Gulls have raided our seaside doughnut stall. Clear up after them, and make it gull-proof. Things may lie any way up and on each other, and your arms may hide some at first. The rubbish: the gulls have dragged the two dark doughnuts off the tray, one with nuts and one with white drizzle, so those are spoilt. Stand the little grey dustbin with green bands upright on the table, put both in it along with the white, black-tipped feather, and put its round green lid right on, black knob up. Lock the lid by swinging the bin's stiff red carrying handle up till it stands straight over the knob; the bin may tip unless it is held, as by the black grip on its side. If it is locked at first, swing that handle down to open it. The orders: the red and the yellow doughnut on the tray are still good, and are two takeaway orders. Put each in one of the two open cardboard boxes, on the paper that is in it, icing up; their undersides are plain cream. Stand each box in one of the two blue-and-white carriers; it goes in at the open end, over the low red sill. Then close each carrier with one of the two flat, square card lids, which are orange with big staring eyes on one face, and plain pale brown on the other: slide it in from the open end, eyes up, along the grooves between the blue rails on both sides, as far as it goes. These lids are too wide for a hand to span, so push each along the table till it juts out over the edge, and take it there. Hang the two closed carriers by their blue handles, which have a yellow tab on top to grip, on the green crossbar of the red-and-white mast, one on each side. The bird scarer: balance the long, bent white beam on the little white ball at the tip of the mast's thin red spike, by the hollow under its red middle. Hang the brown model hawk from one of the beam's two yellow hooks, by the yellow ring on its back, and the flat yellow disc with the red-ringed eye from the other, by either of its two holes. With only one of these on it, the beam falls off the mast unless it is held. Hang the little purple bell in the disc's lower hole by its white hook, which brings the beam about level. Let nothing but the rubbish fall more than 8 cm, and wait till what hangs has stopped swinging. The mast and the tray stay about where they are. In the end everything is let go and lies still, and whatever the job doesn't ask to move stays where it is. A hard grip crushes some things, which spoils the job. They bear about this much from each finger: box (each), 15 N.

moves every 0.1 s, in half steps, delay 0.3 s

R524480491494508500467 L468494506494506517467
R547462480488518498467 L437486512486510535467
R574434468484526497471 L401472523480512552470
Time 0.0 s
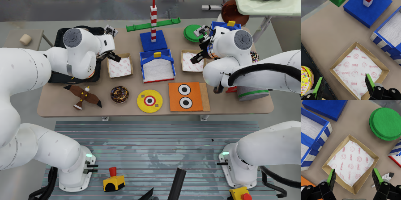C565 R562698408479584549581486557083e612590283 L450698409518586547584511447083e405589285

R581428462482530496481 L395468523477516560479
R584430463480530497490 L406478521479514554488
R584430465478530497500 L423482520483510543500
R584430465479530499500 L463492510490506522500
R586428466478530501500 L488496504498500506500
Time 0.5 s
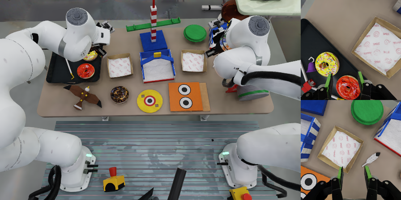C565 R578686401489590542591492541051e614592267 L430694412487594533568532434051e407589285

R584428465480530502500
R584428465478530501500
R570438469482526502500
R560448474484522503500
R530474487493512502500
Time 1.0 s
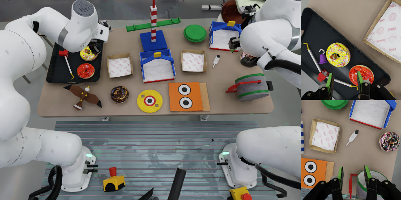C565 R600668392498597525599498514050e613596257 L423692415475593528561537430050e408589289

R507494498
R495504502
hold
hold
hold
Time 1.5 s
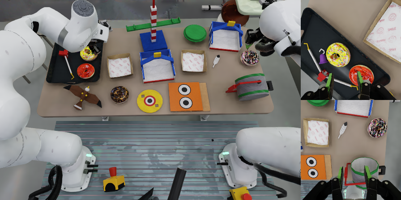C565 R610659388499599517600501502050e612596257 L423692415475593528561538430050e408589289

hold
R472500503499484491467 L496522507
R441500505499468485467 L489544513
R404500507498454480470 L485562520
R400500508499448478480 L486560523
R395502511501446477489 L487554521
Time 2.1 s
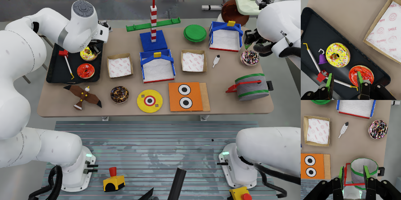C565 R606659388501598517599497510042e612595258 L422695415475593528561537430050e408589291

R392504512504444476500 L485554520
R408528511508442477500 L485552520
R423552510510442478500 L485548520
R444584508513444479500 L490538518
R453598507515444480500 L491532514
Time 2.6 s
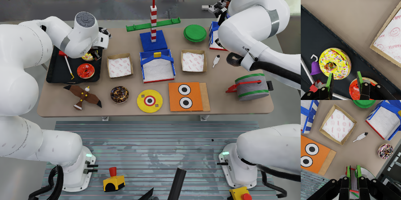C565 R579660390512597523579477557017e613593263 L419710419476593528562537430050e409591302

R459604507517444482500 L495516509
R458602507518446485500 L496504505
R462586506517454489500 L499498504
R468572506513462492500
R487534506508480496500
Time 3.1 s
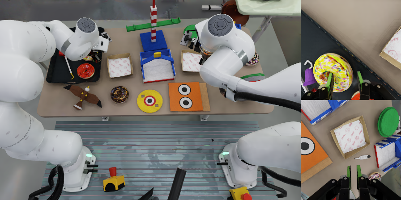C565 R564682392513590542533456584017e613593266 L417718422476593528562537430050e409592310

R499510504
R501492503
hold
hold
hold
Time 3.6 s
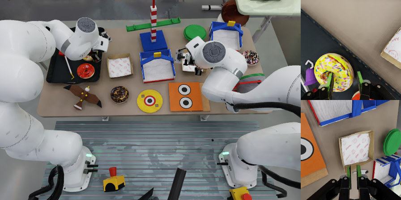C565 R559694393507586551513449585017e610592270 L417718422476593528561537430050e409592310

L500500500499500502460
L500500500499500502460
L500500500500500500460
L498500499500500500462
L501500498500500500468
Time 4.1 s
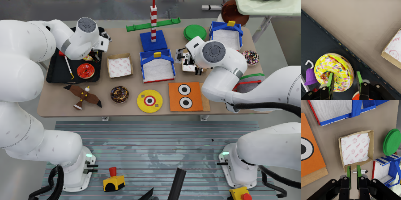C565 R559694393507586551512449585017e610592269 L417718422475593528561538430043e409593310

L501500498500500500468
L501500498500500500468
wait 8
L500472500
L500446500
L527432488498498499490
L555442474498494499490
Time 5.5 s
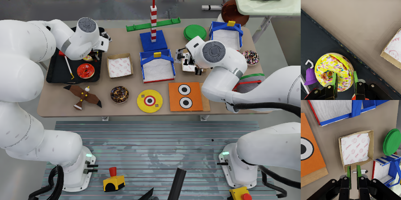C565 R559694393507586551512449585017e610592269 L417717422475593528561538431032e409592309

L589466461498492499490
L597476457499488502490
L602484455498488499490
L602482457498488499490
L599480458500488500490
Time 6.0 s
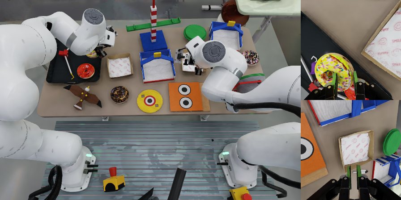C565 R559694393507586551512449585017e610592269 L429704417474593527565538434032e410590300

L600480456499488502490
L589484463497490501490
L571488471498490499490
L534496488
L510500495
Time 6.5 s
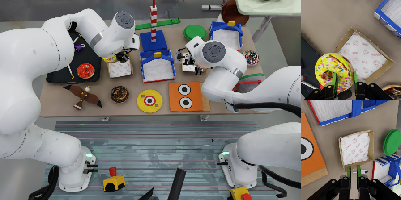C565 R559694393507586551512449585017e610592269 L456699405471592525571538441032e414590297

hold
hold
hold
hold
hold
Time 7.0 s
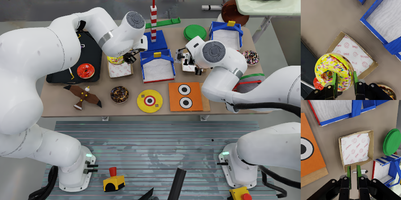C565 R559694393507586551512449585017e610592269 L462698402470593523573538443032e416590298

hold
L503522499
L503544499
L502560501
L499556502
L499546502
L499544502
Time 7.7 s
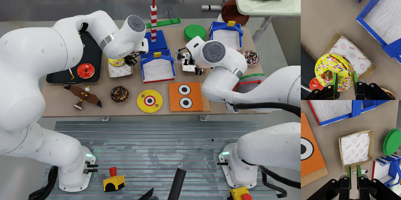C565 R559694393507586551512449585017e610592269 L463704402470593522573537443032e417591301

L499536502
L499528502
L499510502
hold
hold
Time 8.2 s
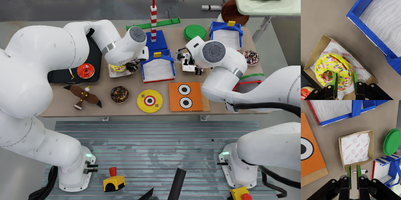C565 R559694393507586551512449585017e610592269 L463716402470593522573537443032e418593307

hold
hold
L498500499502502501518
L498500499500502500518
L498500499500500500518
L500500500500500500512
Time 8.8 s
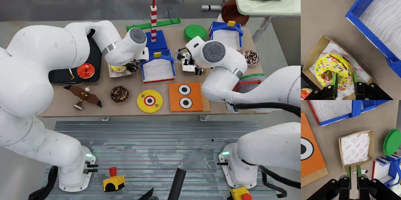C565 R559694393507586551512449585017e610592269 L463717402470593523573538443032e419593308

hold
hold
hold
hold
hold
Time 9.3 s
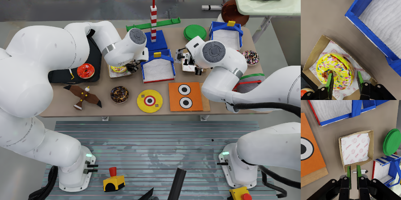C565 R559694393507586551512449585017e610592269 L463717402470593523573538443050e418593307

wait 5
L508474494
L517448489
L521430482
L520436479
L510470489
L504492495
L501506498
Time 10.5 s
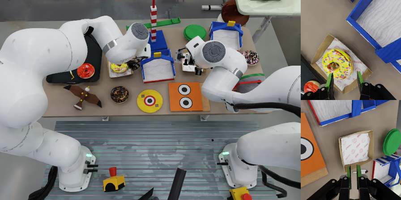C565 R559694393507586551512449585017e610592269 L466706400470592524572538443050e418591302

hold
hold
hold
hold
hold
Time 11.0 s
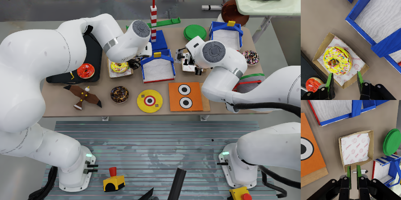C565 R559694393507586551512449585017e610592270 L467704398470592524573538443050e417591299

R498504495493520502533 L495492490501518503460
R494508492485538506533 L490482480504538506460
R484510492481550506530 L482472466511550506460
R483512494480554508521 L481472462511556506462
R486512493480556510512 L481474464511556504470
R484510492481556513500 L480476466511556504480
R486510493483556513500 L481476468511552504489
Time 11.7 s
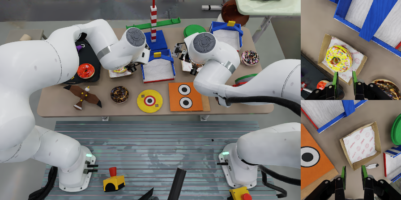C565 R558696391516591538540458582042e608591275 L466700394475590535551543426025e413590288

R486512491485556514500 L483480469510546501500
R486510491486554516500 L491490484504524499500
R486510491487554519500 L496500494500506500500
R484512492491556520500 L506502502
R486512493493556521500
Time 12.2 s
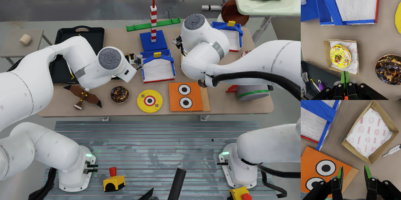C565 R554699388518598514581478554051e604590286 L461693386492586551513552415000e403591268

R486512493494550519500
R489510494496544518500
R494506498499524510500
R498502499499506502500
hold
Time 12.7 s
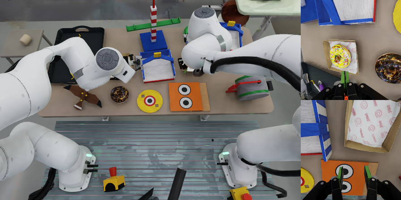C565 R550701385503600500600497509051e604590289 L462694386493586551511551415000e402591268

hold
hold
hold
hold
hold
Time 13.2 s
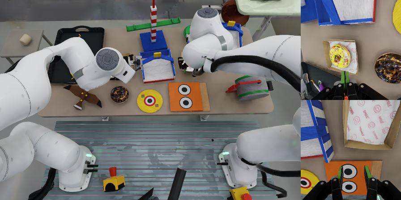C565 R550702385500600500600500502051e604590289 L462694386493586551511551415000e402591267

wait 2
R500524500
R501546498
R500568500
R500572500
R497562501
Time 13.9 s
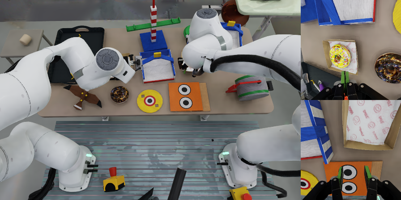C565 R550703385500600499600500502051e604590290 L462694386493586551511552415000e402591268

R499554502
R499526502
R500508500
R500496500
hold
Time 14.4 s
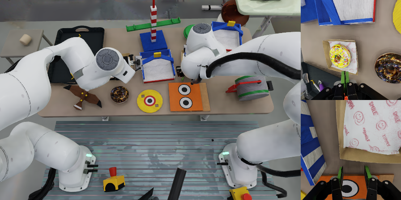C565 R550720385500600499600500502051e602591300 L462694386493586551511552415000e402591268

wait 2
R500504500
R500508500
R500512500
R499514502
R499514502
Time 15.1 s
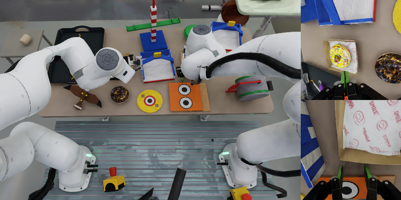C565 R550721384500600499600500502051e602591300 L462694386493586551511552415000e402591268

R499514504
R499512502
R499512502
R500500500
hold
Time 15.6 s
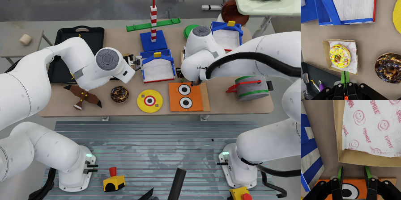C565 R550722385500600500600500502051e602591301 L462694386493586551511552415000e402591268

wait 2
R499500483
R502500465
R501500448
R500500443
R498500449
R500502451
R500500468
R500498481
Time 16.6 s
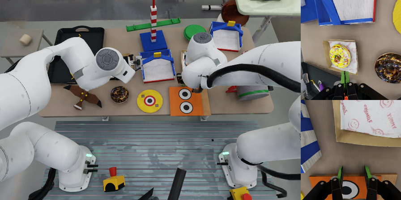C565 R550722374501600499600499502051e602590293 L462694386493586551511552415000e402591268

R499494497
R497492501
R498492499
R499494497
R499498491
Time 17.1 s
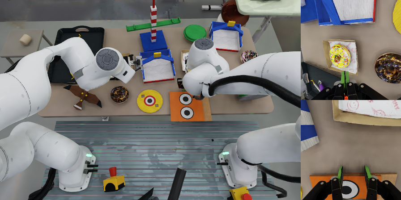C565 R550722369500600500600500502051e603590287 L462694386493586551511552415000e402591268

R499500485
R500500477
R500498475
R500498475
R500498475
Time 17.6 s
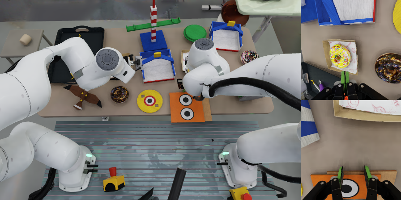C565 R550721367501600499600499502051e604590285 L462694386493586551511552415000e402591268

R499500485
R498500493
hold
hold
hold
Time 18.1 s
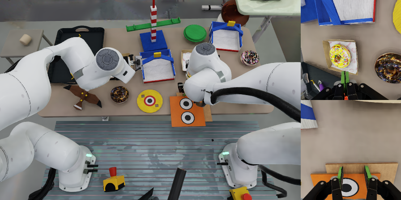C565 R551721362500600500600500502051e605590280 L462694386493586551511552415000e402591268

R497486508
R499472515
R501450515
R504438512
R502440507
R502450507
R501476504
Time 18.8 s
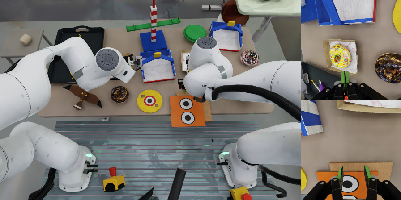C565 R550714364500600500600500502051e606590278 L462694386493586551511552415000e402591268

R501492503
hold
hold
hold
R499500497500496500500e503500499
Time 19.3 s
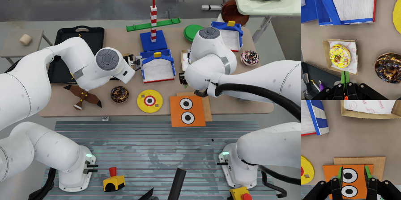C565 R550706365500600499600500502051e608591274 L462694386493586551511552415000e402591268

R499502491501492498500e503500499
R498504482499484497500e505500498
R495506473498476495500e505500498
R495504465494470492500e507500498
R496504456496462488500e510500497
R495506452494454487500e511500498
R499506447492450487500e513500498
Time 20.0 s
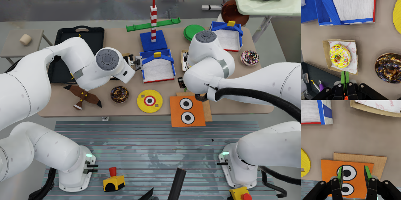C565 R549707361503600498598497517051e609591273 L462694386493586551511552415000e402591268

R502506444491444484500e513500498
R505506442491438482500e515500499
R508504439489436482500e517500499
R514502441488432479500e519500500
R517498444487428476500e520500503
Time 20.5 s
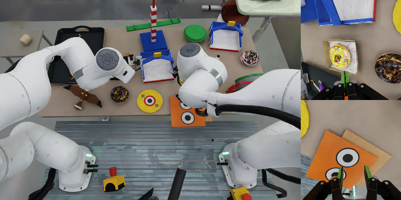C565 R549709348518598497578488562051e611591273 L462694386493586551511552415000e402591268

R521496446488426475500e520500503
R523494451486424474500e522500503
R528490457484422471500e521500505
R528486461486422468500e521500507
R528482467486422466500e520500509
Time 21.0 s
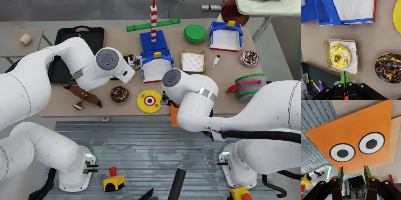C565 R552710332539592505517487598051e616591274 L462694386493586551511552415000e402591268

R526478473485422463500e520500511
R524472481486422459500e519500513
R520468486489424458500e519500513
R515466488490428456500e518500515
R511462493490430454500e518500517
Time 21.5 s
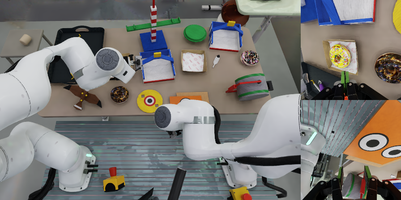C565 R559705323555578529444509582051e620591276 L462694386493586551511552415000e402591268

R506458496493432453500e515500518
R501456496497436453500e515500518
R497452497500438451500e513500517
R491450497502442452500e513500519
R487450495504448453500e510500520
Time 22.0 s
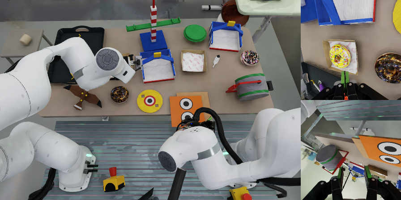C565 R561696321554558561416547529051e624591280 L462694386493586551511552415000e402591268

R484448492505452453500e508500520
R480448489509454455500e506500519
R479448487512458458500e506500519
R479452487514462460500e504500518
R478452484513466462500e502500518
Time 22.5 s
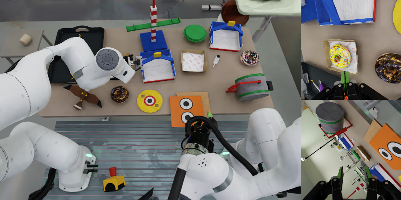C565 R557683319536535587441580492051e626591284 L462694386493586551511552415000e402591268

R479454482514470467500e502500518
R481456481515474469500e503500516
R483460482513478473500e502500513
R486464480512482477500e502500511
R489468483511484480500e501500511
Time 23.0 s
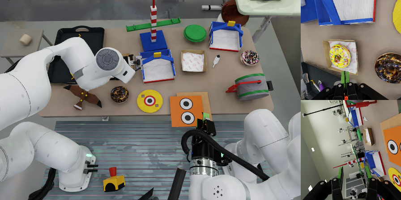C565 R551671314513514598477597489051e627591289 L462694386493586551511552415000e402591268

R491472484512486485500e501500511
R493478489508490488500e501500509
R496486492505494491500e499500504
R497490497504498495500e499500502
R501494498e500500500
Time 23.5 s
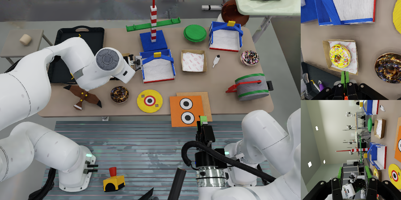C565 R547663309499502600497600498051e627591291 L462694386493586551511552415000e402591268

hold
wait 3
R500528500
R500560500
R500598500
R500608500
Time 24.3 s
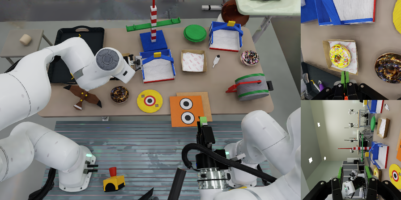C565 R547662308497500600500600500051e625591290 L462694386493586551511552415000e402591268

R500612500
R502610501
R500610500
R500610500
R498594499
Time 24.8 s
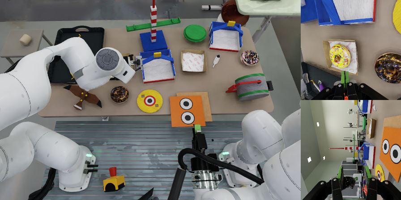C565 R547687308497500600500600501051e605591279 L462694386493586551511552415000e402591268

R496578499
R496538499
R497510501
R499494502
R499494502
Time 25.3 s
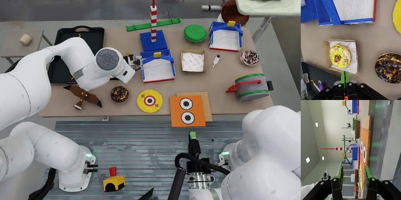C565 R547711308497499600501600501051e580599267 L462694386493586551511552415000e402591268

hold
hold
hold
R499522516500500500479
R498546531500502500479
R498552550500502500483
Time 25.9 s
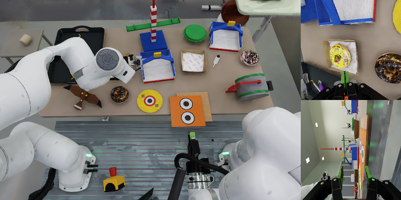C565 R547711308497500600500600500051e578600266 L462694386493586551511552415000e402591268

R495538553500502500493
R495514547
R499504540
R501500522
R500502506
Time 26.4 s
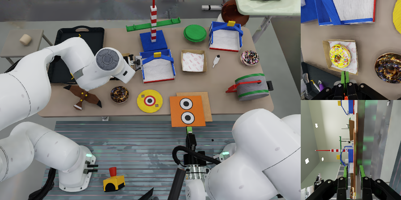C565 R546720318499499600501600501030e571604267 L462694386493586551511552415000e402591268

hold
hold
hold
R501502498500500500470
R501502498500500500470
R501500498500500500473
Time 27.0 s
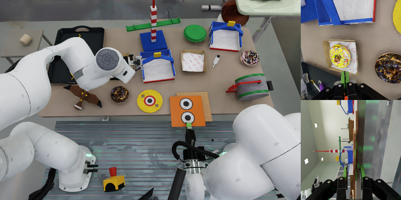C565 R546720322498500600501600500031e571603268 L462694386493586551511552415000e402591268

R500500500500502500483
R500500500500502500492
R500500500500500500495
R500500500500500500495
R500500500500500500495
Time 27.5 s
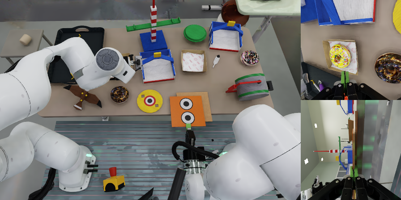C565 R546720322499500600500600500005e571604268 L462694386493586551511552415000e402591268

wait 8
L501524498500500500517
L501546498500500500517
L503566499501500498514
L502564501501500498506
L502562501
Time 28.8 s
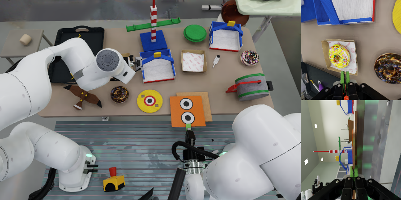C565 R546720322499500600500600500005e571604268 L461696386492586551511551415007e403591269

L503560503
L502552513
L500544523
L501528522
L501522515
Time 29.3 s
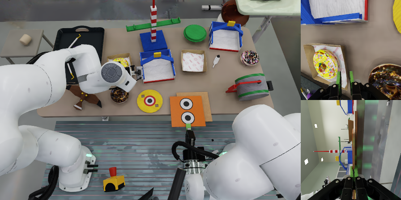C565 R546720322499500600500600500005e571604268 L462713385493586551512551415017e410589279

L502508507
L501502503
hold
hold
hold
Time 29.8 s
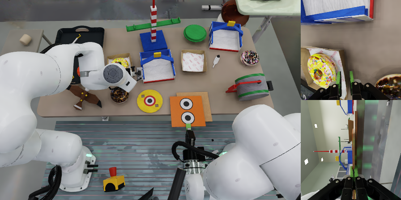C565 R546720322499500600500600500005e571604268 L461718389493586551512551415017e414589288

L500500500500500500486
L500500500500500500486
L500500500500500500488
hold
hold
hold
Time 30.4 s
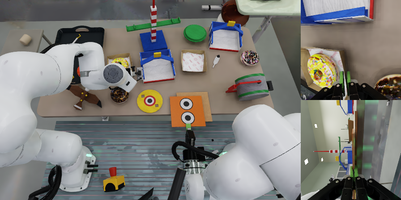C565 R546720322499500600500600500005e571604268 L461718389493586551512551415004e414589288

hold
hold
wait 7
L500500500500500500514
L500500500500500500514
L500500500500500500512
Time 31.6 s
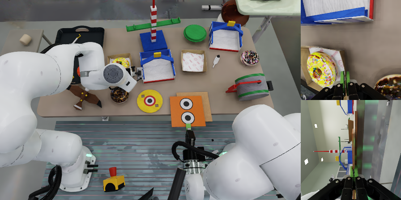C565 R546720322499500600500600500005e571604268 L461718389493586551512551415003e414589288

hold
hold
hold
hold
hold
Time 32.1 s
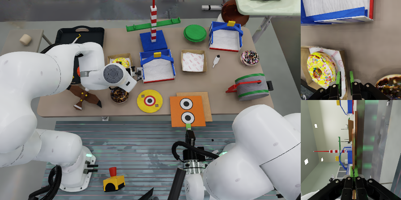C565 R546720322499500600500600500005e571604268 L461718389493586551512551415017e414589288

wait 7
L500500500500500500485
L500500500500500500485
L500500500500500500488
hold
hold
hold
hold
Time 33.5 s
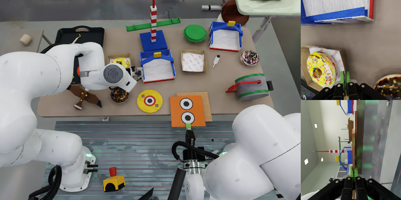C565 R546720322499500600500600500005e571604268 L461718389493586551512551415003e414589287

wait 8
L494488500
L488476498
L489460496
L498456495
L501472498
L500494500
L498506499
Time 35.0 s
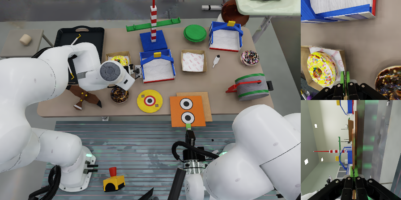C565 R546720322499500600500600500005e571604268 L460713389493586551512552415003e412589282

hold
hold
hold
hold
hold
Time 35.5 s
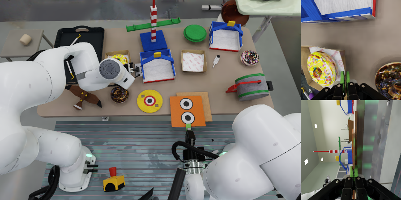C565 R546720322499500600500600500005e571604268 L460710389493586551512551415003e411589279

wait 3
L503476484
L504450470
L507424454
L509422450
L526430456
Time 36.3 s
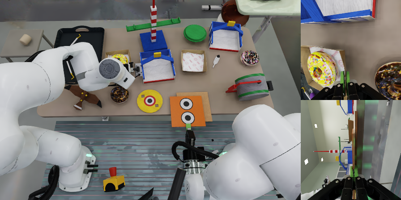C565 R546720322499500600500600500005e571604268 L461707387493586551512552415003e409590276

L539432460
L556438466
L561442470
L569458471
L576468469
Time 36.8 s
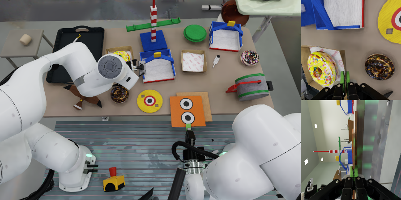C565 R546720322499500600500600500005e571604268 L467688377494585552512552415003e397593261

L583484467
L583490467
L583510467
L581522466
L573542472
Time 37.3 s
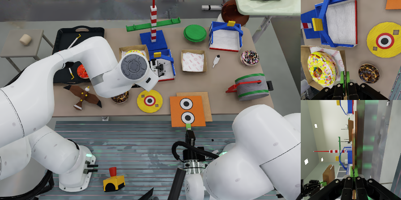C565 R546720322499500600500600500005e571604268 L487678369494585552511552415003e400592264

L567552478
L560566480
L557570481
L548566485
L545558486
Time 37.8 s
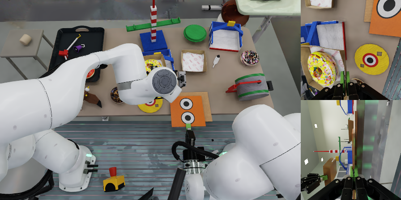C565 R546720322499500600500600500005e571604268 L506688361493586551511551415003e411590275

L525530494
L509508499
L497492503
L497498497
L497502497
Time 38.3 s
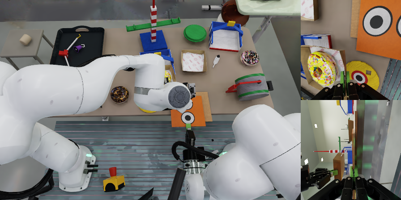C565 R546720322499500600500600500005e571604268 L516701357493586551512551415003e421590288

hold
hold
hold
hold
hold
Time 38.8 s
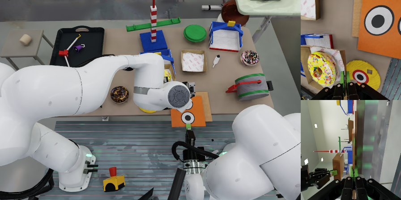C565 R546720322499500600500600500005e571604268 L516700357493586551512551415003e421590288

L498518512
L496538524
L497548539
L497542546
L496522556
L496516560
L495514564
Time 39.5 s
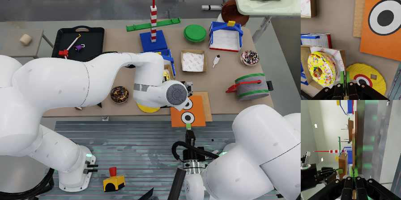C565 R546720322499500600500600500005e571604268 L515707363492586550511551415003e423591294

L495514564
L495512558
L496510554
L496512549
L496512549
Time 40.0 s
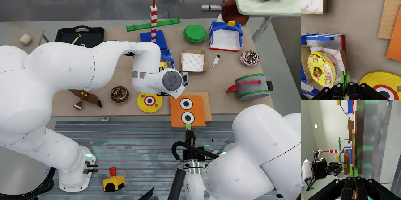C565 R546720322499500600500600500005e571604268 L512711378493586551512551415003e425593303

L500518532
L503522516
L504524501
L501522503
L501516503
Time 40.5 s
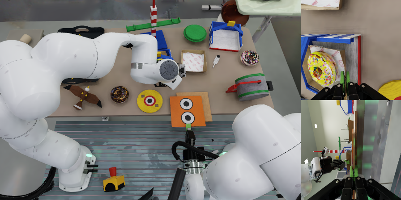C565 R546720322499500600500600500005e571604268 L511714389493586551512551415003e426595310

L502508501
hold
hold
hold
hold
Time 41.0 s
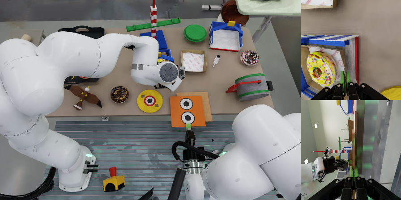C565 R546720322499500600500600500005e571604268 L511718389493586551512551415003e427597313

L502502501500500500514
L502502501500500500513
L502502501500500500511
hold
hold
hold
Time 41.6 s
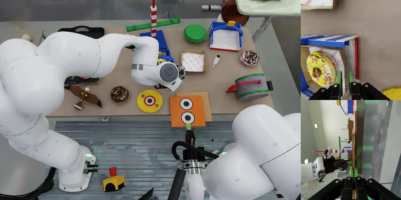C565 R546720322499500600500600500005e571604268 L511718389493586551512551415015e427597313

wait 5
L499482489
L501464479
L502448469
L500448468
L500438477492500499500
L497424484485500499500
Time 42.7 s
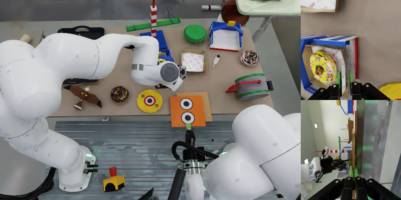C565 R546720322499500600500600500005e571604268 L512713387493586551512552415016e426595309

L496402501475500498500
L495396509467500497500
L495392520461502495500
L495394521463502496500
L494418542461500495500
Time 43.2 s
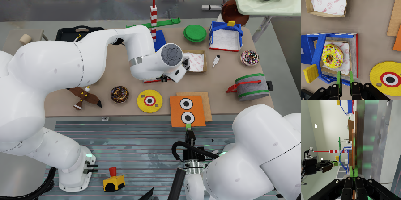C565 R546720322499500600500600500005e571604268 L512693384494591541513541410016e422592298

L491442569460500495500
L490478585464502494500
L494494574474502495500
L503496528488502498500
L503492503
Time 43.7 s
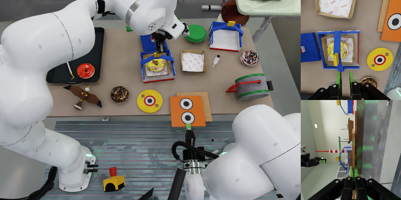C565 R546720322499500600500600500005e571604268 L509672397499600509514509401016e422593306

L501494490
L500498494
hold
hold
hold
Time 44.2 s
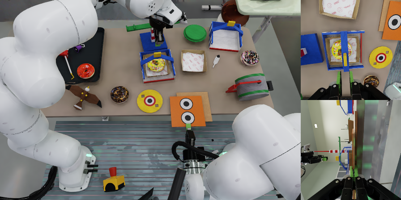C565 R546720322499500600500600500005e571604268 L509672403500600501514501401016e425597317

hold
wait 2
L500522500500500500524
L502546501500500500524
L501562503500500500521
L501558504500500500513
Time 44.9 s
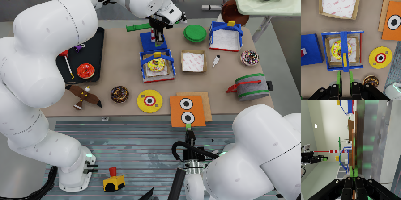C565 R546720322499500600500600500005e571604268 L509672403500600500514500401017e425597317

L499550504
L499550502
L501542503
L501534503
L501514503
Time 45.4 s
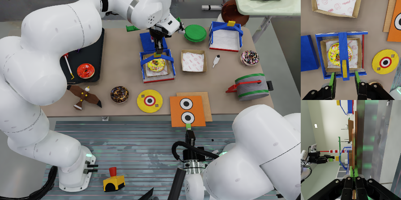C565 R546720322499500600500600500005e571604268 L509686403500600499513499401040e425598319

L499504502
hold
hold
L499500502501500503460
L500500500502500501460
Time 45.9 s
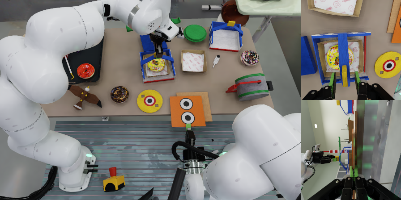C565 R546720322499500600500600500005e571604268 L509691403501600499513499401040e425599320

L500500500500500500462
L499500502500500500472
L500500500500500500480
L501500498500500500489
L501500498500500500489
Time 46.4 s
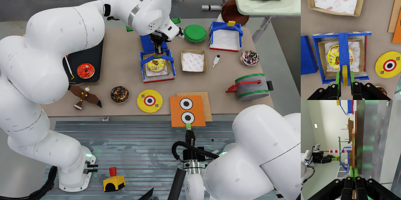C565 R546720322499500600500600500005e571603268 L509691403500600500513500401015e426599320

L500500500500500500489
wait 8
R501478498 L503476499
R501456496 L504454499
R498422499 L534436499500522500490
R494408506 L564440499500544500490
R466422524500504500495 L590450501499552502490
R438446538500508500495 L593454506499556502490
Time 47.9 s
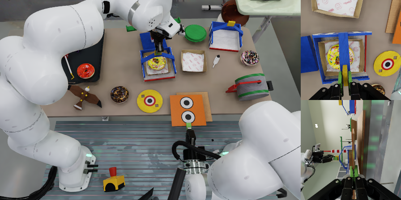C565 R546714321499500600500600500005e575601270 L510685403500600501510501401011e426599320

R417468552503514499495 L578456508499548502490
R412474548503516499495 L564462505499538502490
R414476542503522499495 L530480504499520502490
R416474543503530497495 L509492505
R415474545505540498495 L494500504
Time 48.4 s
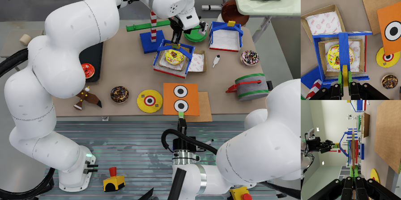C565 R533698330506499600500600501005e584595279 L532673403500600500465500407011e435607328

R416476541505544498495 L497498503
R428480532505540498495
R440482526505534498495
R471490511503518499495
R490496499
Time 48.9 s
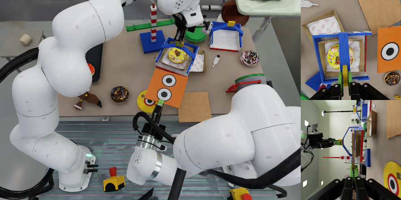C565 R512692342536495593503600504005e566604280 L534672403500600500460500409011e439611331

R506498494
R505496498
hold
hold
hold
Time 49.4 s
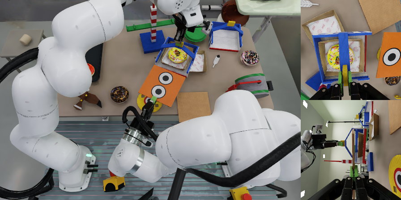C565 R506690344546493588504600506005e558611280 L534672403500600500460500409011e439611331

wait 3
R501498504494500504495
R502498511488502511495
R503496510490502509495
R502498505
R501506498
hold
hold
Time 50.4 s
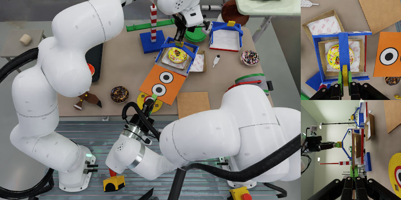C565 R507689346548501588498600499005e561608282 L534672403500600500460500409011e439611331

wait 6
R502498505
R505498510501500498495
R505500510
R505500510
R504500512
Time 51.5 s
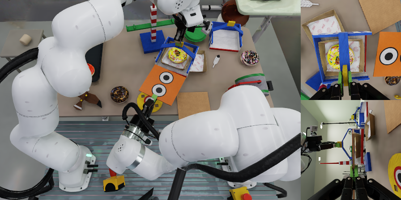C565 R507690346548500588499600500005e560608282 L534672403500600500460500409011e439611331

R504500512
R506500515
R504500512
R505502510
R502502511500498500495
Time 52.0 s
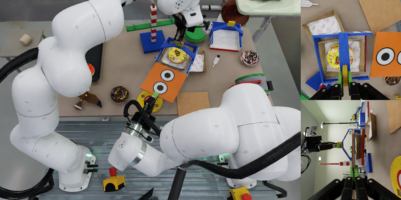C565 R508689349548499588500600501005e561608283 L534672403500600500460500409011e439611331

R500500513
R504500512500494500495
R509500510500494500495
R511502504500494500495
R511502506499494502495
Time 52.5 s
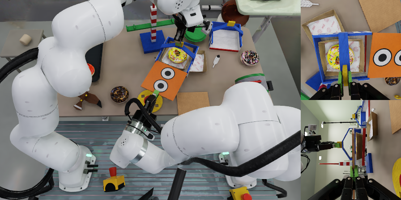C565 R509689352547499588500600501005e562607283 L534672403500600500460500409011e439611331

R511500506499494502495
R511500506500494500495
R508500509
R507502511
R507500511
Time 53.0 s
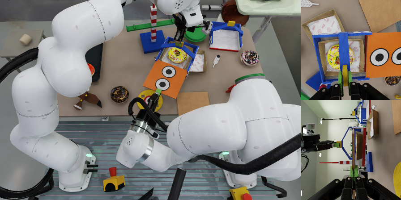C565 R511689353542499591500600501005e565605284 L534672403500600500460500409011e439611331

R504500512
R506500513
R506500513
R504500506
R500500500
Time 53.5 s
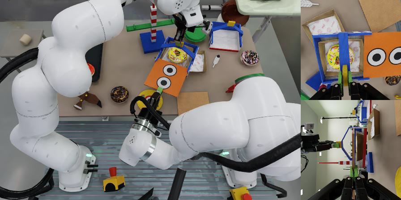C565 R513689355541498591500600502005e566604285 L534672403500600500460500409011e439611331

hold
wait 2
R511502525
R522502548
R529502565
R527500562
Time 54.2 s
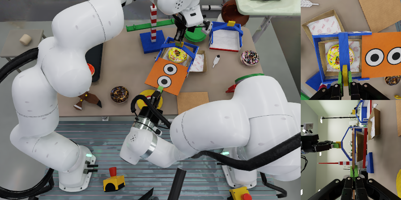C565 R514689357541499591500600501005e567603286 L534672403500600500460500409011e439611331

R523500556
R524500559
R525502562
R525500562
R522500554
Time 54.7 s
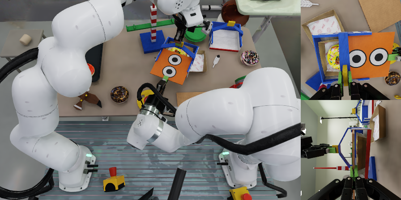C565 R520690372542499591500600501005e570601290 L534672403500600500460500409011e439611331

R520500551
R514500534
R509500522
R502500507
hold
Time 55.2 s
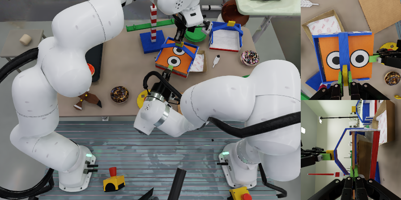C565 R527690386541499591500600501005e572600294 L534672403500600500460500409011e439611331

hold
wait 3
R499500502500500500514
R499500502500500500511
R499500502500500500510
hold
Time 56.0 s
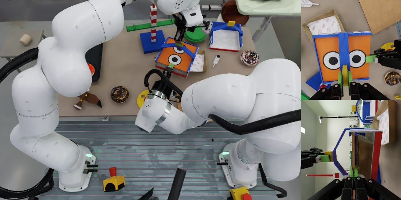C565 R527690388541499591500600501005e573600295 L534672403500600500460500409011e439611331

hold
hold
hold
hold
hold
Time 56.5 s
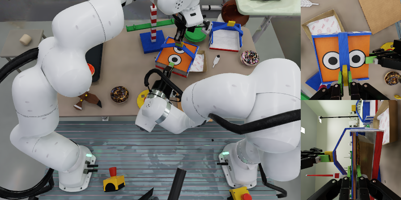C565 R527690388541499591500600501016e572600295 L534672403499600500460500409011e439611331

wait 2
R491500478
R479500455
R474498434502500507500
R476498433502502513500
R494496456504504537500
R509494474509506560500
R520494490509506566500 L480478489500486500490
R522498493508506564500 L458456479500470500490
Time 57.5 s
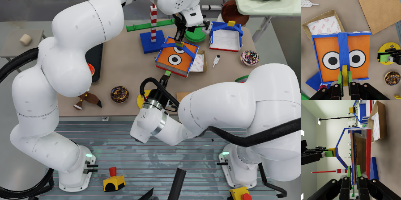C565 R522690376542502591490600503016e572600292 L534672403500600500460500409011e438610330

R522500493508508564500 L434434469500460500490
R521498494510510565500 L429432465500456500490
R522498493510514565500 L431436466500454500490
R520498492508516562500 L431434466500454500490
R520498492508518562500 L429432465500454500490
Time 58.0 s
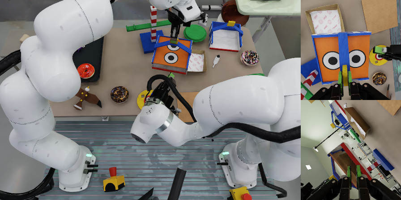C565 R526689372542519589436575514016e583595292 L525661399500600500483500402011e432603323

R520498492508518562500 L429434467500454500490
R522500493506522561500 L422446480500452500490
R520498492506524561500 L413458494498450499490
R519496494507526560500 L404478514498450499490
R520498492507526560500 L403490524500452500490
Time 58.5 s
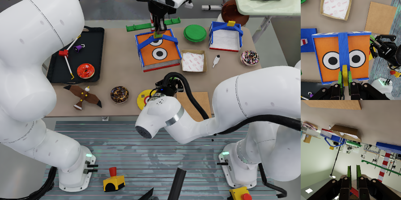C565 R531688370540536584409525533016e596591293 L506643391500600501527501404011e422593307

R520498490508530558500 L405500531500454500490
R520498490506532557500 L408502534500456500490
R520500492505534554500 L407502536500454500490
R520500492504534556500 L408502534500454500490
R520498492505538554500 L412506540500454500490
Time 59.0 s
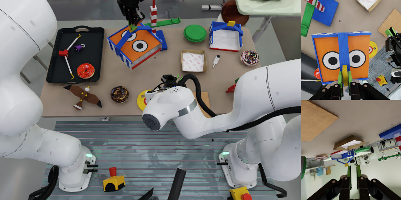C565 R535687367537552577422472556016e610590294 L481638396500600500568501426011e415590298

R518498489505540553500 L416510549500452500490
R518498491504542550500 L432524568500452500490
R518498491502542549500 L444532578502452501490
R520498490502544549500 L458538587502452501490
R520498490501544547500 L462538586499454502490
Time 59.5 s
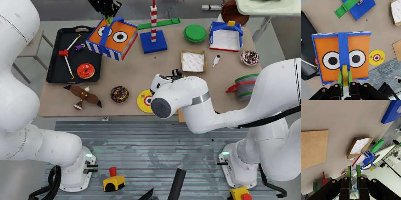C565 R540687365533567567470440574016e622590294 L457640407500600500593500464011e412590298

R520500490502546545500 L465542585499456502490
R518498491500548544500 L465546585499458502490
R518498491498550542500 L472566562502470501490
R518498489499552540500 L481582544500480500490
R518498489500554538500 L500596519500490500490
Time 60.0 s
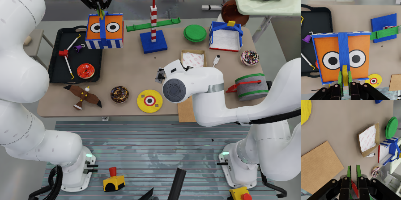C565 R544686363527579555532439572016e633592292 L445652429500600500600500508011e412594313

R517498489498554537500 L509596510
R518498491496554537500 L539564509
R518498491495556534500 L563534513
R518498489495556532500 L574506519
R517496489494558530500 L564502518
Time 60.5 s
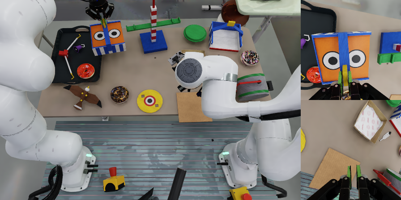C565 R549685360521589541581461543016e641595289 L444674437500600500598500521011e413597322

R518498489493558527500 L530498512
R520498490492558525500 L507496504
R518498489492560523500 L494498500
R518496489490562522500
R518496489489562520500
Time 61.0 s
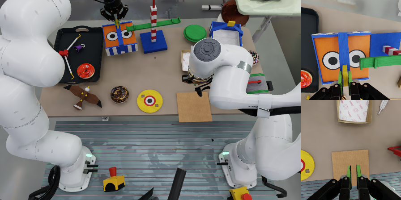C565 R553684358514596526599488492016e647598284 L458676440500600500598500520011e416601327

R518496489488562517500
R517494489488562515500
R518494489487562513500
R517494489488556511500
R516496491490552511500
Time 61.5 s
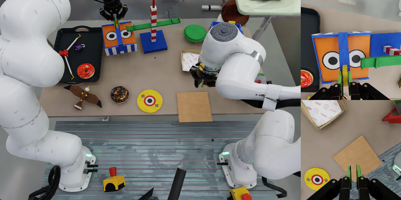C565 R557683355506599510578501438016e649599278 L458676440500600500598500520011e416601327

R508498494496528507500
R506500496
hold
hold
hold
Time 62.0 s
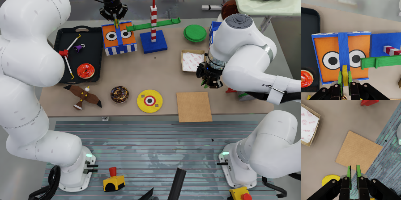C565 R561682353499600500547500412016e649600273 L458676440500600500598500520011e416601327

hold
L518500502
L536502506
L547502510
L545502511
L540500512
L542500508
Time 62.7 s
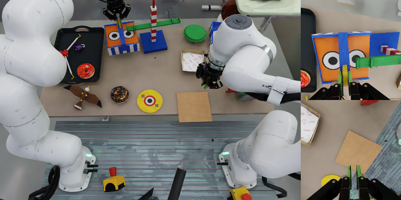C565 R561682353500600500548500412016e649600273 L463677441500600500598500520011e418602329

L535506508
L527510507
L513514505
L506516502
L500518500
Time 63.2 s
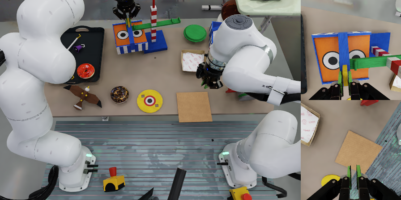C565 R561682353500600500548500412016e649600272 L473678443500600500598500520011e422606334

L499520502
L499512502
hold
hold
hold
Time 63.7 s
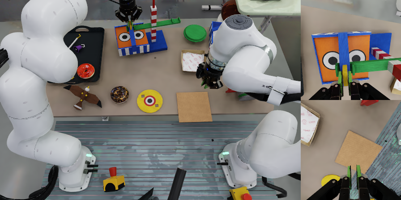C565 R561682353500600500548500412016e649600272 L474682443499600500598501520011e422607335

hold
L498500499503498499519
L498500499503498499519
L499500497500500500519
L503502499498500499511
L502504501
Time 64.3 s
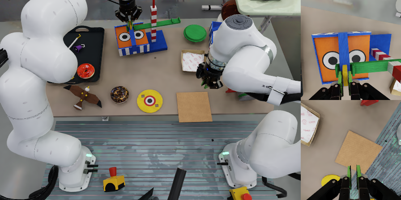C565 R561682353500600500548500412016e649600272 L474682444500600501598500521015e422607335

hold
hold
hold
hold
hold
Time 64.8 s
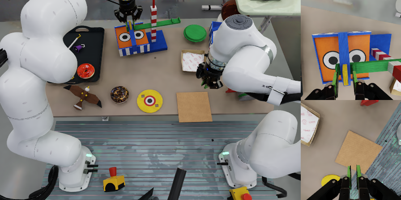C565 R561682353500600500547500412016e649600272 L474682443500600500598500521030e422607335

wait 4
L500474500
L500448500
L482436490499492504500
L469444481496484507500
L437490468494470513500
L417522459493458514500
L407546451492454516500
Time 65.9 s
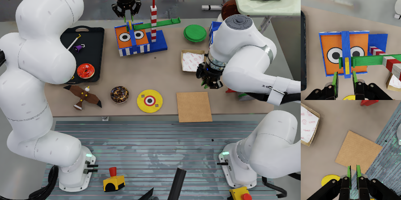C565 R561682353500600500547500412016e649600272 L472672442499600500597501525030e421606333

L411540453493456514500
L412536455491456514500
L411538453489456513500
L410538454487456513500
L414536454487456513500
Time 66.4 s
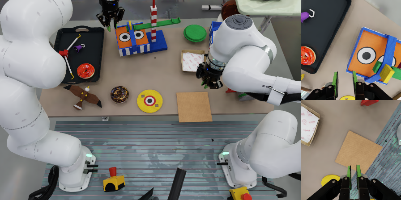C565 R561682353500600500547500412016e649600272 L453677432489599491582514556030e418600326

L414534454486456510500
L415536452486456510500
L427530460487462506500
L443524468490470505500
L474510485494484504500
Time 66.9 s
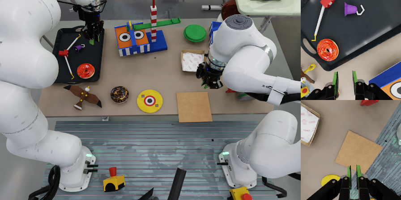C565 R561682353500600500547500412016e649600272 L426688419486595472546531583030e413598323

L493502496
L508496503
L502498501
hold
hold
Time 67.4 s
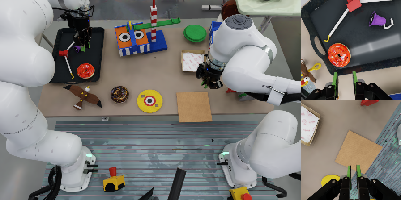C565 R561682353500600500547500412016e649600272 L417692413488593464530538588030e410598323

hold
hold
hold
hold
hold
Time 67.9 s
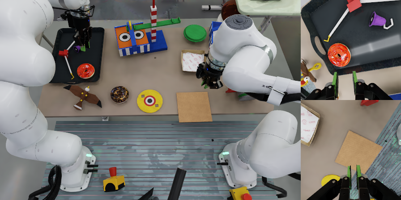C565 R561682353500600500547500412016e649600272 L417692413488593464530538588030e411598323

L496522492500500500520
L494544485500500500520
L492562480503500499518
L492562480503500499509
L491556478
L493556478
L491552482
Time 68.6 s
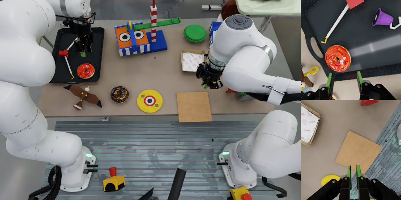C565 R561682353500600500548500412016e649600272 L416701410488592464530538588050e410598323

L491548482
L492538487
L496532488
L498516495
L498506499
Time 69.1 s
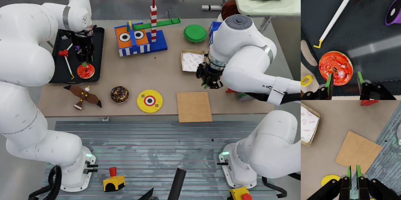C565 R561682353500600500548500412016e649600272 L414715405488592464530538588050e410598323

hold
hold
hold
hold
L498500499500500500460
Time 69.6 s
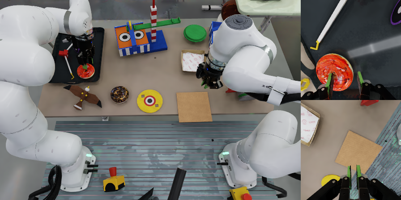C565 R561682353500600500548500412016e649600272 L413718404488593464530538588050e410598323

L500500500500500500460
L500500500500500500460
L500500500500500500461
L500500500500500500470
L500500500500500500470
L500500500500500500470
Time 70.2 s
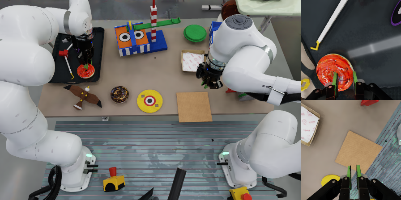C565 R561682353500600500548500412016e649600272 L413718404488593464530538588030e410598323

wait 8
L501472498
L501446498
L525430483501520492490
L549438468503538484490
L575464447505550479490
L581478441505556472490
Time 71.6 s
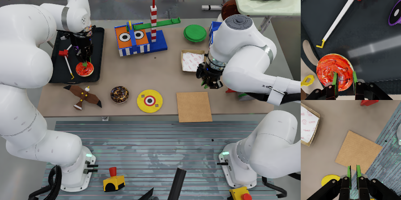C565 R561682353500600500548500412016e649600272 L414711404488593465533537587030e410596319

L584486440505560472490
L583484442507560475490
L586480445508560475490
L586482447510562476490
L589488461512562479490
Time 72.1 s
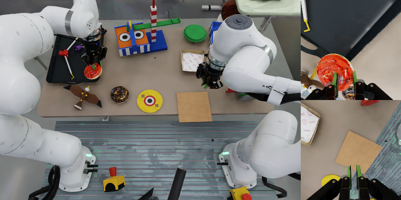C565 R561682353500600500548500412016e649600272 L433702391493596474578522559030e410591302

L594492471511562480490
L601498488510562482490
L602502499512562483490
L604502504512564485490
L604502504513564487490
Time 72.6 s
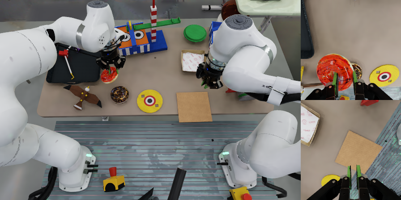C565 R561682353500600500548500412016e649600272 L458698381500599486600501505030e409589289

L604500506515562488490
L604500504515562488490
L602500503516564491490
L606500507517564493490
L604502506518562496490
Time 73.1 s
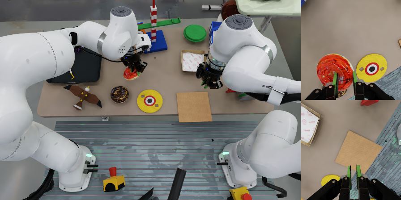C565 R561682353500600500548500412016e649600272 L485698381507600497584492446030e413590294

L604500506518562496490
L600500515520564496490
L597500525520564498490
L593502542521562501490
L591500554523562501490
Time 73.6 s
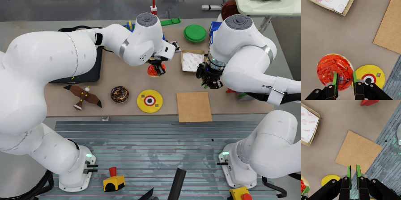C565 R561682353500600500548500412016e649600272 L513698382514599507537502407030e421592302

L587498561525560502490
L586500563524560504490
L586500563525562507490
L587500566525562507490
L577498558521552505490
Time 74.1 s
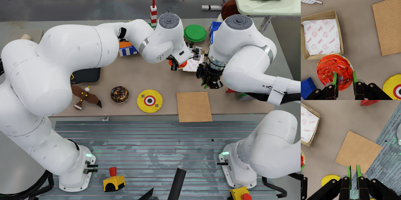C565 R561682353500600500548500412016e649600272 L536698394520596519478523405030e432599315

L567496550519544506490
L536498525511524504490
L513498506
L496496499
L497496501
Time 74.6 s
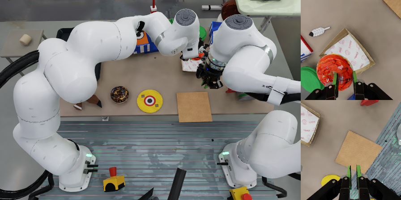C565 R561682353500600500548500412016e649600272 L555699408526593527436537433030e442610326

hold
hold
hold
hold
hold
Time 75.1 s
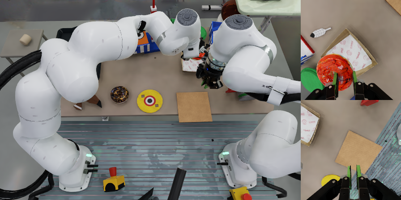C565 R561682353500600500548500412016e649600272 L556699408526593527435537434029e443611327

hold
L503522499
L505544498500498500490
L507560498
L506558500
L502548501
L502544501
L501536503
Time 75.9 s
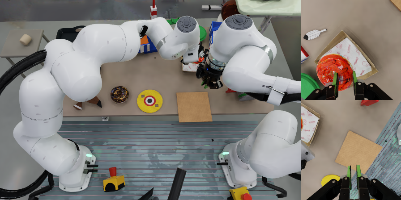C565 R561682353500600500548500412016e649600272 L557707407526593527436537433029e444613329

L501528503
L501514503
L502504501
hold
hold
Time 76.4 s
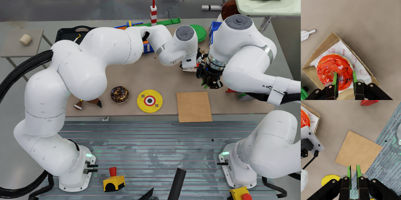C565 R561682353500600500548500412016e649600272 L557717407526593527436537433029e447616331

hold
L499500502500498500521
L500500500500498500521
L500500500500500500521
L500500500500500500514
L499500502500500500506
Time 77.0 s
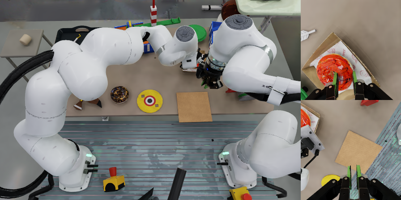C565 R561682353500600500548500412016e649600272 L557717408526593527436538433032e447616331

hold
hold
hold
hold
hold
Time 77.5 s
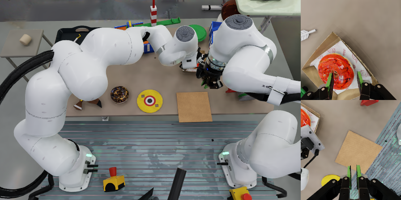C565 R561682353500600500548500412016e649600272 L557717408526593527436538433050e447616331

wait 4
L492476491
L486450485
L477432480
L478436478
L487470487
L494494494
L498506499
hold
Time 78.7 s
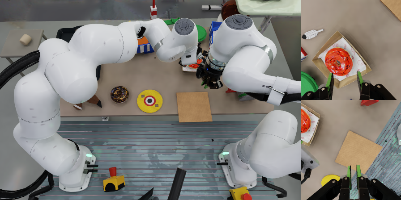C565 R561682353500600500548500412016e649600272 L554704404526593528436538433050e442609326

hold
hold
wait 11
L474500485496512505520
L447500469492522510520
L417496453489530513518
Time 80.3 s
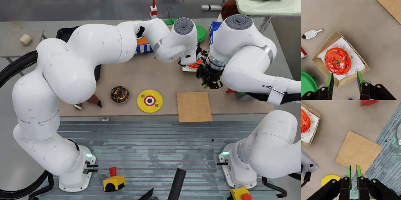C565 R561682353500600500548500412016e649600272 L553704404526593527436538433050e441608325

L407494445488538515509
L403498437488540515500
L402496441490538516500
L402498441492538518500
L404496442492540518500
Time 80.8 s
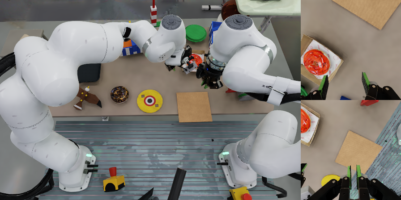C565 R561682353500600500548500412016e649600272 L536704394521597514417525450070e432601319

L405496444492538516500
L403496444494538517500
L418496451497532516500
L434496458497526514500
L467500480497514508500
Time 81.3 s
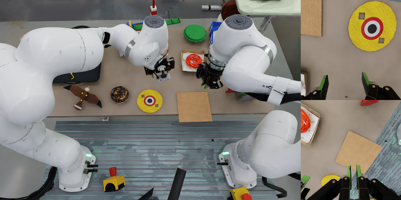C565 R561682353500600500548500412016e649600272 L510703379507600502402508483070e422593305

L489500494
L503500503
hold
hold
hold
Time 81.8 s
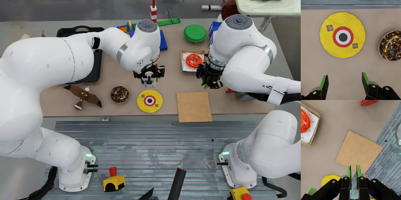C565 R561682353500600500548500412016e649600272 L499703372500600500400500498070e419591296

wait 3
L500522500
L499546502
L501570503
L501574503
L499562502
L499552502
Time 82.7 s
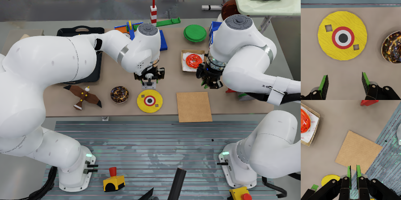C565 R561682353500600500548500412016e649600272 L499709372500600499400500498070e420591300

L499526502
L502508501
L502496501
hold
hold
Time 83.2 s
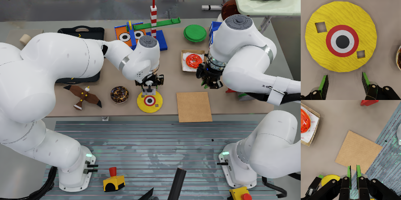C565 R561682353500600500548500412016e649600272 L499722372500600499400500498070e423594307

hold
L498502499
L498506499
L500510500
L501512503
L501512503
L502512501
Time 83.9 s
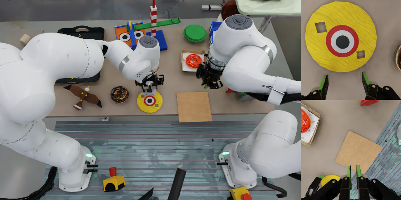C565 R561682353500600500548500412016e649600272 L499722372500600500400500498070e423594307

L502506501
L502504501
hold
hold
hold
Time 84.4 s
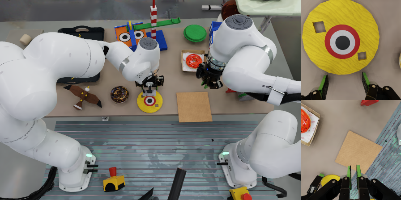C565 R561682353500600500548500412016e649600272 L499724372500600500400500498070e423594308

L501500484
L502500469
L502500452
L501500448
L498500449
L500500449
L500500456
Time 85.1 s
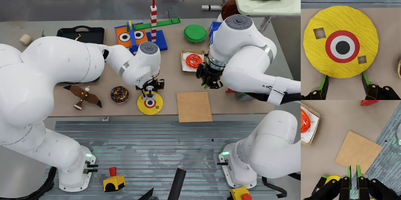C565 R561682353500600500548500412016e649600272 L499724366499600500400499498070e423593305

L500500462
L500500481
L500500494
hold
hold
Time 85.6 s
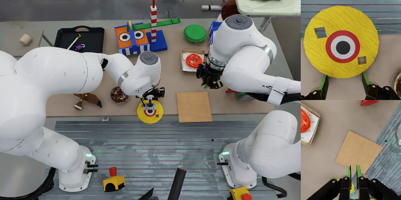C565 R561682353500600500548500412016e649600272 L499724355500600500400500498070e422591298

L501474509
L501450517
L496412518500494500500
L496396511500486500500
L497388503499464502500
L498392499497444501500
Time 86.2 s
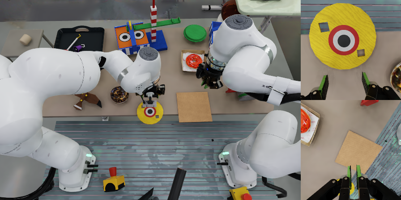C565 R561682353500600500548500412016e649600272 L500717358500600500400500497070e420591294

L501410498497448501500
L499424497500456500500
L499464497500476500500
L498490495
L499506497
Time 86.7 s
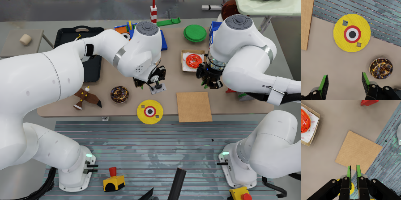C565 R561682353500600500548500412016e649600272 L500691359500600500409500459070e415589282

hold
hold
hold
hold
R499500502e497498501
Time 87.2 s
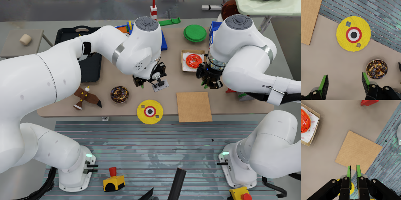C565 R561682353500600500548500412016e649600272 L499688359500600500411500453070e414589280

R501502504501496498500e496498501
R501502511503490499500e492496499
R501504517507484498500e489494496
R500504523510478497500e486494493
R502506526510474495500e482492492
R502506530510472495500e479492493
R504506533512468496500e477492492
R503506535513462494500e478492490
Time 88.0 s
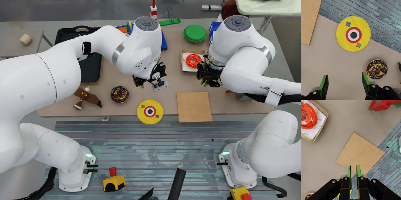C565 R561683356501600505560503420016e648600272 L499688359500600500411500454070e414589280

R505508535512458489500e473490493
R503508539513456487500e470488496
R501508540513454487500e470490494
R503508539513452487500e471492492
R503510539512450485500e469492492
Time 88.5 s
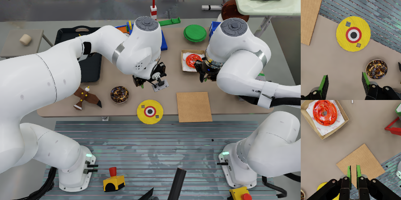C565 R561684364504599516584505446016e643598270 L499688359500600500411500454070e414589280

R503508539512448483500e468490495
R502508539511448480500e467490497
R502510537511446480500e469492498
R502510537510446478500e468492500
R502510537508446477500e468492502
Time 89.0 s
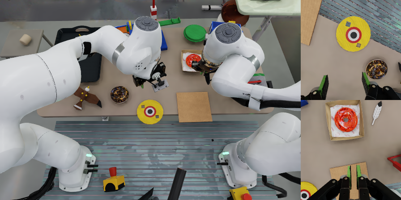C565 R562686374507596529599496491016e636595269 L499688359500600500411500454070e414589280

R499510534507446475500e467492504
R498512531506446477500e469492504
R499512529506448477500e472494503
R499512527506450477500e473494504
R498512525504452476500e473494505
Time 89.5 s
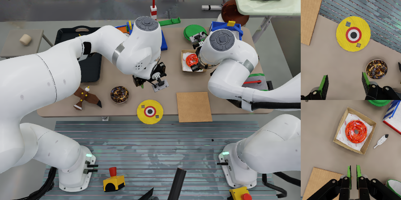C565 R562688382509592539588475540016e628594269 L499688359500600500411500454070e414589280

R495514521502454475500e474494508
R497512520503456478500e477496507
R496512518503460480500e479496506
R497512514502462482500e482496504
R495512513501466484500e481496506
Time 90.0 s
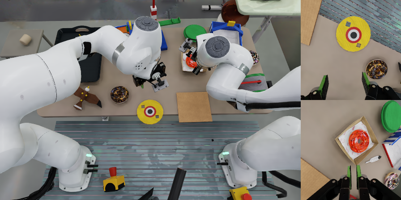C565 R561690388509588546554457572016e622592270 L499688359500600500411500454070e414589280

R498510512501472485500e485496507
R499510510501476485500e487498508
R496508507501480490500e489498507
R496506507500486494500e490498505
R501504504499492496500e493498502
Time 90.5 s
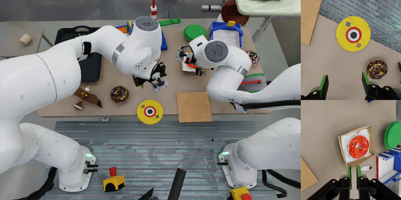C565 R560693391508586550522450584016e619592271 L499688359500600500411500454070e414589280

Re495500502
hold
hold
hold
hold
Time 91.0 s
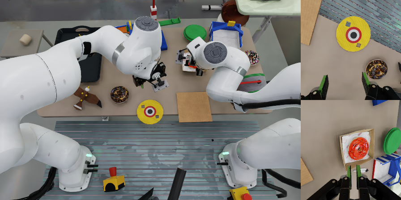C565 R560694392507586551512449585016e617591272 L499688359500600500411500454070e414590280

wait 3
R499524502 L481506500499516510480
R499548502 L462512500500532519480
R499566504 L449514502499540527482
R499564504 L446514503499544529492
R498560506 L442514501496546530500
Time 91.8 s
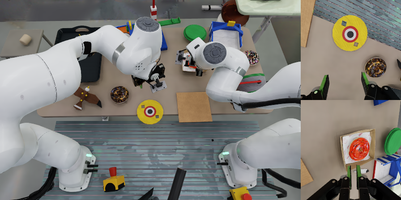C565 R560697392507586550512449585016e616591274 L497689359496600500408496461063e414589281

R498560506 L444516504494546530500
R501550515 L449514502493540527500
R503540522 L456514504493536525500
R501528522 L476506502497520514500
R499522515 L495502502
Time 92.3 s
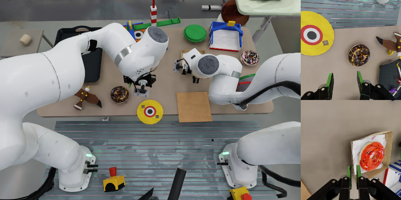C565 R560713393507586550512449585016e608590285 L482693358470595503405470502050e415589282

R500508506
hold
hold
hold
R500498500502500501487
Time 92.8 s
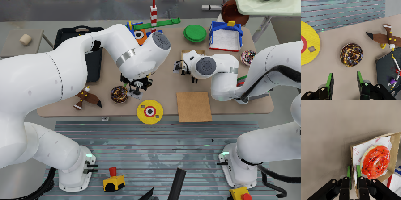C565 R560719397507586550512449585016e605590294 L477694358463593505409462515050e415589284

R500498500502500501487
R503498499500500500491
hold
hold
hold
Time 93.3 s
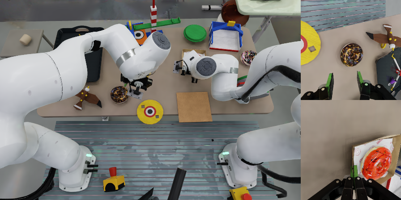C565 R560719397507586551512449585003e605590294 L477694359463593505408463514050e415589284

hold
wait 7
R500500500500500500514
R500500500500500500514
R500500500500500500510
hold
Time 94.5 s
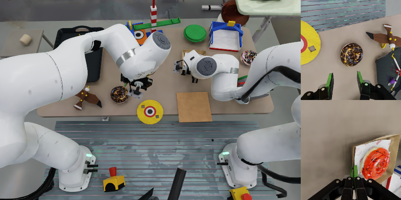C565 R560719396507586551512449585005e605590294 L477694359463593505408462514050e415589284

hold
hold
hold
hold
hold
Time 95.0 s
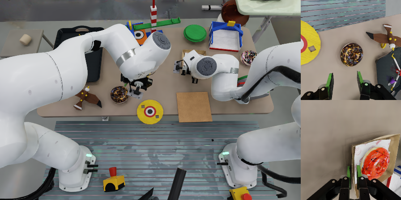C565 R560719396507586551512449585017e605590294 L477694359463593505408462514050e415589284

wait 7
R500500500500500500486
R500500500500500500486
R500500500500500500490
hold
hold
hold
hold
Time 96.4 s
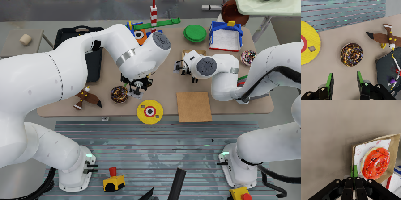C565 R560719396507586551512449585003e606590293 L477694359463593505408462514050e415589284

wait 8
R489494501
R480486502
R487466502
R501450503
R533444507
R554448510
R571458516
R570460518
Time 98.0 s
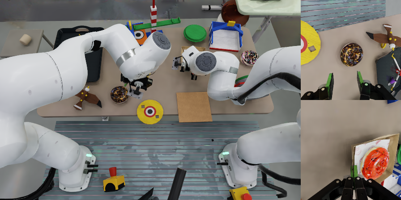C565 R559711397507586551512449585003e607590288 L477694359463593505408462514050e415589284

R576476520
R580486521
R581496523
R581498523
R581500523
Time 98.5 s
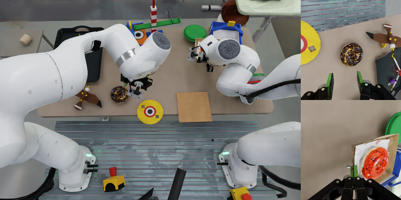C565 R578701402508586551512449585003e614590278 L477694359463593505408462514050e415589284

R581500523
R573500523
R565500520
R533500514
R508500507
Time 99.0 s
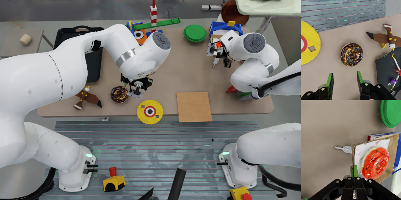C565 R599701408507586550512449585003e618590279 L477694359463593505408462514050e415589284

R493502502
hold
hold
hold
hold
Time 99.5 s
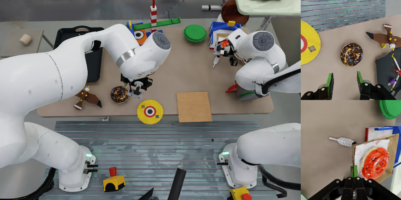C565 R605701410507586551512449585003e619590281 L477694359463593505408462514050e415589284

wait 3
R500518513
R500536525
R500546542
R503538547
R507520555
R509512560
R510508565
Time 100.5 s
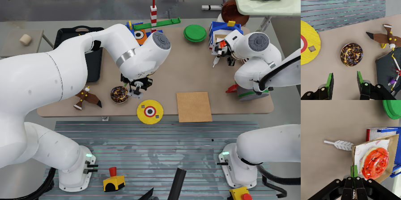C565 R606708416507586550512449585003e616590292 L477694359463593505408462514050e415589284

R508512562
R506510557
R507508555
R508506551
R507508549
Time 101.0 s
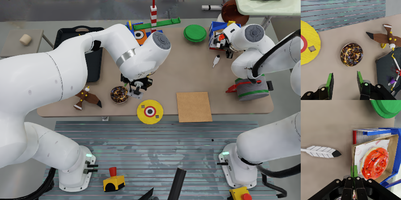C565 R608712431507586551512449585003e613592308 L477694359463593505408462514050e415589284

R504514531
R503520516
R501522503
R501518503
R500510500
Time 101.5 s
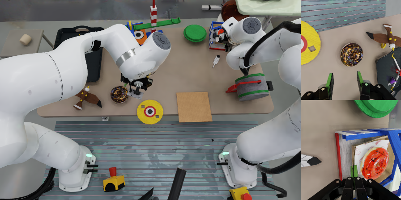C565 R609715442507586550512449585003e611596319 L477694359463593505408462514050e415589284

hold
hold
hold
R502498501500500500514
R500498500500500500513
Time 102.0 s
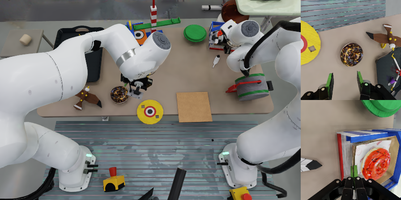C565 R609718442507586551512449585003e611597322 L477694359463593505408462514050e415589284

R500500500500500500510
hold
hold
hold
hold
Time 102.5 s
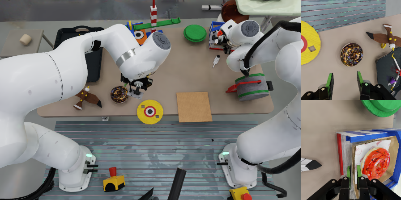C565 R609718442507586551512449585017e611596321 L477694359463593505408462514050e415589284

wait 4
R499482489
R497462478
R497448465
R498450463496500499500
R505460460481500500500
R503474467478498503500
R498466457466494505500
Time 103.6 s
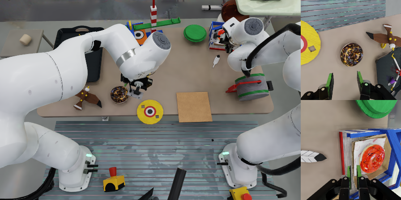C565 R609711438507586551512449585017e612594313 L477694359463593505408462514050e415589284

R507470443449492506500
R514464433434492507500
R514464439432492508500
R518478441433492505500
R515478444431492504500
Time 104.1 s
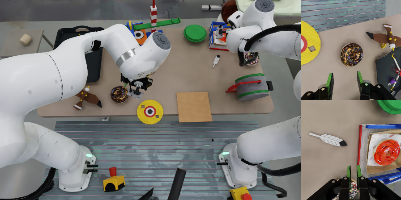C565 R611703424503598521509479597017e613591304 L477694359463593505408462514050e415589284

R516468442432492502500
R516466442432492502500
R518470443434492501500
R518470443432492500500
R519466443433490498500
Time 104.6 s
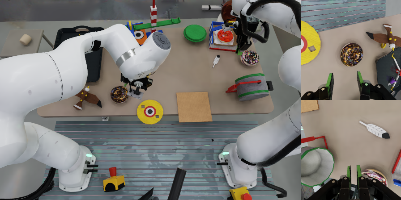C565 R615695406501591459502541591017e611597320 L477694359463593505408462514050e415589284

R521466446434490496500
R519466445434492494500
R517470449438492496500
R517474455444492496500
R510484478472496497500
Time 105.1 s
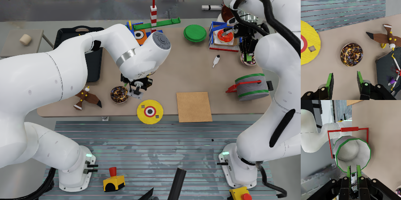C565 R619688389507550413497587549017e608610342 L477694359463593505408462514050e415589284

R503494497
R501494504
hold
hold
hold
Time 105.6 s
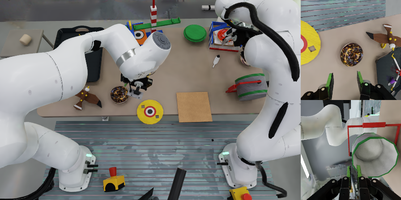C565 R622683382511521403498598521017e606619351 L477694359463593505408462514050e415589284

hold
hold
hold
hold
hold
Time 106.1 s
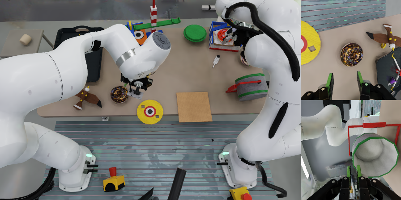C565 R622683382511521403498598521017e607618350 L477694359463593505408462514050e415589284

R500504477499498502513
R502508452501498503513
R504512438502498501510
R507512441
R507512456
R506514464
R504506482
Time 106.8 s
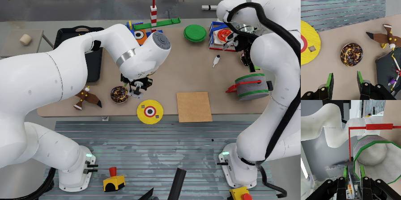C565 R622685372511521403497598521030e607612345 L477694359463593505408462514050e415589284

R502502494
hold
hold
hold
R501500503500500500470
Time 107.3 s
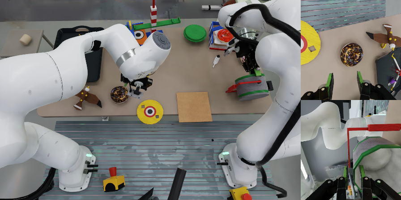C565 R623686366511521403497598521030e608608340 L477694359463593505408462514050e415589284

R501500503500500500470
R502500501500500500474
R500500500500500500483
R500500500500500500493
R500500500500500500495
R500500500500500500495
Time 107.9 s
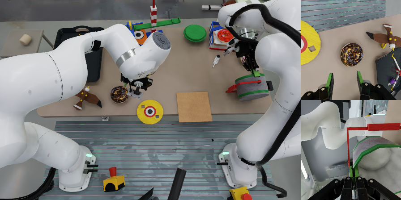C565 R623686367512522403497598521006e608609340 L477694359463593505408462514050e415589283

R500500500500500500495
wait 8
R500474500 L487478500505482491500
R500450500 L475458500508466484500
R466446499524500504495 L458436498510458478500
R435464499547502505495 L456434493510452476500
R403490492564502505495 L460434495508448475500
R401508487566502506495 L458434494506448477500
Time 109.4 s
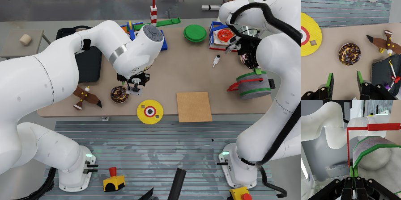C565 R622681367512524404497597524005e608606336 L474688359470595503405470497050e412590277

R397526492568502506495 L460436495503448478500
R394522493566504506495 L459436497503448478500
R389518496564504505495 L463440496503454480500
R388518493561504506495 L468448495502460482500
R386520495553504505495 L484474497501478492500
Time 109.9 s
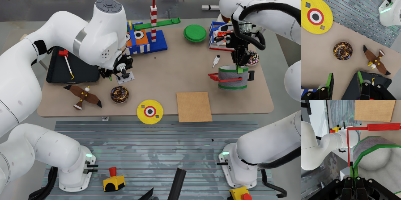C565 R598680368508574433492568573005e610592305 L463670359490600500414492449050e403593260

R387518497549504504495 L494494498
R386518499541506503495 L504506499
R386518499537506504495
R389516498527504503495
R387514502523504501495
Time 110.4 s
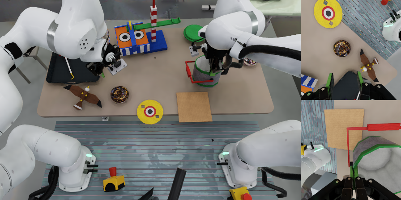C565 R568684368503597477492523597005e614590279 L458662358500600500428500431050e401596252

R386512501515504501495
R385512503510504501495
R387512504504506499495
R386510505
R402508502
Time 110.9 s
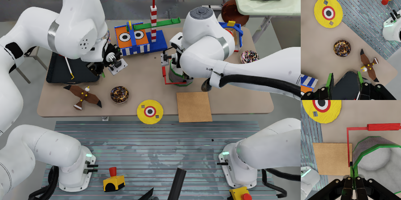C565 R538688367500600498495502600005e611590279 L458662358500600500428500431050e401596253

R418506504502504501495
R461502503
R487498502
R504496501
R504496501
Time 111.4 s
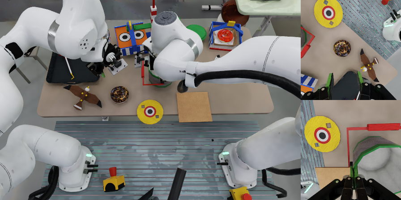C565 R513691367500600499498501600005e601590293 L458662358500600500428500431050e401596252

hold
hold
hold
hold
R500520500
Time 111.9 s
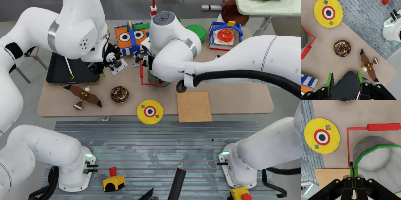C565 R513691367500600500498500600005e600591294 L458662358500600500428500431050e401596252

R500540500
R497550501
R497544503
R497528501
R500522500
R497512501
R497504501
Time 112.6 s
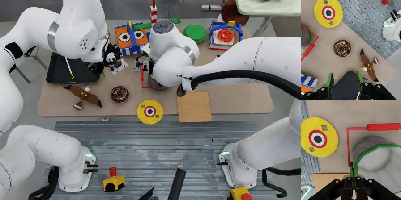C565 R513699367500600500498500600005e599591296 L458662358500600500428500431050e401596252

hold
hold
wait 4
R500504500498500499525
R500504500498500499525
R500502500498500499523
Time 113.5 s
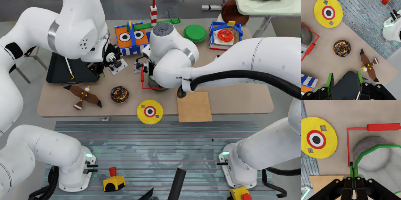C565 R513701367500600500498500600005e598591297 L458662358500600500428500431050e401596252

R500496500500500500514
R503496499500500500505
R503500497
hold
hold
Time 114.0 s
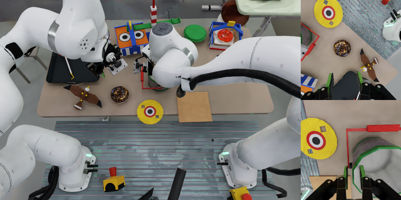C565 R512701368500600499498501600030e598591297 L458662358500600500428500431050e401596252

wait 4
R500474500
R500450500
R509428505500504500500
R520430509501508498500
R554460529505524498500
R581486540508536496500
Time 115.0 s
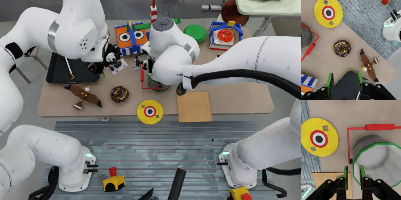C565 R513695367500600500499500600030e600591295 L458662358500600500428500431050e401596253

R600508549510540497500 L505526516492490504500
R595508549511542498500 L511552531484478509500
R593506549512542496500 L522580552476468515500
R596506548512542496500 L525586562475464517500
R596508548510542495500 L524586561475464519500
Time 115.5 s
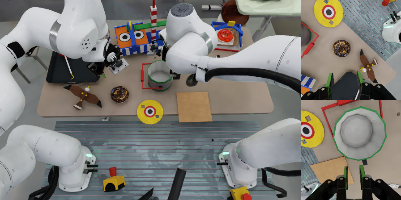C565 R531687376503600504527495596030e605590287 L458665359498600497432496427050e403595257

R598508548510540495500 L524586561473464518500
R595506549509540492500 L522572552478468516500
R595506549509542492500 L519560544481474513500
R595506549507542492500 L508526520491486508500
R595508549507542492500 L502502505
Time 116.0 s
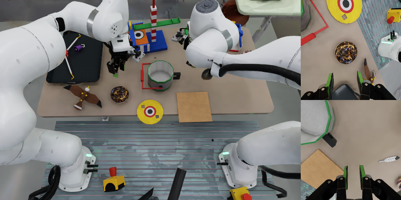C565 R557689389510599510561486578030e608590283 L464689374489595471461469413050e414590291

R594508551505542491500 L497492497
R594506551506542489500 L497496497
R594504551504542489500 L498504499
R594506551504542489500
R594506551503542491500
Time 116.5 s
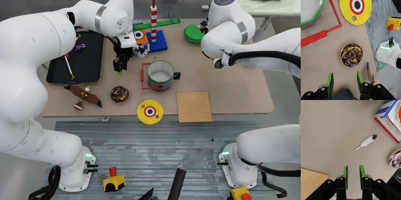C565 R582691401521597510586477546030e608590288 L466694378489593464470462412050e416591304

R596506552501540490500
R594504551501540490500
R593504551502542488500
R580504544501536490500
R565504537499528491500
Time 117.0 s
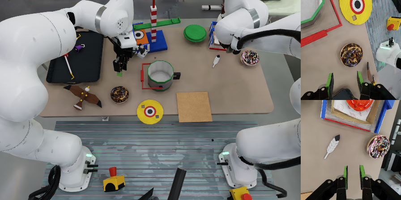C565 R608692413531595502595469509030e609591300 L466694378488593464470462412050e416592304

R531500521499514496500
R508498507
R496498499
hold
hold
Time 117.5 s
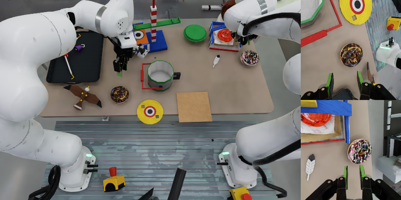C565 R625693421537593494592463486030e611593313 L466694378488593464470462412050e416592304

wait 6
L496522492
L495544484
L493562478
L493560477
L493556478
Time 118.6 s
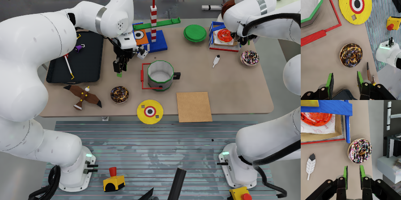C565 R624693421537593494592463486030e611593312 L465696376488592464470462413050e416592304

L493556477
L494554479
L496550482
L498540487
L498532487
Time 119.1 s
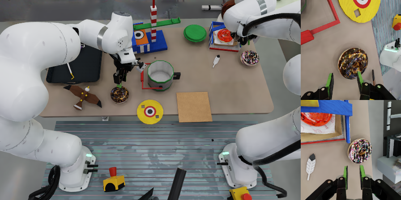C565 R624693421537593494592463486030e611593312 L463712371488592464470462413050e416592305

L500516494
L501506498
hold
hold
L501500498500500500460
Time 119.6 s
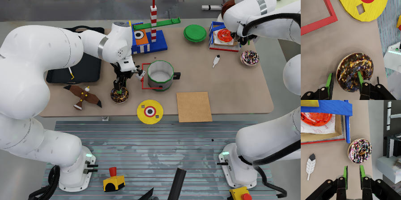C565 R624693421537593494592463486030e611593312 L462720368488592464470462413050e417592306

L501500498500500500460
L501500498500500500460
L500500500500500500461
L500500500500500500468
L500500500500500500468
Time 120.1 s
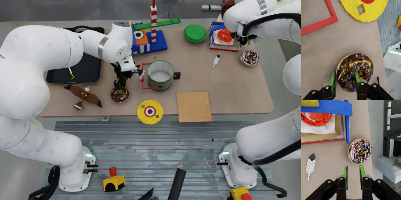C565 R624693421537593494592463486030e611593312 L462720368488592464470462412036e417592306

L500500500500500500468
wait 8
L500472500
L500446500
L511414504504492499490
L523408508509482499490
L542406514513468498490
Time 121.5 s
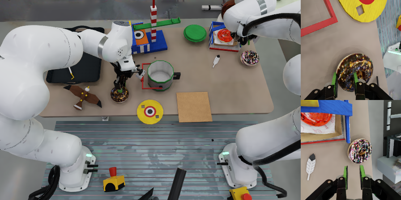C565 R624693421537593494592463486030e611593312 L462717368488593464470462412032e416592304

L553404518516460497490
L570412524520456498490
L579424527521454501490
L596454535520454503490
L602474541518454504490
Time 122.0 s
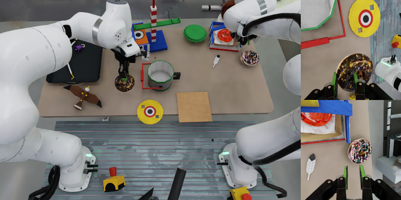C565 R624693421537593494592463486030e611593312 L470695371497596472490472404032e414590293

L605496546517456506490
L608500548518458508490
L592500540516464508490
L577498535513470505490
L535498521508484503490
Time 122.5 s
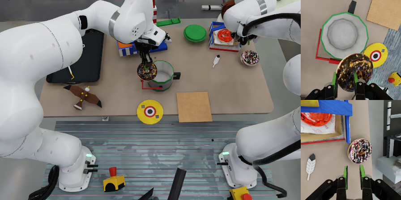C565 R624693421537593494592463486030e611593312 L497683382502600492537492407032e418591297

L510500508
L496498499
L496498501
hold
hold
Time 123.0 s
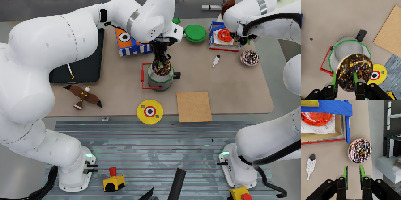C565 R624693421537593494592463486030e611593312 L510683387500600500552500415032e422593307

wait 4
L505518504
L509536505500502500490
L509550505
L503550503
L501544503
L504546501
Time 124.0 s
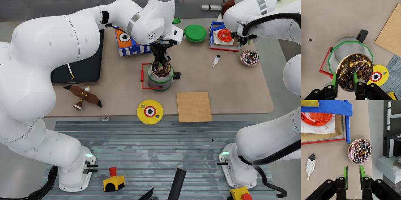C565 R624693421537593494592463486030e611593312 L511688387500600500551500414032e423594309

L504548501
L501548503
L501546503
L504548501
L504528501
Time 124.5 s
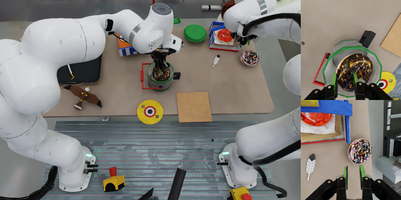C565 R624693421537593494592463486030e611593312 L511699387500600500551500414032e424595312

L502508501
L501494503
hold
hold
hold
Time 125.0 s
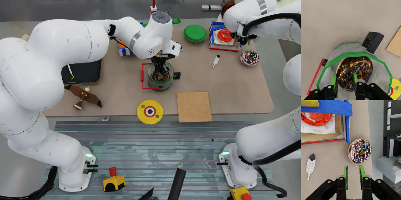C565 R624693421537593494592463486030e611593312 L511707387500600500551500414032e425597316

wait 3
R506522500500500500520 L500500500500500500515
R515544499500500500520 L500500500500500500515
R522562497500500500516 L500500500500500500515
R524560498502500501508 L500500500500500500509
R522554497 L500472500
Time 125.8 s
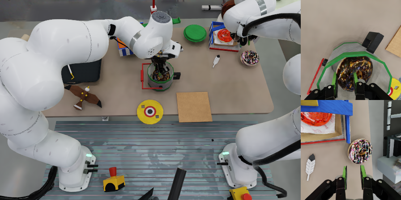C565 R625695421537593494592463486038e611593313 L511707387500600500552500414035e425597315

R520554496 L500446500
R520552496 L489420496499500497500
R520548498 L481420494498502495500
R518538498 L445432494499502483500
R513532498 L418442493500500475500
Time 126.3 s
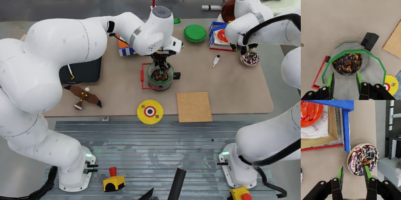C565 R630711420536593494592463486050e612595318 L511700388500600501552500414047e424595312

R506516500 L393450491501500466500
R502504501 L398450488501502466500
L404452490501500466500
L401452492501500466500
L403450488499502466500
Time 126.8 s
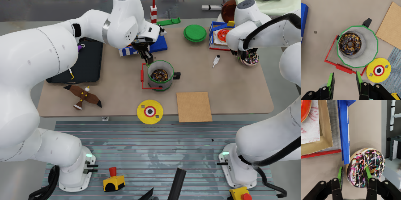C565 R633719420536593494592463486050e613597321 L493682387519598501551490414047e415590290

L403448488499502466500
L404448490501502466500
L404450490501502466500
L418458491501502471500
L432462494502502475500
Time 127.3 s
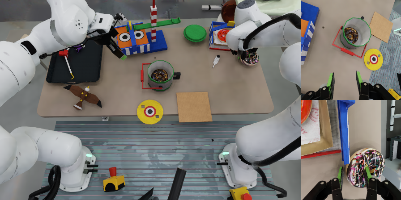C565 R633719420536593494592463486050e613597321 L467669385548588501546476414047e405590271

L470480496500500487500
L493494496
L507502498
hold
hold
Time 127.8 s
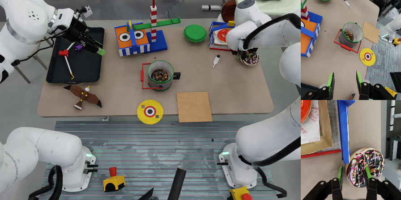C565 R633719420537593494592463486050e613597321 L451660384564577501540468414047e400592264

hold
hold
R500500500500500500460
R500500500500500500460
R500500500500500500460
R500500500500500500463
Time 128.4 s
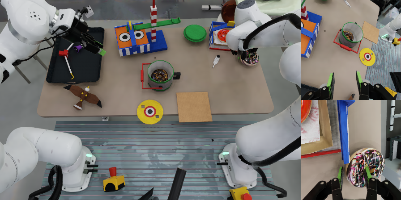C565 R633719420537593494592463486050e613597321 L451660384564577501540468414047e400592264

R500500500500500500464
R500500500500500500464
R500500500500500500464
hold
hold
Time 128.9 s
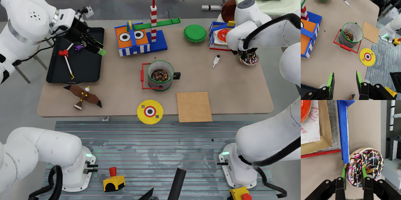C565 R633719420537593494592463486036e613596321 L451660384564577501540468414047e400592264

R500500500500500500466
R500500500500500500466
R500500500500500500466
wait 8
R500474500
R500448500
R479422493499488502490
R458422486499476504490
R431432474499462508490
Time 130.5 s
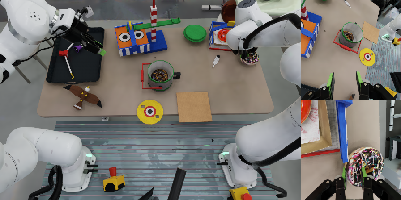C565 R634716420537593495592463486035e613596319 L451660384564577501540468414047e400592264

R418438468499450510490
R412438466499446510490
R412438468499448510490
R413442470496448511490
R412446468495448509490
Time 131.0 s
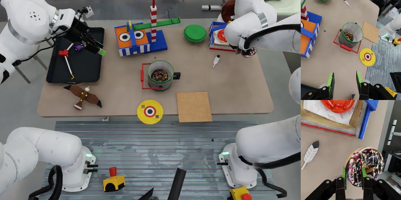C565 R619697415532594505593467517035e610591302 L451660384564577501540468414047e400592264

R405458463493446508490
R398470463493444508490
R397488463493446508490
R396498464493448508490
R394502464491448508490
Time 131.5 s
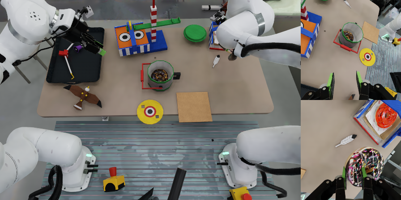C565 R594683407520597515574475562035e610590285 L451660384564577501540468414047e400592264

R396500464492448506490
R396498464492448506490
R394500464490448505490
R395500466489448502490
R395500468489448501490
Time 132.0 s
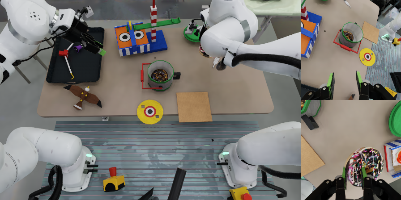C565 R566682397507599515536484592035e611590282 L451660384564577501540468414047e400592264

R393498466489448501490
R394498464489448501490
R395498466489448501490
R395498466490448499490
R410498471492456497490
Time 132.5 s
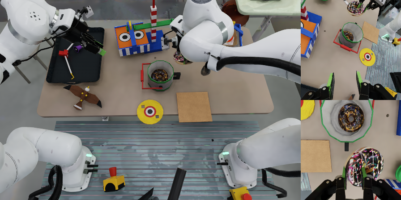C565 R539682387500600507487493599035e608590288 L451660384564577501540468414047e400592264

R424498476492464497490
R463498491496480501490
R491498501
R503498503
hold
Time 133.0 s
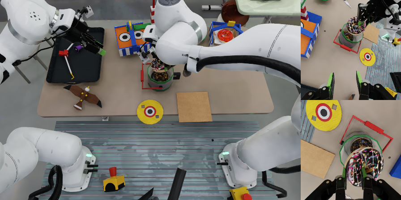C565 R516682379500600500449500586035e601591296 L451660384564577501540468414047e400592264

R496500499
hold
hold
hold
hold
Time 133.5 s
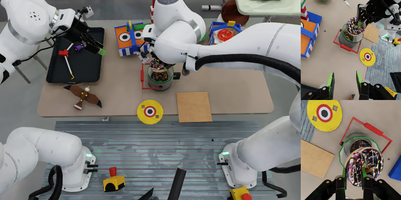C565 R516682379500600500448500586035e600591297 L451660384564577501540468414047e400592264

R497516497
R495534496501500498490
R494546498
R497544501
R499540502
R502540501
R499542502
R499542502
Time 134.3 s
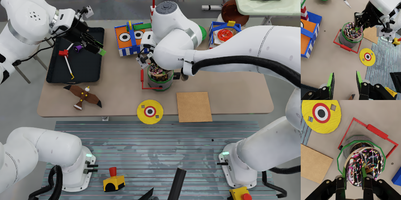C565 R515691378500600500448500585034e599591299 L451660384564577501540468414047e400592264

R497522501
R497506501
R500494500
hold
hold
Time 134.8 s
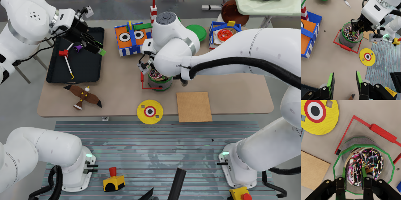C565 R515700378500600500448500585034e597592302 L451660384564577501540468414047e400592264

hold
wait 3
R500500500500500500515
R500500500500500500515
R500500500500500500515
R500500500500500500509
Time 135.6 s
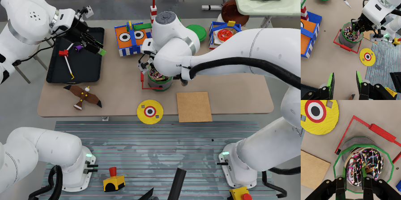C565 R515699378501600500448500586034e597592302 L451660384564577501540468414047e400592264

hold
hold
hold
hold
hold
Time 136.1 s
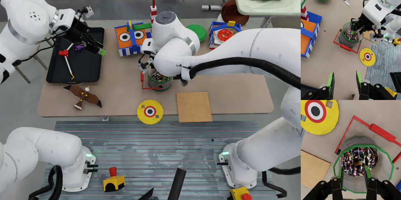C565 R515699378501600500448500586050e598592301 L451660384564577501540468414047e400592264

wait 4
R502472501
R505444504
R545452522498492499500
R580484538497484501500
R603516552497482501500
R595514549499480502500
R591508544499480502500
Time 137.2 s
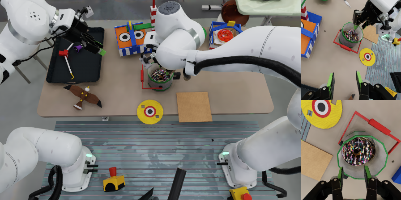C565 R521691381501600500445501583050e601591298 L451660384564577501540468414047e400592264

R595510549501482503500
R600512549501482503500
R596512548502480501500
R596510548500480500500
R595510549500482500500
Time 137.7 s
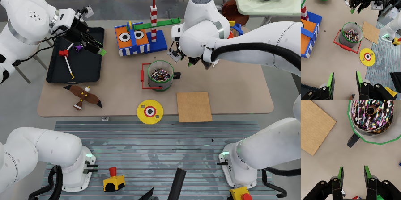C565 R548694394501600500431501573050e606590297 L451660384564577501540468414047e400592264

R596512552499482502500
R596514554499480502500
R594512553500480500500
R594510553502482501500
R580510544502484501500
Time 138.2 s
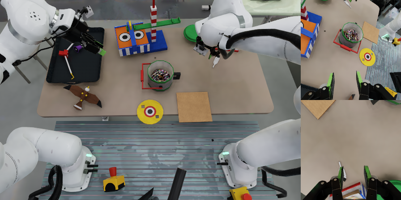C565 R574697407500600500420501560050e609590299 L451660384564577501540468414047e400592264

R568510536499486502500
R529506520499492502500
R505500510
R494498500
hold
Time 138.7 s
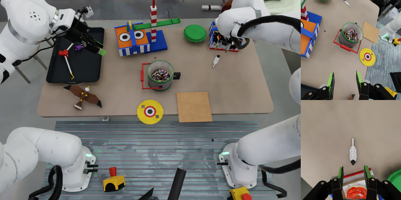C565 R595699417500600500412500548050e611591305 L451660384564577501540468414047e400592264

hold
hold
hold
hold
R499524497500502500496
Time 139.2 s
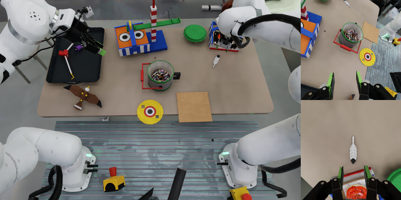C565 R595699418500600500412500547050e610592306 L451660384564577501540468414047e400592264

R498550495
R498570499
R499570502
R499560502
R499556502
R499546504
R499540504
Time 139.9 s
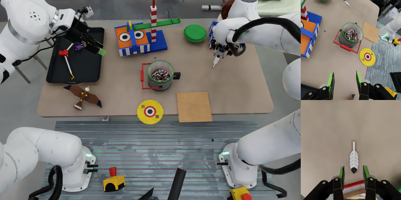C565 R595713417500600499412500548045e609593310 L451660384564577501540468414047e400592264

R499520504
R499506502
hold
hold
hold
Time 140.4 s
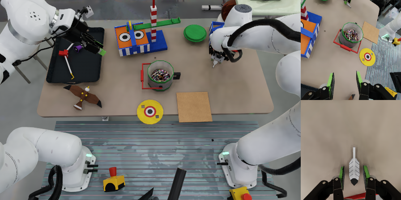C565 R595722417500600500412500548045e607594315 L451660384564577501540468414047e400592264

R500500500500502500460
R500500500500502500460
R500500500500500500460
R500500500500500500468
R500500500500500500476
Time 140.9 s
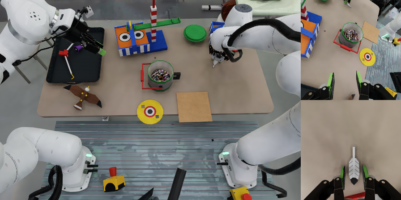C565 R595722417500600500412500548037e607594315 L451660384564577501540468414047e400592264

R500500500500500500477
R500500500500500500477
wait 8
R500474500
R500448500
R484424492500504500490
R469422485499508497490
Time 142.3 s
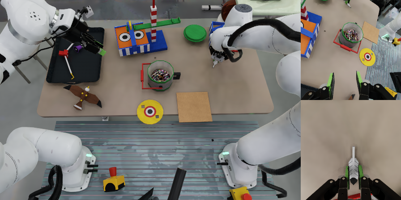C565 R595721417500600500412500548023e608594314 L451660384564577501540468414047e400592264

R441430476499512497490
R426434470498516499490
R417440465500516500490
R417446465501518498490
R412458461501518498490
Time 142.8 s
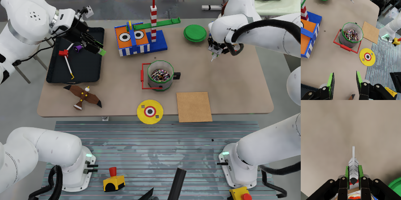C565 R586703413500600500416500554023e609591305 L451660384564577501540468414047e400592264

R407466462501518498490
R405482461500518500490
R404490461500518500490
R402498460500516500490
R399500461500516500490
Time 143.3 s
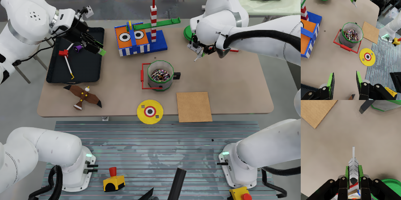C565 R562691403500600500426500567023e608590298 L451660384564577501540468414047e400592264

R401502462498518499490
R400500464498518499490
R398498463500516500490
R399500461500516500490
R418500468500514500490
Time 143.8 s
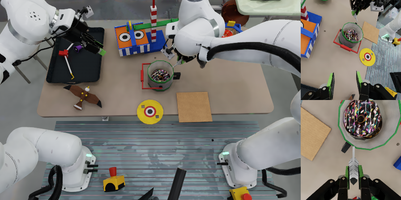C565 R536691392500600500438500578023e604591298 L451660384564577501540468414047e400592264

R432500477501512498490
R467500491501508498490
R490500499
R504500506
R502498505
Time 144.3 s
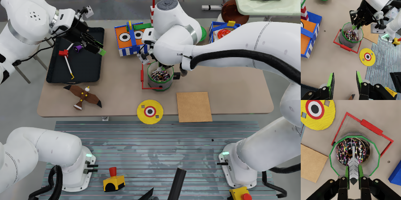C565 R514691383500600500448500585023e598592302 L451660384564577501540468414047e400592264

R500498500
R500500500
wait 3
R499520502
R501538503500498500490
R499552504
R499550504
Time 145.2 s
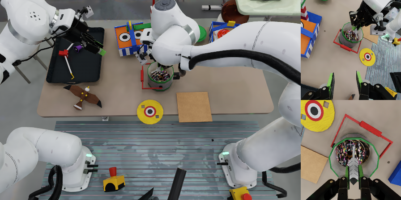C565 R514691383500600500449501586023e597592303 L451660384564577501540468414047e400592264

R497526503
R497508501
R497496501
hold
hold
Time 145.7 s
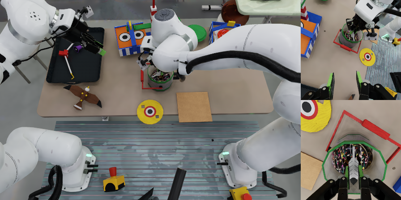C565 R514701384500600500448501585023e595593306 L451660384564577501540468414047e400592264

hold
R500500500500500500515
R500500500500500500515
R500500500500500500515
R500500500500500500508
hold
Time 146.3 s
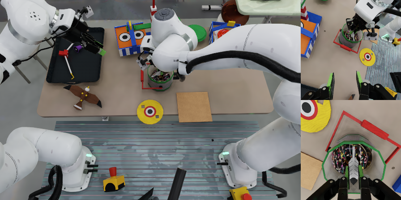C565 R514701384500600500448500585027e595593306 L451660384564577501540468414047e400592264

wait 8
R500474500
R502448501
R525442525515512499500
R546460550528522497500
R564490573542530495500
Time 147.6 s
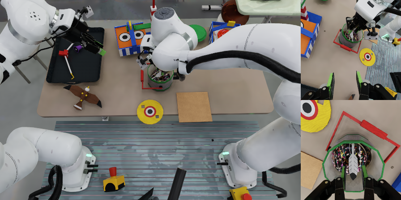C565 R514698384500600500448500585038e596593305 L451660384564577501540468414047e400592264

R566502578546534495500
R571506583550534496500
R571504582549532498500
R569500583551530500500
R570500581550530502500
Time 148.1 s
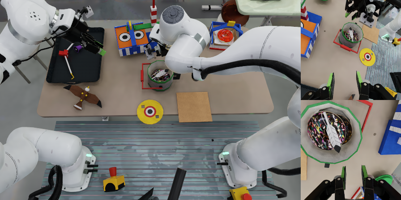C565 R528690400508595530470473592038e601591299 L451660384564577501540468414047e400592264

R568502580551528505500
R567502582552526507500
R559512575552524509500
R531514545532512507500
R532520543534514505500
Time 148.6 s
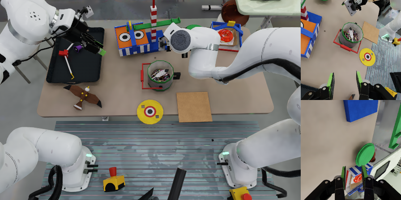C565 R547689422521573565496434575038e603591300 L451660384564577501540468414047e400592264

R528532537539516509500
R523562531542512508500
R503550510520504505500
R497504503506502500500
R496486499
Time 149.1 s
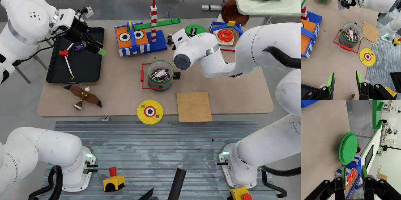C565 R558695434529547584512412545038e600593308 L451660384564577501540468414047e400592264

R501502496
R501510496
R500506500
hold
hold
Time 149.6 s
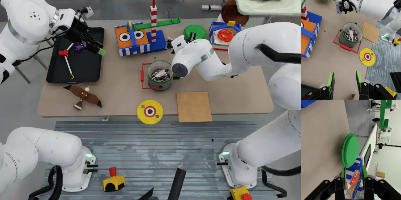C565 R558698435530542586513409540038e598595312 L451660384564577501540468414047e400592264

hold
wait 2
R504520514500498500507
R508540526500498500507
R510556537
R508552539
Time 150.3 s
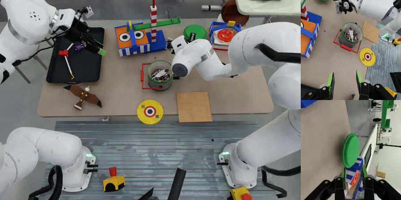C565 R558699435530542586513409540040e597595314 L451660384564577501540468414047e400592264

R508534539
R512524538
R510518537
R509518537
R503510522
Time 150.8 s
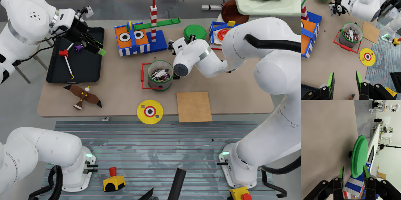C565 R561711444529543586513410541045e595600324 L451660384564577501540468414047e400592264

R500502506
R497496497
R499496496
hold
hold
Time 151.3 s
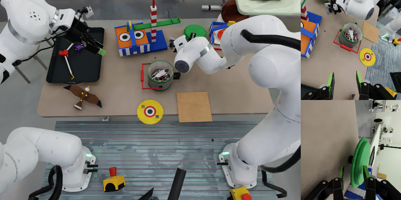C565 R563714450529543586513410541045e594603329 L451660384564577501540468414047e400592264

hold
hold
hold
R500500500500500500460
R500500500500500500460
R500500500500500500460
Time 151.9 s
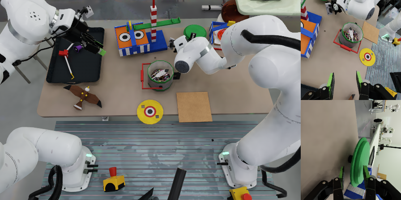C565 R563713450529543586513409540045e594603329 L451660384564577501540468414047e400592264

R500500500500500500468
R501506498499500502475
R499510497497500501477
R499510497497500501477
R499510497497500501477
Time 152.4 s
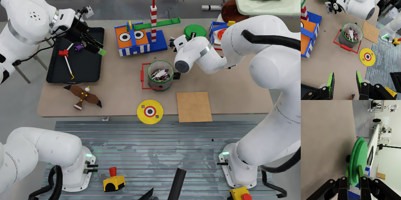C565 R563712450529541586513409539023e594603329 L451660384564577501540468414047e400592264

R499510497
R499510497
R499510497
R499510497
R499504497
R499496497
R499490497
R499488496
R501490496498500499480
R501490498498500499481
R501496498497500501482
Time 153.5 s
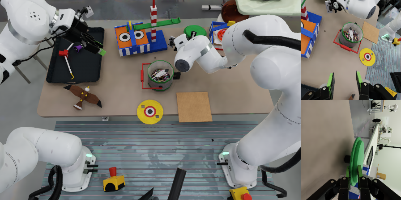C565 R563710450529541586513409539020e595602328 L451660384564577501540468414047e400592264

R499504497497500501484
R501504498498500499484
R501504498498500499484
R501504498
R501504498
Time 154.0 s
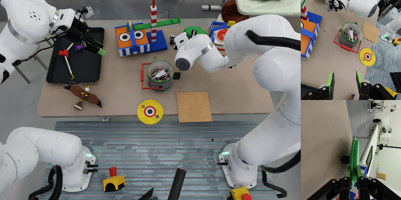C565 R563708450529542586513409539016e595601326 L451660384564577501540468414047e400592264

R501504498
hold
R501478498 L529492501498498495500
R501452498 L558482505494494487500
R491422484489510507490 L590472508489492482500
R481414470479518512490 L599470513488490479500
R465426454469526517490 L606468513489488477500
R476458466477520511490 L561482508494492485500
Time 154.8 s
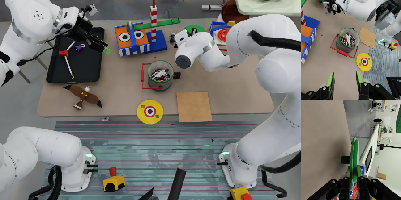C565 R563703449530544585515410541016e596599323 L459657384568573500540463416047e400592265

R476468460470522513490 L559484507494492487500
R484478473479516512490 L536486506495494490500
R468448457471522517490 L569482509494494487500
R462444438464534526490 L585474510489490482500
R447430425455538533490 L594472511490490480500
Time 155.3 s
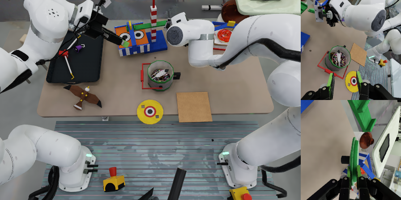C565 R556690439536566565536425556016e598595314 L479651386578562501540450423047e400591270

R448424429459536534490 L577480509493492485500
R454438431464536538490 L533490507497496490500
R453438433467538541490 L509496503
R452434431470538545490 L497502503
R452432429472536545490
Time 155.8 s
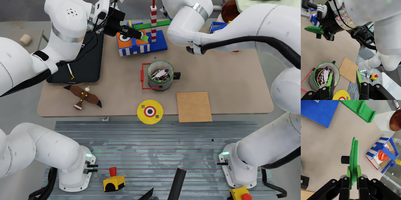C565 R545675422528592528571461559016e598594310 L497645387586551502537439430047e401590275

R454432429477536549490
R454434429481536550490
R454436429486536552490
R452438431489538551490
R459448440491534545490
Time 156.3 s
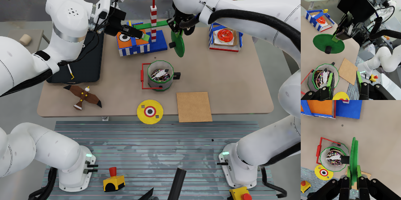C565 R532660406494600500593505536016e601592305 L498645388587550502537439430047e402590275

R467454449493528538490
R481476475497514520490
R494494492
R499502504
R502498505
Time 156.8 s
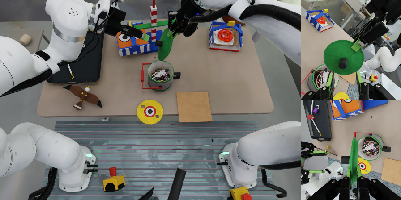C565 R520644389451587499587549502016e609590285 L498645388587550502537439430047e402590275

R501494503
R502496501
hold
hold
hold
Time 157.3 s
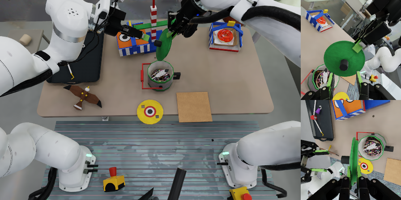C565 R520644388450586499586550502016e609590284 L498645388587550502537439430047e402590276

hold
L517516499503502491500
L537534498508504482500
L549546500508504484500
L550534502504502489500
L543514504
L535514502
L519506500
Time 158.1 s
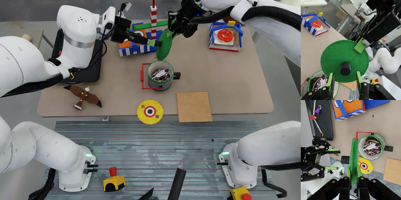C565 R520644388450587499587550502016e610590284 L505652387591541501529439426047e403589280

L506500502
L497498501
hold
hold
L500498500500500500460
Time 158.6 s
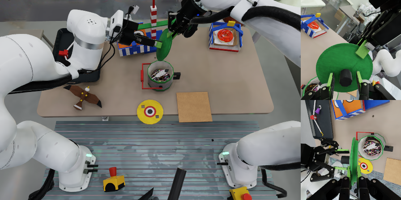C565 R520644388450587499587550502016e610590284 L511655387592540502528439426047e405589284

L500498500500500500460
L500498500500500500460
L501498498500500500465
L498500499500500500473
L498500499500500500474
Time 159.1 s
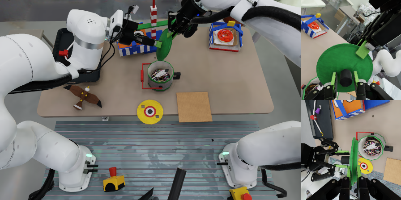C565 R520644388450587499587550502016e610590284 L511655388592539502528439426031e405589284

L500500500500500500474
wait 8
R499500502500500500529
R499500502500500500529
R499500502500500500528
R498500499500500500520
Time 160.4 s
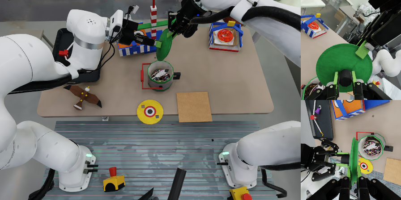C565 R520644388450587499587550502016e610590283 L511654387592539502528439426026e405589284

R498500499500500500511
hold
hold
hold
hold
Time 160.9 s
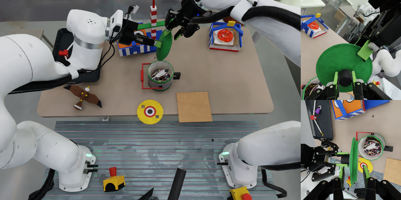C565 R520644388450587499587550502046e610590283 L511654387592539502528439426026e405589284

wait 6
R515476501
R527452501
R546434497498502499500
R549436493496502499500
R570458488487518502500 L501520496500498523490
R591472482477534505500 L503540492499498546490
R586518479470546509500 L508548490498496563490
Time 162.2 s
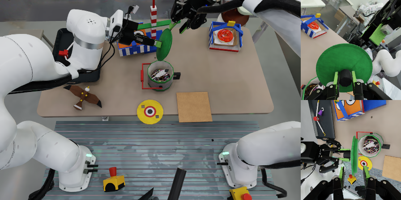C565 R526634389449586499586551501046e611590281 L511654387592539502528439426026e405589284

R563556477464552511500 L503554492496496566490
R529602489463552510500 L499560496497496571490
R516612495464552511500 L502556494495496570490
R508614494463550509500 L500554494495496570490
R509614492463550509500 L498554495496496568490
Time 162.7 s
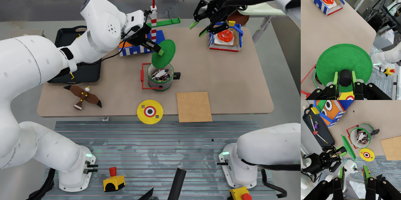C565 R544637385444582497575550456046e614591273 L512666385564577503554457427026e410589285

R510612495463550509500 L501548498498494563490
R510612497463550510500 L501542496497496558490
R510614497461548510500 L500520500499498534490
R510614497459546509500 L501502504499498508490
R507596498466538507500 L490494503
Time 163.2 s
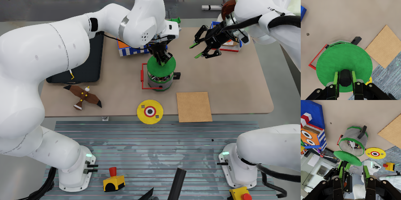C565 R547667384435576498538530412046e613591272 L512681382510600500571493430026e419591299

R504578499472532507500 L491500497
R503538499486518504500 L499504497
R501512498
R498492499
R499496496
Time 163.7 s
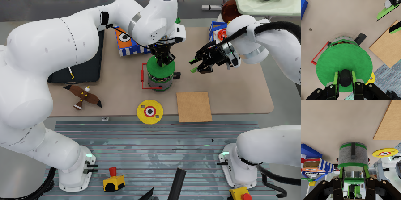C565 R549692384429571499503501400046e612590280 L513682382501600500572499431026e423593305

R501500496
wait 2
L500506500
L500512500
L501512503
L501512503501500503490
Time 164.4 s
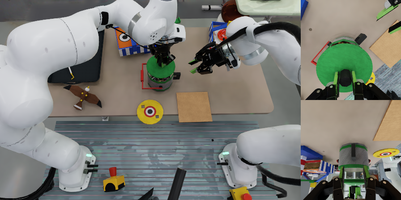C565 R549692384429571499502500400046e612590280 L512682382501600500572499431026e423593305

L501512503
L501512503
L503512503
L501514503
L501512503
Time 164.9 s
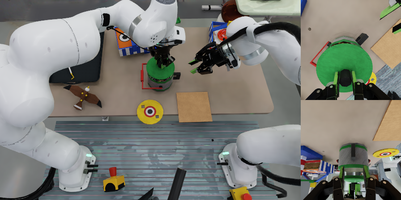C565 R549692384429571499502500400046e612590280 L512685382500600500572500431026e423593305

L501514503
L501512503
L501512503
L501510503
L501512503
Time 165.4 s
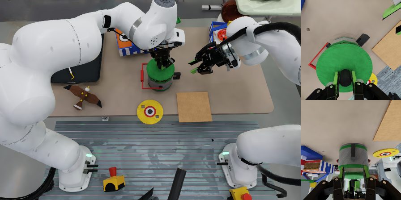C565 R549692384429571499502500400046e612590280 L512688383500600500572500431026e423593306

L501514503
L501516503
L501514503
L502514501
L502514501
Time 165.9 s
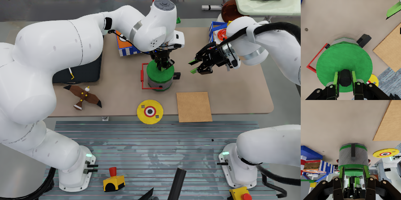C565 R549692384429571499502500400046e612590280 L512691383500600500572500431026e424594307

L500516500
L499510502
L500500500
hold
hold
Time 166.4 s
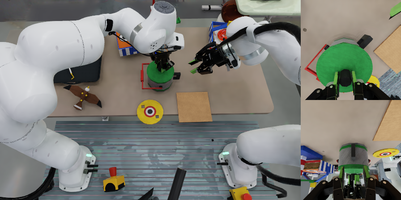C565 R549692384429571499502500400046e612590280 L512693383500600500572500431026e424594308

hold
R483520501500500500494 L500500500500500500518
R468540502500500500494 L500500500500500500518
R456556504 L500472500500500500518
R458554507 L500446500500500500512
R460542505 L499426497
R458540505 L499434497
R465534503 L500468500
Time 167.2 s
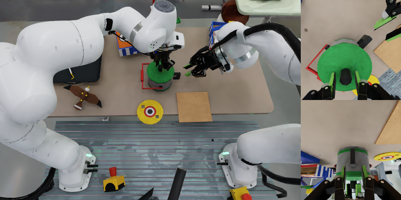C565 R543700383430571498502500400039e610590286 L513690383500600500572500431043e424594307

R473528505 L500492500
R488514504 L501506498
R494506504 L503502499
L502500501
L502502501
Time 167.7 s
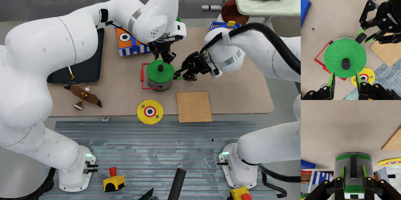C565 R535709383430571499502500400039e607590295 L512679383500600500573501431044e423593304

R499502502500502500461
R499502502500502500461
R500502500500500500464
R500502500500500500474
R500500500500500500483
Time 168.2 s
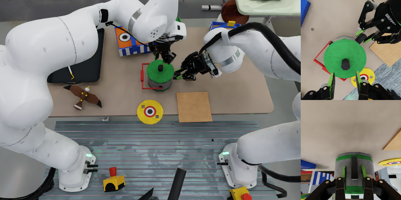C565 R535709384429571499501500400031e607590295 L512680383500600500572500431044e423593304

R500500500500500500485
R500500500500500500485
R500500500500500500485
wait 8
L473500499491490489460
L446498498485478476460
L406498502479470463460
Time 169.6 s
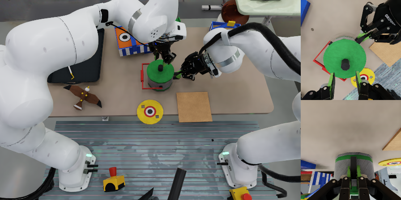C565 R534709384429571499502500400015e607590295 L512680383500600500572500431044e422593303

L398500495476466458468
L407518494476464454476
L417532497478464452485
L436556495483464452495
L444566496485464451500
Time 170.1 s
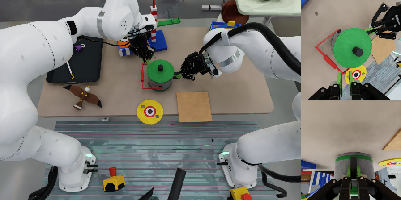C565 R534709384429571499502500400015e607590295 L497679383525596488582473450015e415590293

L456584498490464450500
L462590500492462449500
L472582501494468456500
L478566501496474463500
L492526506498488480500
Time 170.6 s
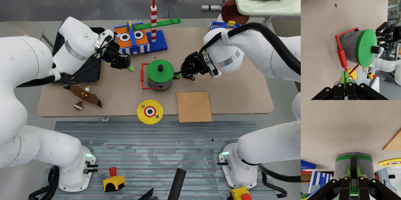C565 R534709384429571499502500400015e607590295 L478697383571570491569428489000e408589289

L499506502500498494500
L506488502
L503496499
hold
hold
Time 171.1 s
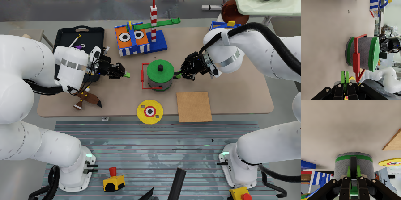C565 R534709384429571499502500400015e607590295 L474708383585553501553415501000e408590298

hold
L526514498
L552530497500498500500
L566542499
L556538502
L538518507
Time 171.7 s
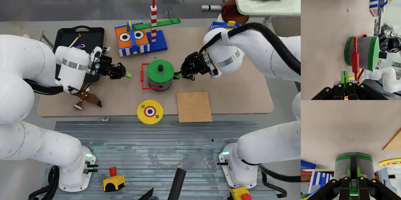C565 R534709384429571499502500400015e607590295 L477709382585553501553415501000e408590299

L530506504
L516482501502498513500
L504464501500498525500
L503448499500500532500
L506452496498500531500
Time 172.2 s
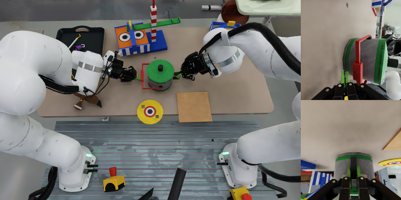C565 R534709384429571499502500400015e607590295 L488715382584554501554416501000e413591304

L510462497498500531500
L513458498498500531500
L520456498498500531500
L522460499500500532500
L526462498498500531500
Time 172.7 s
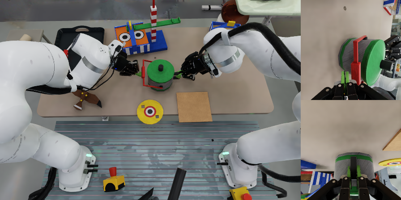C565 R535709384429571499501500400015e607590295 L488704383566575502575434502000e411589291

L530464498498500531500
L534468499498500531500
L534472501498500531500
L535476502498500531500
L537476502498498531500
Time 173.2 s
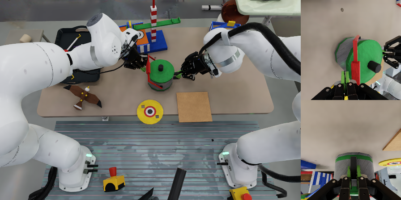C565 R535709384429571499501500400015e607590295 L494694383543590501590457502000e412589287

L537480504499498527500
L533486503500500523500
L528490503500500519500
L527492503499500516500
L525492500499500515500
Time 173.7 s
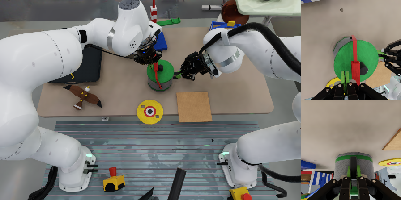C565 R534709384429571499502500400015e607590295 L502688383517598500598483503000e417590294

L525492500499500515500
L517494499501500509500
L511498499
L506500500
L504500499
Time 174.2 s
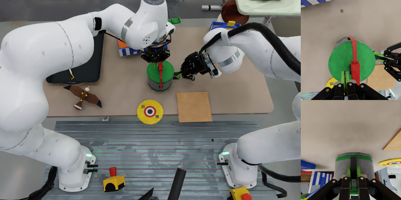C565 R534709384429571499501500400015e607590295 L507686383503600500600497502000e420592302

L504500499
L504500499
L504500499
L504500499
R500500500500500500525 L498480499
R500500500500500500525 L490460499
R519482500500500500524 L486418497
R539464503500500500515 L487398495
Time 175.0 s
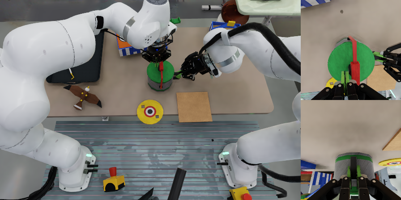C565 R534709384429571499501500400015e607590295 L508686383502600500600498503000e421592303

R558448505498500499506 L492386497
R559448507499500497500 L492390497
R565458533498502487500 L501422485507526504500
R570464554498504480500 L512454472514550507500
R575468572498504476500 L519502462520558509500
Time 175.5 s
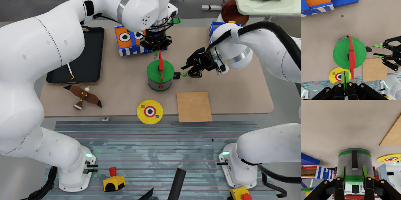C565 R542701385429571499501500400040e609590290 L506663383503600501600497503000e419591297

R573474576498504476500 L517526470522560510500
R574474580498504474500 L513540473521562512500
R572472580498504476500 L517536468523562514500
R573470578496506475500 L517530468522560516500
R575472578496506475500 L517530470521558518500
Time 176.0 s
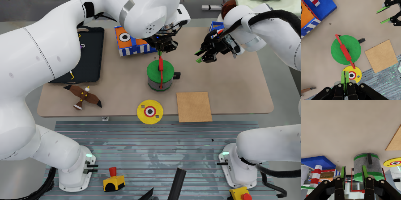C565 R560692401443582502498500400040e610590292 L511657376501599515590506456000e417590290

R573472578496504473500 L518532472523558520500
R575472578496504473500 L519532470522558522500
R575472578496506473500 L519532469521556524500
R574470580496506475500 L518530472523556527500
R575470578496504475500 L518530472523556531500
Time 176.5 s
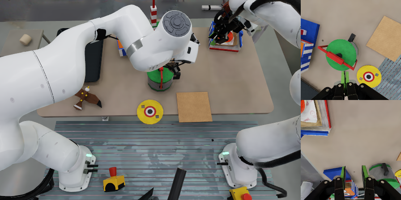C565 R579685422463593502493500400040e611591305 L518666367500594535549530418000e416590282

R574470580496504475500 L519530470521554531500
R574470580496506473500 L520528473521550532500
R572470580496506473500 L519530475522550535500
R563472568497504478500 L522532474522550539500
R553478556498504482500 L522530472522548541500
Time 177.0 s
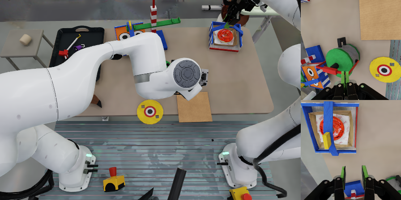C565 R598677442485599501489500401040e611597322 L524673358500585553491552415000e416590280

R528486529499504491500 L519528475521544543500
R510494508 L522526474521544543500
L522526474522542546500
L522526474522540548500
L524526474521538549500
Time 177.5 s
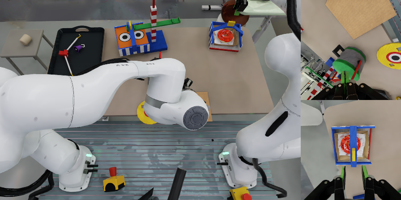C565 R610672456500600500486500401040e612605336 L530682350499573568437552443000e421591285

L525526475521538549500
L524524474523534550500
L524526472522532552500
L526524473524530555500
L527524476523530556500
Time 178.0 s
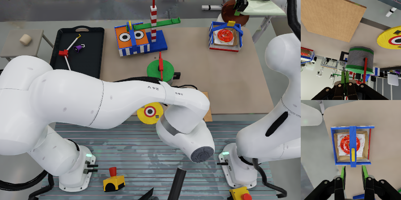C565 R610672456500600500485500401040e612605336 L537690341499559581404522483000e432594295

L525524475523526556500
L525522475521524556500
L526522473522522558500
L528522474522520560500
L529524472522516560500
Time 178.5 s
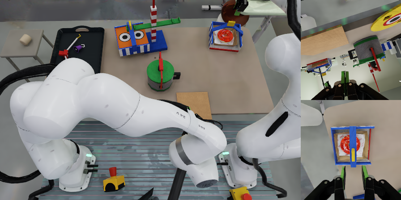C565 R610672456500600500485500401040e612605335 L543699332498541591405471511000e450604302

L528522474522514560500
L526520473522512560500
L527522471521510562500
L529522472523508563500
L531522472523506563500
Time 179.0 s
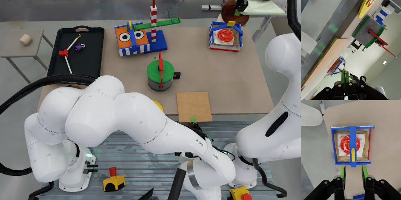C565 R610672456500600500485500401040e612605335 L549707323497523597440422517000e467619299

L526518473521504556500
L525514475519504551500
L515504488512502527500
L506496500504500506500
L499490508
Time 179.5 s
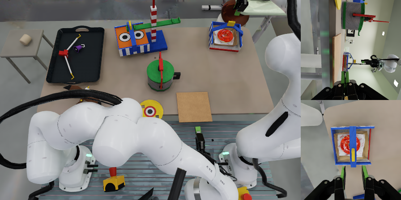C565 R610672456500600500485500401040e612605335 L555714315497504600493400504000e478634290

L498492506
L497496501
L497496501
L499496502
hold
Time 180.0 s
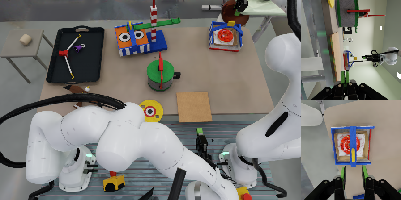C565 R610672456500600500485500401040e612605335 L557715314498501600501400501000e480637287

hold
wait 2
L501522517500500500530
L500544532500500500530
L500548549500500500527
L501532553500500500519
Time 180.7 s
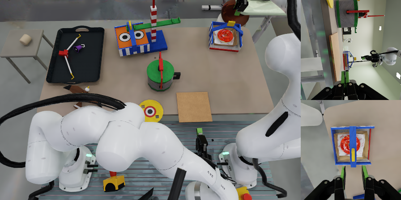C565 R610672456500600500485500401040e612605335 L557715314498500600500400500001e480638288

L503508546500500500510
L501502540
L500500519
hold
L499498496
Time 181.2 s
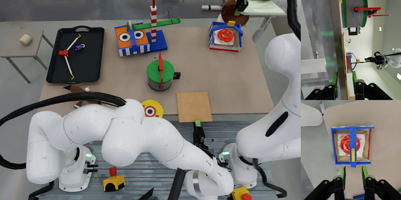C565 R610672456500600500485500401040e612605335 L556722326497500600500400500030e481640291

hold
hold
L499502502498500499470
L500502500498500499470
L500500500500500500472
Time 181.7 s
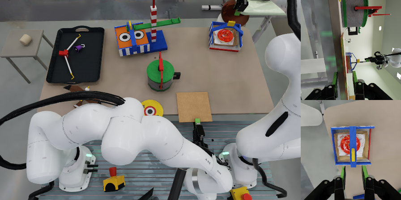C565 R610672456500600500485500401040e612605335 L556722328498500600501400500030e481640292

L500500500500500500481
L500500500500500500491
L500500500500500500495
L500500500500500500495
L500500500500500500495
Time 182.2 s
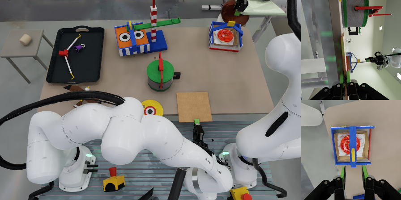C565 R610672456500600500485500401040e612605335 L556722328498500600500400500005e481639292

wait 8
R502522501
R506544502
R508560503
R507558504
R503552503
R501550503
R499542502
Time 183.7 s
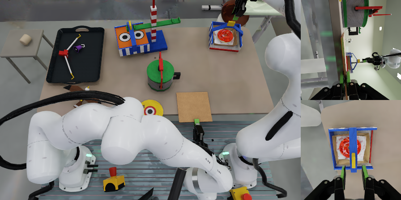C565 R612681456500600500485500401040e612605336 L556722328498500600500400500005e481639292

R499534502
R499516502
R499504502
hold
hold
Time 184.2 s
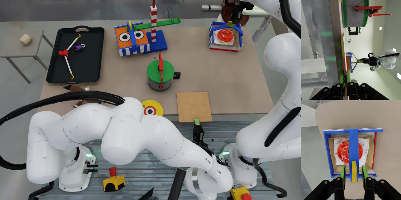C565 R612692456500600500485500401040e612606337 L556722328498500600500400500005e481639292

hold
hold
R500500500500498500460
R500500500500498500460
R500500500500500500464
R500500500500500500473
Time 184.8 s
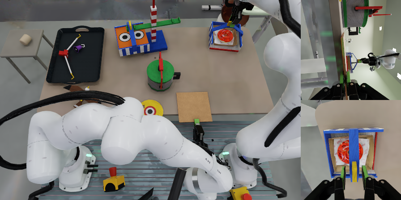C565 R612692456500600500485500401038e612606337 L556722328498500600500400500005e481639292

R500500500500500500483
R502500501500500500489
R502500501500500500489
R500500500500500500489
hold
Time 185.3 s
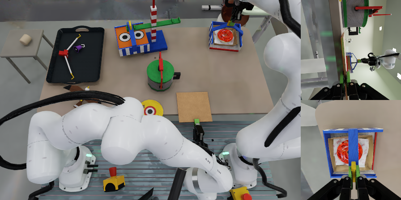C565 R612692456500600500486500401011e612606337 L556722328498500600500400500005e480638292

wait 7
R498476499 L501472498
R496452499 L499446496
R471430480500504500490 L496410501499502489495
R446430460498508499490 L490398509499504478495
R423436448500510500490 L483422524498508457495
R424438449501512498490 L479454531495510439495
R430440446501512498490 L473476529497512435495
R428438446501512498490 L476470526497512434495
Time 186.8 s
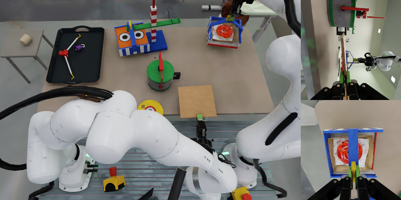C565 R603679451499600500482499402011e610602332 L556703329499500600486401500005e474626292

R427438448500512500490 L479464525495512433495
R429438448500512500490 L480466527493510434495
R428438450500512500490 L480468529493510434495
R424438451500512500490 L480468527491512434495
R424438449500512500490 L479468525490512435495
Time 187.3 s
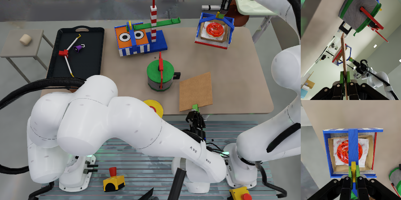C565 R583662438500600500472500404011e607596320 L551694336509502600431428508005e461612295

R426438449500510500490 L478466526488510435495
R439446456500510500490 L480466527488510435495
R449454464500508500490 L480468527486512436495
R476478483 L478468526486512436495
R495494496 L478466526484510435495
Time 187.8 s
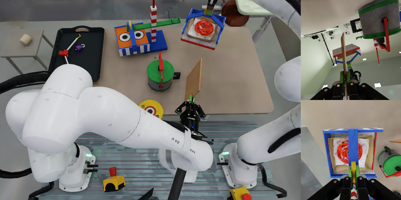C565 R563646425499600500462500407011e604594313 L545685343518503598403485518005e447601295

R508502503 L481468525482510437495
R503500503 L481470525482510437495
L478466526482510437495
L480468527479510438495
L480468527476510439495
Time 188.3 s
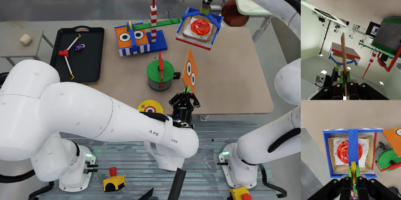C565 R559642421499600500460500408011e603593311 L540676350528504596415547523005e432594290

L480466527476510439495
L481468525476510439495
L480470527476510439495
L481470525476510445495
L482474521479510451495
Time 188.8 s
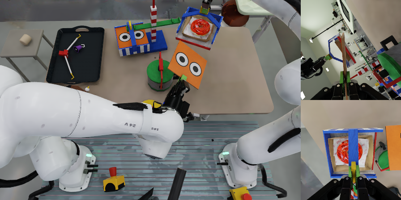C565 R559642422499600500460500408011e603593311 L535667357537505593459591512005e417590284

L490486509488506473495
L499498504
L504504499
L503500499
hold
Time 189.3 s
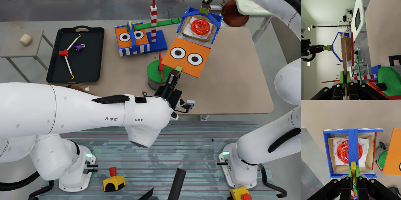C565 R559642422499600500460500408011e603593311 L530661362545504589499600496005e408589280

hold
hold
hold
hold
hold
L502498507502500501495
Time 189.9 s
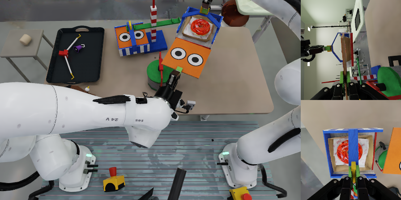C565 R559642422499600500460500408011e603593311 L531661362545504589498600496005e409589280

L500498513504502499495
L502500513
L500500513503502499495
L500498513
L501498511503502499495
L502502511
L504500512
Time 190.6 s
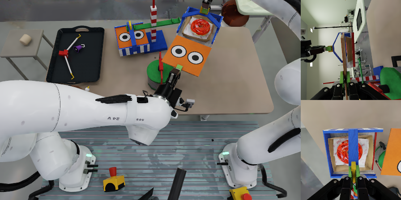C565 R559642422499600500460500408011e603593311 L531661365546501589498600499005e410589281

L504500512
L507500511
L507500511
L504500512
L502500513
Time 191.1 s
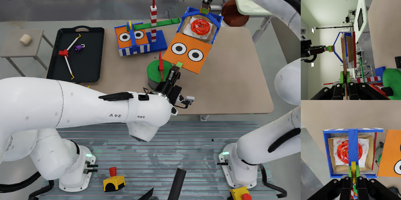C565 R559642422499600500460500408011e603593311 L531661368546500589499600501005e411589282

L500502513
L499500510
L506500506500498500495
L511500504500494500495
L511502504500494500495
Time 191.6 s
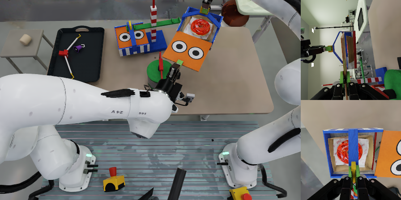C565 R559642422499600500460500408011e603593311 L532661371546500589499600501005e412589284

L511502504500494500495
L511500506500494500495
L511500504498494499495
L508500507
L506498508
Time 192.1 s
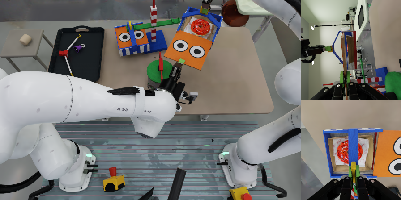C565 R559642422499600500460500408011e603593311 L534661372543500590499600501005e415589286

L505500510
L507502511
L506500513
L507500511
L504500506
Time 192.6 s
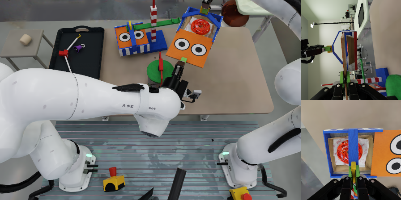C565 R559642422499600500460500408011e603593311 L536660374541500591499600500005e418590288

hold
hold
hold
L511498523
L522498548
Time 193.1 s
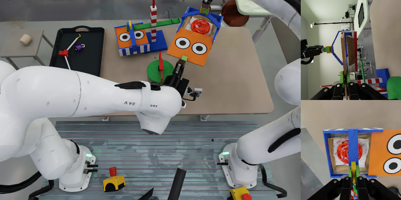C565 R559642422499600500460500408011e603593311 L537661375541500591499600500005e419590289

L530502567
L529504565
L527500556
L529500558
L530500561
L529502563
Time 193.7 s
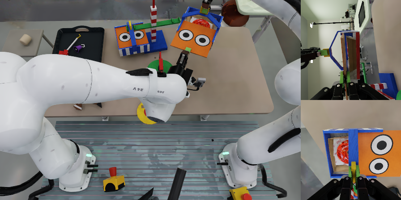C565 R559642422499600500460500408011e603593311 L542660388541500591499600500005e425592296

L527500556
L525500551
L517500536
L511500523
L506500508
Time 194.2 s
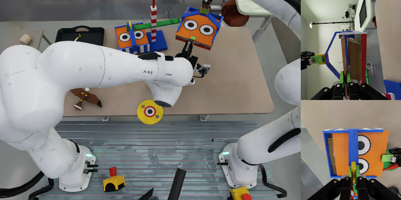C565 R559642422499600500460500408011e603593311 L549660403541500591499600500005e431595305

L503500503
hold
hold
hold
hold
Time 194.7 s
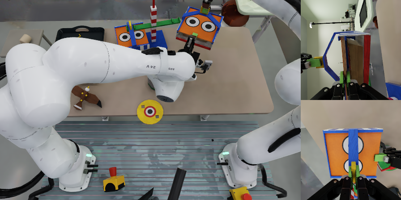C565 R559642422499600500460500408011e603593311 L551660407541500591499600500005e434597307

hold
hold
L500500500500500500514
L500500500500500500511
L500500500500500500511
R504498501
R504498501 L498504499
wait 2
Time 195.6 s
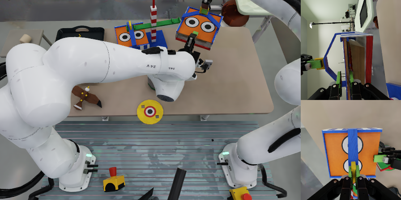C565 R558642421499600500460500408011e603593311 L551660407541500591499600500016e434597307

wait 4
R530500506501480498490 L489500477
R557500513501462498490 L479500455
R581500517498454499490 L466496438496498499500
R578504518497448501490 L460494438493496496500
R569504521499448502490 L435504467471492486500
R567502527500448500490 L415514488451490477500
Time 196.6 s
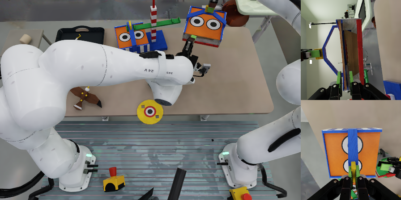C565 R567642423500600501478501402011e605593311 L548661402541501591499600499016e431595304

R554502540500448500490 L405510512441490476500
R544502551500448500490 L406512514441488474500
R530504565498448499490 L411520514441484474500
R522502571498448499490 L413520515441480476500
R509510573498448499490 L415514513443478481500
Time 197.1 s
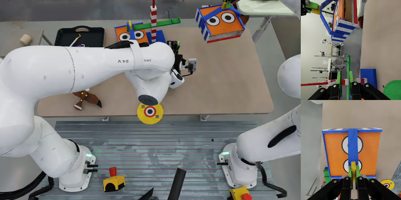C565 R584642430500600501527501404011e607594315 L528664397536528589518592464016e417590293

R502508543500472500490 L449506508467486491500
R498512537500472500490 L458508500471486492500
R497504520501478498490 L472506497476488490500
R491526533499470497490 L446504509469484492500
R491524520498478499490 L460502505475486492500
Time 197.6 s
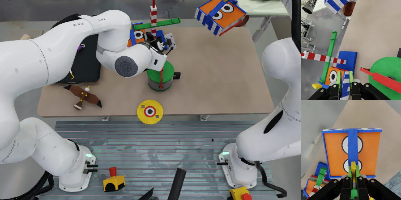C565 R588644445499600500563501423011e606602331 L508669401529559575542563435016e408589288

R483530530500472500490 L451510502467480493500
R492514518502478501490 L466504501475486493500
R479538525500470500490 L442506508467480493500
R468554527500456500490 L427512509455464489500
R459570534500448500490 L409514513448458493500
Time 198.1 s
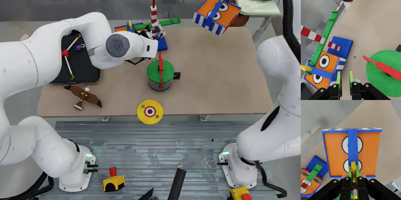C565 R585648451500600500580500441011e605606337 L496672402523575562558541430016e403589287

R461570535501448498490 L414506515451458496500
R462562529501448498490 L415512513454456497500
R460560531502448501490 L414514517457452496500
R452564530502450501490 L404514520461446497500
R450564529500452500490 L402512519465446498500
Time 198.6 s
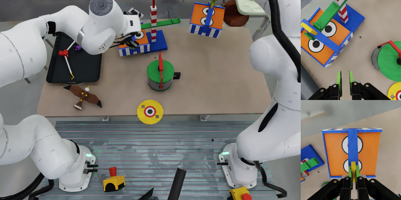C565 R576663457500600500598500480011e602612343 L474676405511594533584509446016e399589289

R434544513500466500490 L402512521473444497500
R425524502500482500490 L400516521478442497500
R427504490501494498490 L396516519483440494500
R432502487 L399516525487440494500
R466504495 L399516525492442491500
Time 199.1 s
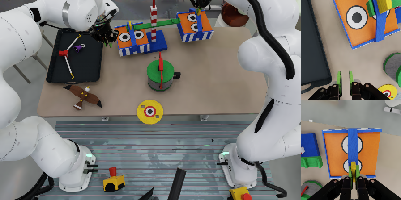C565 R562677462499600500598501519011e598619350 L447681410504600506600496496016e403589296

R494504500 L399516523494442492500
R509502503 L399516525495440490500
L401518523495440490500
R494504498 L398518526494442492500
R498504499 L398516526492442491500
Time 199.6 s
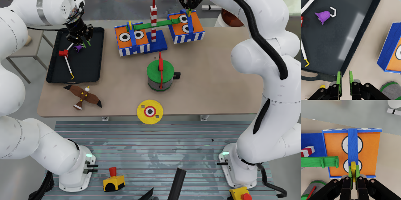C565 R552677461500600500598500521011e593622350 L418687415510600499585492552016e402590300

L398516526492442491500
L398516526491442490500
L398516526488442492500
L398514526488442492500
L413512525490452492500
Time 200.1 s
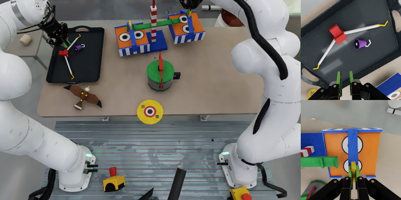C565 R551677461500600500598500521011e593622350 L389692420518598500542492591016e402592308

L430508520492460493500
L468502514495480496500
L495498509
L511494506
L503494503
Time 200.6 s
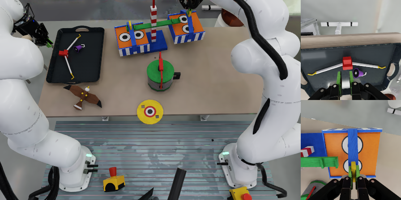C565 R551677461500600500598500521011e593622350 L366697425524597500497501600016e402597321

L499496502
hold
hold
hold
R482500496
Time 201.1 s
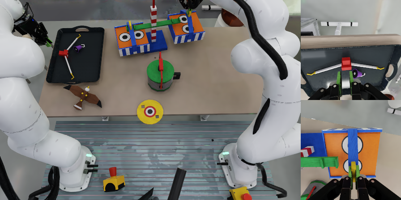C565 R551677461500600500598500521011e593622350 L366696426525597500497501600016e402598323

R463500491
R451500488
R458500488501498498490
R465500492
R463500491
R467506493
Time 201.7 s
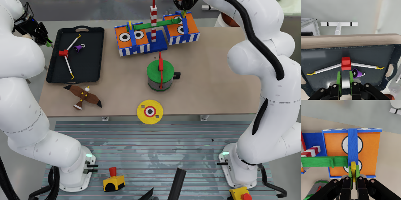C565 R543677459500600500598500521011e590623351 L367696426525597500497501600016e402598323

R475510493501500496490
R491514497
R496516499
R504518501
R504518501
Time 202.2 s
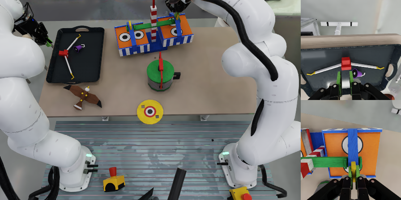C565 R535679457501600500598499522011e587626351 L367696426525597500497501600016e402598323

R503510499
hold
hold
hold
hold
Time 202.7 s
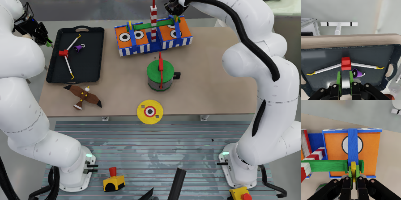C565 R535683457501600501598499522011e587625350 L367696426525597500497501600016e402598323

hold
hold
hold
hold
R500500500500500500519 L508524501500500500532
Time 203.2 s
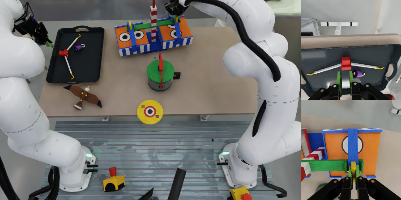C565 R535682457501600501598499522011e587624350 L367696426525597500497501600016e403598323

R500498500500500500519 L514548503500498500532
R500498500500500500518 L520566503502498501530
R500502500500500500510 L518564504502500501521
R500476500 L516556501501500498512
R500448500 L515554501
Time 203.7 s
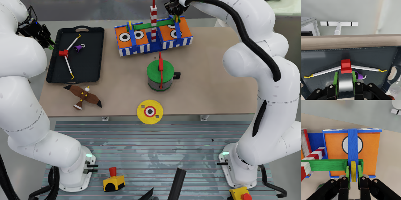C565 R535682457501600501598499522021e587624350 L368701426525597500496501600027e403598324

R499426497 L512546502
R496432499 L510536501
R497468503 L504516499
R499494502
L500496500
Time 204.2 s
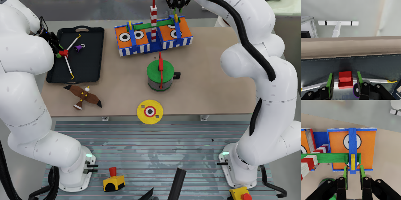C565 R535671456501600501598499522030e585627351 L372717426525597500496501600048e405601329

Re500502500
Re497508503
Re497510503
Re493510502
Re492518506 L501498498500500500460
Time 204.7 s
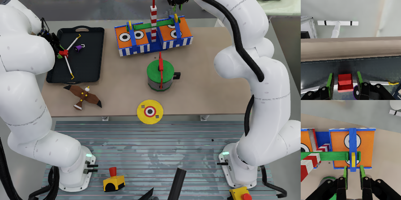C565 R535668457501600501598498522030e583633354 L373718427525597501496500600048e406602330

Re491520508 L501500498500500500460
Re491522508 L499500497500500500460
Re487520506 L498500499500500500464
Re483516501 L499500502500500500473
R514494507e485510499 L499500502500500500473
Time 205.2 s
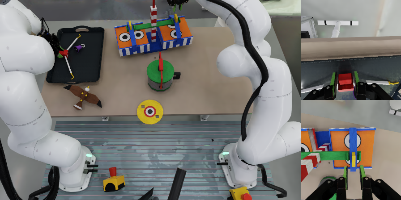C565 R535669456501600501598499522030e583634355 L373718426525597501496500600032e405602330

R527494513e492504497 L500500500500500500473
R523496514e497498497
R514496509e496492494
R511496506e496490494
R509498505e496492494
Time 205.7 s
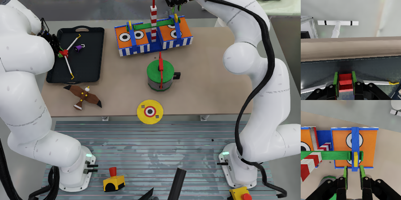C565 R533669456501600501597499523030e582638356 L373718426525597501496500600027e405602330

R497494501e492490491
R490488499e489488490
R491488497e489488488
R496494499e494488492
Re496490492
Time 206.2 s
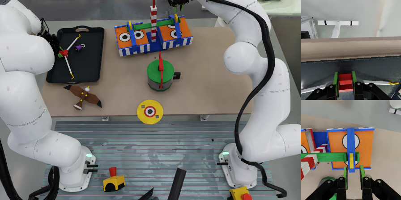C565 R536670457502600500598498521030e583638357 L373718426525597501496500600027e405602330

Re494492494
Re490492492
Re488494492
Re490494492
Re492490491
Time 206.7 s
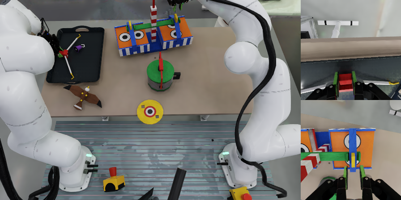C565 R535669457501600501598498522030e583637356 L373718426525597501496500600027e405602330

Re492490491
Re492490491
Re492490491
Re494490492
Re494488492
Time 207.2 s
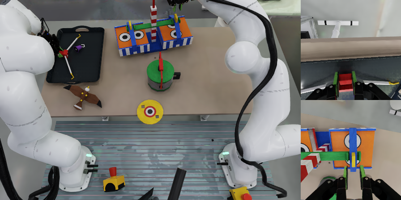C565 R535669456501600501598498522030e583638356 L373718426525597501496500600027e405602330

Re494488492
Re494488492
R519484477498490482500 L500472500
R539472454495482465500 L500444500
R552454429495474447500 L521416501502510507490
R558450425493470440500 L539416498502518513490
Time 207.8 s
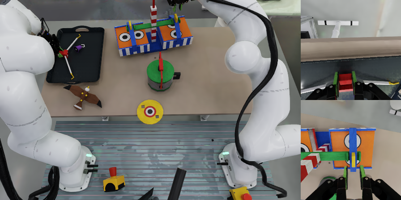C565 R536669456503600501597497523030e582637356 L373718426525597501496500600027e405601329

R568452424492468436500e545422469 L572424499504526520490
R566452425494468439500e548418459 L581428498504532525490
R561454420494468439500 L585426497505534527490
R559456419492468438500 L583426499507534528490
R546464421489470439500 L582428496508534526490
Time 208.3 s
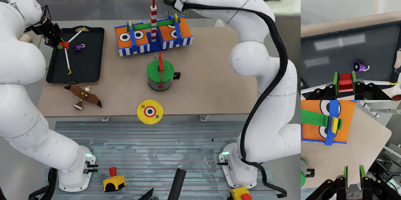C565 R550657438550587502576456548030e583625349 L383698426515599500513498599027e405595317

R538468420487470439500 L584428497509534524490
R528472419483470439500 L584426497511534523490
R523474419483470439500 L582426501513534524490
R513480420480472440500 L583424499516534522490
R506484420478472440500 L585424499516534522490
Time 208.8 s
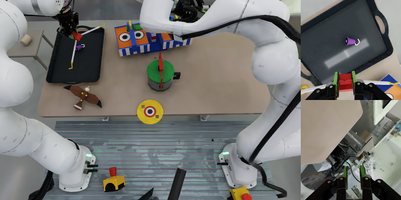C565 R561646416587548514526433570030e590609336 L406679426492600506546498589027e404591304

R496492420478472442500e491472440 L585424499519534519490
R489496422476472441500e489474439 L584426501519534519490
R475504424476472441500 L584426501519536517490
R468510426475474443500 L585426504522536516490
R461520429473474442500 L586424502523534512490
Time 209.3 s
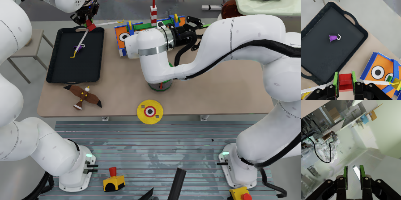C565 R562643395594502534471450582030e590601322 L430659426478594526573498568027e403589296

R456522430473474442500 L584424501523534512490
R448528429474474440500 L586424502524536510490
R444534430476476441500 L588424503525536508490
R445534439480480447500 L586426502525536507490
R452530448482482454500 L586424502527534507490
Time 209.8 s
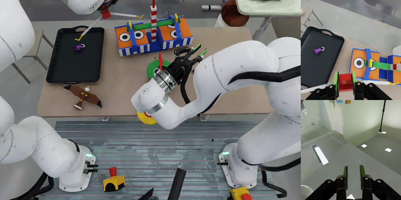C565 R552648375573467560436497577030e586599314 L453640426480584551592498540027e402589290

R475514475491492476500e487500487 L590424503528536505490
R494500494498498493500e496496486 L590424501527536503490
R502496507 L587424504525536500490
L587424504525536500490
L586434532523530500490
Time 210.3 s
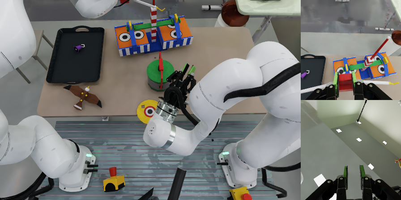C565 R542654362548454575431533564030e580601314 L477620426497568574600498506027e402589288

L581446559520526498490
L562470597511514499490
L543484610504506499490
L527490600
L527490583
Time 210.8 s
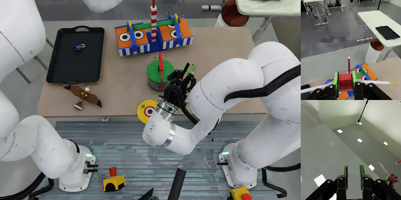C565 R542654362549455575431533565030e580600313 L499605433519552583598500478027e408589294

L511492542
L506492515
L499494496
L499496497
hold
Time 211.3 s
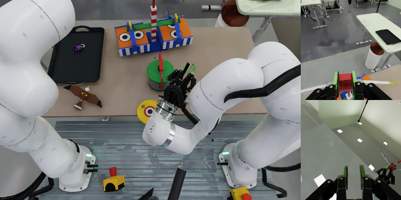C565 R542654362549455575431533565030e580600313 L504604453520551584597500477027e421593308

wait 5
L504514501498500499490
L507528504496500499490
L507534504
L505528504496500499490
L502520501
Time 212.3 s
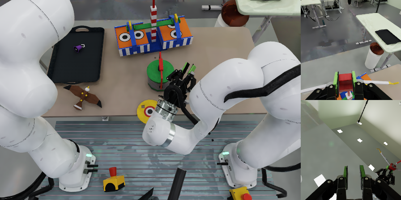C565 R542654362549455575431533565030e580600313 L504605453520552583597500477027e420593308

L502516501
L500516500
L500516500
L498510499
hold
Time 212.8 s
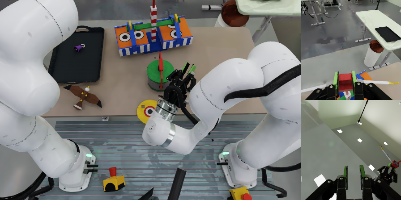C565 R542654362549455575431533565030e580600313 L506611453520554582597499477027e421594309

hold
hold
hold
hold
hold
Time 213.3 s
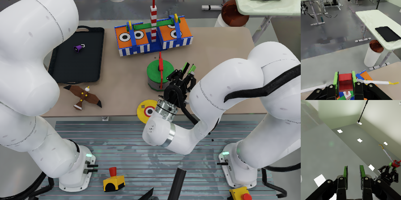C565 R542654362549455575431533565030e580600313 L506613453520554582597499477027e421594309

L500500500500500500533
L500500500500500500533
L500500500500500500533
L500502500500500500525
L502502501500500500517
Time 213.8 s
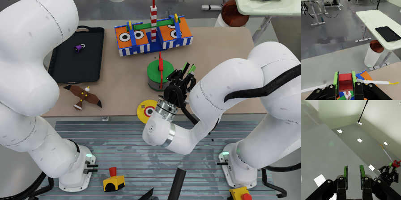C565 R542654362549455575431533565030e580600313 L505613453520553582597499477031e421594309

L502502501500500500508
hold
hold
hold
hold
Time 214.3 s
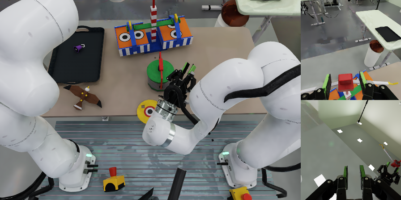C565 R542654362549455575431533565030e580600313 L505613453520553582597499477060e421593308

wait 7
L494484479
L490468461
L481458443
L480460440
L461494453490502503500
L440522460483504507500
L422556480476508509500
L422572492473510510500
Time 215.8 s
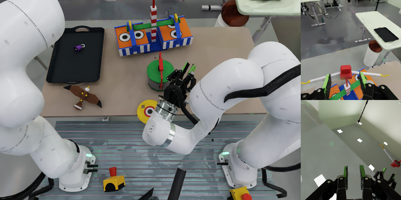C565 R542654362549455575431533565030e580600313 L502605443520554582597499477060e415591302

L425582502471510509500
L425576502472508507500
L423574497472508507500
L423576497471508509500
L424576499473508510500
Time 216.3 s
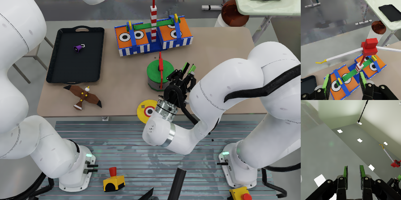C565 R542654362549455575431533565030e580600313 L482620440519572567596501471060e408590297

L426574500474508508500
L426574500472510507500
L423576501471510509500
L427574504473508510500
L429574503475508511500
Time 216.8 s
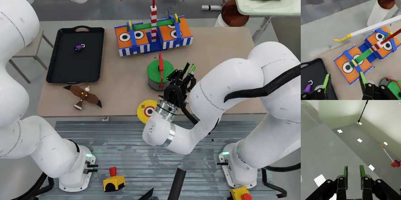C565 R542654362549455575431533565030e580600313 L461641440515588546594502465060e407590300

L425572502475508511500
L423572501473508510500
L425572502473508512500
L427574504475508512500
L428572505475508512500
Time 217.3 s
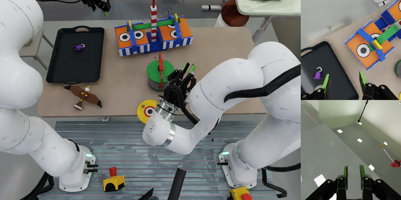C565 R542654362549455575431533565030e580600313 L440661441507597523591503459060e410592308

L425572502475508511500
L425572504475508511500
L427572503475508511500
L427572504475508512500
L427572504475508512500
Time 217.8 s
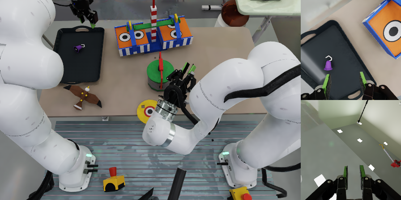C565 R542654362549455575431533565030e580600313 L419681442495600499588504452060e416599323

L435560503478506509500
L448548503482504509500
L476520502490504503500
L498504499
L505494498
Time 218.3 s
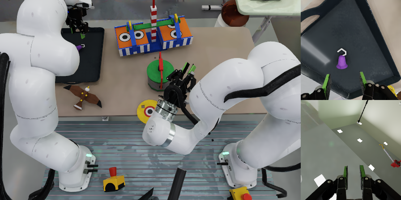C565 R542654362549455575431533565030e580600313 L399700442483596479585503447060e420609338

L504498495
L501502496
L503502497
hold
hold
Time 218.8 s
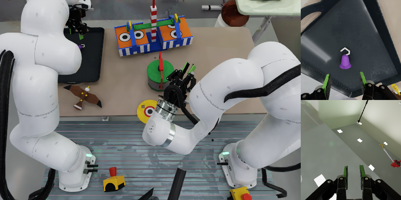C565 R542654362549455575431533565030e580600313 L397701443481595476584503446060e420612341

R496504499e498500499
R487514495495494496500e494500494
R474528489491490490500e488500485
R462538483487484483500e486498474
R451546475484480478500e483498464
R445554469480478472500e483496456
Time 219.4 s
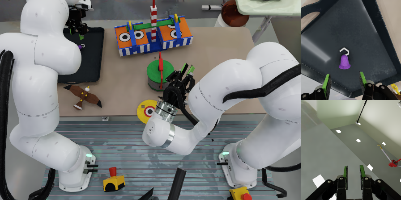C565 R540656362546456577431536562030e579601312 L398701443482595476584502445060e420612341

R443560462479476469500e486494449
R439566456480472466500e487496445
R442570448481470462500e488496443
R448574442483470458500e493496440
R454574438483472456500e500494439
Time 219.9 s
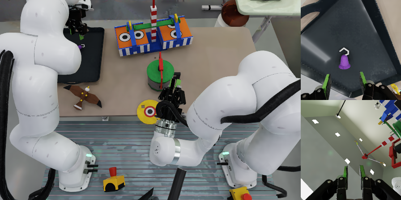C565 R526671353520463591432562540030e574601303 L398701442482595476584502445060e420612341

R457572435486472455500e506492439
R464570433488470456500e511492443
R475566432490472456500e516492448
R484562435493474459500e520492454
R487556439494476462500e519494458
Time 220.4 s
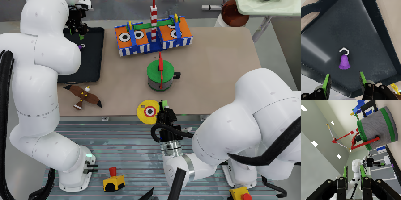C565 R513692336481477596456589513030e572600289 L398701442482595476584502445060e420612341

R493552445495476465500e519494464
R498542455497480472500e522492472
R502532465500484477500e519494477
R501526473499490483500e512496483
R501514484498494489500e511496493
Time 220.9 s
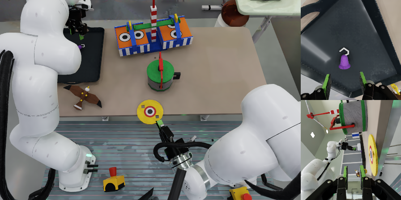C565 R509708320455494589489599501030e575599278 L398701442482595476584502445060e420612341

R501504496e508496501
hold
hold
hold
hold
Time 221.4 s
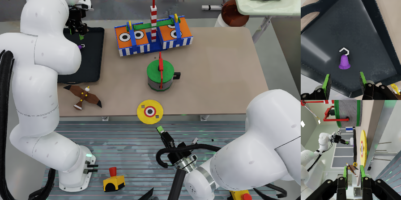C565 R510713315448500586500600500030e577598275 L398701442482595476584502445060e420612341

hold
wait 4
R495516509 L492522497496500494486
R487532519 L486544493494500487486
R481546530 L479560493493500485488
R479544531 L484556492496500488500
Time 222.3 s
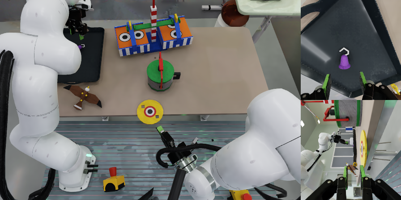C565 R510713315448501585501600500030e577599275 L398702442483595476584501445059e419612341

R478522533 L495548490
R476506534 L498550489
R479500531 L497542490
R483502524 L496534492
R492502512 L498514499
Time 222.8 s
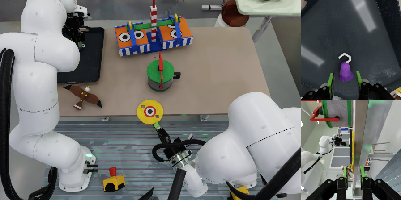C565 R505721322448500585501600500030e567604276 L394715439492595471584491446046e417615345

R496502505 L499506502
hold
hold
R498502499502500501470 L499500502498500499460
R498502499501500503470 L499500502498500499460
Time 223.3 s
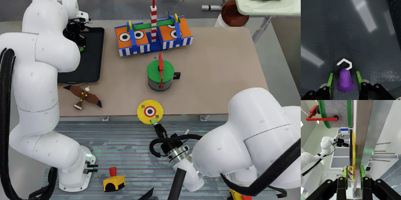C565 R503721327448501585501600500030e566604278 L394721438492595471584491446046e417615345

R500500500501500503473 L499500502500500500460
R502500501500500500483 L500500500500500500466
R502498501500500500492 L501502498500500500474
R502498501500500500495 L501502498500500500474
R500498500500500500495 L501502498500500500474
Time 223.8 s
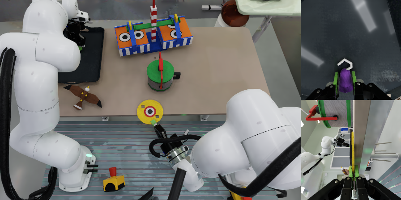C565 R502721327448500585500600500007e566605278 L394721438492595471584491446026e417615345

R500500500500500500495
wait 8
R501472498
R499446496
R490416509489508507495
R480408523478516514495
R458430543465526522495
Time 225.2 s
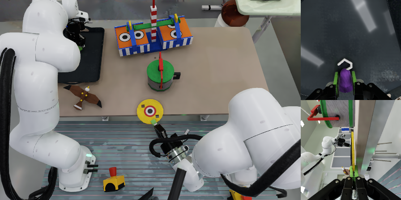C565 R502718327448499585500600501005e569603279 L394721438492595471583491446026e417615345

R446460551456532529495
R446476553454536535495
R452472549454536535495
R464466545456536536495
R470462545455536538495
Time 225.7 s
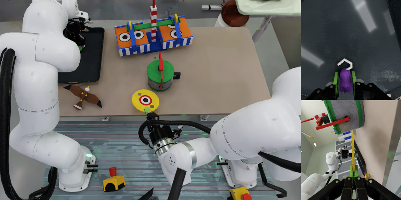C565 R494700336465516592477594475005e588593286 L394721438492595471583491446026e417615345

R477464543457536538495
R480462540459534539495
R488458540461536540495
R491460537460538541495
R497458535462538542495 L500474500
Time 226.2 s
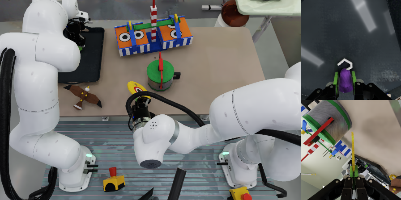C565 R485691347485546588435562457005e593592290 L394721438492595471583491446026e417615345

R501456534465538541495 L500446500
R509456535466540539495 L525426489509506492490
R511452536466542539495 L548428478515510486490
R517450537468544538495 L581452460525516477490
R523450537468546538495 L595464458531520471490
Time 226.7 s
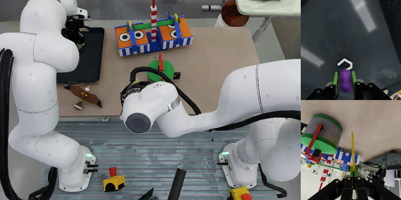C565 R484680357491569571405516473005e600591293 L395714438493596472583490445026e416612342

R533448541469548536495 L600470454534520467490
R536444542469548534495 L596468455532520469490
R546440543470550532495 L597466457530520468490
R553438543469550529495 L599466458530520468490
R562436549469552528495 L599466458529518465490
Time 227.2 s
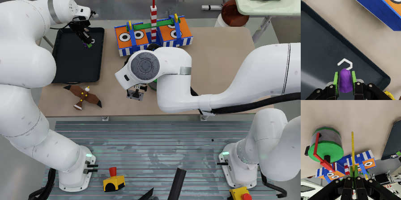C565 R490666368489585552404477517005e609590294 L418702428514599496570487429026e411596318

R565434552468552527495 L599464458527518463490
R567438552468552525495 L600464460526520462490
R568440555466552524495 L600464460526520462490
R561450557467552523495 L600462460524520462490
R553460556464552524495 L600462460522520459490
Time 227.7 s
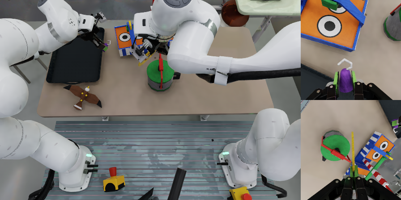C565 R506649381484593532434466567005e617590295 L444693417545588514551488415026e403590298

R537478559463552523495 L600460460519520458490
R525488562462550525495 L600460460517520457490
R516496558465544522495 L598458460517520457490
R512500551469538521495 L598458460515518456490
R504500525483520511495 L598460460513518456490
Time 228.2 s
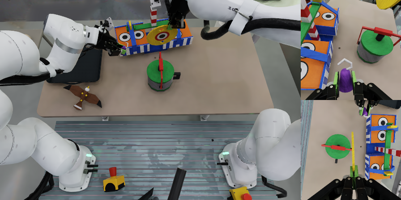C565 R520638396472595511483484597005e617590298 L471684405576563517530490405026e399589292

R500500506495504502495 L600460462513520456490
R496498494 L599460464511520455490
L599458464510520457490
R503502503 L584464470509518463490
L569470477507514468490
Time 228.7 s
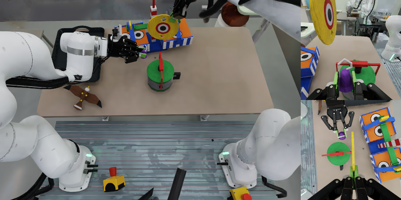C565 R522638404462592502505500600005e611591302 L498674392596527506508494401026e402590296

L534482493506506483490
L512492502504502495490
L499490504
L499490502
L499494502
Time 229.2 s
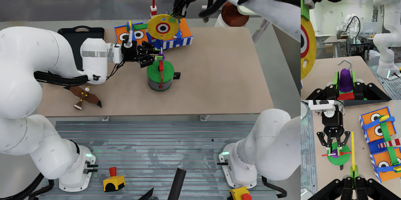C565 R522638404462593502506501600005e611591302 L515669385600502495495499400026e412591304

L499494502
L499494502
hold
hold
hold
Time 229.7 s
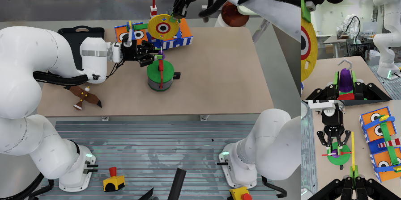C565 R522638404462593502506501600005e611591302 L515668386600502495495499400026e412591304

hold
L502502520
L505506540498502499490
L509510554
L510510550497504501490
L506502538
L502500530
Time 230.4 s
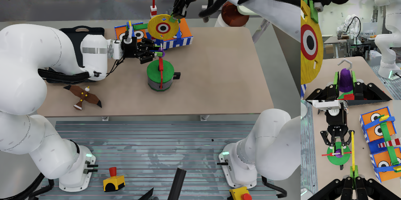C565 R522638404462593502506501600005e611591302 L515668391600502494494499400026e414592307

L502502526
L502504524
L502504520
L501506515
L502508513
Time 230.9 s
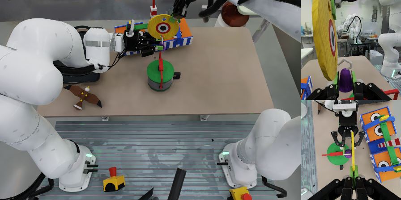C565 R522638404462593502506501600005e611591302 L516669399600502493493498400026e420595313

L502508513
L501508509
L502508505
L503506503
L503504503
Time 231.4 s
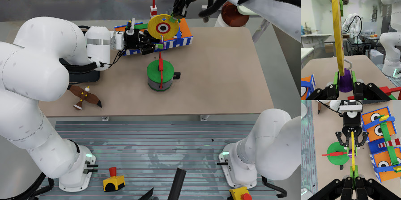C565 R522638404462593502506501600005e611591302 L516671403600502493493497400026e422597316

hold
hold
hold
L502502501500500500519
L500500500500500500519
L500500500500500500519
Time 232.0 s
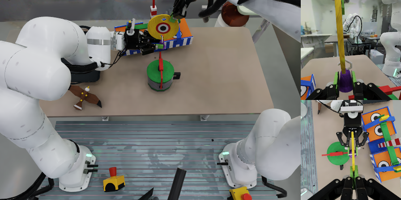C565 R522638404463593502506501600005e611591302 L516672404600502493493497400026e423597317

L500500500500500500512
hold
hold
hold
hold
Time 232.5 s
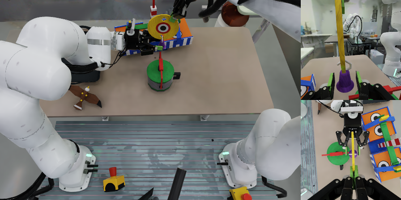C565 R522638404463593502506501600005e611591302 L516672404600502493493497400045e423597317

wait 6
L474500502
L448498503
L422498492489502501500
L419498478480502504500
L434500452460504512500
L447498433443506519500
L458498426438504521500
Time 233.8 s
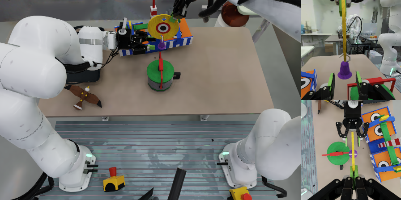C565 R522638404463593502506501600005e611591302 L505672404600502493493492401045e419596316

L457500428439502519500
L457502428439502519500
L454500429438502521500
L452500435439500524500
L449500438439498524500
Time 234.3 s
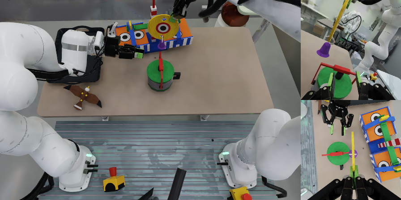C565 R522638404463593502506501600005e611591302 L492672387598511486495441419045e406591303

L440502448440498526500
L433500456440498526500
L427498467440496526500
L423500472442494527500
L421502473442492529500
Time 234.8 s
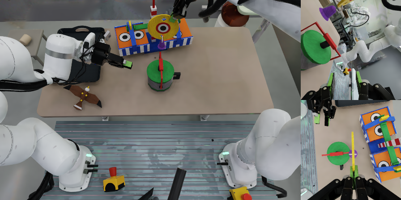C565 R522638404463593502506501600005e611591302 L479672372595521478513407465045e395590290

L421500473442492529500
L422498473443492529500
L422498475445490532500
L420498475444488534500
L421500473446488534500
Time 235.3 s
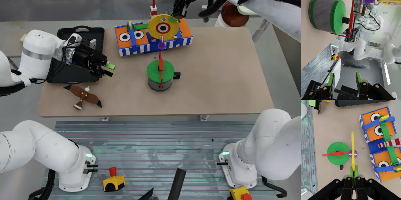C565 R522638404463593502506501600005e611591302 L461672365591529471534407515045e391590282

L422500473446486534500
L424500476446486534500
L423506484448484535500
L424514495449482538500
L429526510451482538500
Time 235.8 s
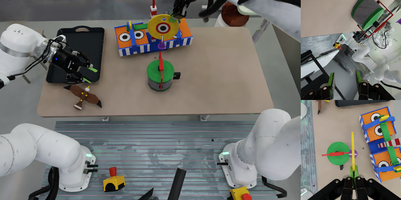C565 R522638404462593502506501600005e611591302 L439672358584539463554447566045e391590279

L433530515451482538500
L435536524451480538500
L433536528453478539500
L431538529455478539500
L433536528455478539500
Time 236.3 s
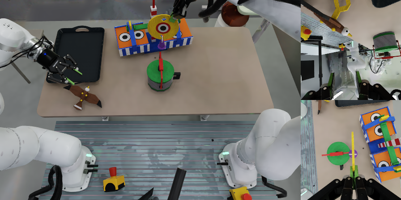C565 R522638404462593502506501600005e611591302 L420678359576548457548503588045e394590288

L435536529454476541500
L435536529456474542500
L438534525462478538500
L444530523465480535500
L468516514480490521500
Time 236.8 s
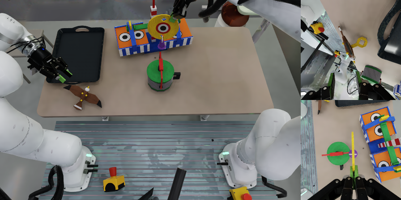C565 R522638404462593502506501600005e611591302 L403689366568555451516554583045e397592306

L490500505496498505500
L501494496
L499498496
hold
hold
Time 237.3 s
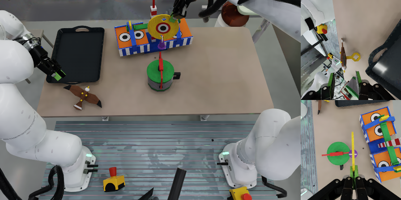C565 R522638404462593502506501600005e611591302 L395693371563558447496570572045e398595316

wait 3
L513514487500500500489
L528528474498500499489
L537536466497500501491
L536532470
L532528475
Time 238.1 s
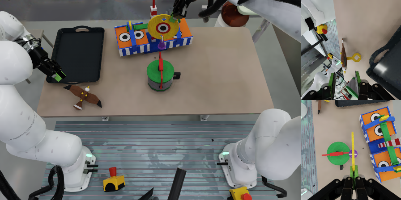C565 R522638404462593502506501600005e611591302 L395694370563558447496570571043e398594315

L531528472
L527526477
L525520483
L513508494
L504502499
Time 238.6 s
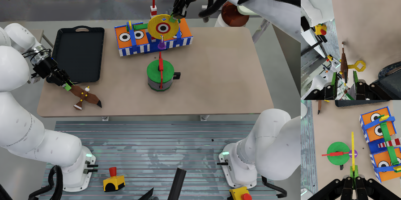C565 R522638404462593502506501600005e611591302 L405703361562557446495571570034e399593310

hold
hold
L500498500501500498466
L500498500501500498466
L500498500501500498469
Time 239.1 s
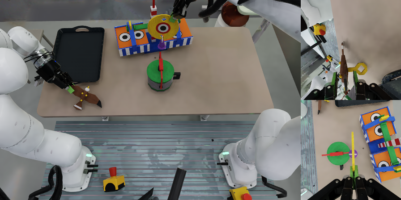C565 R522638404462593502506501600005e611591302 L407705359562558447495571571034e399592308

L500500500500500500478
L502500501500500500487
L502500501500500500495
L500500500500500500495
L500500500500500500495
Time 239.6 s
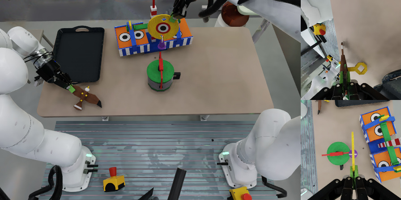C565 R522638404462593502506501600005e612591302 L407705359562557447496570571005e399592308

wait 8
R525492489500520500495 L500476500
R549484481500538500495 L500450500
R568478468503544499495 L498420499
R567482470503546499495 L496412499
R560488478501548496495 L504414518511506499495
R558486478501548496495 L512420538523510500495
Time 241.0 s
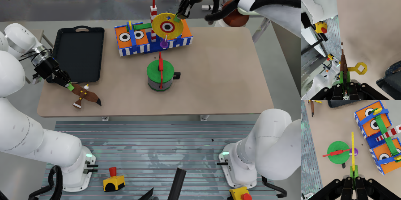C565 R529636402463593508524501597005e619591298 L407698360563557447496570571005e398591304

R563486490501548496495 L521444556534514501495
R563488496501546496495 L524468561540516499495
R557494518501546496495 L525484568543516498495
R552496528501548498495 L527480569543514498495
R545500543499548497495 L525474570541514497495
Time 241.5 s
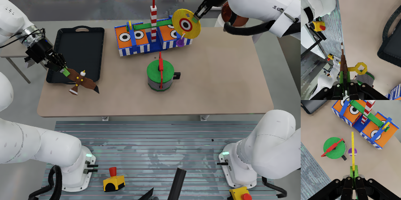C565 R545631397472593523564500577005e633592287 L410678368559567455502555584005e396590293

R537500553499546496495 L524476567542516495495
R517500561499548496495 L525478570542516493495
R505498559499548497495 L525478570543514491495
R492498561499546497495 L525476568541514491495
R482496564499546497495 L525476568541516491495
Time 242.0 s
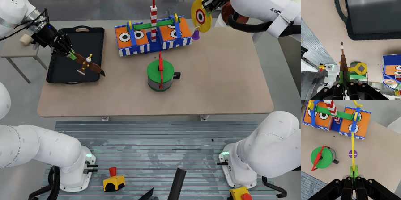C565 R557631407485593533591500542005e629592286 L417673387556579476517517597005e396589289

R472498564498548495495 L527476570542516489495
R470498564497548497495 L527476570541516486495
R472496562499546497495 L525478570541516485495
R474494559499544497495 L526476572541516485495
R485496533497524497495 L526476572540514482495
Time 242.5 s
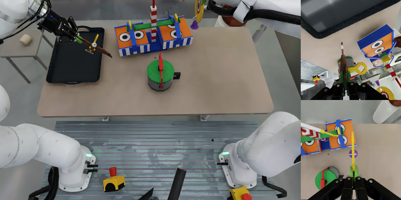C565 R553631423502594535600499499005e612590298 L423666405562579499531477592005e396589289

R494498511498506499495 L526476572538516481495
R506498496 L524476572539516479495
R506498496 L524474572539516479495
R499504502 L525474570537516477495
R497504503 L525472570536516476495
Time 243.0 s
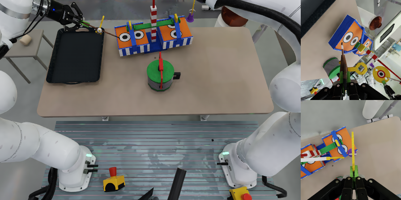C565 R549631432511594533597497475005e599594309 L430659423574565516537440571005e398590297

L526472572536516476495
L524472572534516474495
L522474571535516472495
L522474571535516472495
L525472570532516473495
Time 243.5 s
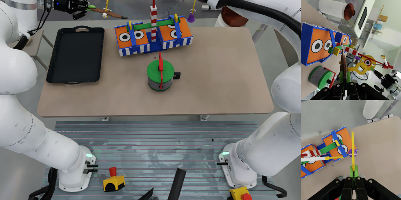C565 R549631432510594533597498475005e599593309 L438652441589541522530414541005e404594313

L527470570531518472495
L522474567531516472495
L518476563529516472495
L510484537516508484495
L502494513
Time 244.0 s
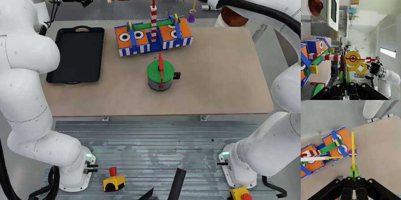C565 R549631432511594532597498475005e599593309 L444645459598510516509401509005e407605335

L497494497
L499498496
L499506502
L499504502
hold
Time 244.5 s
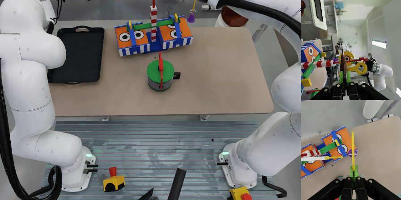C565 R549631432511594532597498475005e599593309 L446642465599500511500400499005e406613344

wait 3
R486504504 L514504496
R473506505 L528506493499502502495
R467508510499502502495 L535508491
R471508509 L530506491
R483506507 L517508493
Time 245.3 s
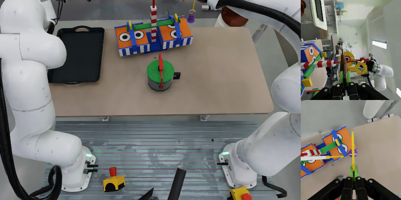C565 R547631432510594532597498476005e599593309 L448643465599500511500400499005e407613344

R486504504 L515508494
R486504504 L512506496
R485506506 L513506494
R490508505 L512506496
R490508505 L510508495
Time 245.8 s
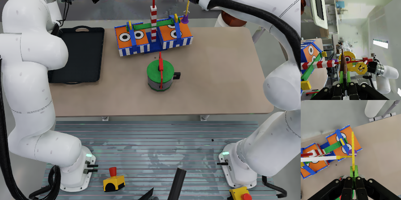C565 R542633433510594532597499475005e596595312 L454645464599500510501400499005e409612343

R494508504 L505508498
R497510503 L503510497
R499506502 L501506498
hold
hold
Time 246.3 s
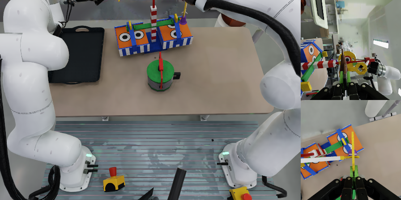C565 R540635434510594532597498475005e594595312 L456647463599500511501400499005e409612343

hold
hold
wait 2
R499500502502500501531 L500500500500500500540
R499500502502500501531 L500500500500500500540
R500502500500500500528 L500500500500500500540
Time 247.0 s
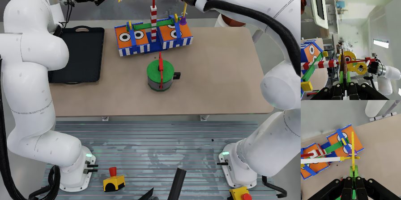C565 R540635434510594532597499475005e594595312 L456647463599501511501400499005e409612343

R501500498500500500519 L500500500500500500540
R500500500500500500511 L500500500500500500538
L500500500500500500530
L500500500500500500521
L500500500500500500513
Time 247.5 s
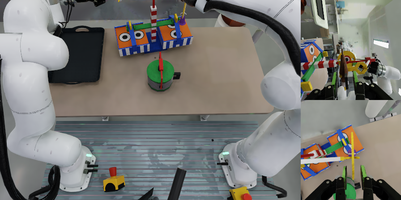C565 R540636434510594532597499475035e595595312 L456647463599501511501400499036e409612343

hold
hold
hold
hold
hold
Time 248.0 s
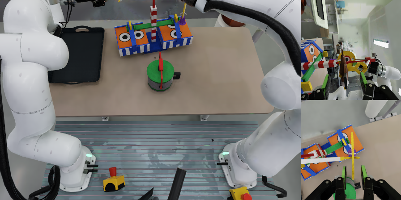C565 R540636434510594532597499475036e595595312 L456647463599501511501400499062e409612343

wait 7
R498482493 L482500498
R496464486 L461500495
R498450476 L444498489
R501450473 L442498484
R513460450 L445500458
R526466424 L443500432
R537472405 L441498412
R541478406 L443498413
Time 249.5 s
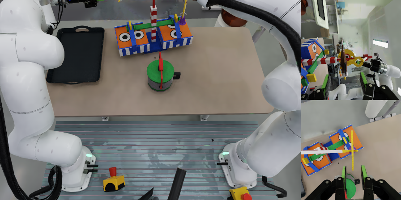C565 R539626429509594533597499475036e596594310 L445647460599501511501400499062e405611341

R533488422 L453502427
R524490436 L462502438
R514494467 L483500469
R506500489 L497500490
R499504502 L502502505
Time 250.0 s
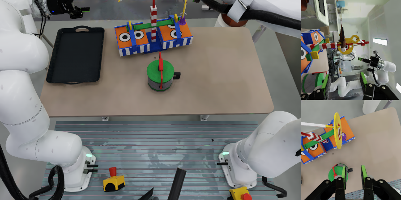C565 R547619409509594533597499475036e610590297 L431647441599501511501400499062e401602330

L501502504
hold
hold
hold
hold
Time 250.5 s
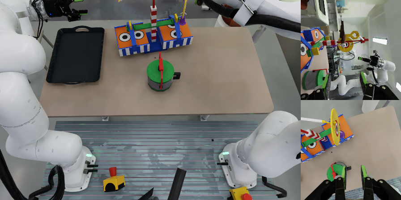C565 R548619406509594533597499475036e613590295 L429647438599501511501400499062e400601328

hold
hold
hold
hold
hold
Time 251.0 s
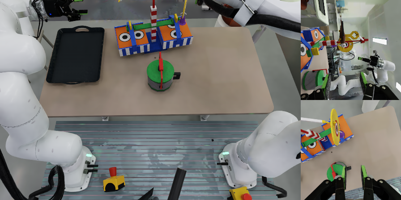C565 R548619406509594533597499475036e613590295 L429647438599501511501400499062e400601328

hold
hold
hold
hold
hold
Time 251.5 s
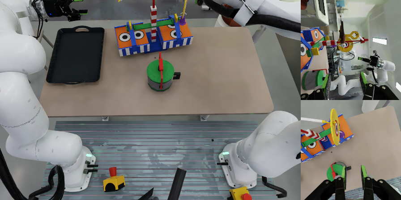C565 R549619406510594532597499475036e613590295 L429647438599501511501400499062e400601328

done
